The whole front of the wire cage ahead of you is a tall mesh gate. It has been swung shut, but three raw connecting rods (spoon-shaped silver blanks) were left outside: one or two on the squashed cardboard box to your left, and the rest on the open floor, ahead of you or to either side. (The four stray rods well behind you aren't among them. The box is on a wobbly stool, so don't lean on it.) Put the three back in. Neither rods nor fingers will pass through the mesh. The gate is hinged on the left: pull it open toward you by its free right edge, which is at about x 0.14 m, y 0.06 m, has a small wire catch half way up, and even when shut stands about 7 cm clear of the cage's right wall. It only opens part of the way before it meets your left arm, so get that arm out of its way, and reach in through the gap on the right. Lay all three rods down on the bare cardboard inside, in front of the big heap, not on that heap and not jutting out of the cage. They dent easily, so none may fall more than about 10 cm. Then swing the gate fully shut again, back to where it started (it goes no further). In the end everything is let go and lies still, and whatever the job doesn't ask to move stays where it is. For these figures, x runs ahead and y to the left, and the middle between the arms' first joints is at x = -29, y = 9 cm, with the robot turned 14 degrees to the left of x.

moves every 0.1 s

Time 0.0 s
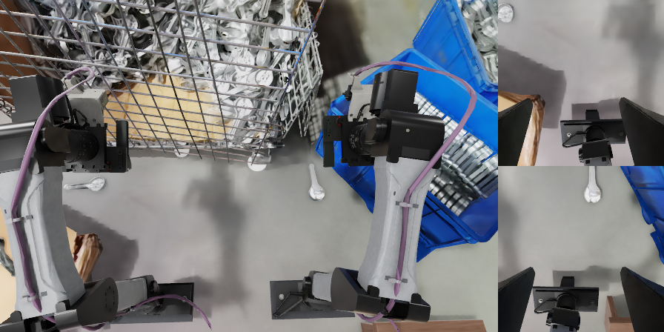C565 R554641328498588548600500503087 L426641325498586551600502500087

L490504498499497500460
L481507496499493499460
L470512492499489499477
L465513489500488499500
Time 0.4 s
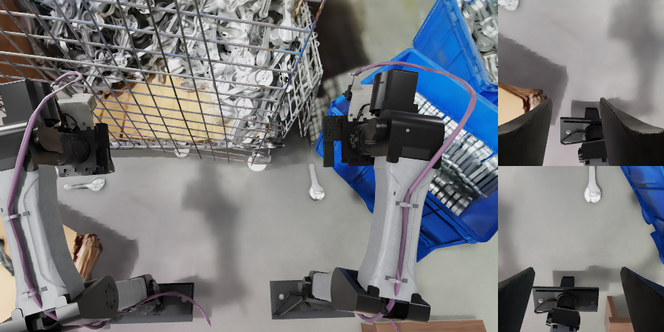C565 R554641328498588548600500503087 L418646323494588548599501511047

L465512486500488499500
L466509484502489499500
L466509485503489499500
L466510485503489499500
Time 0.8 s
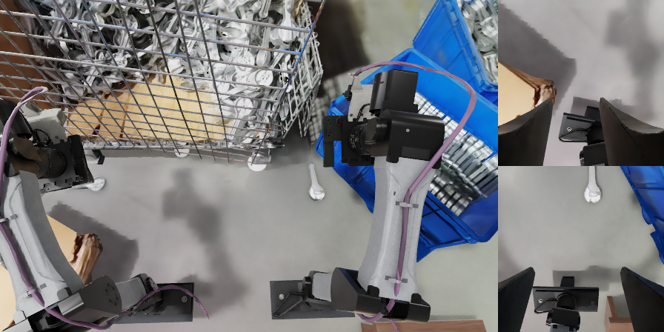C565 R554641328498588548600500503087 L405651318487589544596500528047

L467510484503490499500
L467510484503490499500
L468509484504490500500
L468509483504491501500
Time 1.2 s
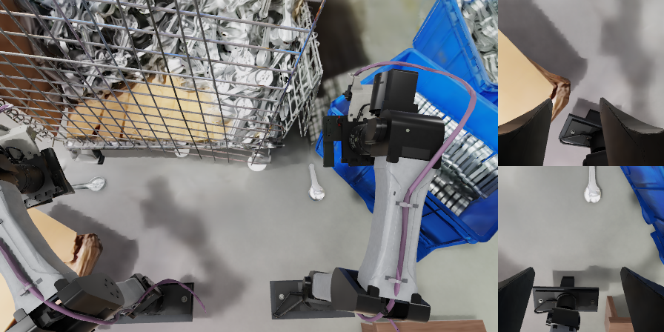C565 R554641328498588548600500503087 L392657312481589542590498544047

L469509482504491501500
L469508481504491501500
L469508481505491502500
L469509480505491502500
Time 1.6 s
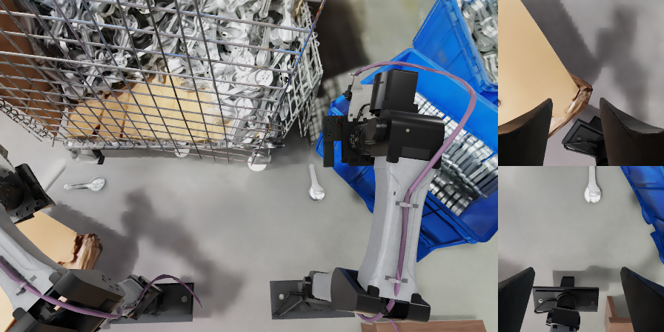C565 R554641328498588548600500503087 L379661305474588541582498557047

L470510480504491502500
L470509480504492502500
L469510480504492502500
L468513480504493502500
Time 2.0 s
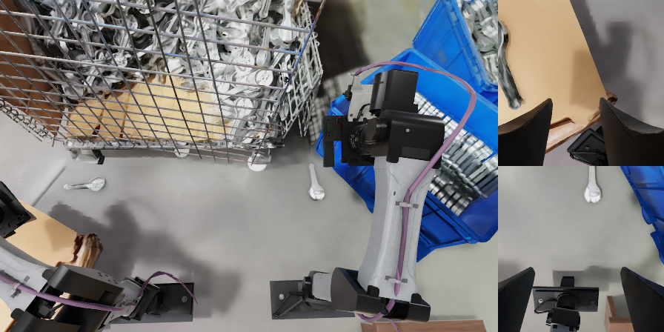C565 R554641328498588548600500503087 L368665297466585539574499567047

L468515479503493502500
L469516479503494501500
L472514480503494502500
L481510487502497501500
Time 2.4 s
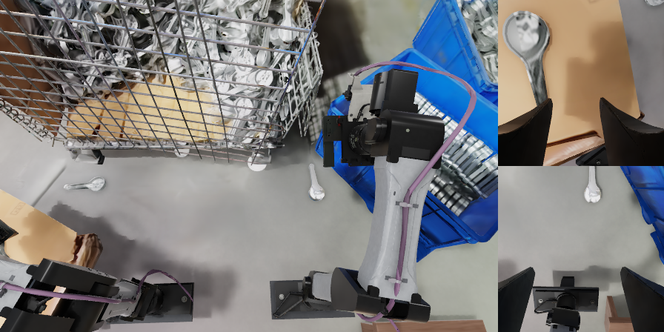C565 R554641328498588548600500503087 L357669289459584537566499575047

L486509489502498501500
L486507490502499501500
L486507489502498501500
L488507491
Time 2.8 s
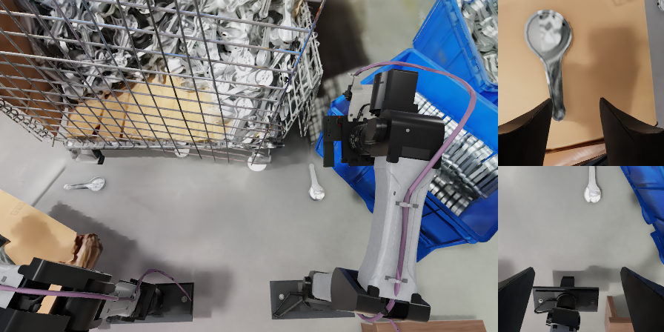C565 R554641328498588548600500503087 L352671284456583535562499578047

L490506493502500501500
L492505495502500501500
L493505495
L494505496501500501500
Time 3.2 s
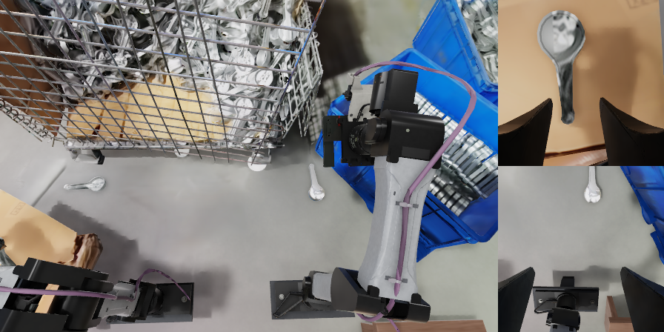C565 R554641328498588548600500503087 L350673282455582535560500580047

L493505496
L494504496501500501500
L495503496
L497503498
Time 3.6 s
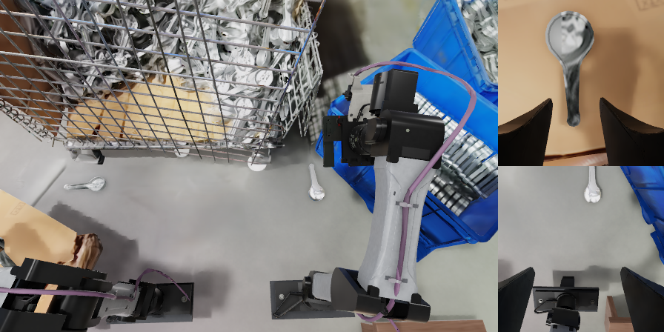C565 R554641328498588548600500503087 L349673281453582534559500581047

L498502500
L498502501
L498502501
L498502501
hold
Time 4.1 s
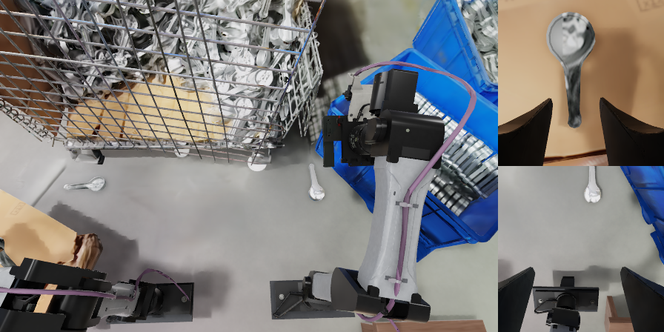C565 R554641328498588548600500503087 L348674281453581535560500580047

hold
hold
hold
hold
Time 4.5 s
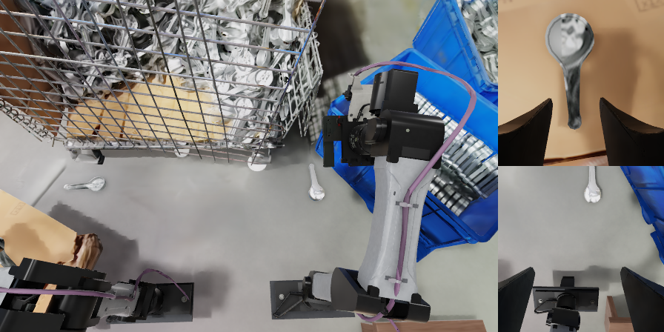C565 R554641328498588548600500503087 L348674281454581535560500580047

L500501499
L500503499
L499505499500499500500
L499507499
L499507499500498500500
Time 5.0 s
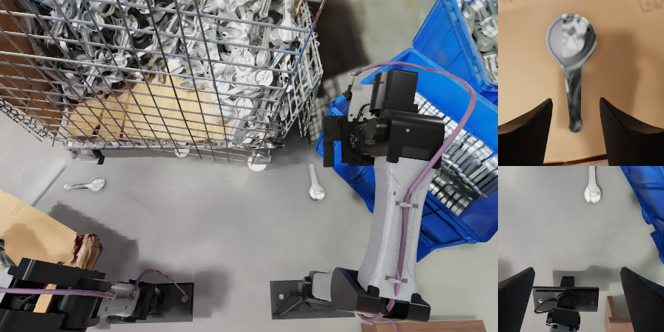C565 R554641328498588548600500503087 L348676281453581535560500580047

L500507499
L500507499500497499500
L500506499500497499500
L499507498500497499500
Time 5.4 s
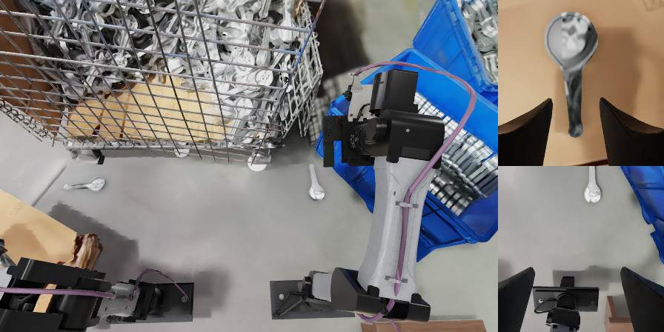C565 R554641328498588548600500503087 L347678281453581535560500580047

L499508498500497499500
L499508498500497499500
L500508498500497499500
L500508498500497500500
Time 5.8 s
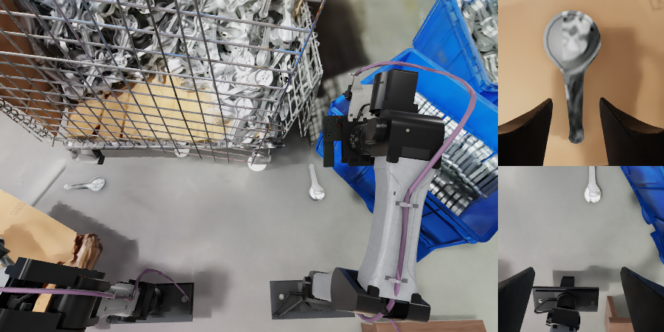C565 R554641328498588548600500503087 L347681280453581535559499580047

L500507499500497500500
L500507499500497499500
L500506499
L500506499
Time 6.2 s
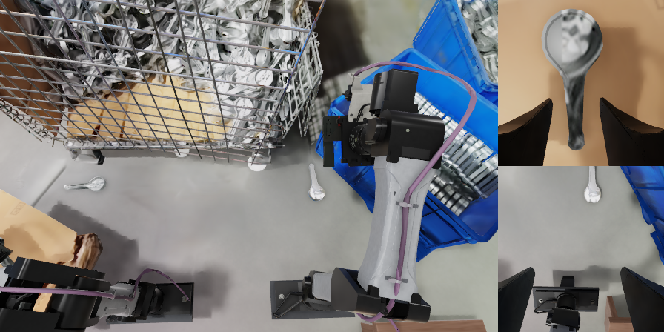C565 R554641328498588548600500503087 L347683280453581535559499581047

L500508499
L500508499
L500508499
L500508499
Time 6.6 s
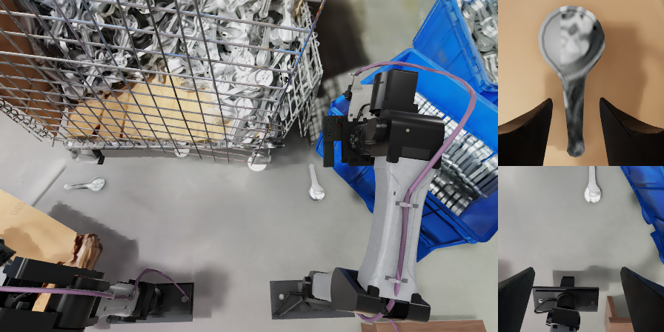C565 R554641328498588548600500503087 L347686280453581535559499581047

L500508499
L500508499
L500500500500500500500
hold
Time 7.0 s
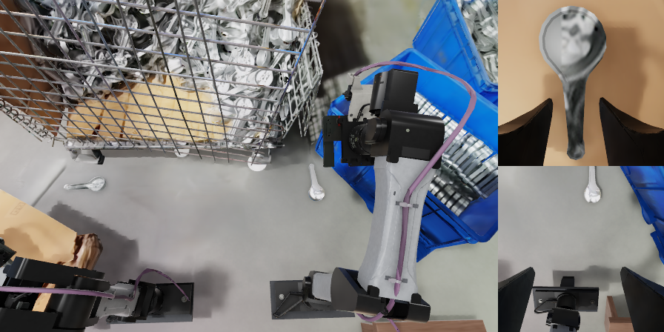C565 R554641328498588548600500503087 L347686280452580535558499581046

L500499500
L501498500
L501497500
L501496500
L501497499
L501497500500500500460
L501497500500500500460
L501497500500500500473
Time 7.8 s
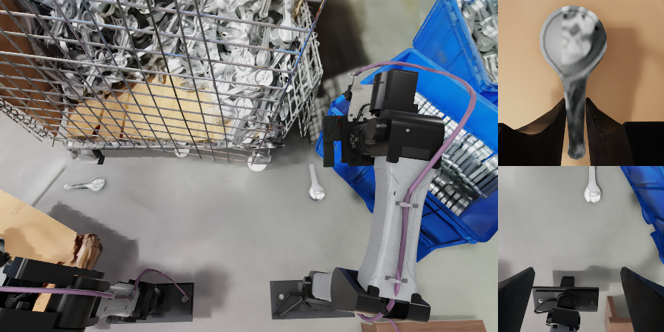C565 R554641328498588548600500503087 L347686280452580535559499581019

L501497500500500500482
L501497500500500500482
L501497500500500500482
L501497500
L500496500
L499496500
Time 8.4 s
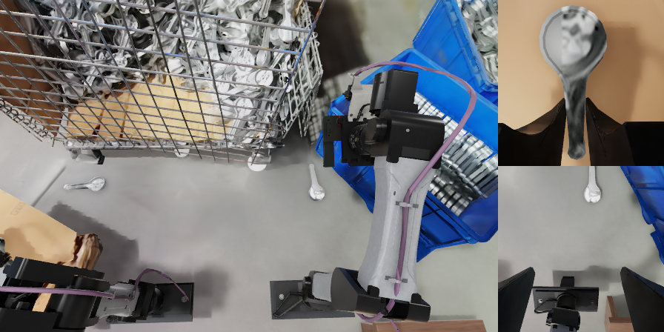C565 R554641328498588548600500503087 L347686280453581535559499581019

L499497500
L499497501
L499497501
L499497501
L499497500
L499497500
L499497501
L499498501
L499498500
L499498500
L499498500
L499498500
L499498500
L499498500
L499498500
L499498500
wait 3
L498491501
L498484501
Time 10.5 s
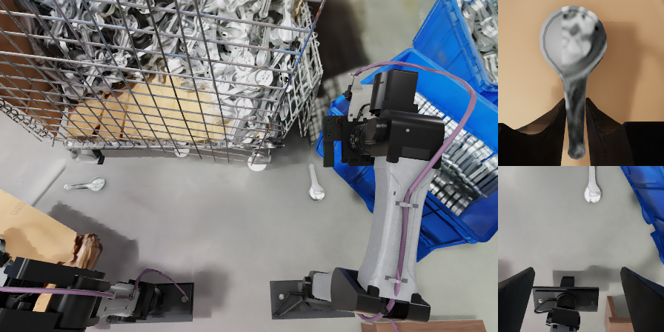C565 R554641328498588548600500503087 L348685280453581535559498581019

L502468510500499500490
L508458518501499498490
L514464527501498496490
L517475533501498496490
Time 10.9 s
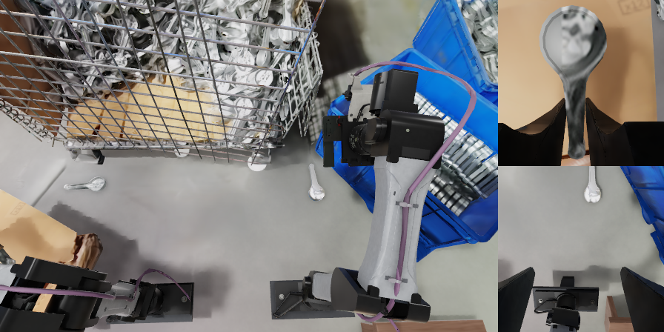C565 R554641328498588548600500503087 L351672286457582537559495580019

L521488533499497494490
L524494531498495493490
L524496529498494493490
L525497528498494493490
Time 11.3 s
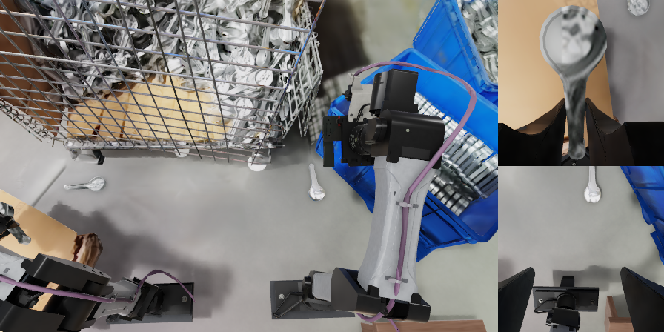C565 R554641328498588548600500503087 L360669298463585537559491580019

L527499527497493493490
L528501527496493494490
L528503526496493494490
L528507524495493494490
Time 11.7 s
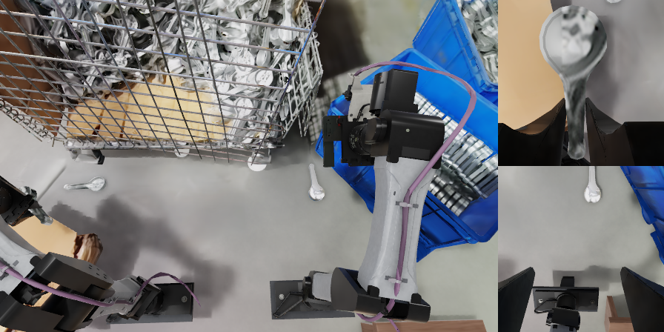C565 R554641328498588548600500503087 L371668308469589535557488581019

L529510522495493495490
L530514521494493495490
L531519518493492495490
L533524514491492495490
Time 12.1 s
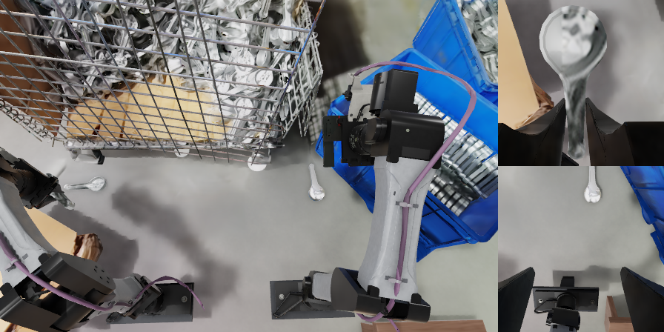C565 R554641328498588548600500503087 L382669318472590533555487582019

L533529512490492495490
L535535507489492495490
L534538505488492496490
L533538504488493497490
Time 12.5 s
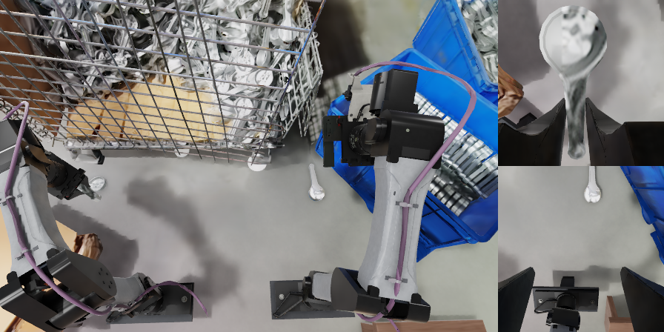C565 R554641328498588548600500503087 L395675323476593527553489584019

L532538502489493499490
L531541500489493500490
L531543498488493500490
L530542495489493502490
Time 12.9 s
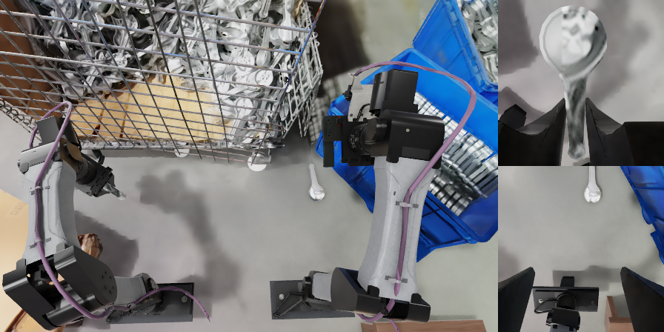C565 R554641328498588548600500503087 L407683326477595522551492586019

L529543493489493503490
L528544490488493504490
L528543489489493505490
L527544489489493507490
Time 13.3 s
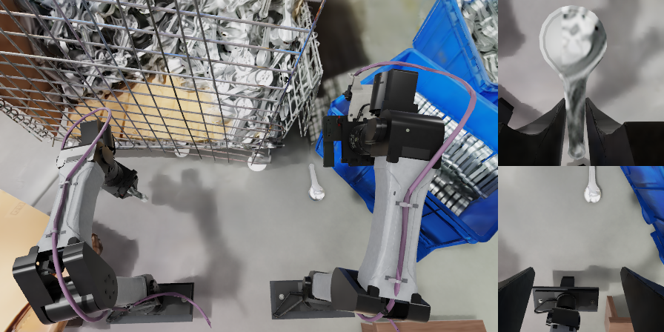C565 R554641328498588548600500503087 L418692326476596517549497587019

L527545487489493507490
L526544487490493509490
L526543487491493511490
L525542487492493512490
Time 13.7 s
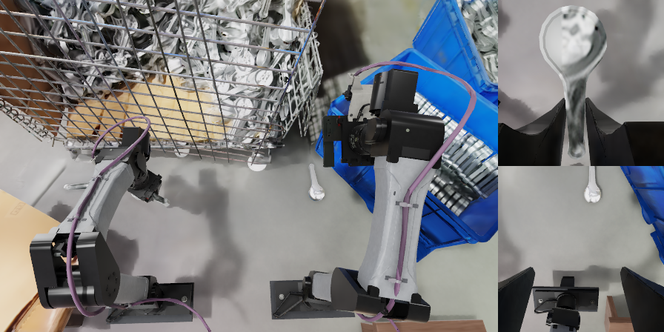C565 R554641328498588548600500503087 L431701326472595512548504588019

L525540490495492513490
L524539493497492514490
L524537496498492515490
L522535499499492516490
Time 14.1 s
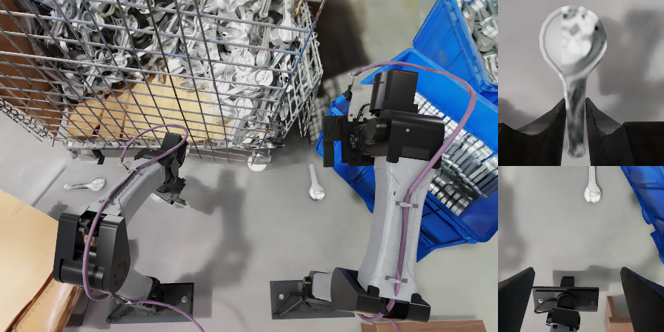C565 R554641328498588548600500503087 L443710326464593510545508589019

L522532504502493515490
L523527512505493515490
L524523517508494514490
L524524517509494513490
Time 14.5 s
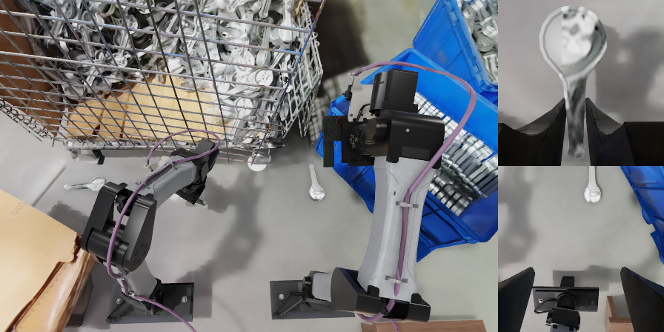C565 R554641328498588548600500503087 L455717330456589511541509591019

L523526515509495513490
L522530513509496512490
L520533510509497512490
L516533507508497511490
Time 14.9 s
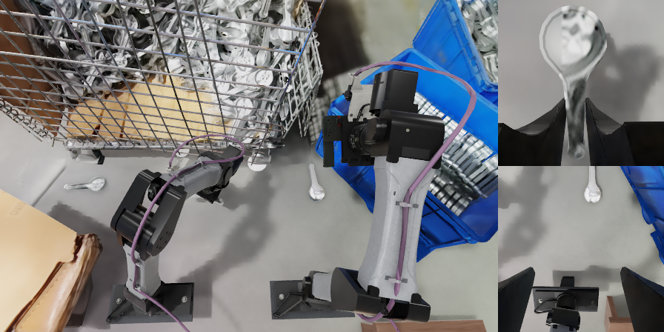C565 R554641328498588548600500503087 L466725334451585518539504592019

L508526504506497510490
L499525503505498509490
L494525502504499508490
L491527499502500509490
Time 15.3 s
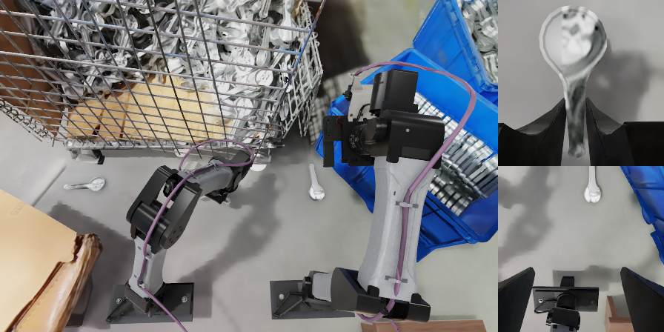C565 R554641328498588548600500503087 L470730336449584521537499593019

L489526495500500509490
L489524493499500509490
L488520493499501509490
L488520493499501509490
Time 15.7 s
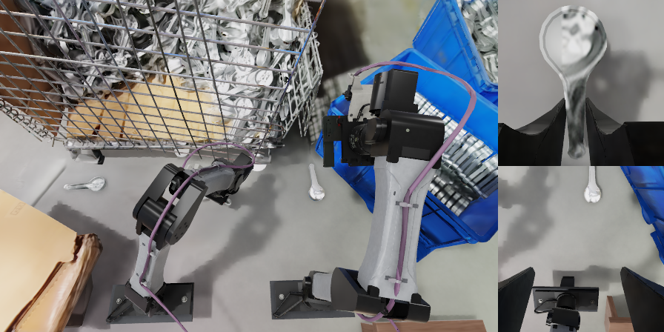C565 R554641328498588548600500503087 L471734337449583521536498593019

L487520493499501509490
L486521492499501509490
L486521491499501509490
L485518490498502509490
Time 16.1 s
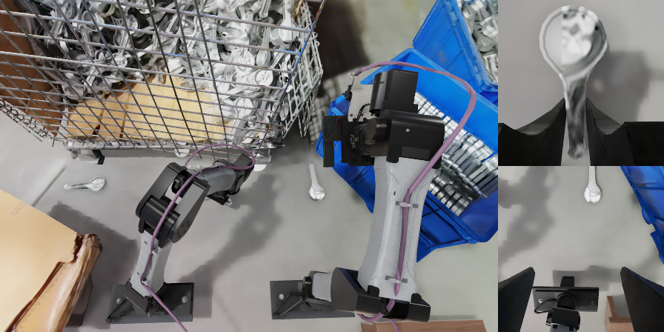C565 R554641328498588548600500503087 L471736338449583522536497593019

L484516489497502509490
L484515488497502509490
L484515488497501509490
L484515488497501509490
L484515488497501509490
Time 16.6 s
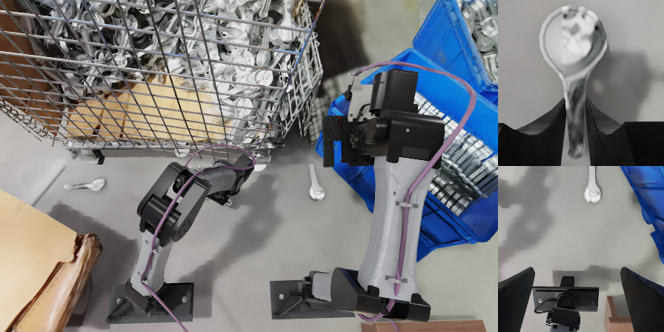C565 R554641328498588548600500503087 L470738337447582522536498593019

L486513489498502508490
L491507493499501506490
L495502498500501503490
hold
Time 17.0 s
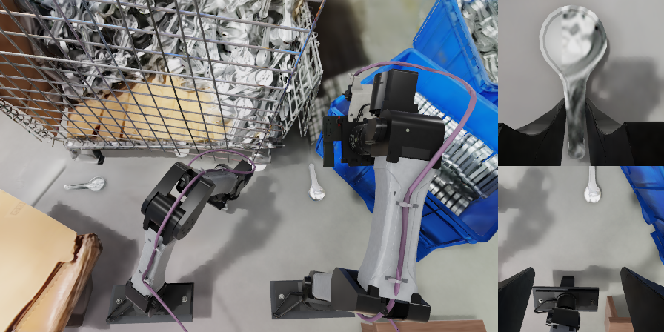C565 R554641328498588548600500503087 L468740335443579521537502593019

hold
hold
hold
hold
L500500500500500500536
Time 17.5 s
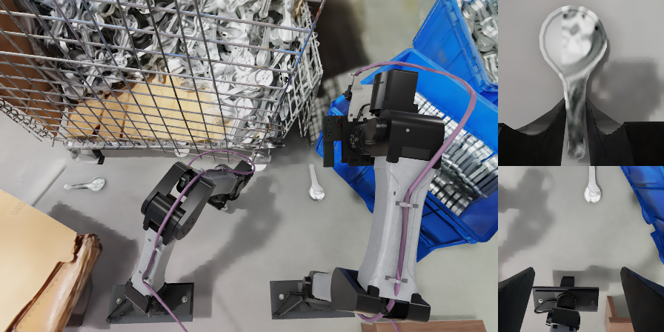C565 R554641328498588548600500503087 L467740335443579521537502593022

L500500500500500500536
L501500500500500500528
hold
hold
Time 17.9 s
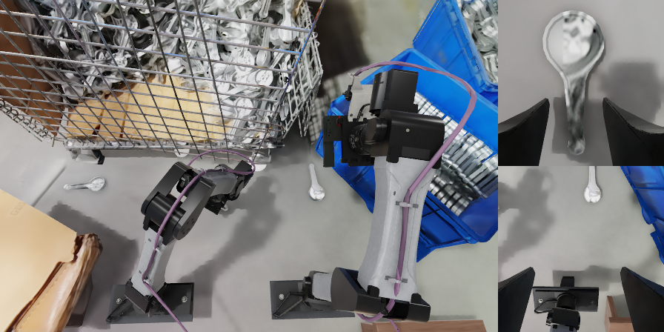C565 R554641328498588548600500503087 L467740335442579521537502593053

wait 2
L501498501
L500496501
L501491503
L502485504
L503477506
L506470510502500498500
L503460513504499496500
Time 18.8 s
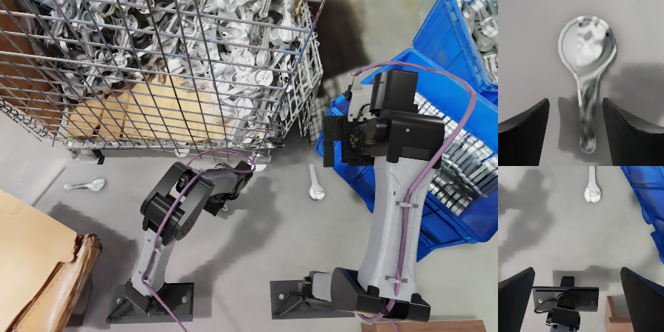C565 R554641328498588548600500503087 L465737333440578518537507593053

L498453512504499494500
L487463504502500492500
L474477495500500490500
L465491483495500491500
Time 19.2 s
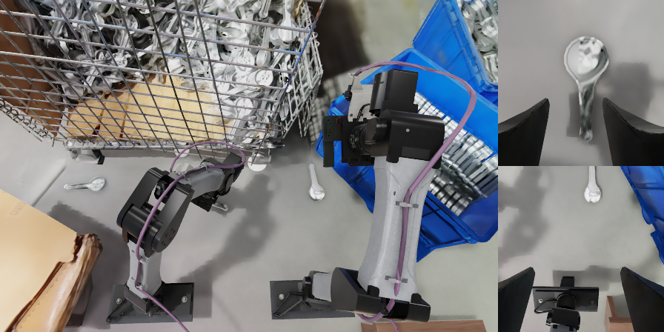C565 R554641328498588548600500503087 L459728333444581519536502593053

L462498482493499491500
L464500488494498490500
L465500491496498489500
L464499497497497489500
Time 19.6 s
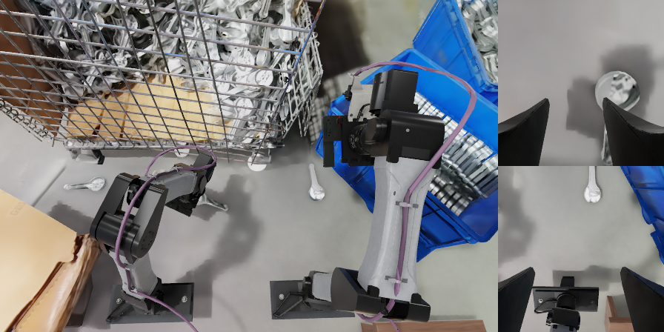C565 R554641328498588548600500503087 L445730328450586512530504595053

L464497503497496490500
L464496508498495490500
L465495510499494491500
L465494512501494492500
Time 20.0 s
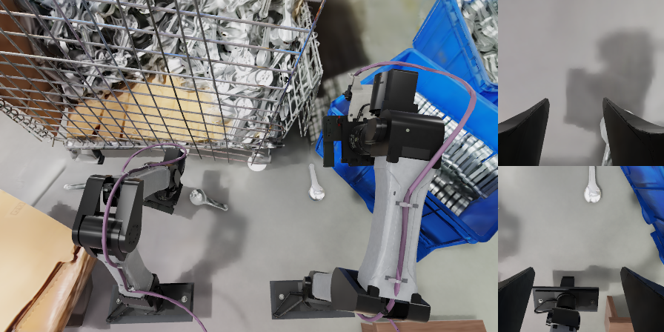C565 R554641328498588548600500503087 L431731329455589504520505598053

L466493515502494492500
L465491518503494493500
L464490521504494493500
L463492521504494494500
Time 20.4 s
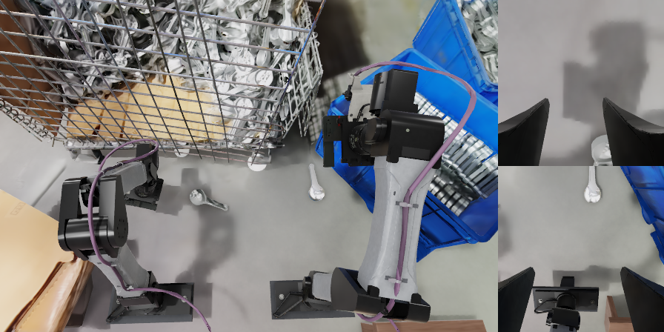C565 R554641328498588548600500503087 L417730332459591501509503600053

L462494519503495494500
L462496517503495494500
L461495517504495494500
L461494517504496495500
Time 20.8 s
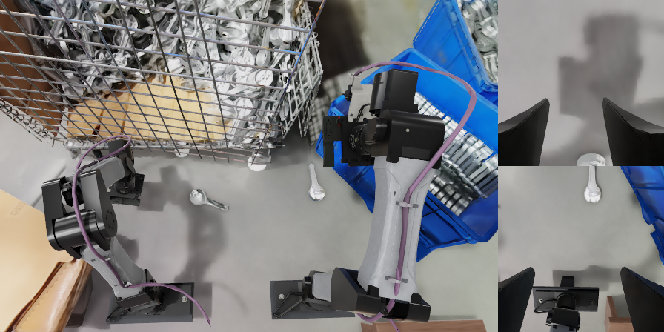C565 R554641328498588548600500503087 L403730334462593498500502600053

L460494517504497495500
L460494516504497495500
L459495515504498495500
L459495514504499495500
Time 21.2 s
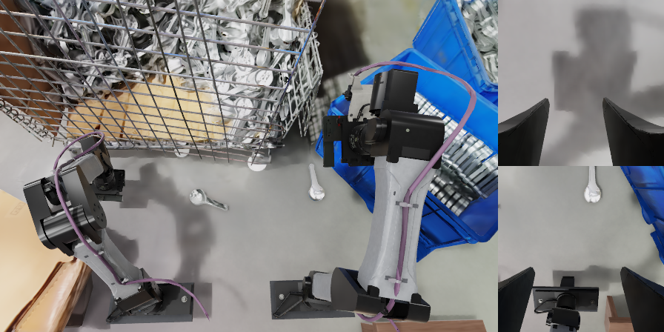C565 R554641328498588548600500503087 L389729337465594499493498600053

L460495514504500495500
L460495516504501496500
L459495519505502496500
L459495519505503496500
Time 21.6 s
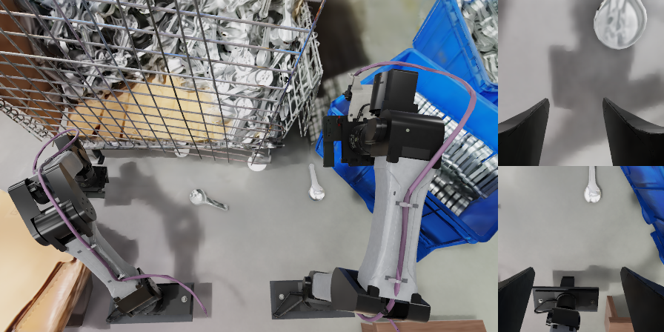C565 R554641328498588548600500503087 L375729341467594500490496599053

L460497521505505496500
L461498523505506496500
L464498523505507497500
L475498518504506497500
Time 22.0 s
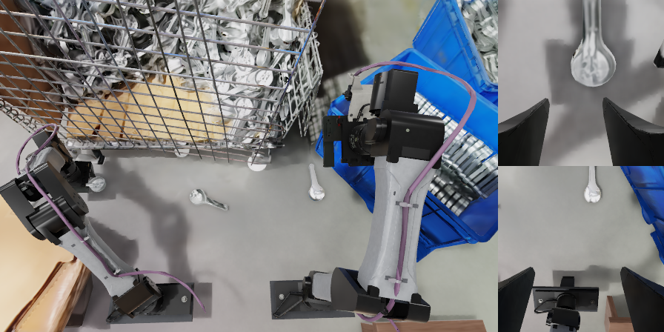C565 R554641328498588548600500503087 L362730346469595504493494600053

L479498514504505498500
L480498513504505498500
L479498512504504498500
L481498509504504498500
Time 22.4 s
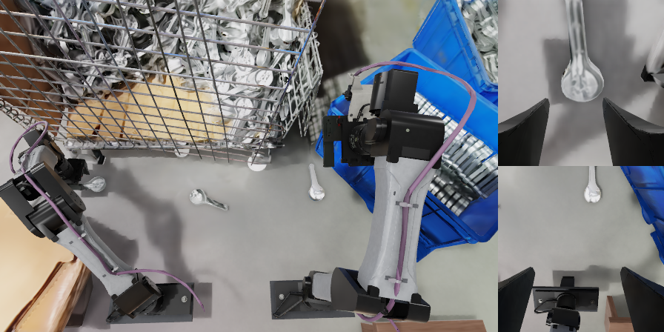C565 R554641328498588548600500503087 L357731349470595506496492600053

L484497508504503498500
L487497508504503498500
L488497508504503498500
L488497508503503498500
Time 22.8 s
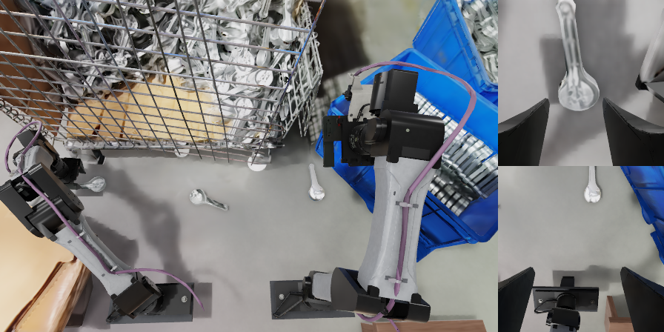C565 R554641328498588548600500503087 L353731350471595508498491600053

L488498507503502498500
L488498507503502498500
L491497506503502498500
L493496505503502499500
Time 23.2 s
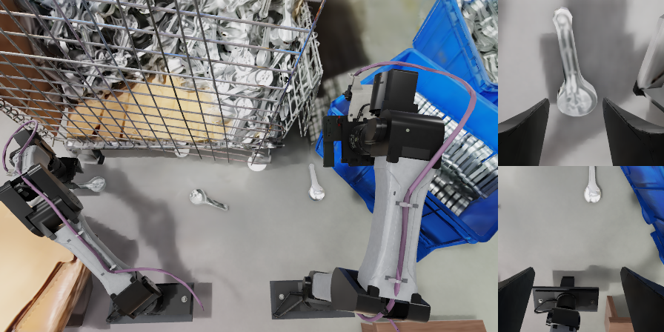C565 R554641328498588548600500503087 L351731350471595508499491600053

L495496505503502499500
L496496505503501499500
L496496505503501499500
L496496505503501499500
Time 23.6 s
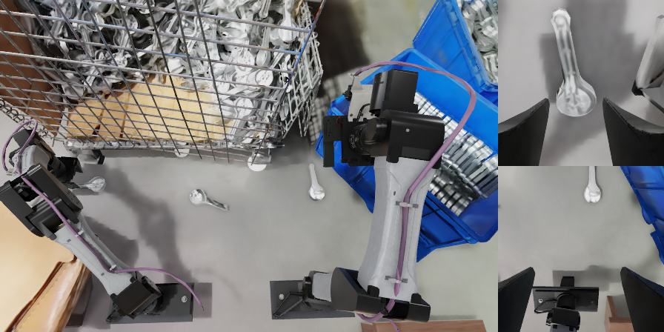C565 R554641328498588548600500503087 L350731351471595509499490600053

L497497503503501499500
L498498502
hold
hold
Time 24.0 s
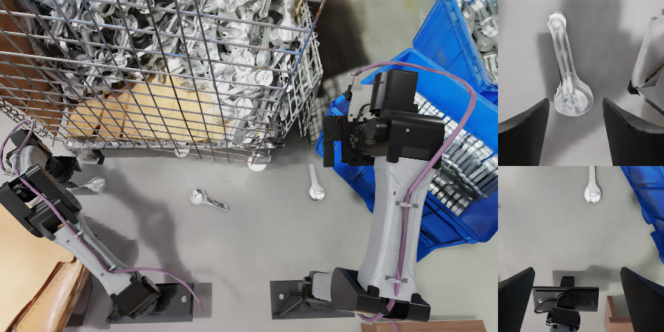C565 R554641328498588548600500503087 L350730352472595511500488599053

hold
hold
hold
L499502499500500500493
L499504499500500501493
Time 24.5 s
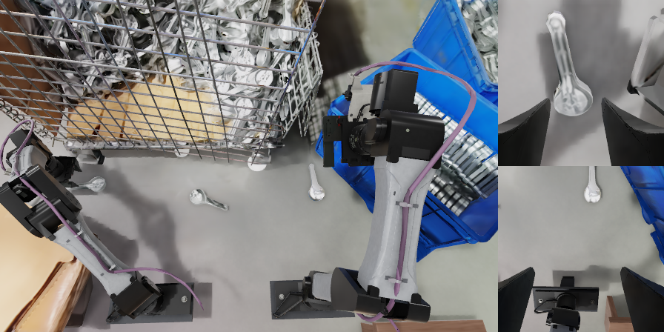C565 R554641328498588548600500503087 L350730352472595512500488599049

L499507498500500501495
L500509496
L502512493
L504515490497499498500
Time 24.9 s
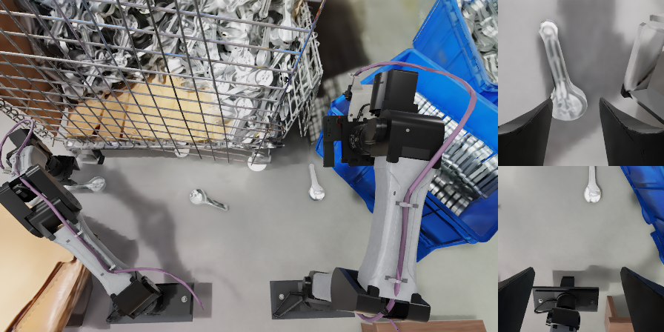C565 R554641328498588548600500503087 L348730353470594514501486599047

L505518488497499498500
L506518488497499498500
L506517487497500498500
L506517488497500498500
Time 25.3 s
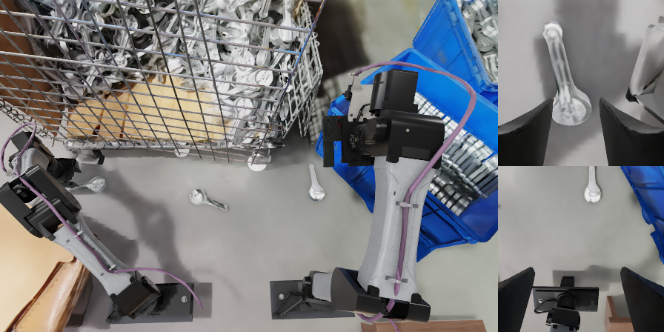C565 R554641328498588548600500503087 L348733352470595514500486599047

L506516488497500498500
L506517489497500497500
L506518489497500497500
L506517489497500498500
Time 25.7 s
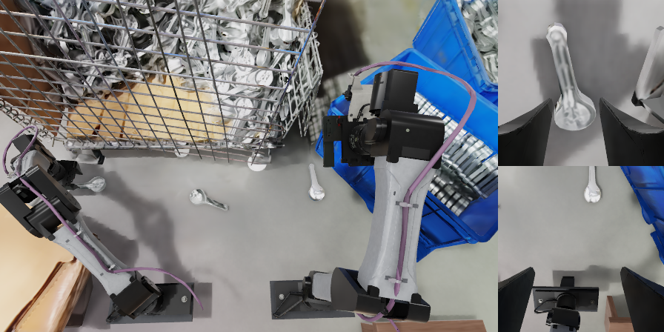C565 R554641328498588548600500503087 L348736351471595513500486599047

L506517490498500498500
L507517490498500498500
L507516490497499498500
L507517489497499498500
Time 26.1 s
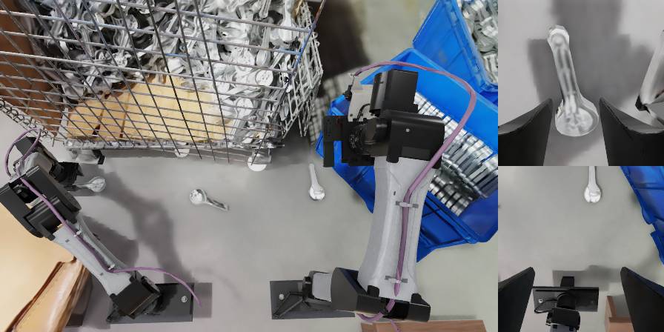C565 R554641328498588548600500503087 L348738351471595514501486599047

L506518490497499498500
L506517490497499498500
L506518490497499498500
L506517491497499498500
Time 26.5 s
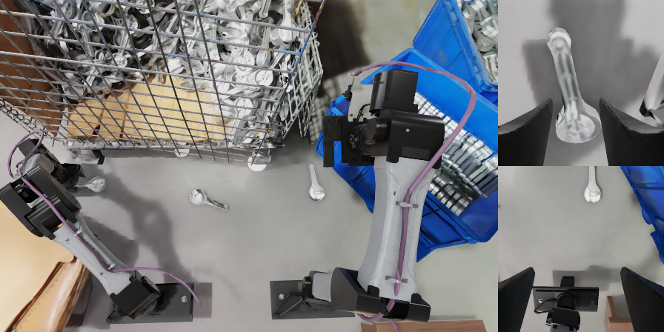C565 R554641328498588548600500503087 L348741351471595513501486599047

L506516491497499498500
L506517491497499498500
L505516492
L505515492
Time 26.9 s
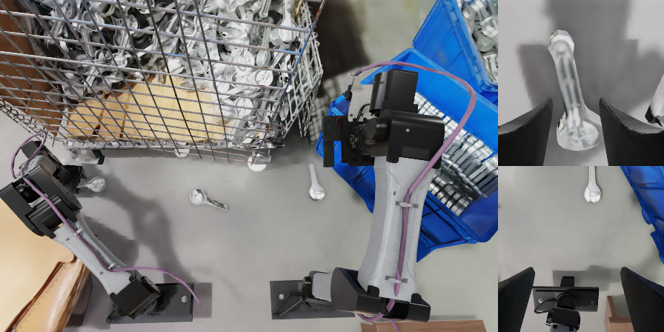C565 R554641328498588548600500503087 L349743351471595513500487599046

L505515491
L500500500500500500500
hold
L500499500
hold
L500499500500500500460
L500499500500500500460
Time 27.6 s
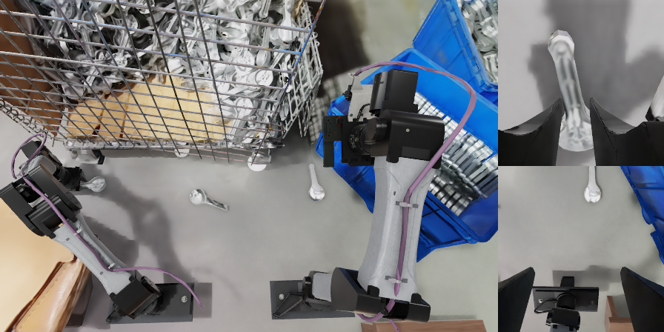C565 R554641328498588548600500503087 L349744351471595513500487599024

L500499500500500500473
L500500500500500500479
L500499500500500500479
L500499500500500500479
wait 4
L499486500
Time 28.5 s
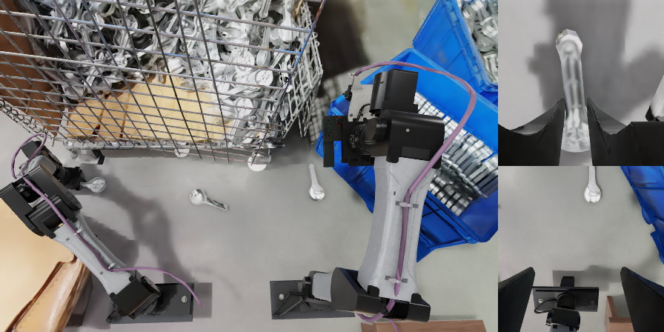C565 R554641328498588548600500503087 L349744350472595512500487599022

L499473501
L512460501500506501490
L524447502502511502490
L528449501503513503490
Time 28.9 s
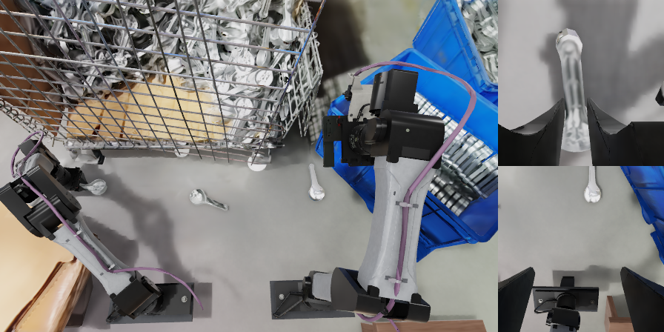C565 R554641328498588548600500503087 L353738348475596509504491600022

L529458503503513503490
L526474501502512502490
L523485497501509500490
L519487497501508500490
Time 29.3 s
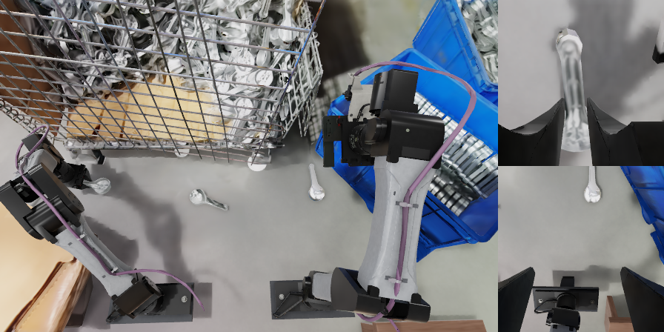C565 R554641328498588548600500503087 L360733347476597511515492599022

L515483500502506501490
L513480503503506502490
L513480503503506502490
L513481502503505502490
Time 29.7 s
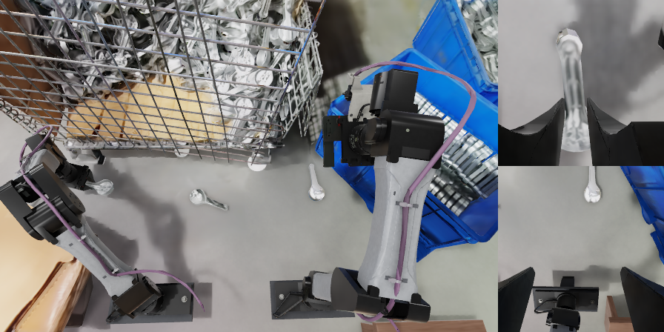C565 R554641328498588548600500503087 L363732346477597512519493598022

L513483502503505502490
L510484503503504502490
L508484503503503502490
L506484503503502502490
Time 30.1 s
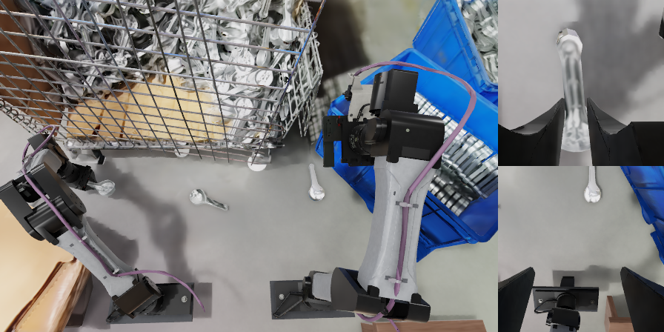C565 R554641328498588548600500503087 L365731346477597512522493597022

L505484503503502502490
L505484503504502502490
L505484504504501502490
L504486504503501501490
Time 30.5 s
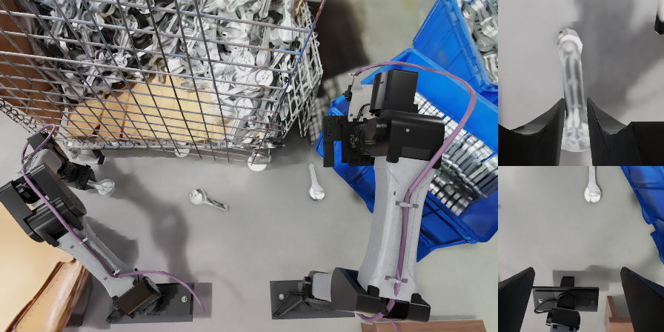C565 R554641328498588548600500503087 L365728347476596514523491597022

L503492503
L502499500
L501502498
L501502499
L500502499
L500502499
L500502499
L500502499
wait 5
L514500493499505500490
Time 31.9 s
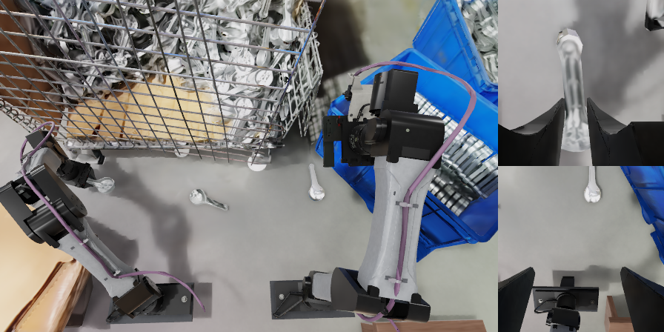C565 R554641328498588548600500503087 L366727347476596515524490597022

L528498488498511500490
L538495485498515500490
L538489489501518501490
L536488489502519501490
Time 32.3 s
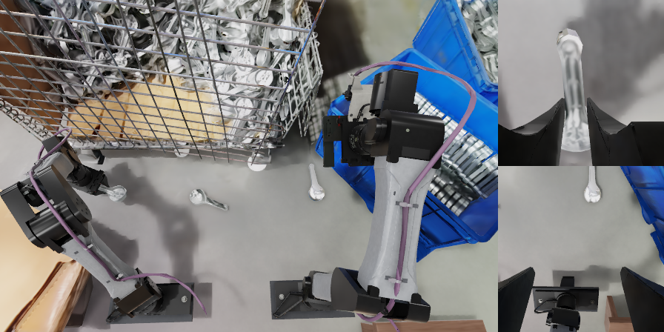C565 R554641328498588548600500503087 L379728341481597514536493593022

L536491486501519501490
L536495484500520501490
L537496484500521501490
L537497485500523501490
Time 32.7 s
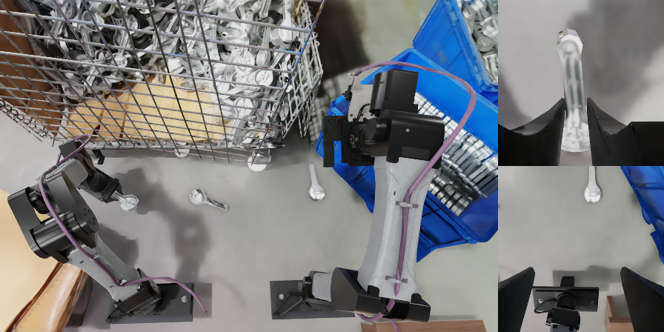C565 R554641328498588548600500503087 L392727335485598516553494584022

L537497486500523501490
L538498486500525500490
L538499486501526500490
L538500487501527500490
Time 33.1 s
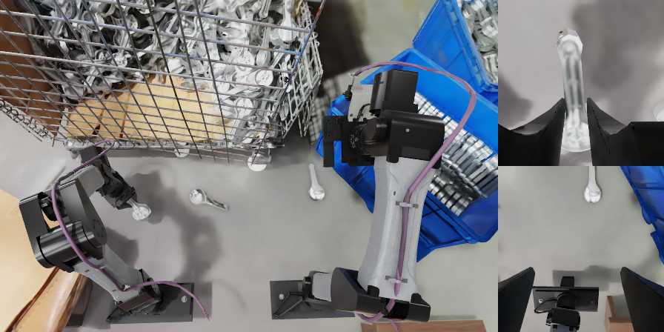C565 R554641328498588548600500503087 L406727329490598518573495569022

L538500487501528500490
L537501489501529500490
L535501491501529500490
L534501492501529500490
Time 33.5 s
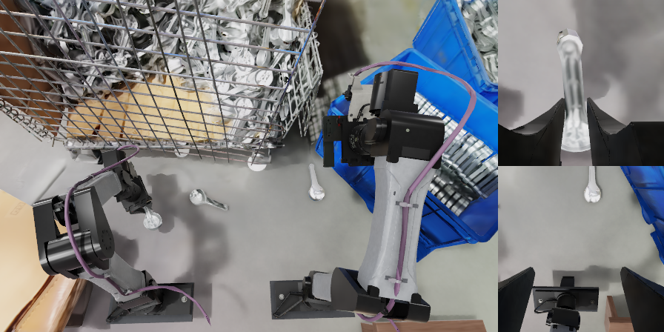C565 R554641328498588548600500503087 L420728325496598518589495545022

L533500493502529500490
L532500494502529500490
L531500496502528500490
L530500497502528500490
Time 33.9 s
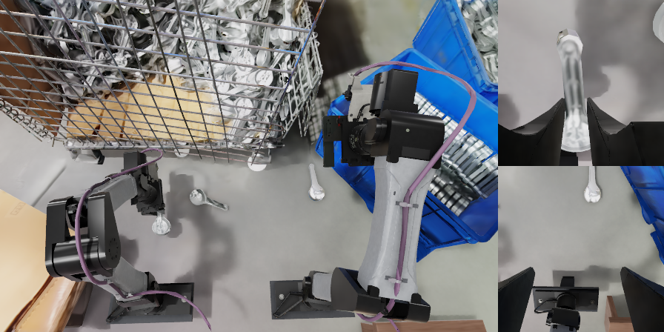C565 R554641328498588548600500503087 L431728322502598518598494517022

L530500497502528499490
L530499497502529499490
L530499497502529499490
L530499497502529499490
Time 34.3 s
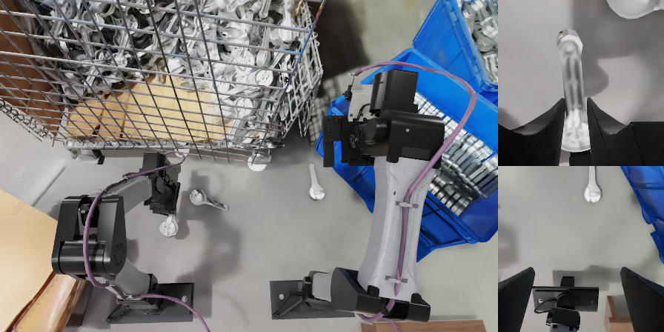C565 R554641328498588548600500503087 L442729321508598517599494488022

L530500496502529499490
L530500495502528499490
L530500494501528499490
L530499494501528499490
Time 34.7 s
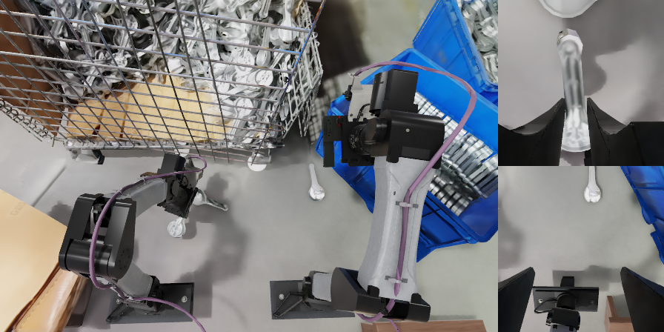C565 R554641328498588548600500503087 L452729319514598515591493459022

L530499495501529498490
L530499497501529498490
L531499498501529498490
L533498501502529498490
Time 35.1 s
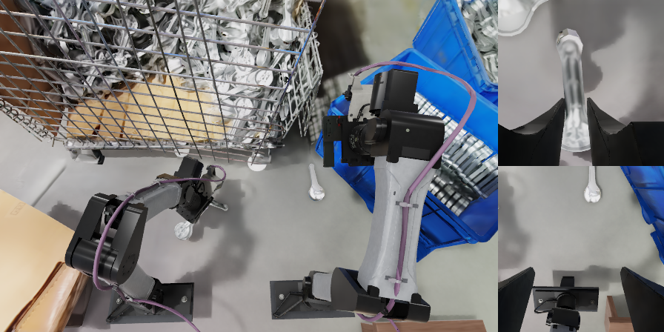C565 R554641328498588548600500503087 L462728315519598510575492435022

L535498503502528497490
L536499503501528497490
L536500502501528497490
L537500502501529497490
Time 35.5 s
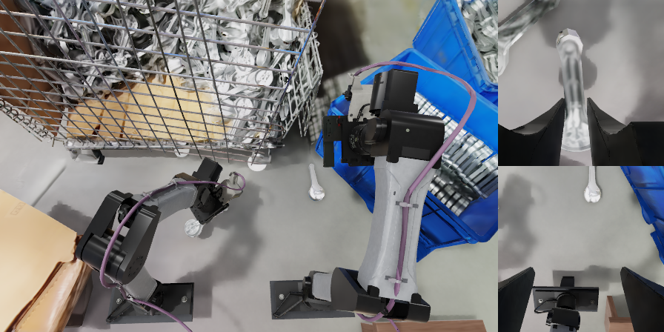C565 R554641328498588548600500503087 L472727314523597505553492416022

L538500501501529497490
L540501501501529497490
L541501501501529497490
L542501500501529496490
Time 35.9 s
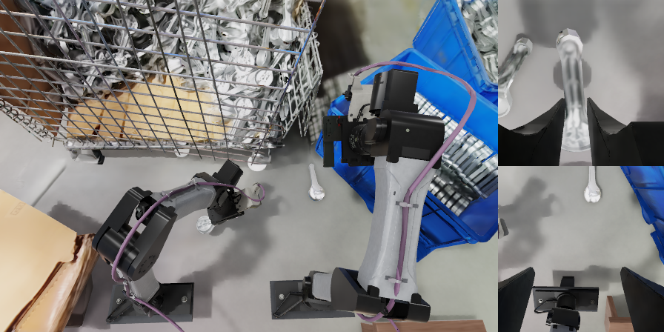C565 R554641328498588548600500503087 L484727312525597498526492404022

L543502499501529496490
L544504497501529496490
L545507495500529496490
L543512492500527496490
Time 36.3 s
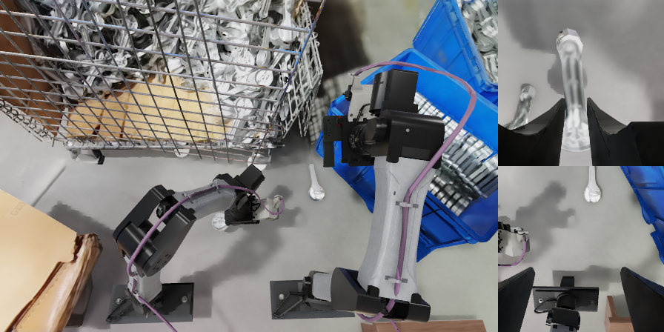C565 R554641328498588548600500503087 L497728309526596491497492400022

L540515492500525496490
L530514494500519497490
L522517499500513497490
L515519503500508497490
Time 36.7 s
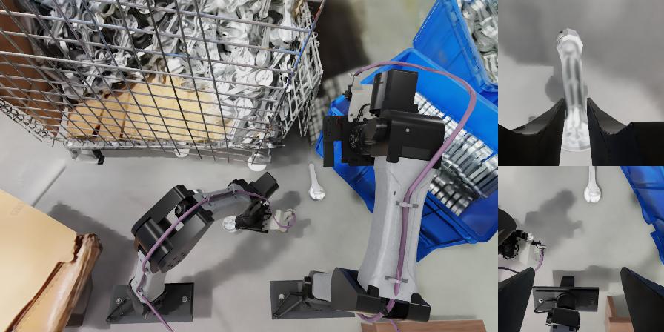C565 R554641328498588548600500503087 L503732306525596486479492403022

L512520503500505497490
L511518501500504498490
L509516500500504498490
L507514498499503499490
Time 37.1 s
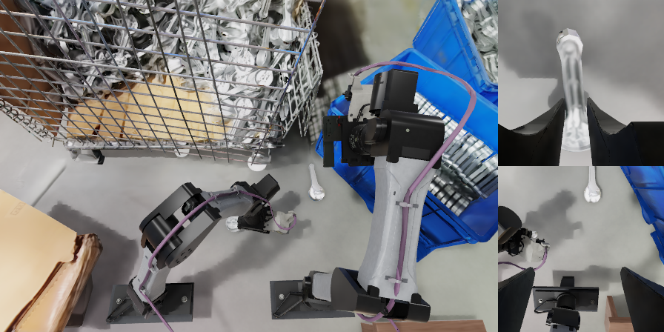C565 R554641328498588548600500503087 L505736307526596487477493403021

L504514498498503499490
L503515497
L503516497
L502517497
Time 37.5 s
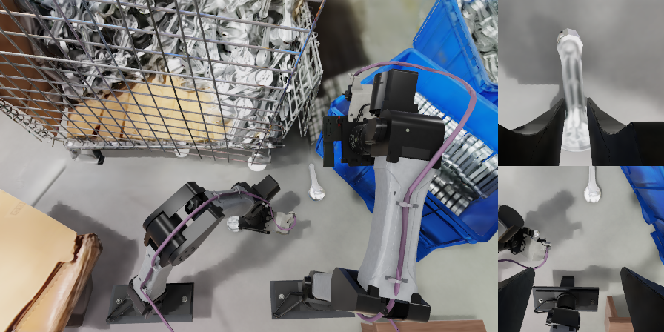C565 R554641328498588548600500503087 L506739308527595487476494403021

L501514496
L500512495
L500510496
L500509496
L500509496
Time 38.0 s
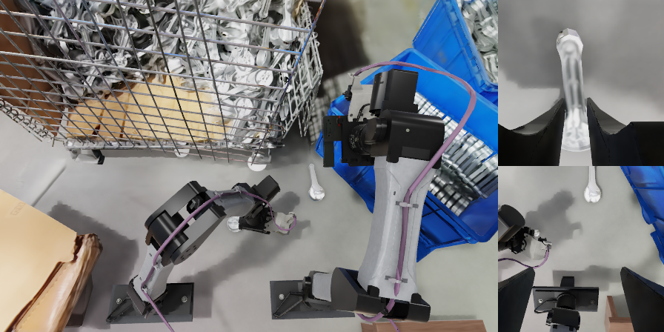C565 R554641328498588548600500503087 L506740308527595487476494403021

L500509496
L500508496
L500504497
L500502498
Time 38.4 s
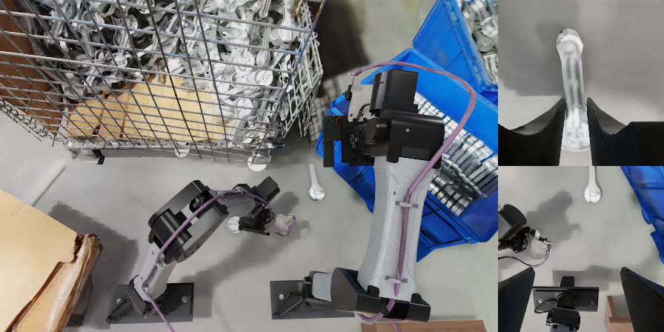C565 R554641328498588548600500503087 L506742307527595485475492404021

hold
hold
hold
hold
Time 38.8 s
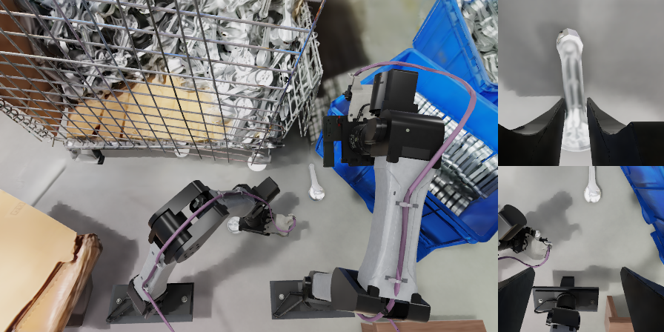C565 R554641328498588548600500503087 L506742307527595485474492404021

hold
hold
hold
R495501511504495504460 L500500500501499501534
R489502522508491507460 L500500501501499501534
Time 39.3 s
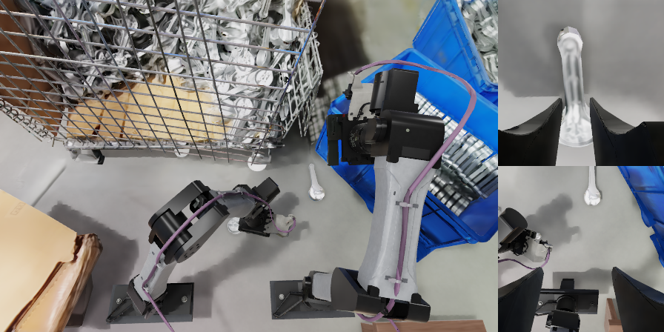C565 R554640330497586551600501504059 L506742306527595485474492404040

R483503531511486511460 L500498501500500500526
R479504532511482514460 L500496503
R478503532512480514461 L501491504
R476503531512478514481 L502486504
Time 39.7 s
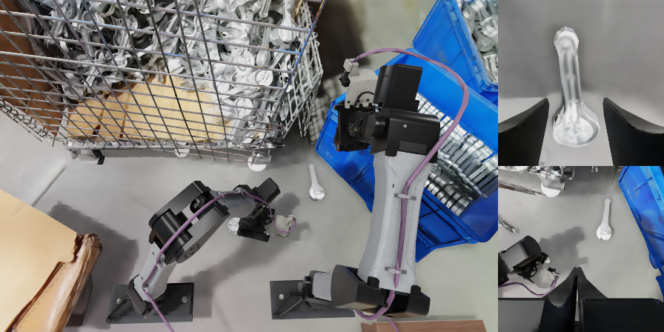C565 R550639341481576562598509519000 L506742306526595484474491404054

R475502528513477514500 L505478507
R476500526514477514500 L510471511502499497500
R477498521513478513500 L510458518503497494500
R478497518513478511500 L509446522504495492500
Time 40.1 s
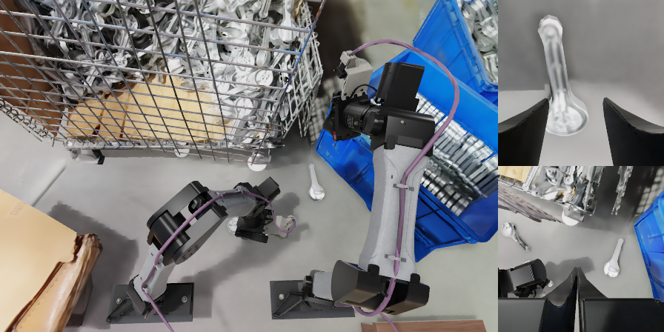C565 R545638350461562568591515539000 L503738304522595480475486404054

R482498513510482509500 L509448523505494491500
R484499510510483508500 L502451527504490490500
R485498510510484508500 L492454525502487490500
R486498510510484508500 L485453525501484490500
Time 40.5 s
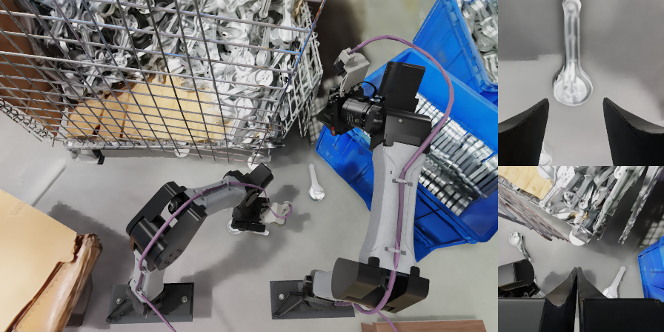C565 R541636355448551569583514554000 L501726310529594483483488402054

R485498510511483508500 L481453524501483489500
R485498509511483508500 L476457519500482489500
R486499507510484507500 L475464513499483490500
R485498506510483507500 L472466510498482491500
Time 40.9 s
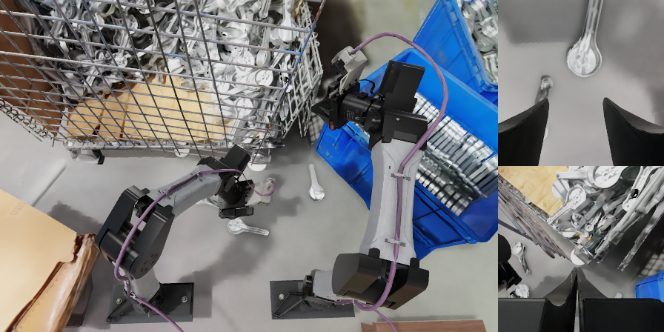C565 R538634358436538567574510566000 L493715316540591490500489401054

R483497506511482508500 L471466509498482490500
R485499504510484507500 L474469508499483491500
R480501505508484508500 L474468508500483490500
R475501507508483508500 L472467506500482489500
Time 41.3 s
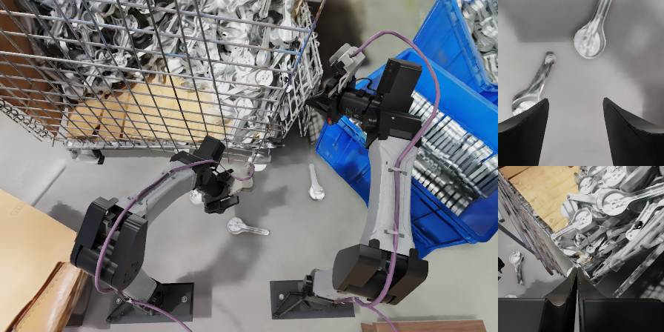C565 R535631362426526562565502576000 L483708320548587497517487402054

R476503505505485507500 L475471505500484490500
R470506503500486507500 L475469506501483490500
R466505504499487507500 L474468505501482489500
R470505503498489506500 L477472504501484490500
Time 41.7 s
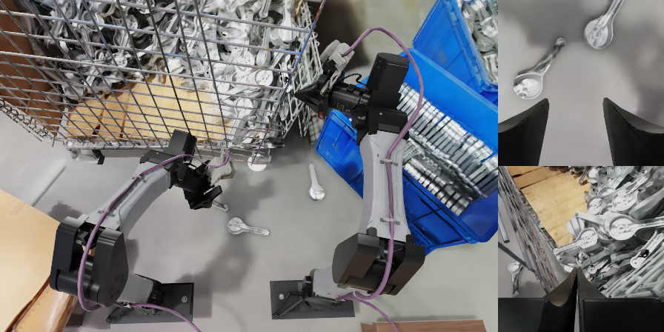C565 R528631365419519555556498583000 L474700323555583508534486407054

R470507500495490505500 L476469504503484490500
R469507499495491504500 L474469502503483489500
R472504499497492503500 L476472502503485491500
R476502490498491502500 L476470502504484490500
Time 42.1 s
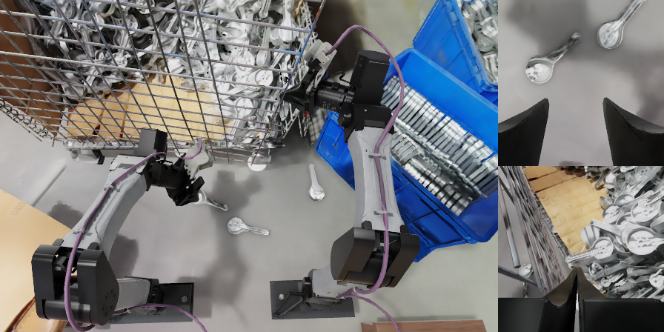C565 R520632365414519548550502587000 L465692325560577521549486414054

R480502481498489502500 L474469501504484489500
R482501480499490501500 L477471500504485491500
R484497475502489501500 L477469500506485491500
R485495469503488501500 L475468498506484490500
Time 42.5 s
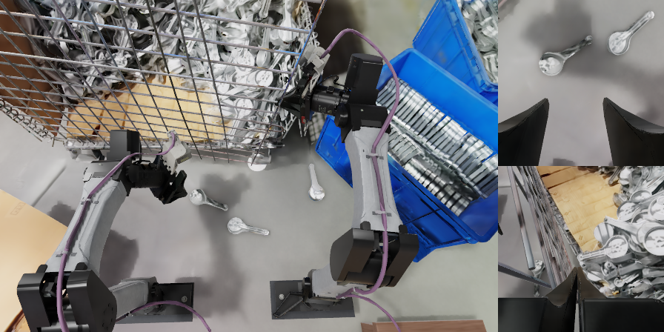C565 R517635361412521543545507589000 L456685327561571536562486422054

R486493468503488502500 L476472497505485491500
R485490466505488502500 L476470497506485491500
R485491464505489502500 L475469495507485490500
R485492468504490502500 L477472495507486492500
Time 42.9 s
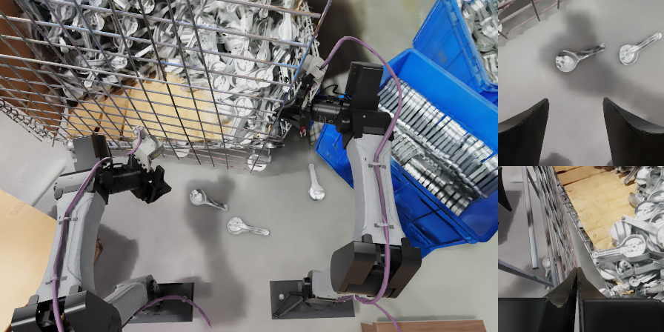C565 R515634353409521537539506592000 L446676327558564551574486434054

R484492465504491502500 L478470494508486492500
R483493461503491502500 L475469494509485492500
R484495463502492502500 L477472494508486493500
R482494459503491503500 L479473493508488493500
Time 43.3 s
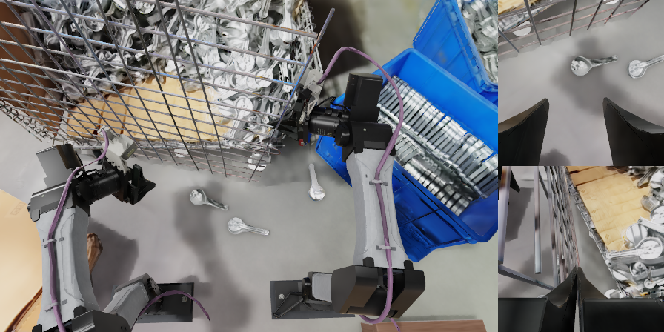C565 R512633343408520533535505594000 L437669327552555565583487445054

R480495456502491503500 L479473493509488494500
R479496452501491502500 L476470493510487494500
R477495450501490502500 L476468493511487495500
R477496450501491502500 L475466493512487496500
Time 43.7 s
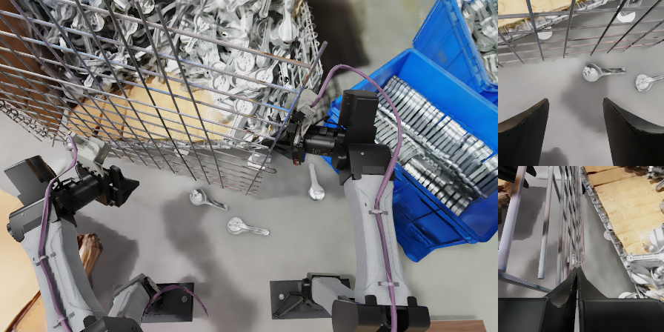C565 R507632330406520528530503595000 L427662325543547577590487458054

R477497451501492502500 L474465493513487498500
R477499452499492502500 L473463492514487499500
R476500454498493502500 L473461491514487500500
R478503457497494501500 L473461490513487500500
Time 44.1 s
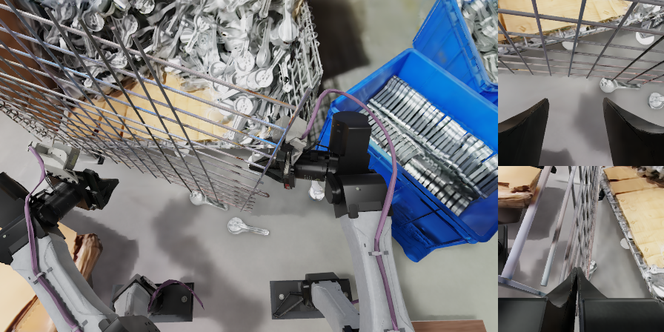C565 R500631315404518521521500598000 L416655322530538588595490472054

R479505458496495500500 L474459487513488501500
R479505459496495500500 L474456485514488503500
R479505461496496499500 L475454485515488505500
R481505462495496500500 L486463489512493505500
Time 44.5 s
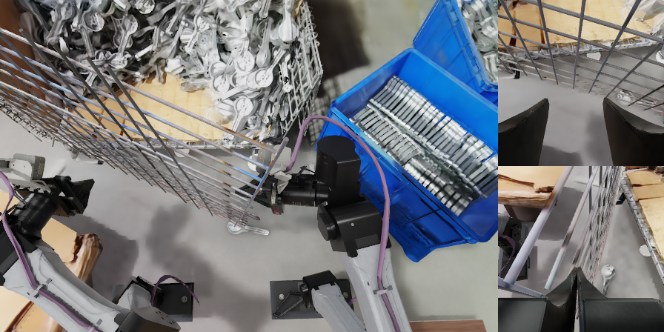C565 R493631300403518514514499599000 L406647318515528595599494486054

R483505466496497500500 L497473494507497503500
R488506475495499500500 L503480497505500502500
R491505480495499500500 L502481498504499503500
R493504483496500500500 L501482498504499503500
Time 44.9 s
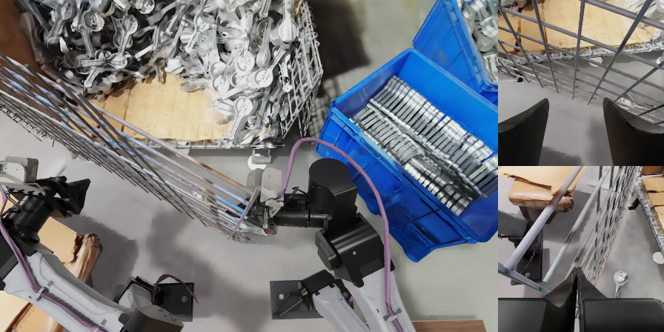C565 R489630290402517510510499600000 L406645317514525596599494487054

R495506489496500500500 L501483497503499503500
R501505498497502500500 L501486498503499503500
R505505504497502500500 L501491499
R506504506497502500500 L500497499
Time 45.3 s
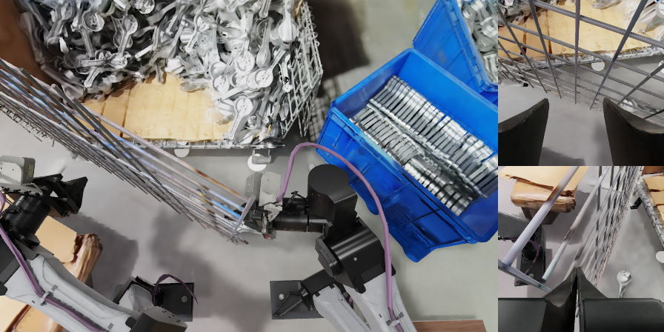C565 R490630290402517511512501599000 L406641317513523596599497487054

R506504506
R505504504498500500500
R505503504
R505501504
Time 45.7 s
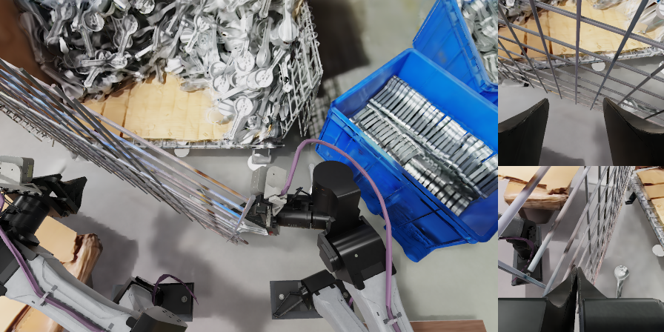C565 R492631292403518514515503599000 L406641317513523596599497487054

R504500502
hold
R500496497501497501500
R499495497501497501500
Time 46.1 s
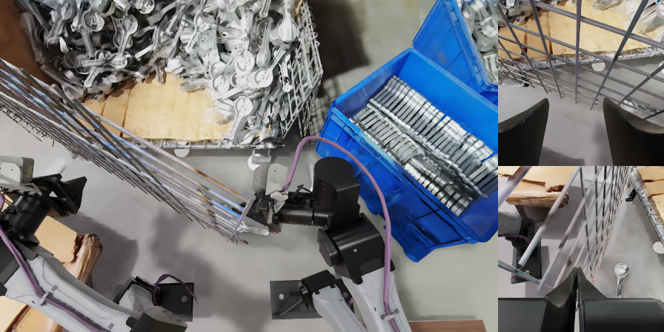C565 R493632293403518514515504599000 L406641317513523596599497488054

R499495497
R499495498
R500496499
R500497499
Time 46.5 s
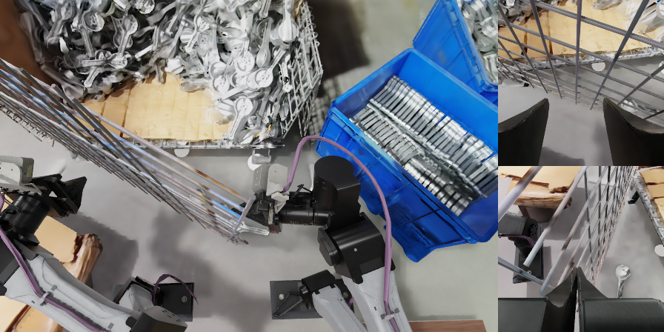C565 R492632293402517512513503599000 L406641317513523596599497488054

hold
hold
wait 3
R501502502500501500540
R502504503500501499540
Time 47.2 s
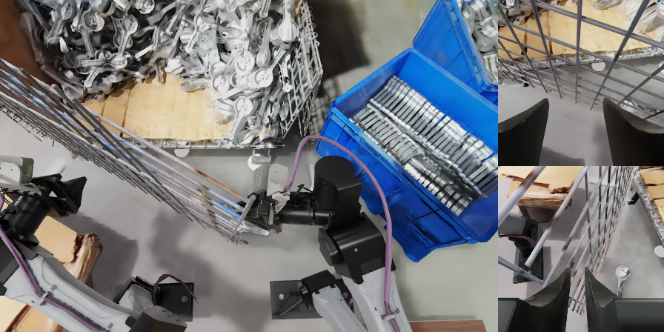C565 R493631293402517512513503599026 L406641317513523596599497488054

R509515511499504498532
R515525518499507496507
R517533523499508495500
R513544520497505494500
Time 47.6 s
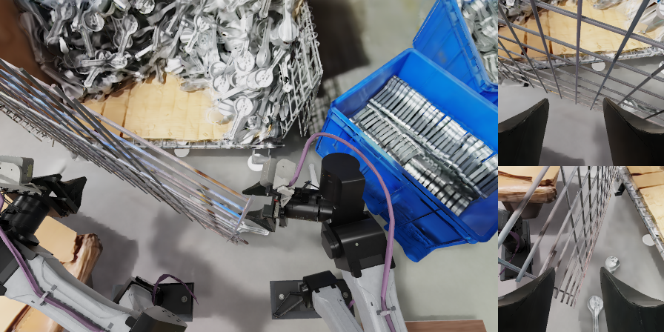C565 R497636299404520520521502598045 L406641317513523596599497488054

R510550518496503494500
R508553515496502495500
R507553513497501495500
R505552510497500495500
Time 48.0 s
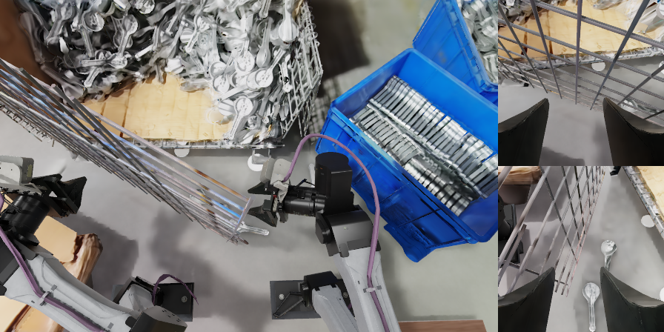C565 R499650304406526522524505597045 L406641317513523596599497488054

R505552508497500495500
R506553508497500495500
R507554507497500495500
R507554507497500494500
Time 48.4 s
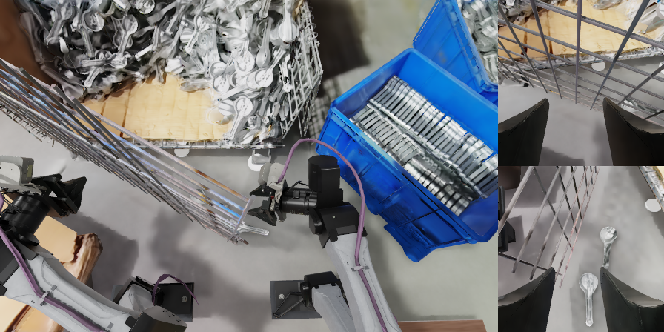C565 R500665308407531520523507597045 L406641317513523596599497488054

R508554504498500494500
R509554504498501494500
R509553503499501494500
R510554501498501494500
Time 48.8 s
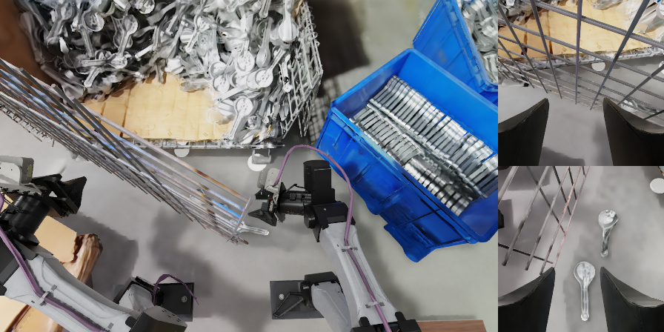C565 R502679310408535519523508597045 L406641317513523596599497488054

R511555498498500494500
R512555497498500494500
R512554496499500494500
R512554494499500494500
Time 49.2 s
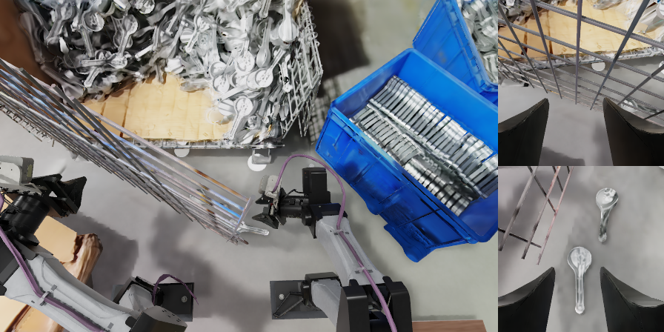C565 R505694312410540519524508597045 L406641317513523596599497488054

R512553492499500494500
R512553490499500494500
R513552489500500494500
R512549488499500494500
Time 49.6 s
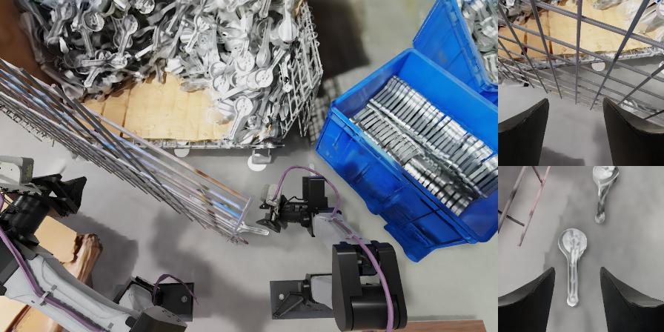C565 R508709312412543519524506597045 L406641317513523596599497488054

R509537487499500495500
R508531486499500496500
R507528486499500497500
R507528485498500497500
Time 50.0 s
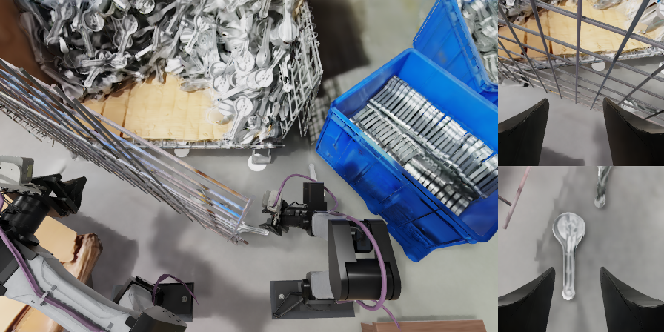C565 R510718311413545520524504597045 L406641317513523596599497488054

R506525484498500497500
R505521485499500497500
R504518486
R504517485498500498500
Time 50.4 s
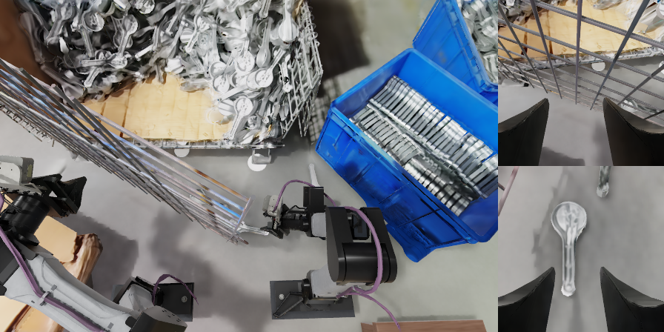C565 R511722311414546520524502597045 L406641317513523596599497488054

R504516486497500498500
R504516485497500498500
R503514486
R503511487
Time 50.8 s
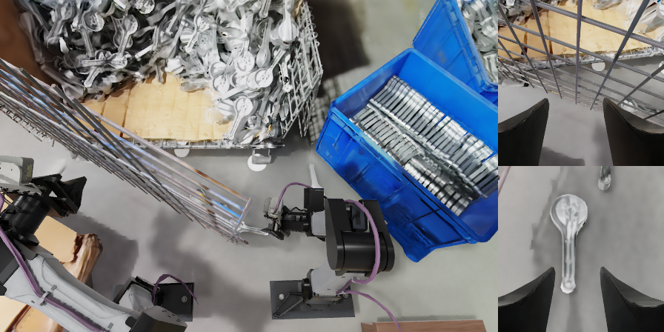C565 R512725310414547520524502597045 L406641317513523596599497488054

R502509487
R501507487
R501507487
R501506487
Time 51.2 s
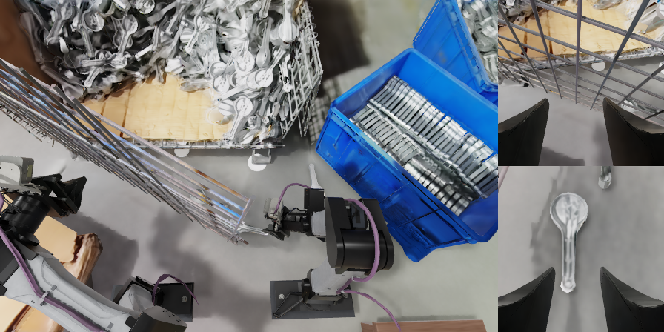C565 R512726309414547520524502597045 L406641317513523596599497488054

R501506487
R501505491
R501503496
R500502498
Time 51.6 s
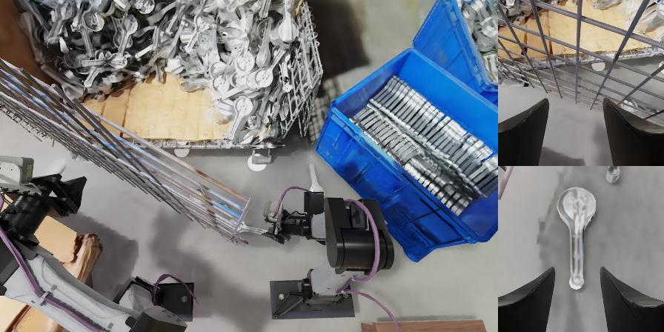C565 R513727307415548519524504597045 L406641317513523596599497488054

hold
hold
hold
hold
R499501500
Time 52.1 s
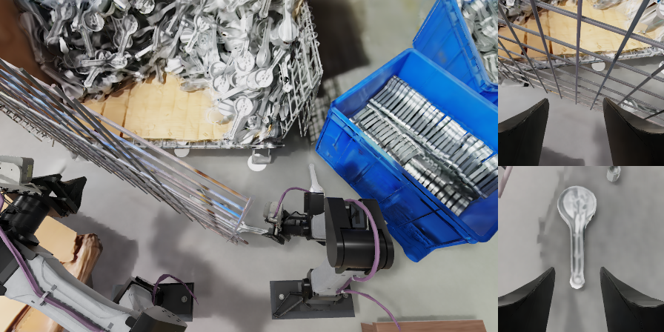C565 R513727307415549519524504597045 L406641317513523596599497488054

R499502501
R497504501
R496506501
R496506500
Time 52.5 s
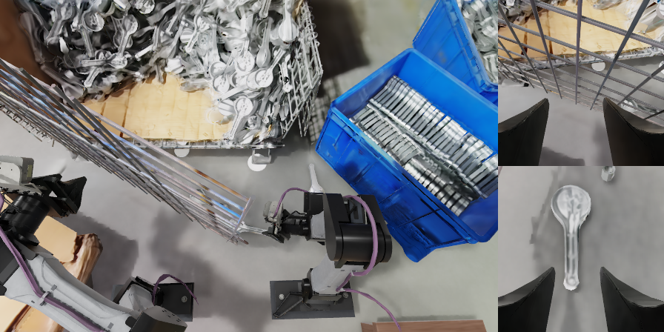C565 R513729308415548521525502597045 L406641317513523596599497488054

R494507497
R493507498
R494507497
R494507497
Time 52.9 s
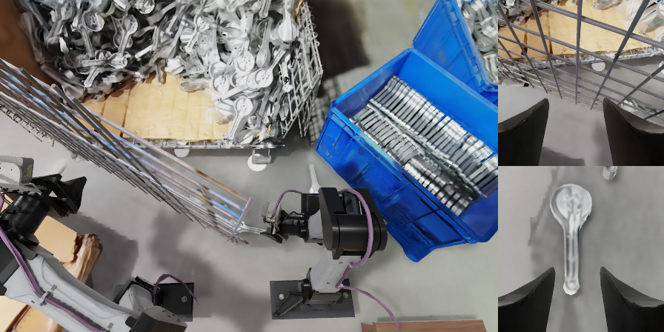C565 R512731309415548521525502597045 L406641317513523596599497488054

R494507498
R493506497
R494507496498499500500
R494508497
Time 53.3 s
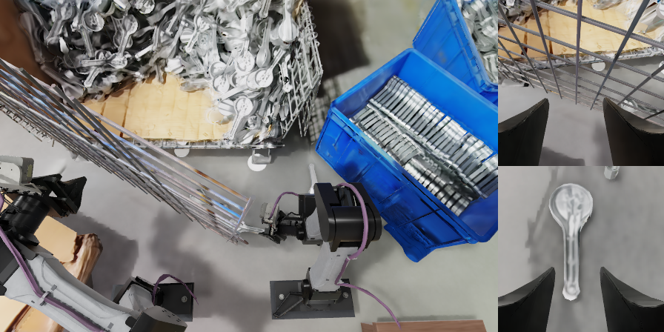C565 R510733309415548521524502597045 L406641317513523596599497488054

R494507497
R494507497
R494508497
R495508497
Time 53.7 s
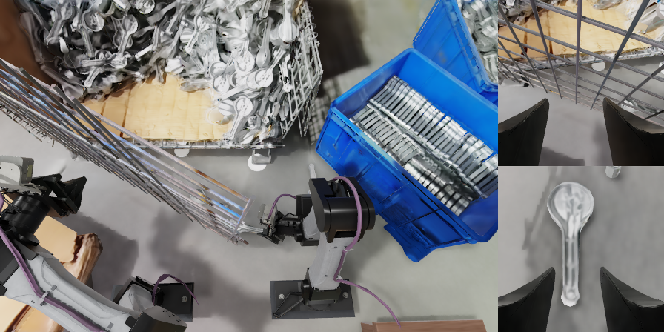C565 R509735309415548521524501597045 L406641317513523596599497488054

R496508497497499500500
R496508498
R496507500
R496507502
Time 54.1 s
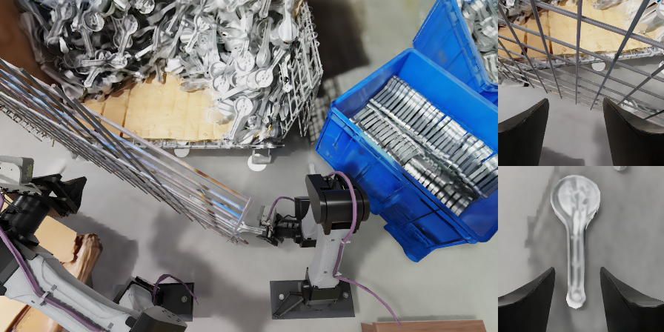C565 R509738308415549519524504597045 L406641317513523596599497488054

R497507503
R497507503
R496507504
R497508504
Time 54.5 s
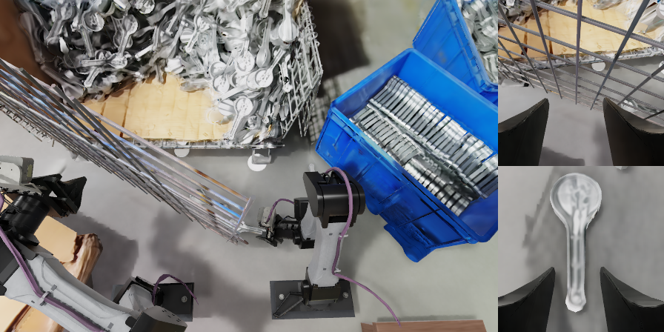C565 R508739308414547520523502597045 L406641317513523596599497488054

R500500500500500500500
R500500500500500500500
hold
hold
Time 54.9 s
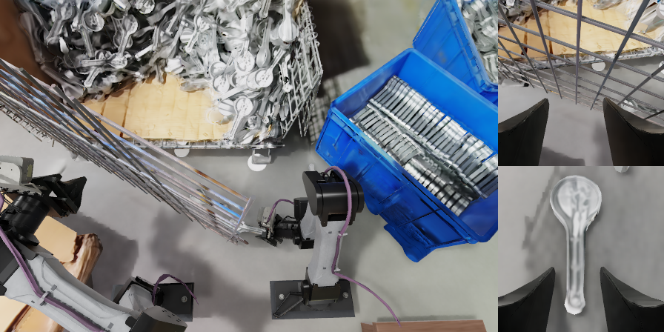C565 R508739308414546520523502597045 L406641317513523596599497488054

R500500501500500500460
R500500501500500500460
R500500501500500500474
R500500501500500500485
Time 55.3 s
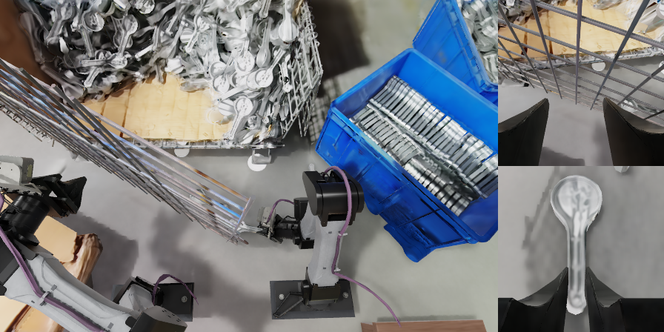C565 R508740308414546520523502597017 L406641317513523596599497488054

R500500500500500500484
R500500500500500500484
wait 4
R500491501
R500481503
R497461513501501497490
R494445522503502495490
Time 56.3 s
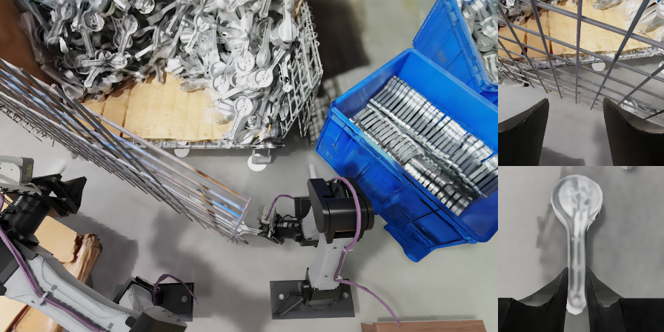C565 R509734306416551516524509597017 L406641317513523596599497488054

R485444540504507491490
R479451557503512488490
R475458561499519487490
R476459559498526488490
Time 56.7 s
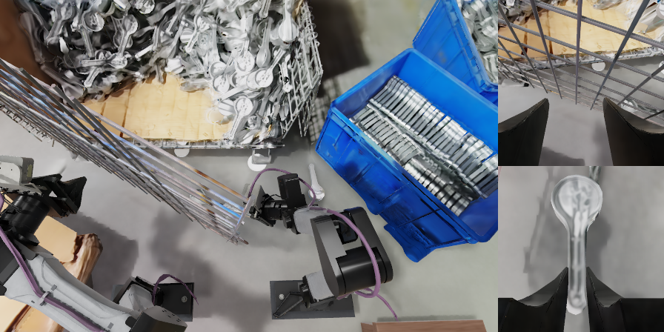C565 R501720318425562522532505595017 L406641317513523596599497488054

R476454556500530492490
R475449555503533496490
R475442553505533501490
R475436550507532504490
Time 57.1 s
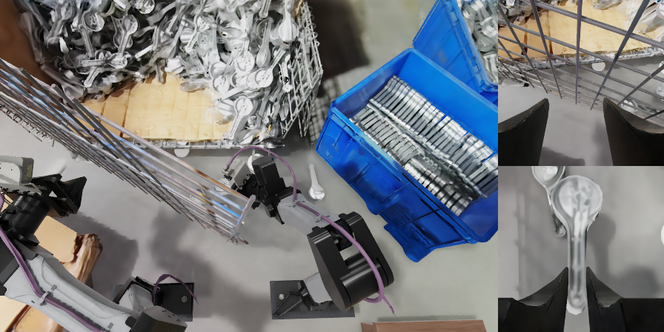C565 R493709332439569540556502583017 L406641317513523596599497488054

R474432550508529507490
R472429550510527509490
R467433552510521510490
R463441553509516509490
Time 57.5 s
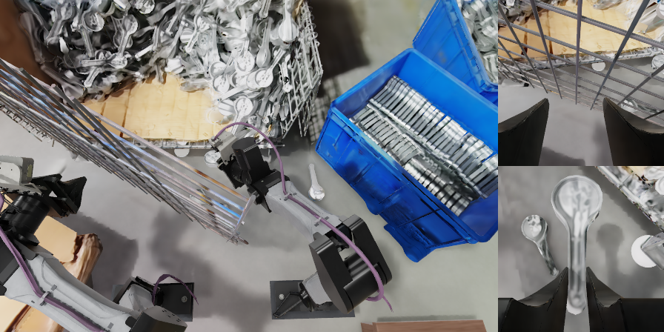C565 R483692346446562557573500569017 L406641317513523596599497488054

R464458549507511507490
R467468543506508506490
R468472538505506505490
R466473538505504505490
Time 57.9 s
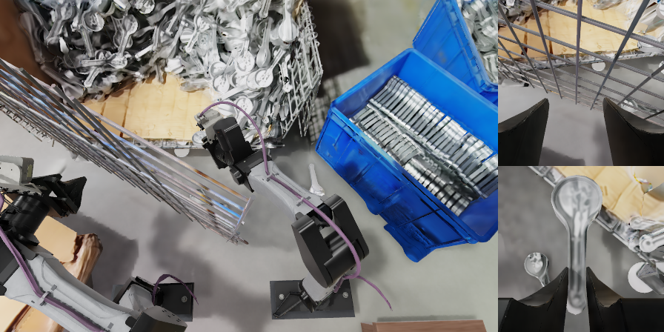C565 R474686358448559562577501563017 L406641317513523596599497488054

R463473538506502505490
R463475538507502505490
R462480537506501505490
R462483536506500505490
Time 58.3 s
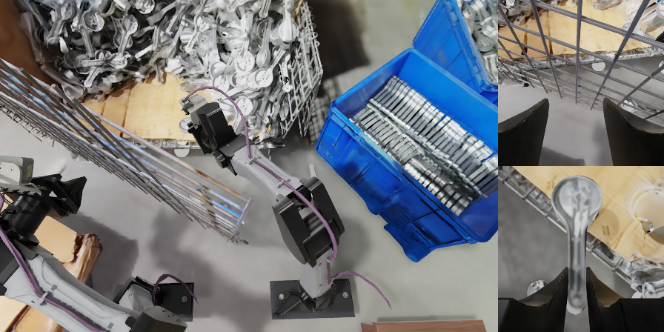C565 R463685369447557563577502563017 L406641317513523596599497488054

R462485535506500505490
R461488534506500504490
R460490533506499504490
R460492532506499504490
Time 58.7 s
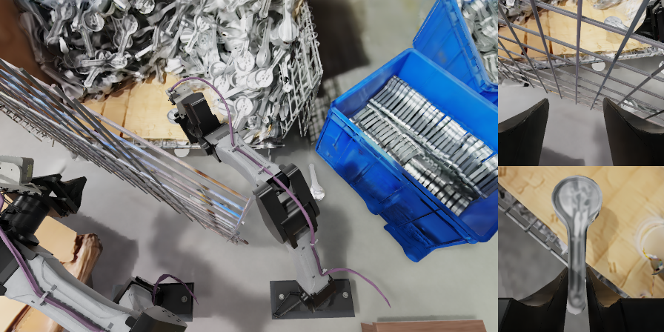C565 R452687378445555563576502564017 L406641317513523596599497488054

R461496530506499504490
R461499529506499505490
R462501528505499504490
R464506525505499504490
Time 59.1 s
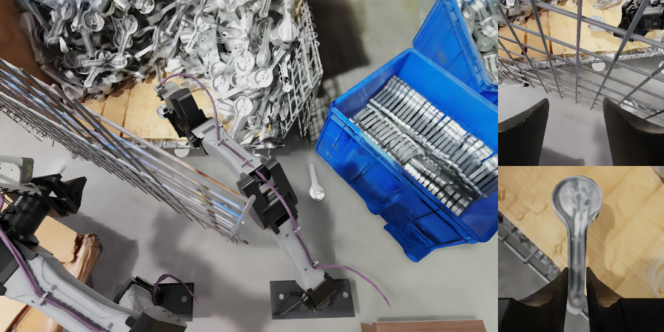C565 R442693387444553563575502566017 L406641317513523596599497488054

R465508523505499504490
R468508520505499504490
R474501515505500504490
R480499511505500504490
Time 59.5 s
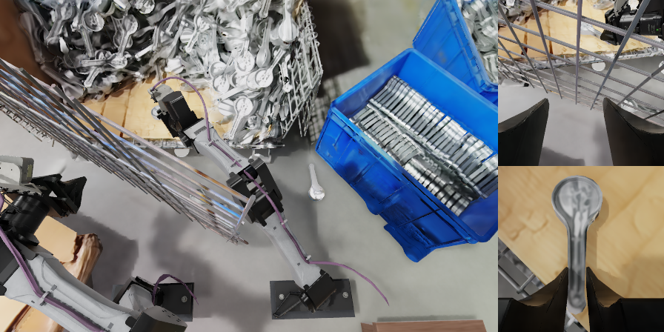C565 R435702392442553562574502567017 L406641317513523596599497488054

R483496510505500504490
R484495510505501504490
R485496509505501504490
R486495508504501504490
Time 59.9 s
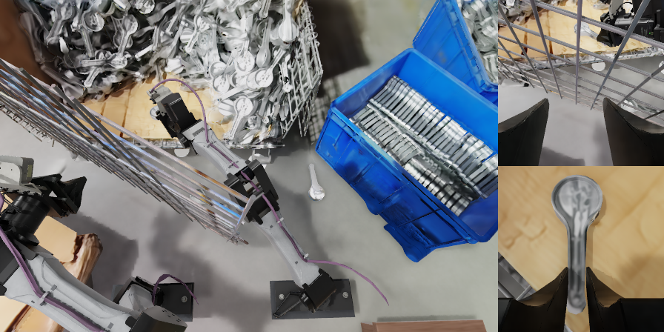C565 R432705394442552563574502567017 L406641317513523596599497488054

R487496506504500503490
R488497505503500503490
R489499504503500502490
R489501503503500502490
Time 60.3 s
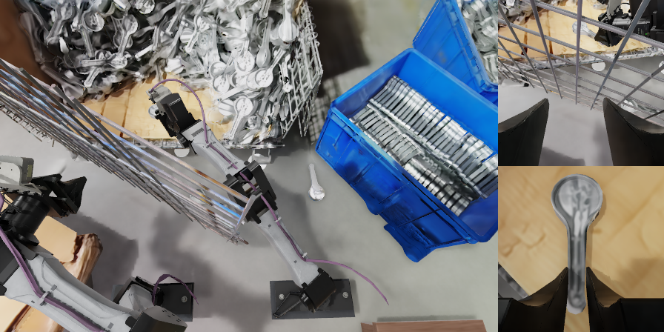C565 R431706395441550564574502567017 L406641317513523596599497488054

R490503503
R490501502
R491500501
R491500501
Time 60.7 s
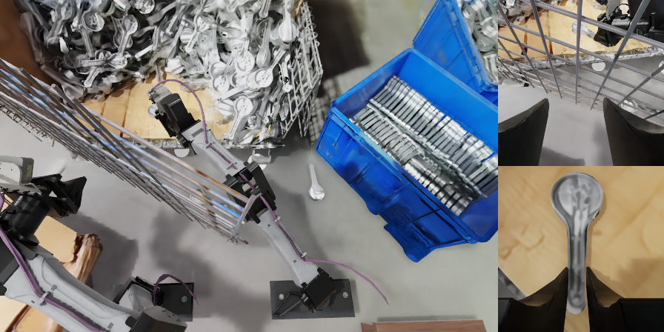C565 R431706396441550564574502567017 L406641317513523596599497488054

R492500500
R492500500
R492500500
R493500500
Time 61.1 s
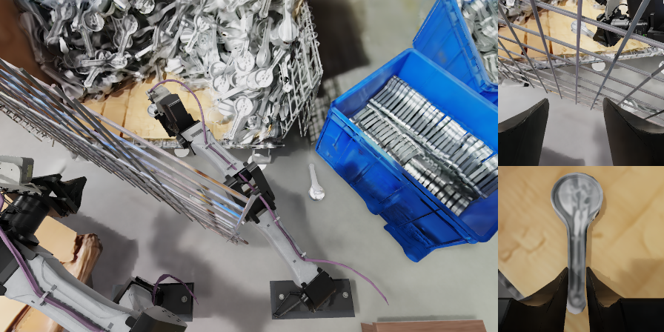C565 R430706396441549564574501567017 L406641317513523596599497488054

R494500499
R496500499
R498500499
hold
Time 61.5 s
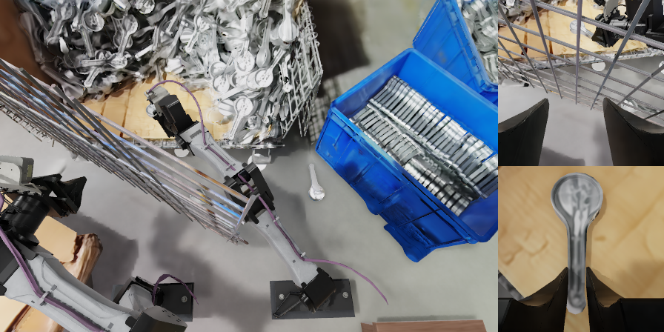C565 R429706396441548565574501567017 L406641317513523596599497488054

hold
R500499500499500500522
R500498500500500500522
R501495500500500499518
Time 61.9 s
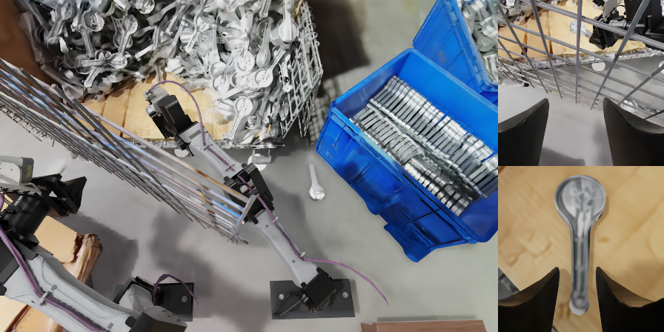C565 R428706395441548565574501567037 L406641317513523596599497488054

R504492501
R505485502
R505478503
R507468502
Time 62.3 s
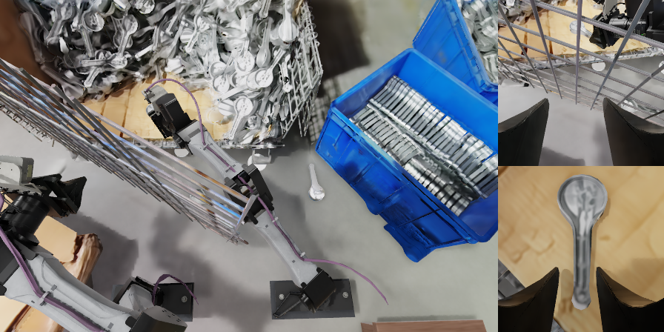C565 R428704395441550564574501567037 L406641317513523596599497488054

R509460500
R523450492501503500500
R534431486502505501500
R530429491504504503500
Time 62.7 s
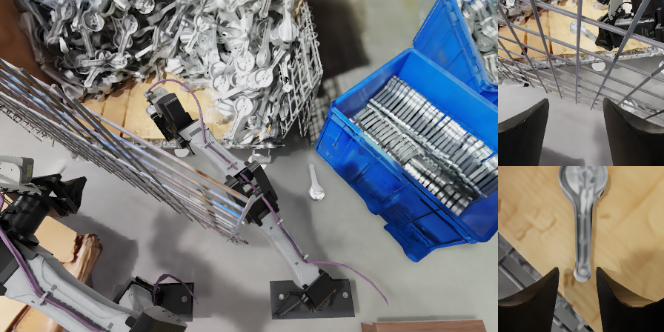C565 R433700390443555562574502567037 L406641317513523596599497488054

R531431492505505504500
R536451486503506502500
R544469481500507499500
R548473480500507499500
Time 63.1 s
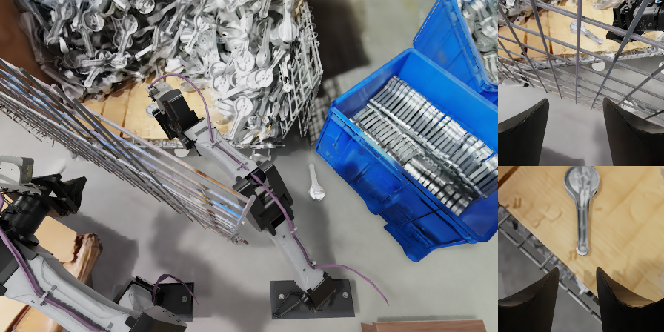C565 R439690383444553563576502565037 L406641317513523596599497488054

R550471480501507500500
R550469479502507500500
R549472477502507500500
R547478475502506500500
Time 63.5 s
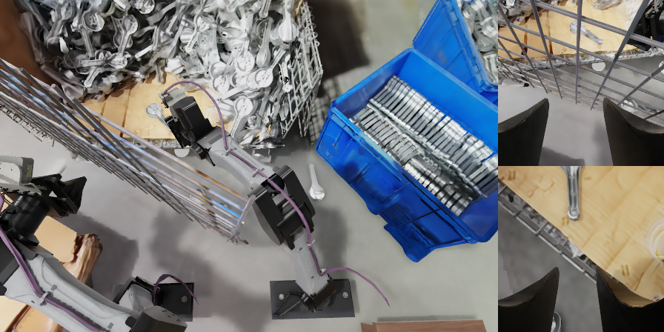C565 R450687374447555564578502563037 L406641317513523596599497488054

R547484474501506500500
R546490474501506499500
R545494474501506499500
R544496473501505499500
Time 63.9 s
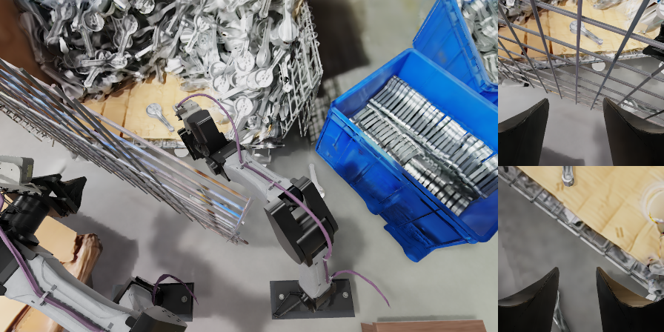C565 R461688364449556565579502561037 L406641317513523596599497488054

R543500473501504500500
R541504473501504500500
R539507472500503499500
R533515472500500499500
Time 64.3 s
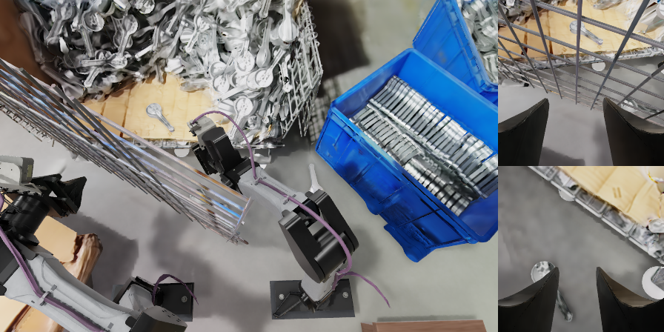C565 R470693354450558565580502560037 L406641317513523596599497488054

R528519474500498499500
R524523475499497499500
R517527478499493498500
R509529481500489499500
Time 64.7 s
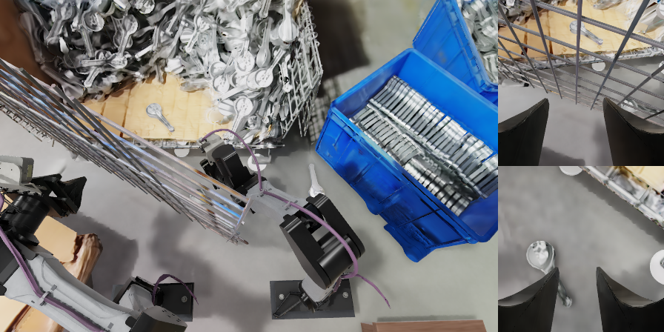C565 R474702347448558563578502563037 L406641317513523596599497488054

R505532482500486499500
R507541477498482498500
R511546472498478498500
R512541471500477500500
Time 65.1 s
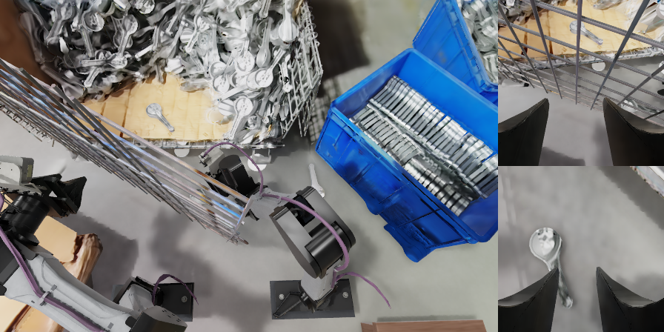C565 R473713342437556554566503575037 L406641317513523596599497488054

R510534472500477500500
R509528474500480500500
R508517481501485501500
R508514484501488501500
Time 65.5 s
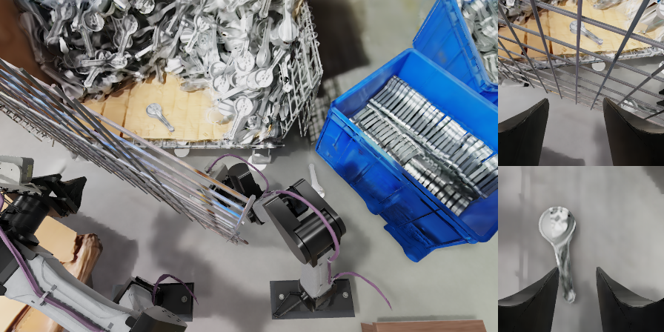C565 R473721337428555543552503585037 L406641317513523596599497488054

R509513485500490501500
R510514485500492500500
R510512486500493500500
R510510487500494500500
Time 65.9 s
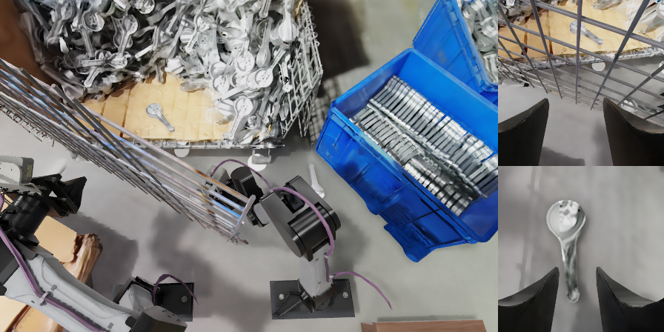C565 R473724334424553538546502589037 L406641317513523596599497488054

R510510488500494500500
R510510488499495500500
R510510488499495500500
R510507490499496500500
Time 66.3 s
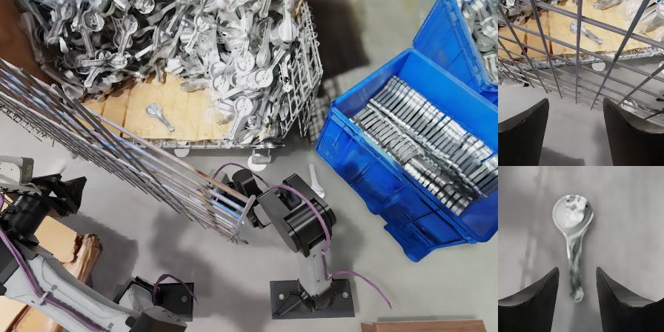C565 R473727332422553534542503591037 L406641317513523596599497488054

R511504492
R511502494
R510502495
R510502495
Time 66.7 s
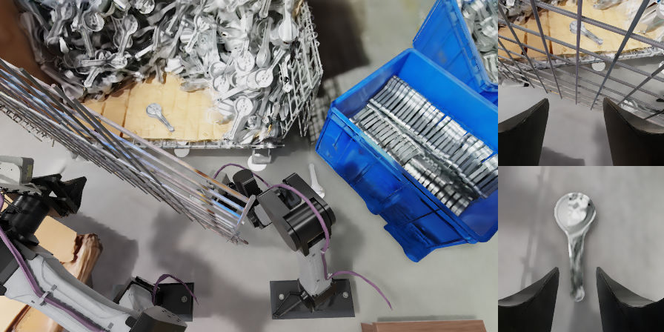C565 R474727332422553533541503591037 L406641317513523596599497488054

R510501495
R508500496
R504498498
R501496500
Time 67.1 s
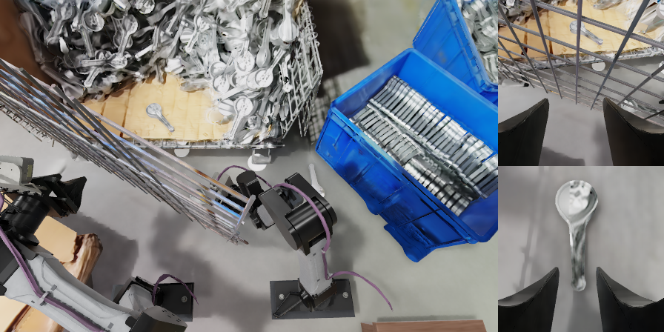C565 R476729330422554532540504591037 L406641317513523596599497488054

R500495501
R499495501
R499495502
R499496502
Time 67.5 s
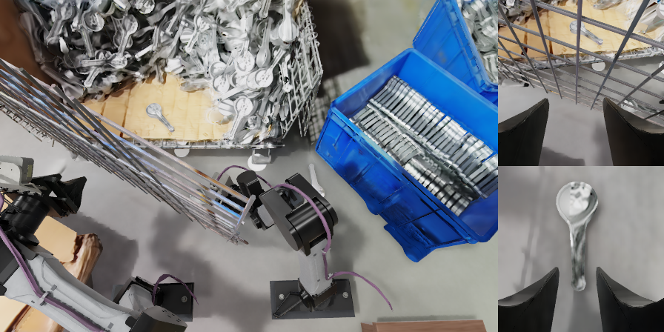C565 R476728330422553532540504592037 L406641317513523596599497488054

R500498501
hold
hold
R499501501500500500509
R499503500500499499509
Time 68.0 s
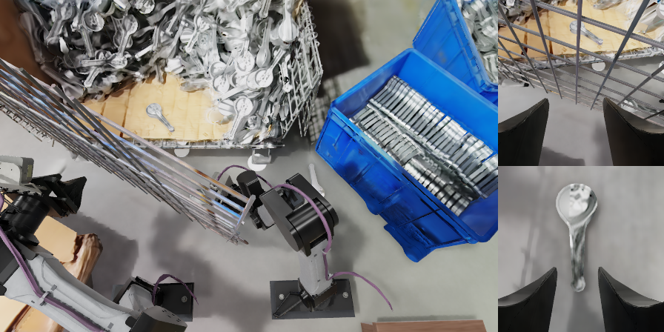C565 R476728330422553532540503592043 L406641317513523596599497488054

R497506501500499500505
R496508502
R495510502
R495514501
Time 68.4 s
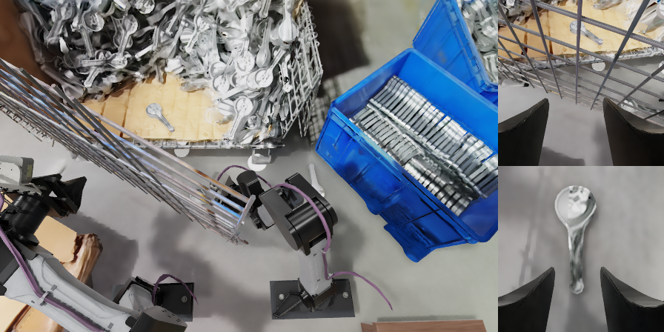C565 R476728331421552533540503592046 L406641317513523596599497488054

R493515502499498499500
R493513503
R492512505
R491512505
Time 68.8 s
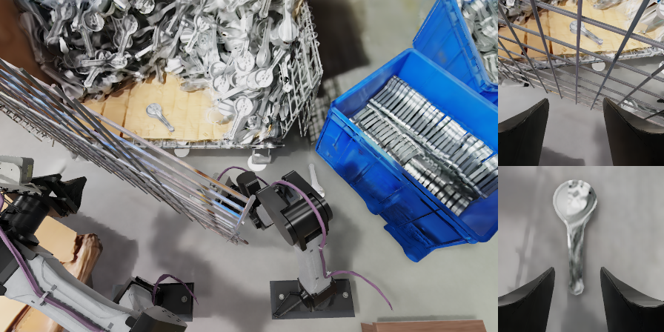C565 R475731331422553532540503592046 L406641317513523596599497488054

R491512504
R491513503
R491513503
R491513502
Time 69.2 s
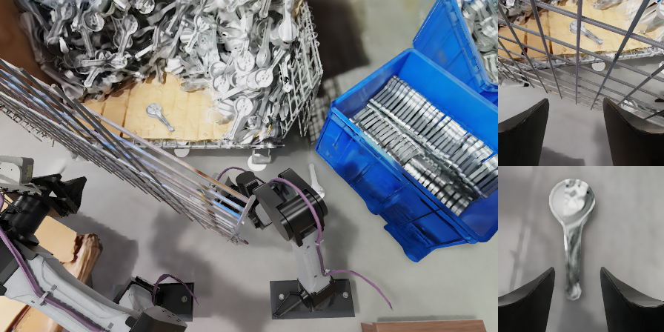C565 R475733332422553532540503592046 L406641317513523596599497488054

R491514501
R491514501
R492514501
R492514501
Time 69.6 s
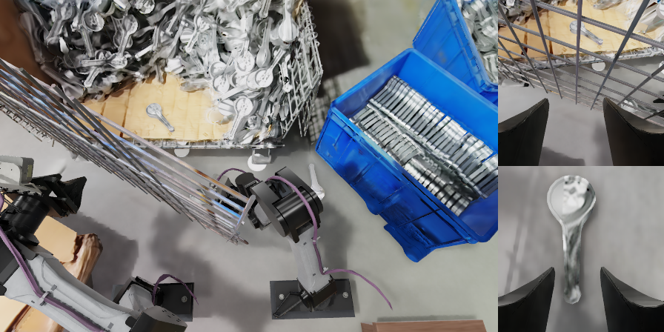C565 R475736332421553532539503592046 L406641317513523596599497488054

R492515501
R492515500
R493515499
R493515500
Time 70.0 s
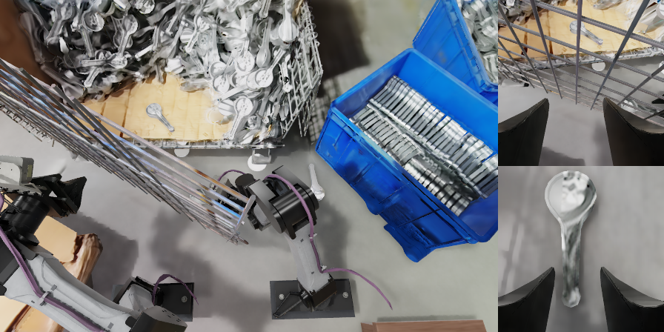C565 R474738332421553532539503592046 L406641317513523596599497488054

R493515500
R493516500
R493516500
R493515500
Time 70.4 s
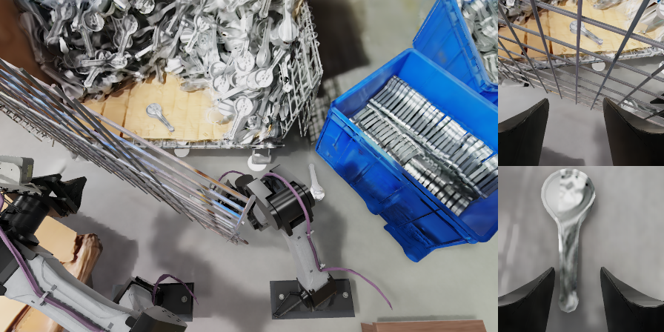C565 R474740333421552533539502592046 L406641317513523596599497488054

R494518498
R496520496498498499500
R497522494497498498500
R500500500500500500500
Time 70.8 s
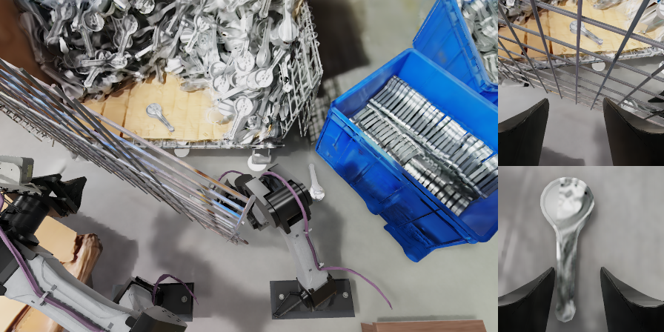C565 R472740334419549533538501593046 L406641317513523596599497488054

R500500500500500500500
hold
R499501498
R499501498
R499501498500500500460
R499501498500500500460
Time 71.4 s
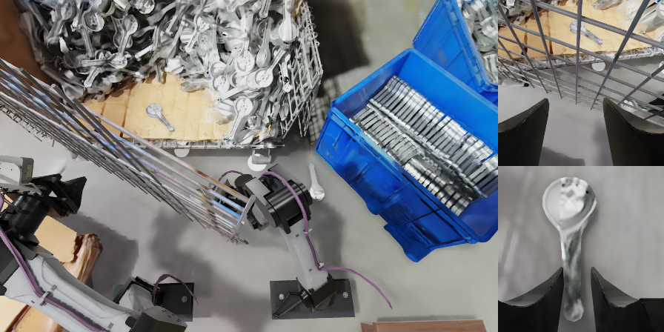C565 R472739334419549533538501593021 L406641317513523596599497488054

R500502499500500500474
R501504499499500499484
R500503500499500499484
R500502501500500499484
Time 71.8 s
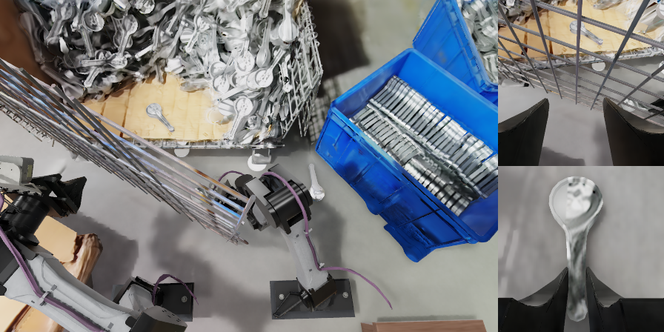C565 R473740334419549532538501593017 L406641317513523596599497488054

R499501502
hold
hold
hold
R499501502
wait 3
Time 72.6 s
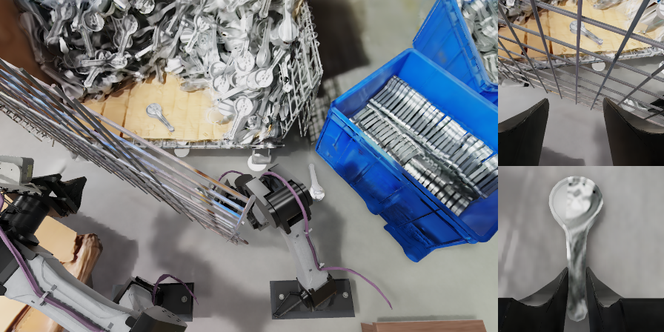C565 R472740334419549532537501593017 L406641317513523596599497488054

hold
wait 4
R500479500
R499457501499501500490
R502437509499508500490
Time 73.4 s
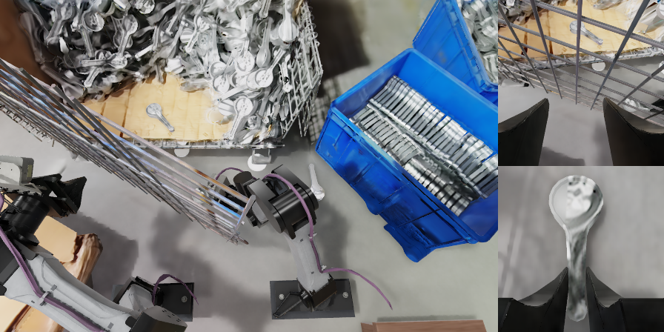C565 R473736334422554531539503592017 L406641317513523596599497488054

R501423519502514501490
R503429522501520501490
R504438524500524500490
R503444525501527501490
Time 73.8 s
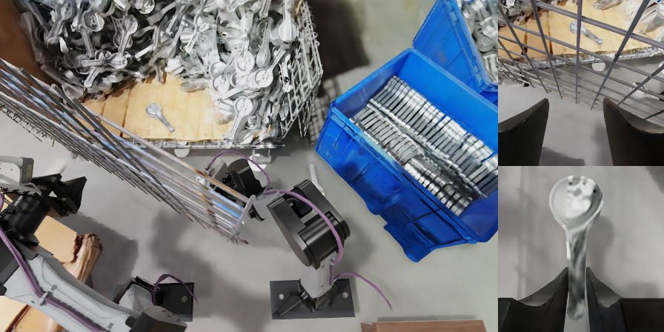C565 R475718338432559543555503584017 L406641317513523596599497488054

R503445525502529501490
R509436525503530503490
R516426526504531504490
R514419533507528506490
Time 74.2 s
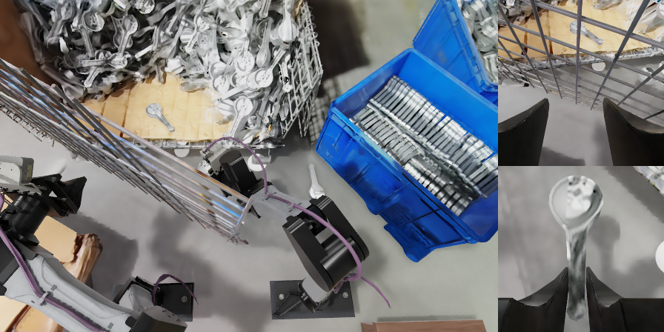C565 R478705343448564557575501567017 L406641317513523596599497488054

R508417539509525507490
R497432541508519507490
R491447540507514507490
R487459540506510506490
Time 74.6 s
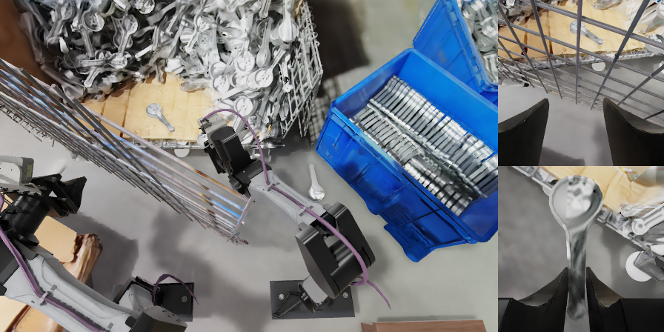C565 R476685356457557570585499553017 L406641317513523596599497488054

R483476538503507504490
R481484537502506503490
R480484538502505504490
R477485538503504504490
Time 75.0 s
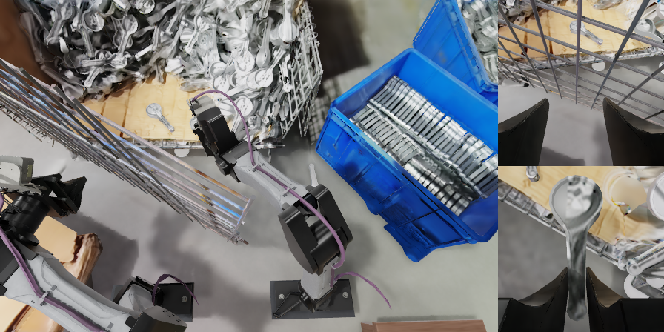C565 R470683368460556572587499549017 L406641317513523596599497488054

R475487538503503504490
R475490537503503504490
R475496535502502504490
R474498534502502504490
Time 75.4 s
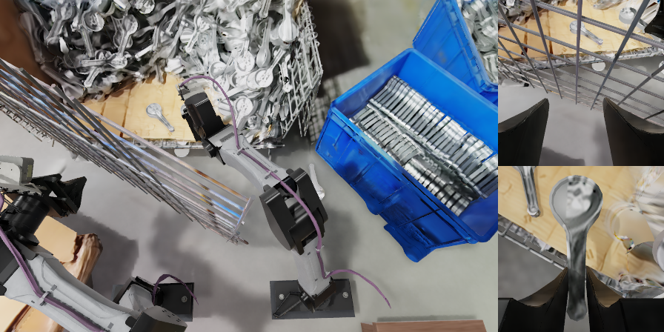C565 R461683380460555574588499548017 L406641317513523596599497488054

R473500534503502504490
R473503533503502504490
R474507531503502504490
R475509530502501503490
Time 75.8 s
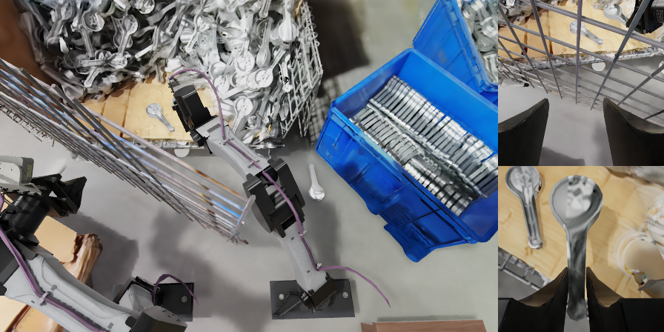C565 R452688391460553575588499548017 L406641317513523596599497488054

R477514528502501503490
R478516526502501504490
R481516522502501503490
R486509516502501503490
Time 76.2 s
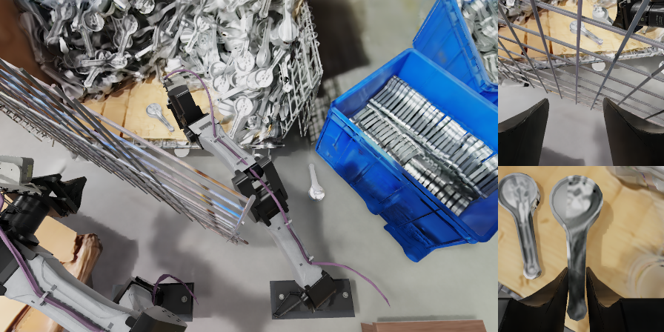C565 R446698398459552575588499548017 L406641317513523596599497488054

R489506512502501503490
R490503510502501503490
R491503509502501503490
R493504507501501503490
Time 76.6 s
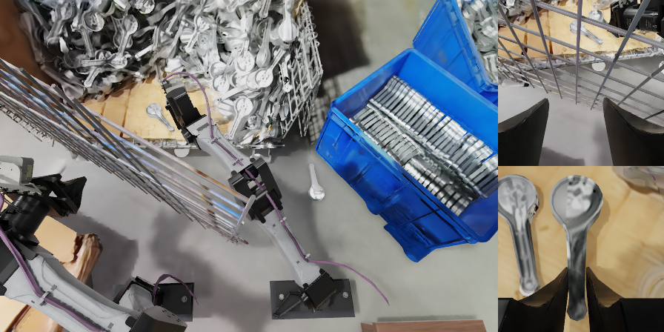C565 R443702401459552575588499548017 L406641317513523596599497488054

R494504505501501503490
R495500505501501503490
R495497505501501503490
R494496506502501503490
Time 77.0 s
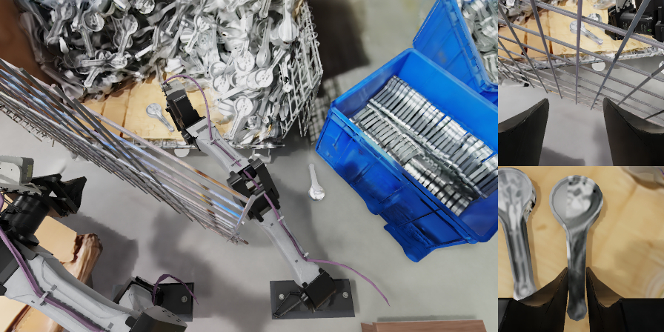C565 R442706402459552575587499548017 L406641317513523596599497488054

R494497505502501503490
R495500504501501503490
R496498503501501503490
R496498502501501503490
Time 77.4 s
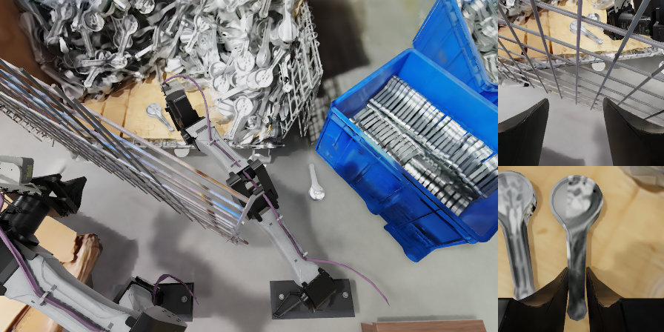C565 R441706403459551575588499548017 L406641317513523596599497488054

R497498502
R497498502
R498498502
R497497502
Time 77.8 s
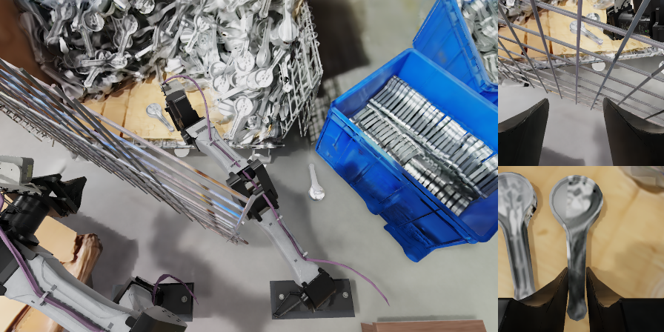C565 R441706403459551576588500548017 L406641317513523596599497488054

R498497501
R498497501
R499497501
R499498501
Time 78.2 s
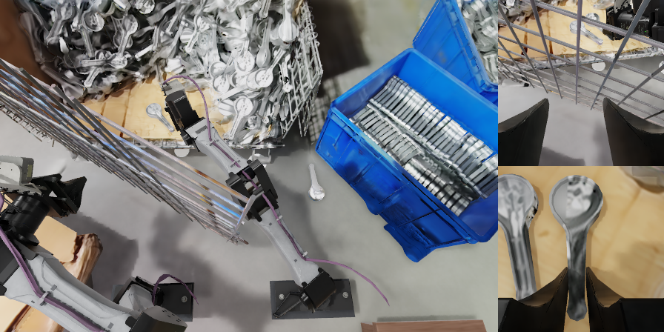C565 R441706403458550576588501548017 L406641317513523596599497488054

R500497501
R500497501
R500497500
R500498500
R500498500
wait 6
R500499500500500500522
R500499500500500500522
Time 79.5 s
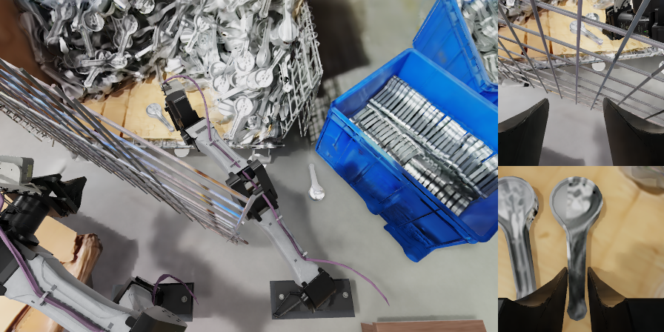C565 R441706403458550576588501547028 L406641317513523596599497488054

R500498500500500500518
hold
hold
hold
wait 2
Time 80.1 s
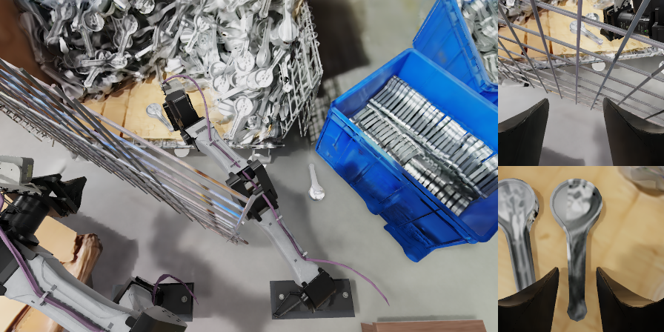C565 R441706403458550576588501547037 L406641317513523596599497488054

R500500501
R500495500
R500491501
R501490499
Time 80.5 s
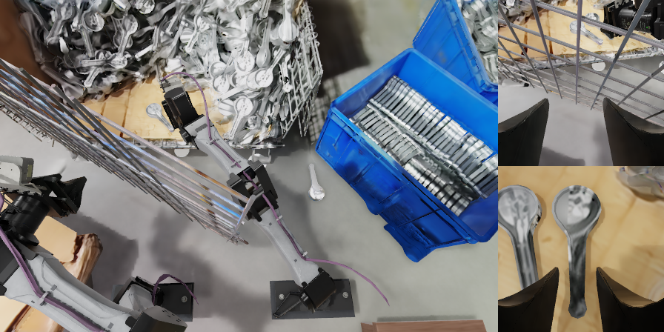C565 R441702403458550576588501547037 L406641317513523596599497488054

R501486499
R504478495
R507470490
R517457478499499499500
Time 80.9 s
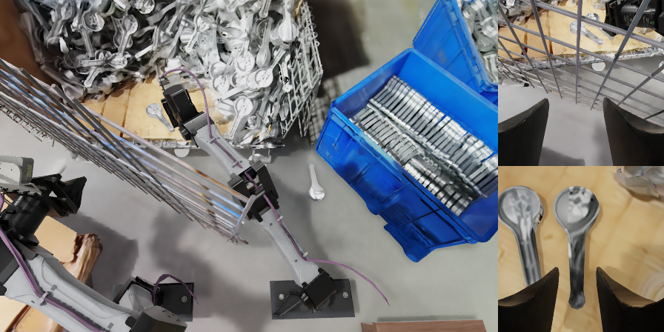C565 R442699401459552575588501547037 L406641317513523596599497488054

R526445468
R528449464501498501500
R528463464500497501500
R528483464498497499500
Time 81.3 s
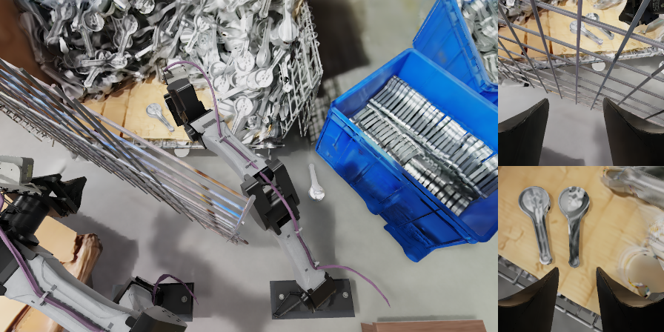C565 R450681391458549576588501547037 L406641317513523596599497488054

R530501463496497497500
R531506463496497497500
R531503463497497498500
R532501464498497499500
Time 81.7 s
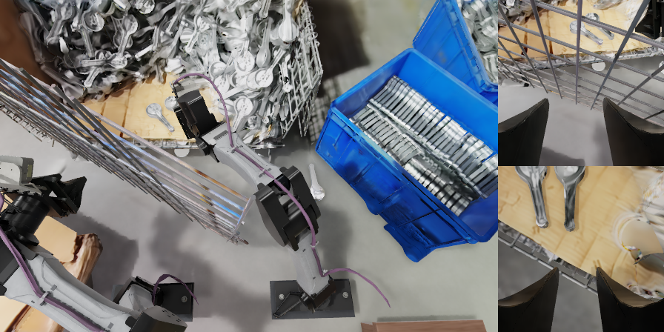C565 R459682379459553574588500548037 L406641317513523596599497488054

R533502465499497500500
R534506465498497499500
R537513467497498499500
R538516469497498499500
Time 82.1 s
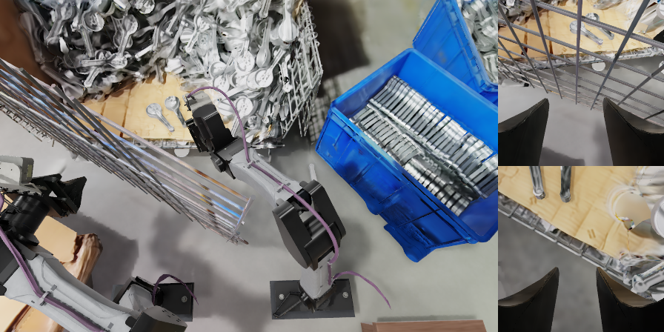C565 R468682368458553574587501549037 L406641317513523596599497488054

R539518470497499499500
R540521472
R540522474
R540524475498500499500
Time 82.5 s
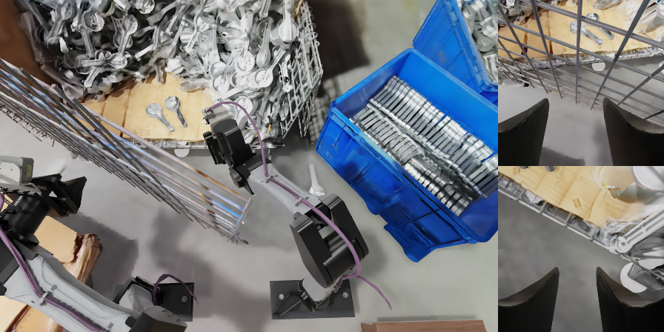C565 R480686361459553574588501548037 L406641317513523596599497488054

R542527481498501499500
R543528486498502499500
R544529489497502499500
R543529493497502499500
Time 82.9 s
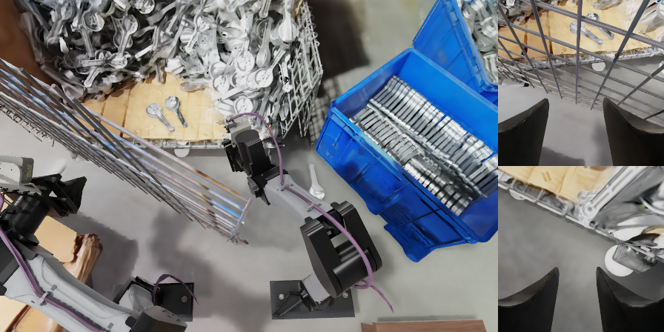C565 R493693359463553576590501543037 L406641317513523596599497488054

R542527497498502499500
R541527499499502499500
R542529497498502499500
R542533495497502499500
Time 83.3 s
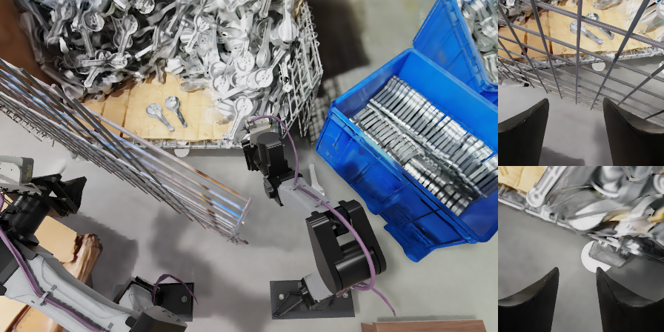C565 R506696363468550580593500537037 L406641317513523596599497488054

R542536493496502499500
R542539490495502499500
R542541487494502499500
R541540486494502499500
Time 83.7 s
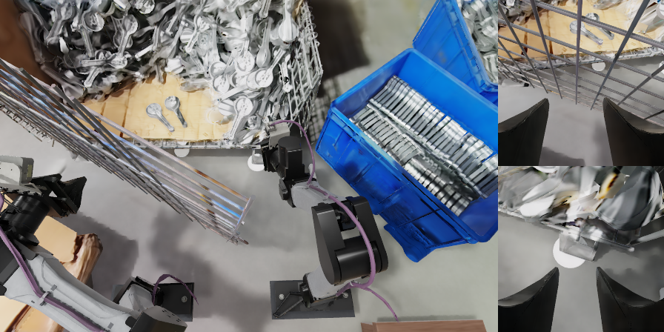C565 R520702364474549583595500530037 L406641317513523596599497488054

R540539484495502499500
R540538483495501500500
R540538481494501500500
R539538480494501500500
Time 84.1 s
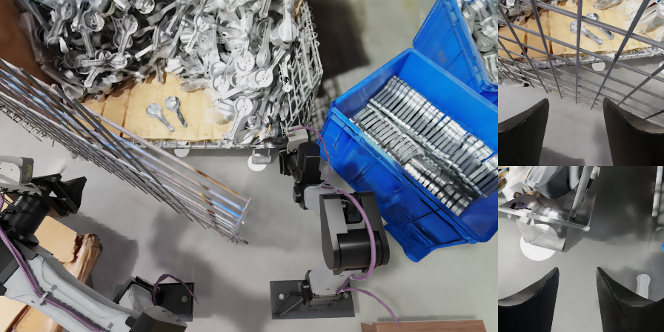C565 R534708364480548585597500523037 L406641317513523596599497488054

R537537479495501500500
R535537478495501500500
R535538477494502501500
R534538476494502501500
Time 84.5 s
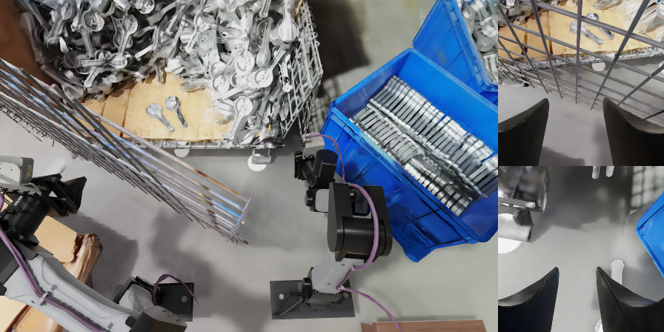C565 R548715363486548587599499516037 L406641317513523596599497488054

R531536476494501502500
R520530478494500502500
R514527479495499502500
R511524479495499502500
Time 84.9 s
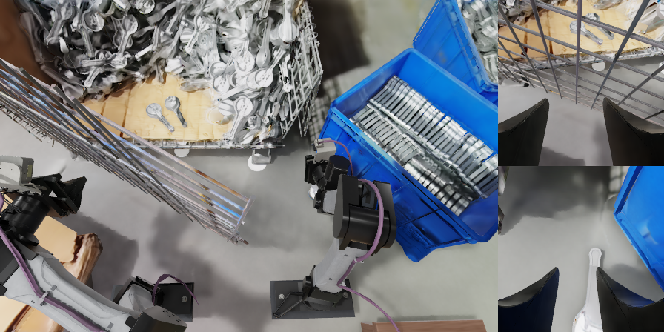C565 R557720361490549587599499512037 L406641317513523596599497488054

R512526478494499502500
R510524478495499502500
R507522480496499502500
R504521480495498502500
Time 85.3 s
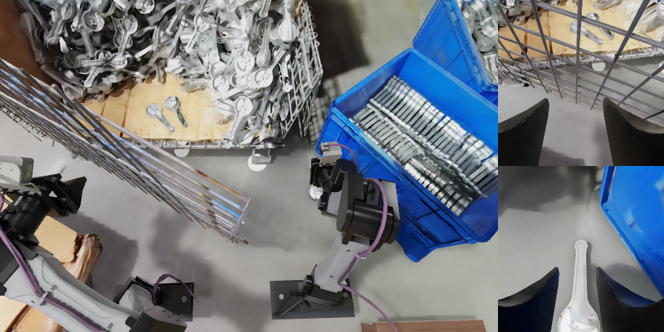C565 R562723360492549587600499510037 L406641317513523596599497488054

R503520480495498503500
R503519481495498503500
R503519481495499503500
R502518482496499502500
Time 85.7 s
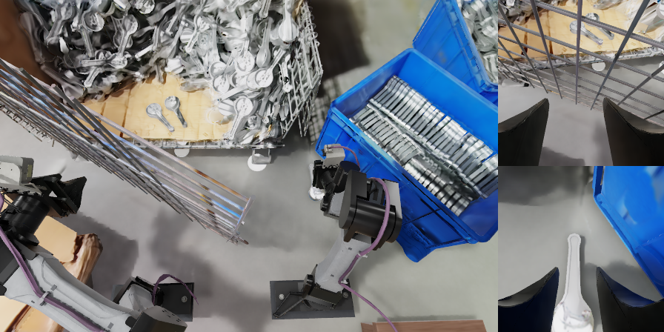C565 R565725359493550586600500509037 L406641317513523596599497488054

R499516483496498502500
R497516483496498502500
R496515483496498503500
R496516483496498503500
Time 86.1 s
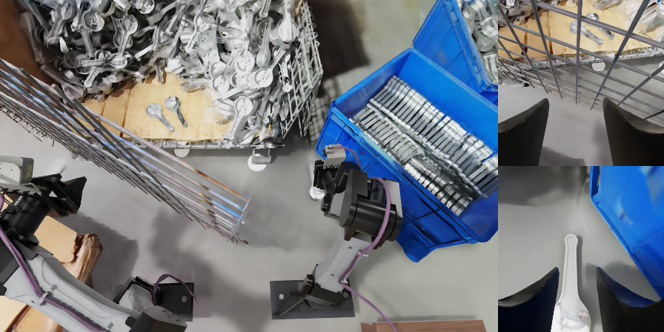C565 R565725359493549587600500508037 L406641317513523596599497488054

R495515483495498503500
R495516483495498503500
R496512487496498502500
R497508492498498501500
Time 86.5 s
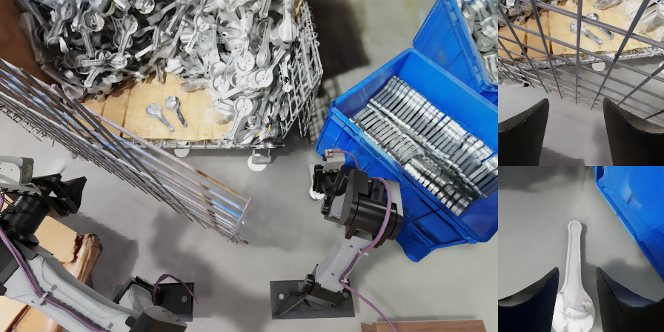C565 R565728355491552585600502510037 L406641317513523596599497488054

R498503496
R499501498
hold
hold
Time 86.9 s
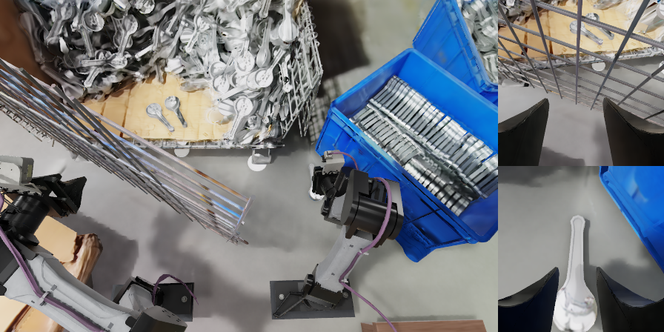C565 R564729354490553584599502511037 L406641317513523596599497488054

hold
hold
hold
R500502501500502500509
R499505503500503500509
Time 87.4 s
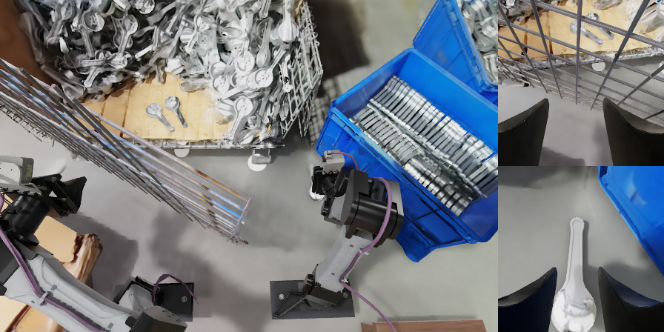C565 R564728355490552585599502511043 L406641317513523596599497488054

R498508503499503500505
R499508502498504500500
R498507504499504500500
R498506507500505500500
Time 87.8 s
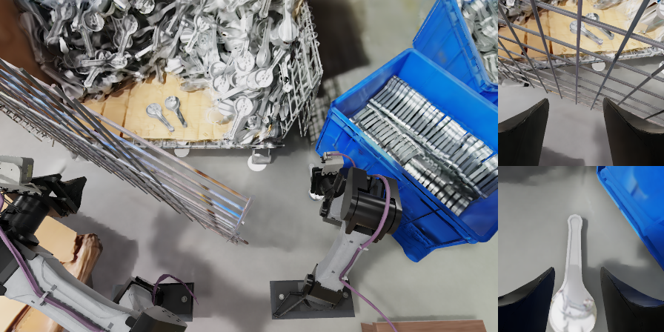C565 R564731355492552585600502509046 L406641317513523596599497488054

R498507506499505501500
R498506507499505500500
R499505509500505500500
R499504510501505500500
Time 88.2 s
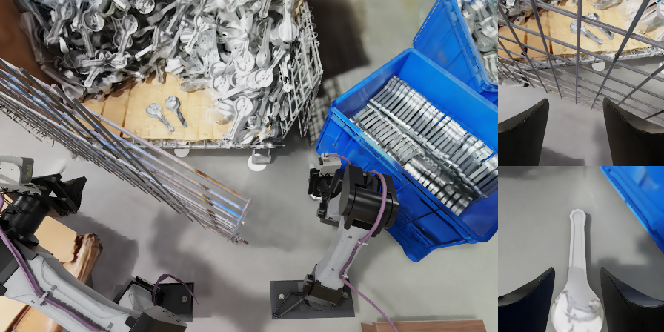C565 R563734355493554584600503507046 L406641317513523596599497488054

R500504510501504500500
R501503512502504499500
R501503512502504499500
R501503512502503499500
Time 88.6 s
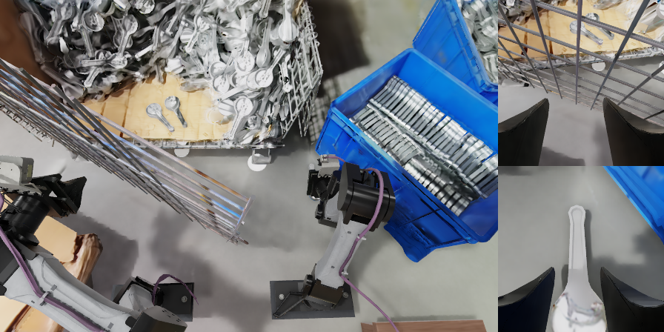C565 R563737355495554584600503505046 L406641317513523596599497488054

R501503512501503500500
R501502512
R500502512
R500504512
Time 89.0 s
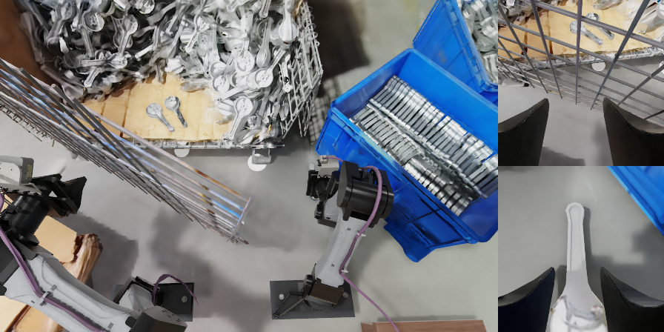C565 R563739355495554584600503504046 L406641317513523596599497488054

R500504511
R500504511
R499507508
R499508507
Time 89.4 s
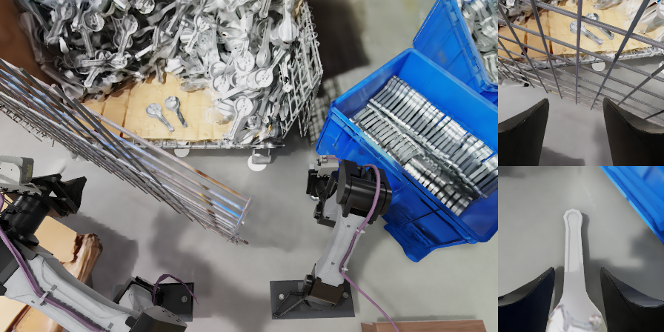C565 R564740357496552586600502504046 L406641317513523596599497488054

R498511505
R500500500500500500500
R500500500
hold
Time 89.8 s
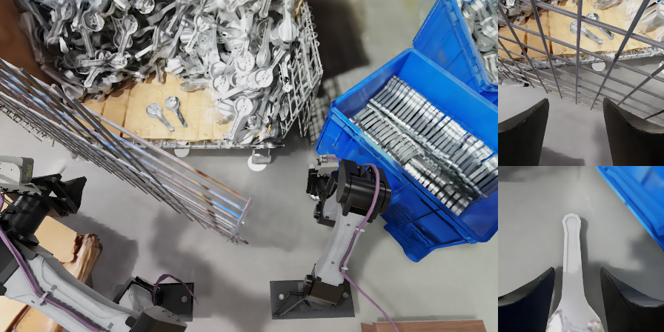C565 R564740358496550586600501504046 L406641317513523596599497488054

hold
R499501499499500500460
R499501499499500500460
R499501499499501500474
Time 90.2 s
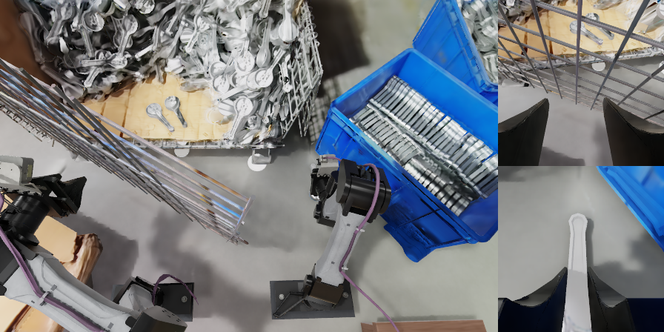C565 R564740358496550586600501504019 L406641317513523596599497488054

R499501500500501500482
R500501499500501500481
R501501499499501500481
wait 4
R500498500
R500496500
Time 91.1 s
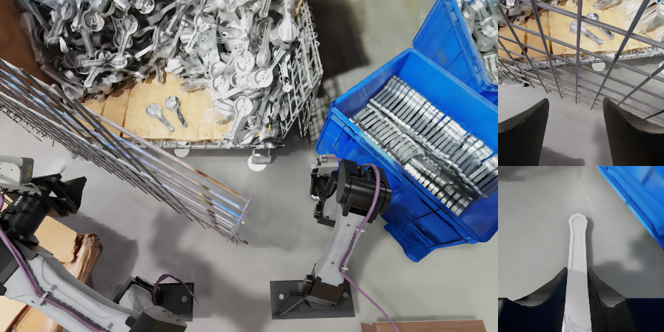C565 R564740358496551586600501504020 L406641317513523596599497488054

R498474500
R496452500
R481440497504498499490
R469433501509495498490
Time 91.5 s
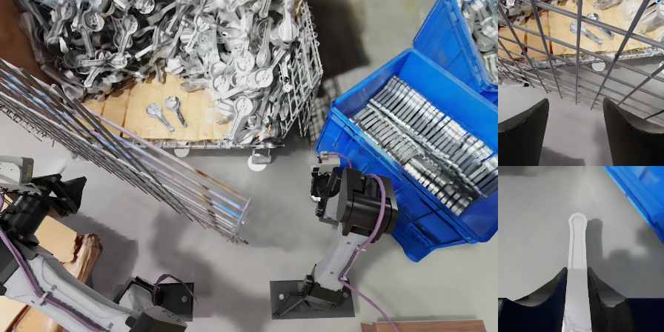C565 R561730353495557582600503504020 L406641317513523596599497488054

R461448496507494499490
R463462492505495500490
R466470493504496500490
R466470497504496500490
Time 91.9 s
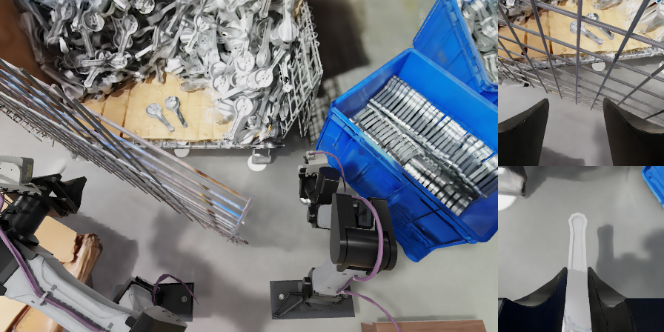C565 R547721347488558581599503513020 L406641317513523596599497488054

R464467502505495500490
R464465506506495500490
R458460509507494500490
R453454514507493501490
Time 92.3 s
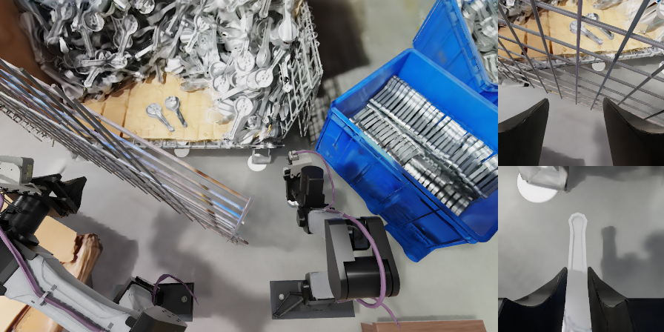C565 R533716343481561577598503522020 L406641317513523596599497488054

R448445520509493501490
R446437527511493502490
R444435526511493502490
R444437524510494503490
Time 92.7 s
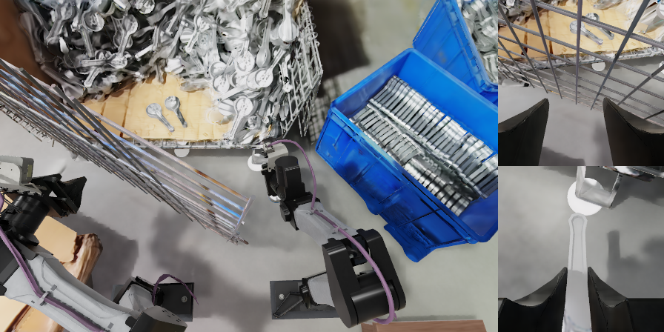C565 R516705344473562573594502533020 L406641317513523596599497488054

R449442523510495503490
R454446523510496504490
R458451522509497504490
R458456525507498503490
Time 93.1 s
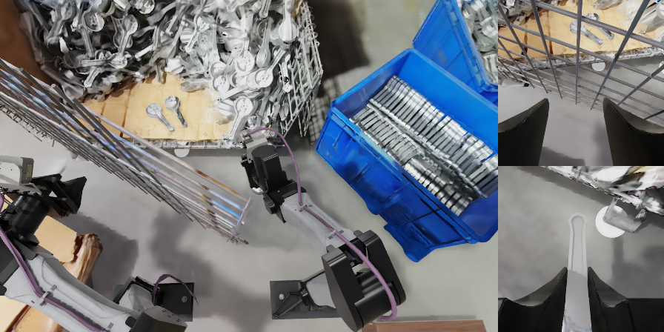C565 R501694347467560573592501540020 L406641317513523596599497488054

R458460529506498503490
R460462532507498503490
R461463536507499504490
R462465538507499504490
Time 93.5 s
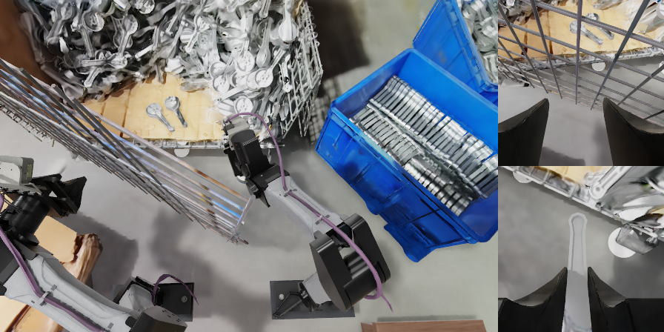C565 R490688354465560572590501543020 L406641317513523596599497488054

R462467539507499504490
R463470541507499504490
R463472542507499504490
R464473543507499504490
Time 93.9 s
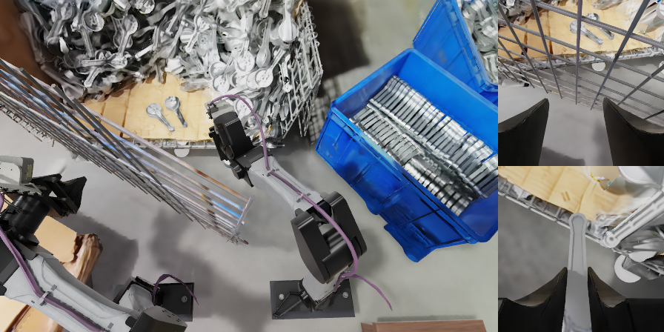C565 R480685365464560572590501544020 L406641317513523596599497488054

R466477543506500504490
R466479544507500504490
R467481544507500504490
R468486544507499504490
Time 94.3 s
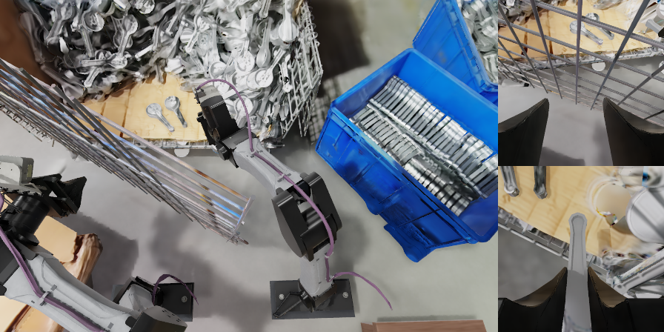C565 R472685377463559572589501545020 L406641317513523596599497488054

R468488544507499504490
R469490543506499504490
R470494542506499504490
R471497542507499504490
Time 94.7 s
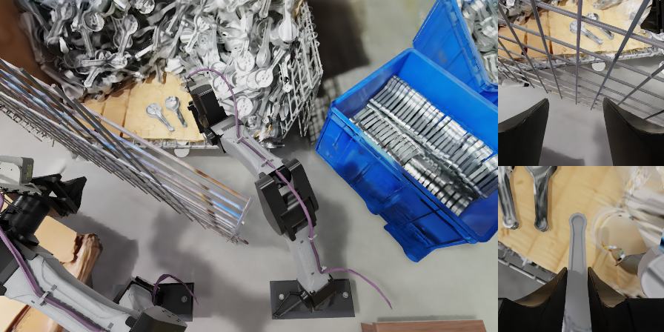C565 R464689389463557573589501545020 L406641317513523596599497488054

R471500541507499504490
R474506538506499504490
R476509535506499503490
R478508531506499503490
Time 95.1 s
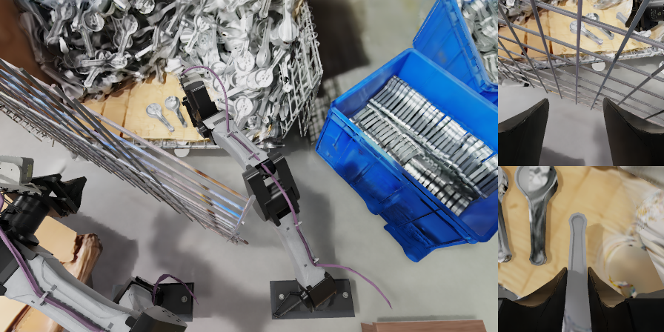C565 R457697399463557573589501545020 L406641317513523596599497488054

R482501525506499503490
R485498520506499504490
R487495517506499504490
R488495516506499504490
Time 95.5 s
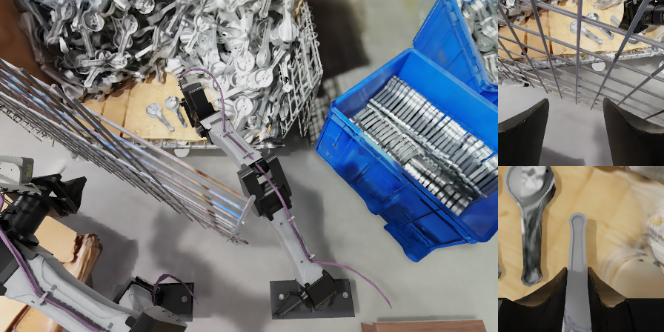C565 R455704403463557573589501545020 L406641317513523596599497488054

R488495515506499504490
R489494514506499503490
R489490514507499504490
R490490513506499504490
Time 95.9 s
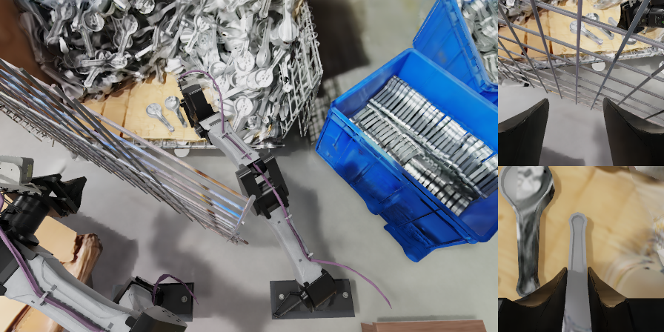C565 R454706405462556574589501545020 L406641317513523596599497488054

R490493512506499503490
R491495511505499503490
R491497510505499503490
R492497509504499502490
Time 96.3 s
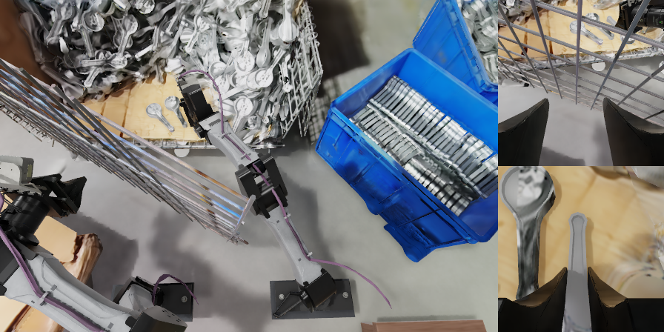C565 R453707406462555575589501545020 L406641317513523596599497488054

R493496508504499502490
R494496507504499502490
R494496506503499502490
R494497506503499502490
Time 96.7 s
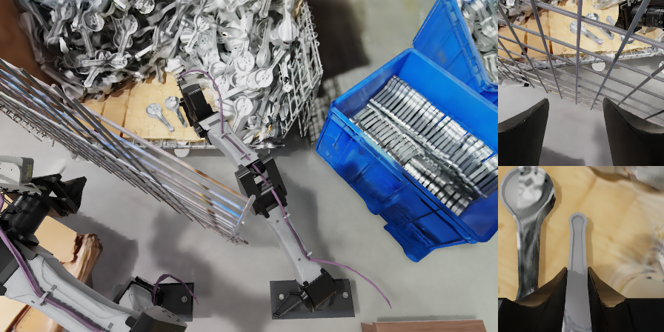C565 R452707407462554575589501545020 L406641317513523596599497488054

R494496506503499502490
R495497504503499502490
R496497503
R498497501
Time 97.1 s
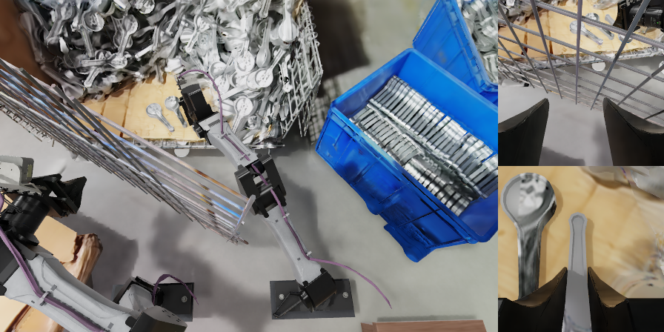C565 R452707408461552576589502545020 L406641317513523596599497488054

R498497500
R499497500
R499497500
R499498500
hold
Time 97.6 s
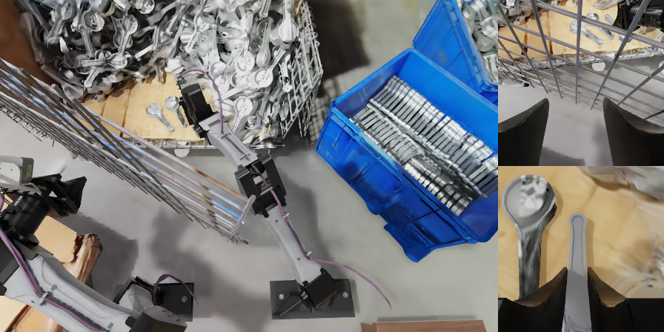C565 R452706408461551576589502545020 L406641317513523596599497488054

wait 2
R500499499500500499519
R500499499500500499519
R500499500500500500516
hold
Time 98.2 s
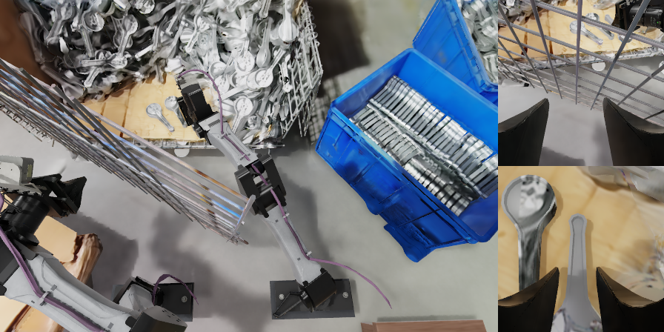C565 R452706408461551576589501545037 L406641317513523596599497488054

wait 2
R499497500
R499496501
R498490503501501501500
R497484505502501502500
R497481505503500502500
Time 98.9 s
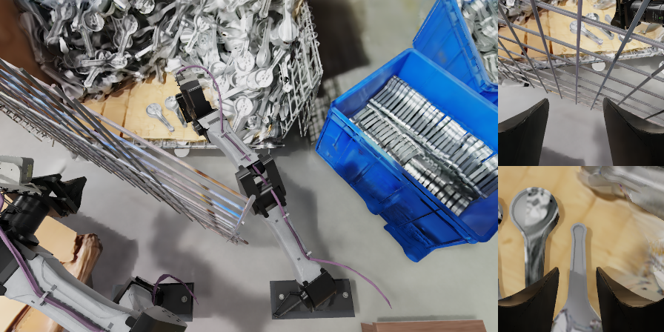C565 R451701409460549577589502545037 L406641317513523596599497488054

R497481504
R500477495
R502469488501499501500
R505465482
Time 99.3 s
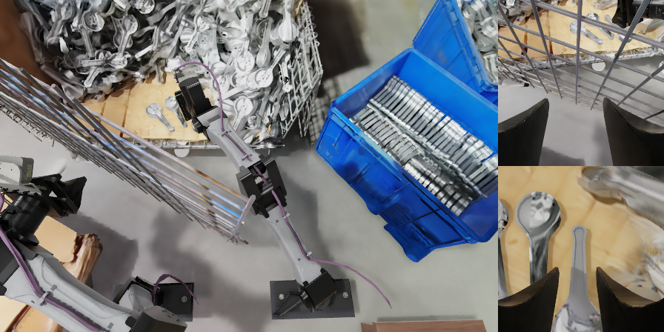C565 R452699407461551576589501545037 L406641317513523596599497488054

R508455474502498501500
R510448469503498502500
R512452464502498501500
R514464461501497501500
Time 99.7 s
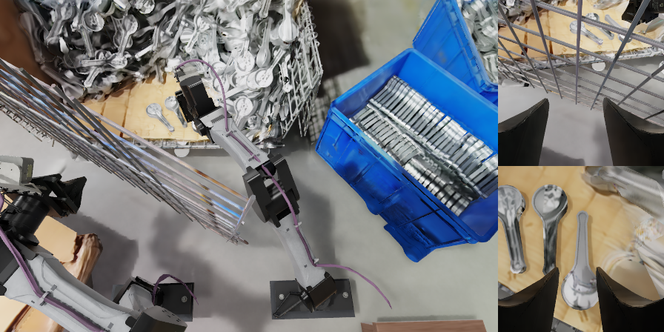C565 R455687398459550576589501546037 L406641317513523596599497488054

R516476459500497500500
R518484457498497499500
R519488457498497499500
R520487458
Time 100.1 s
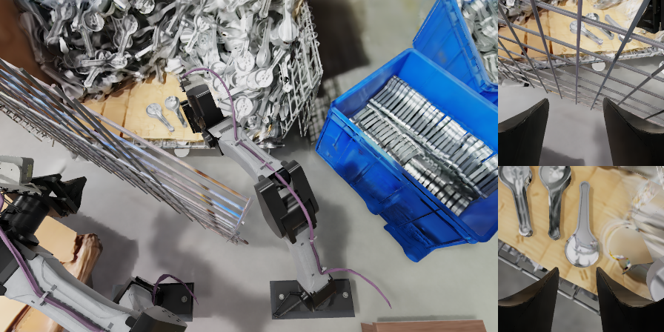C565 R462684385459553574588501548037 L406641317513523596599497488054

R520488458499497500500
R522490459
R522493459
R524496459499498500500
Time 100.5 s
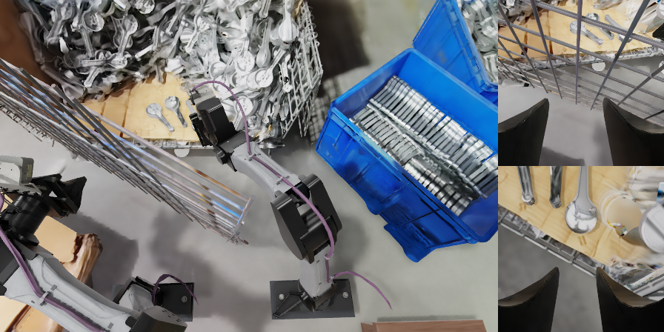C565 R468683375458554573587501549037 L406641317513523596599497488054

R526499460
R527500462499498500500
R528501463499499500500
R531502466498500499500
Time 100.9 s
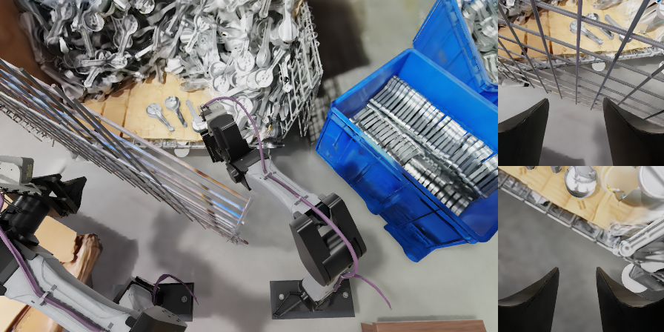C565 R477684361458556571586501550037 L406641317513523596599497488054

R534503467
R536504469498501500500
R541503474498503499500
R543501479498504499500
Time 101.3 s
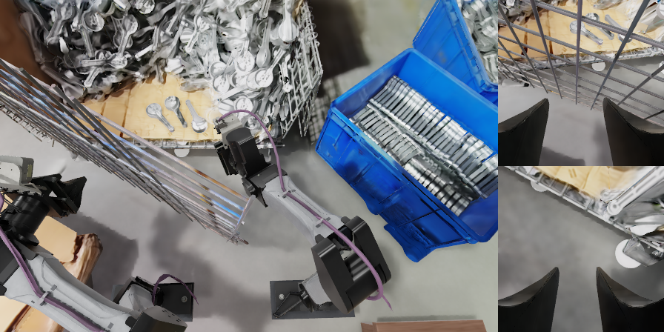C565 R488684352460557571587501549037 L406641317513523596599497488054

R545501480498504499500
R546502481498505499500
R546501481497505499500
R545501482497505499500
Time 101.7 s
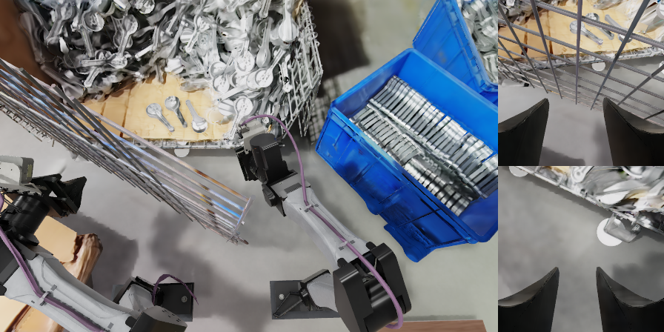C565 R502683347465559573590501543037 L406641317513523596599497488054

R544502480497505499500
R542504477497504499500
R541505475497504500500
R539506473497505500500 L503501505
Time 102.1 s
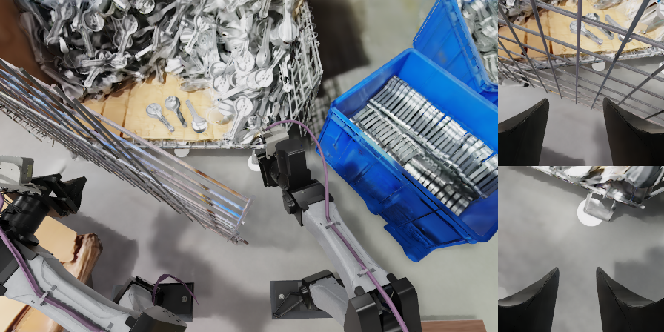C565 R517682341471561574593500536037 L406641317513523597599498488054

R538507471497505500500 L505501511499501500500
R537508471497505500500 L507504514
R537509471497506500500 L510507518497499498500
R535510470498506500500 L511508521496497497500
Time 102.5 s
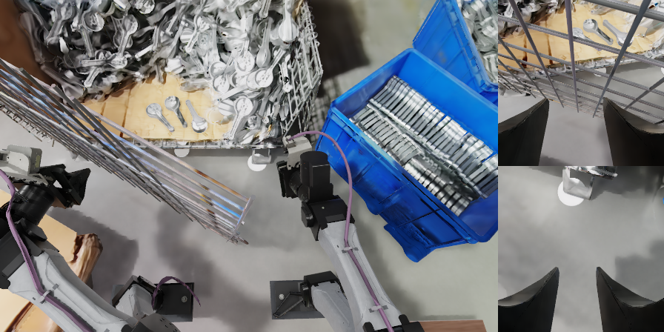C565 R530682333478563575596501528037 L409639322516522596599501484054

R534510470498506501500 L513509522496496496500
R534510470499507501500 L511508523497495496500
R534510470499508501500 L510508523497494496500
R533510470499509501500 L509508523497494496500
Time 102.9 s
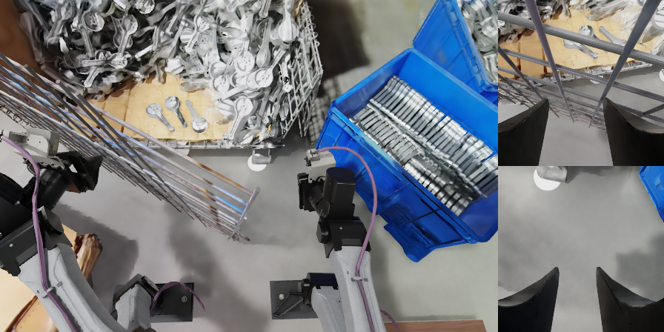C565 R543683325487562577599501516037 L414639330516522596599502483054

R520509480499505501500 L512508529497495496500
R507509489 L515509534497495495500
R499510493 L515509538496495495500
R499511494497499502500 L514508539496495496500
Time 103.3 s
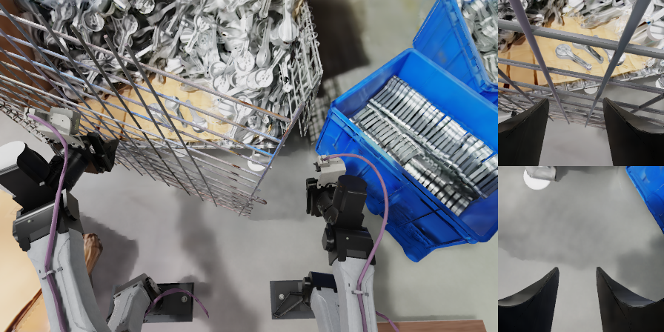C565 R546682322489561579599500514037 L421641342517523596598499482054

R500511494497500502500 L510504540497494497500
R500508495 L507495541500493499500
R500504497 L502490529502494500500
R500502498 L501490527502494500500
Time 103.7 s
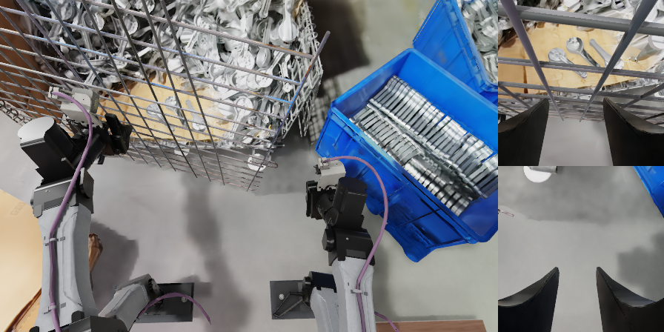C565 R546685321488563577599502514037 L424644353516526595599497484054

L501489527502495500500
L503489529502496500500
L501492520502496500500
L500491517502497500500
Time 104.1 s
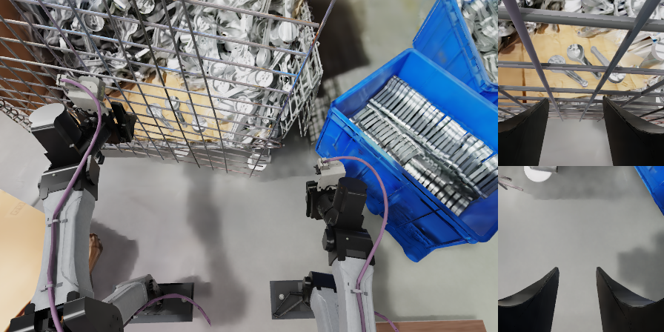C565 R546685321488563577599502514037 L426644360515526595599497485054

L500489516502497501500
L502490517502498501500
L502491515502498500500
L501491515503498500500
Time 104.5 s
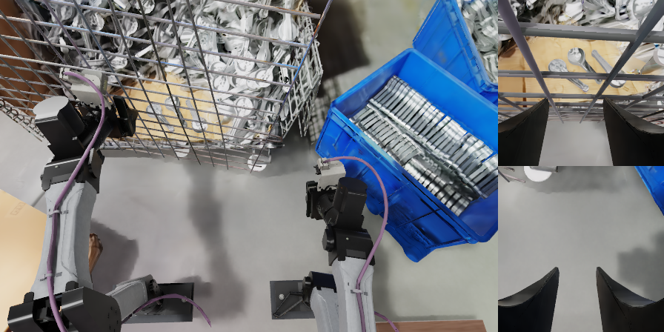C565 R546685321488563577599502514037 L426644364515526595599497485054

L501491514503498500500
L502491513502498500500
L502491513502498500500
L502491511502498500500
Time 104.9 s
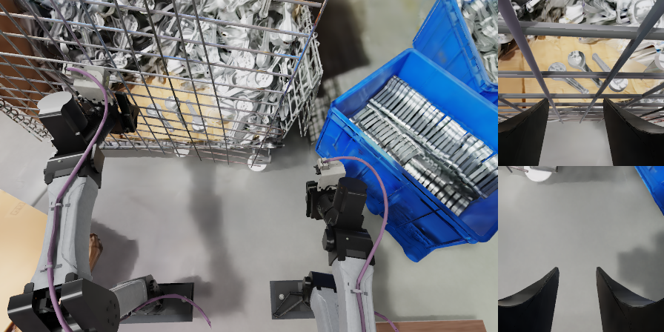C565 R546685321488563577599502514037 L427644366514526595599497486054

L501491508502498501500
L500491506503498501500
L499490506503498501500
L499490505503498500500
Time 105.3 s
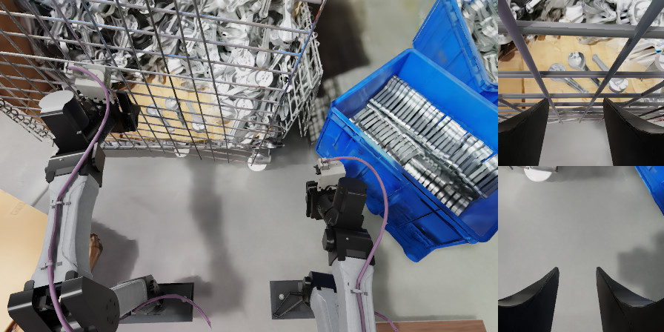C565 R546685321488563577599502514037 L427644367514526595599497486054

L500491505
L500491505
L500493504
L500494503
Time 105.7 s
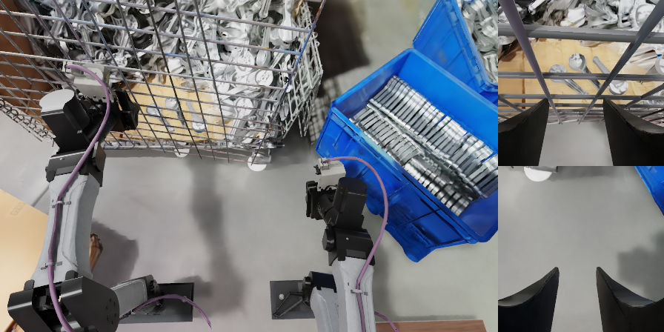C565 R546685321488563577599502514037 L427643368513526596599496488054

L500494503
R500500500500500500540 L499495493501501501533
R500500500500500500540 L498495484501500500533
R500500500500500500532 L496494476501500500519
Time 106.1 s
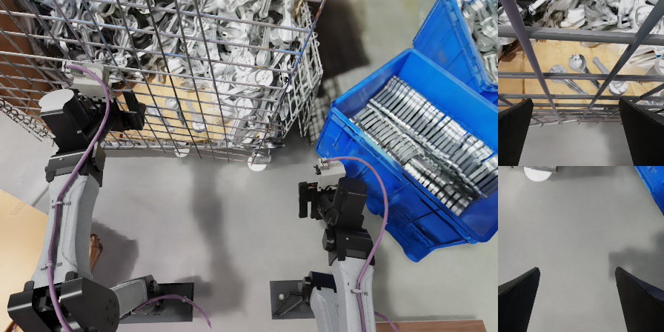C565 R546685321488563577599502514079 L427642367512525596599496488086

R500500500500500500511 L497493470
R500500500500500500506 L496500469
L498508474497502500500
L499514479496502500500
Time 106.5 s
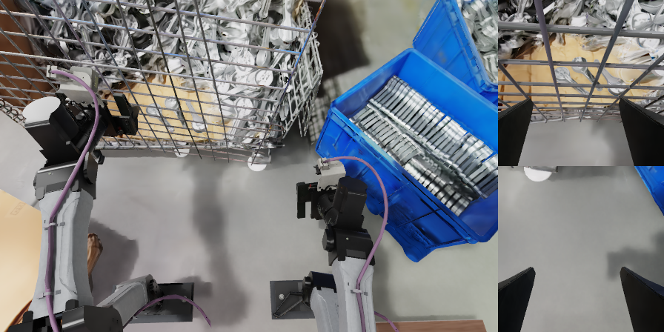C565 R546685321488563577599502514086 L426636360511521597599497489086

L499515481496502500500
L499514482496502500500
L499513482496502499500
L500512482496502499500
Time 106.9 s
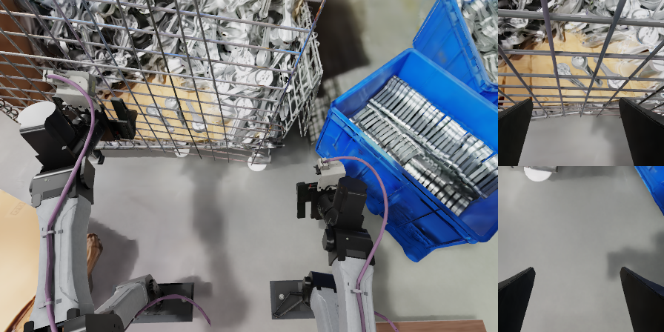C565 R546685321488563577599502514086 L425636357511522597599497489086

L500513482496502500500
L501513485497502500500
L501514489497502500500
L501516491496502499500
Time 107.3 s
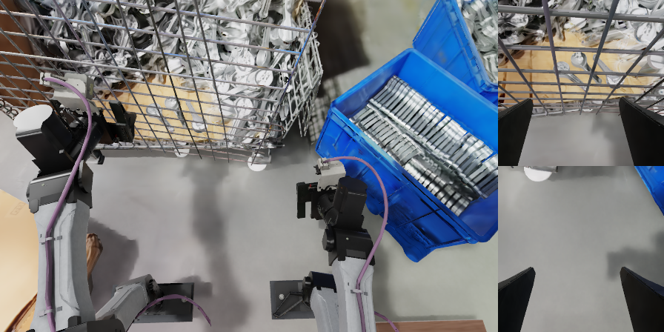C565 R546685321488563577599502514086 L425635355511522597599497489086

L500516491496502499500
L500516491496501499500
L500516492496501500500
L501512494497501500500
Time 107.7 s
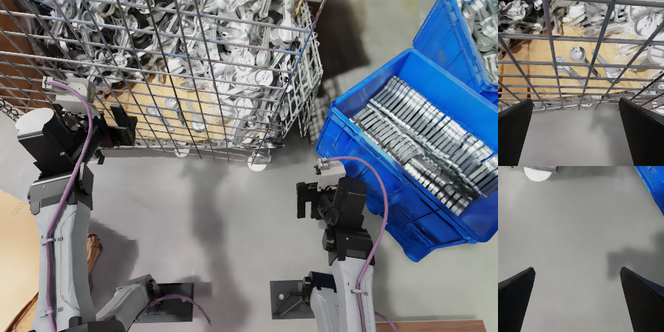C565 R546685321488563577599502514086 L425638354512524596599496488086

L500506496
L500502497
hold
hold
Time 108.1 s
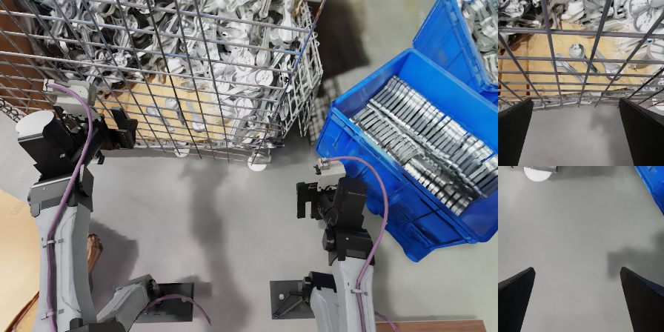C565 R546685321488563577599502514086 L425639353513525596599497488086

hold
hold
hold
hold
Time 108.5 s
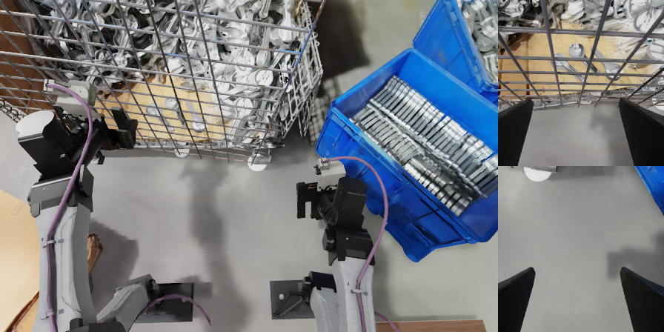C565 R546685321488563577599502514086 L425639353513525596599497488086

hold
hold
hold
hold
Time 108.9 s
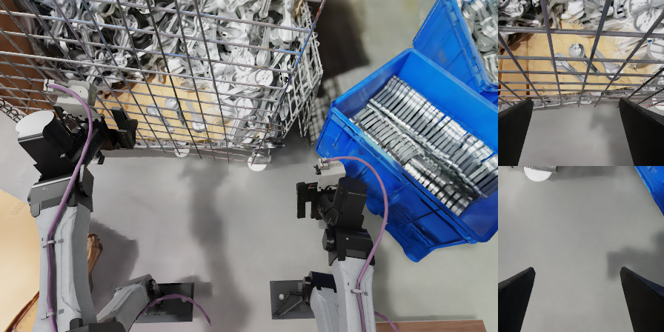C565 R546685321488563577599502514086 L425639353513525596599496488086

hold
hold
hold
hold
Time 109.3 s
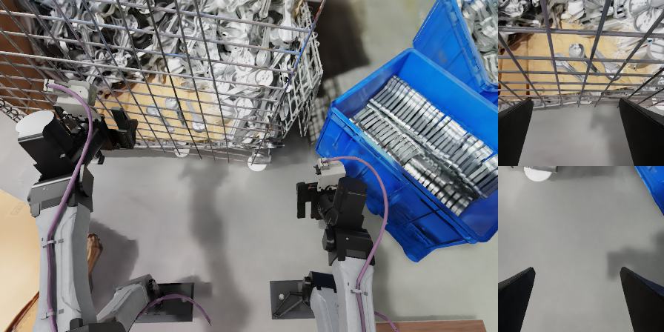C565 R546685321488563577599502514086 L425639353513525596599496488086

done
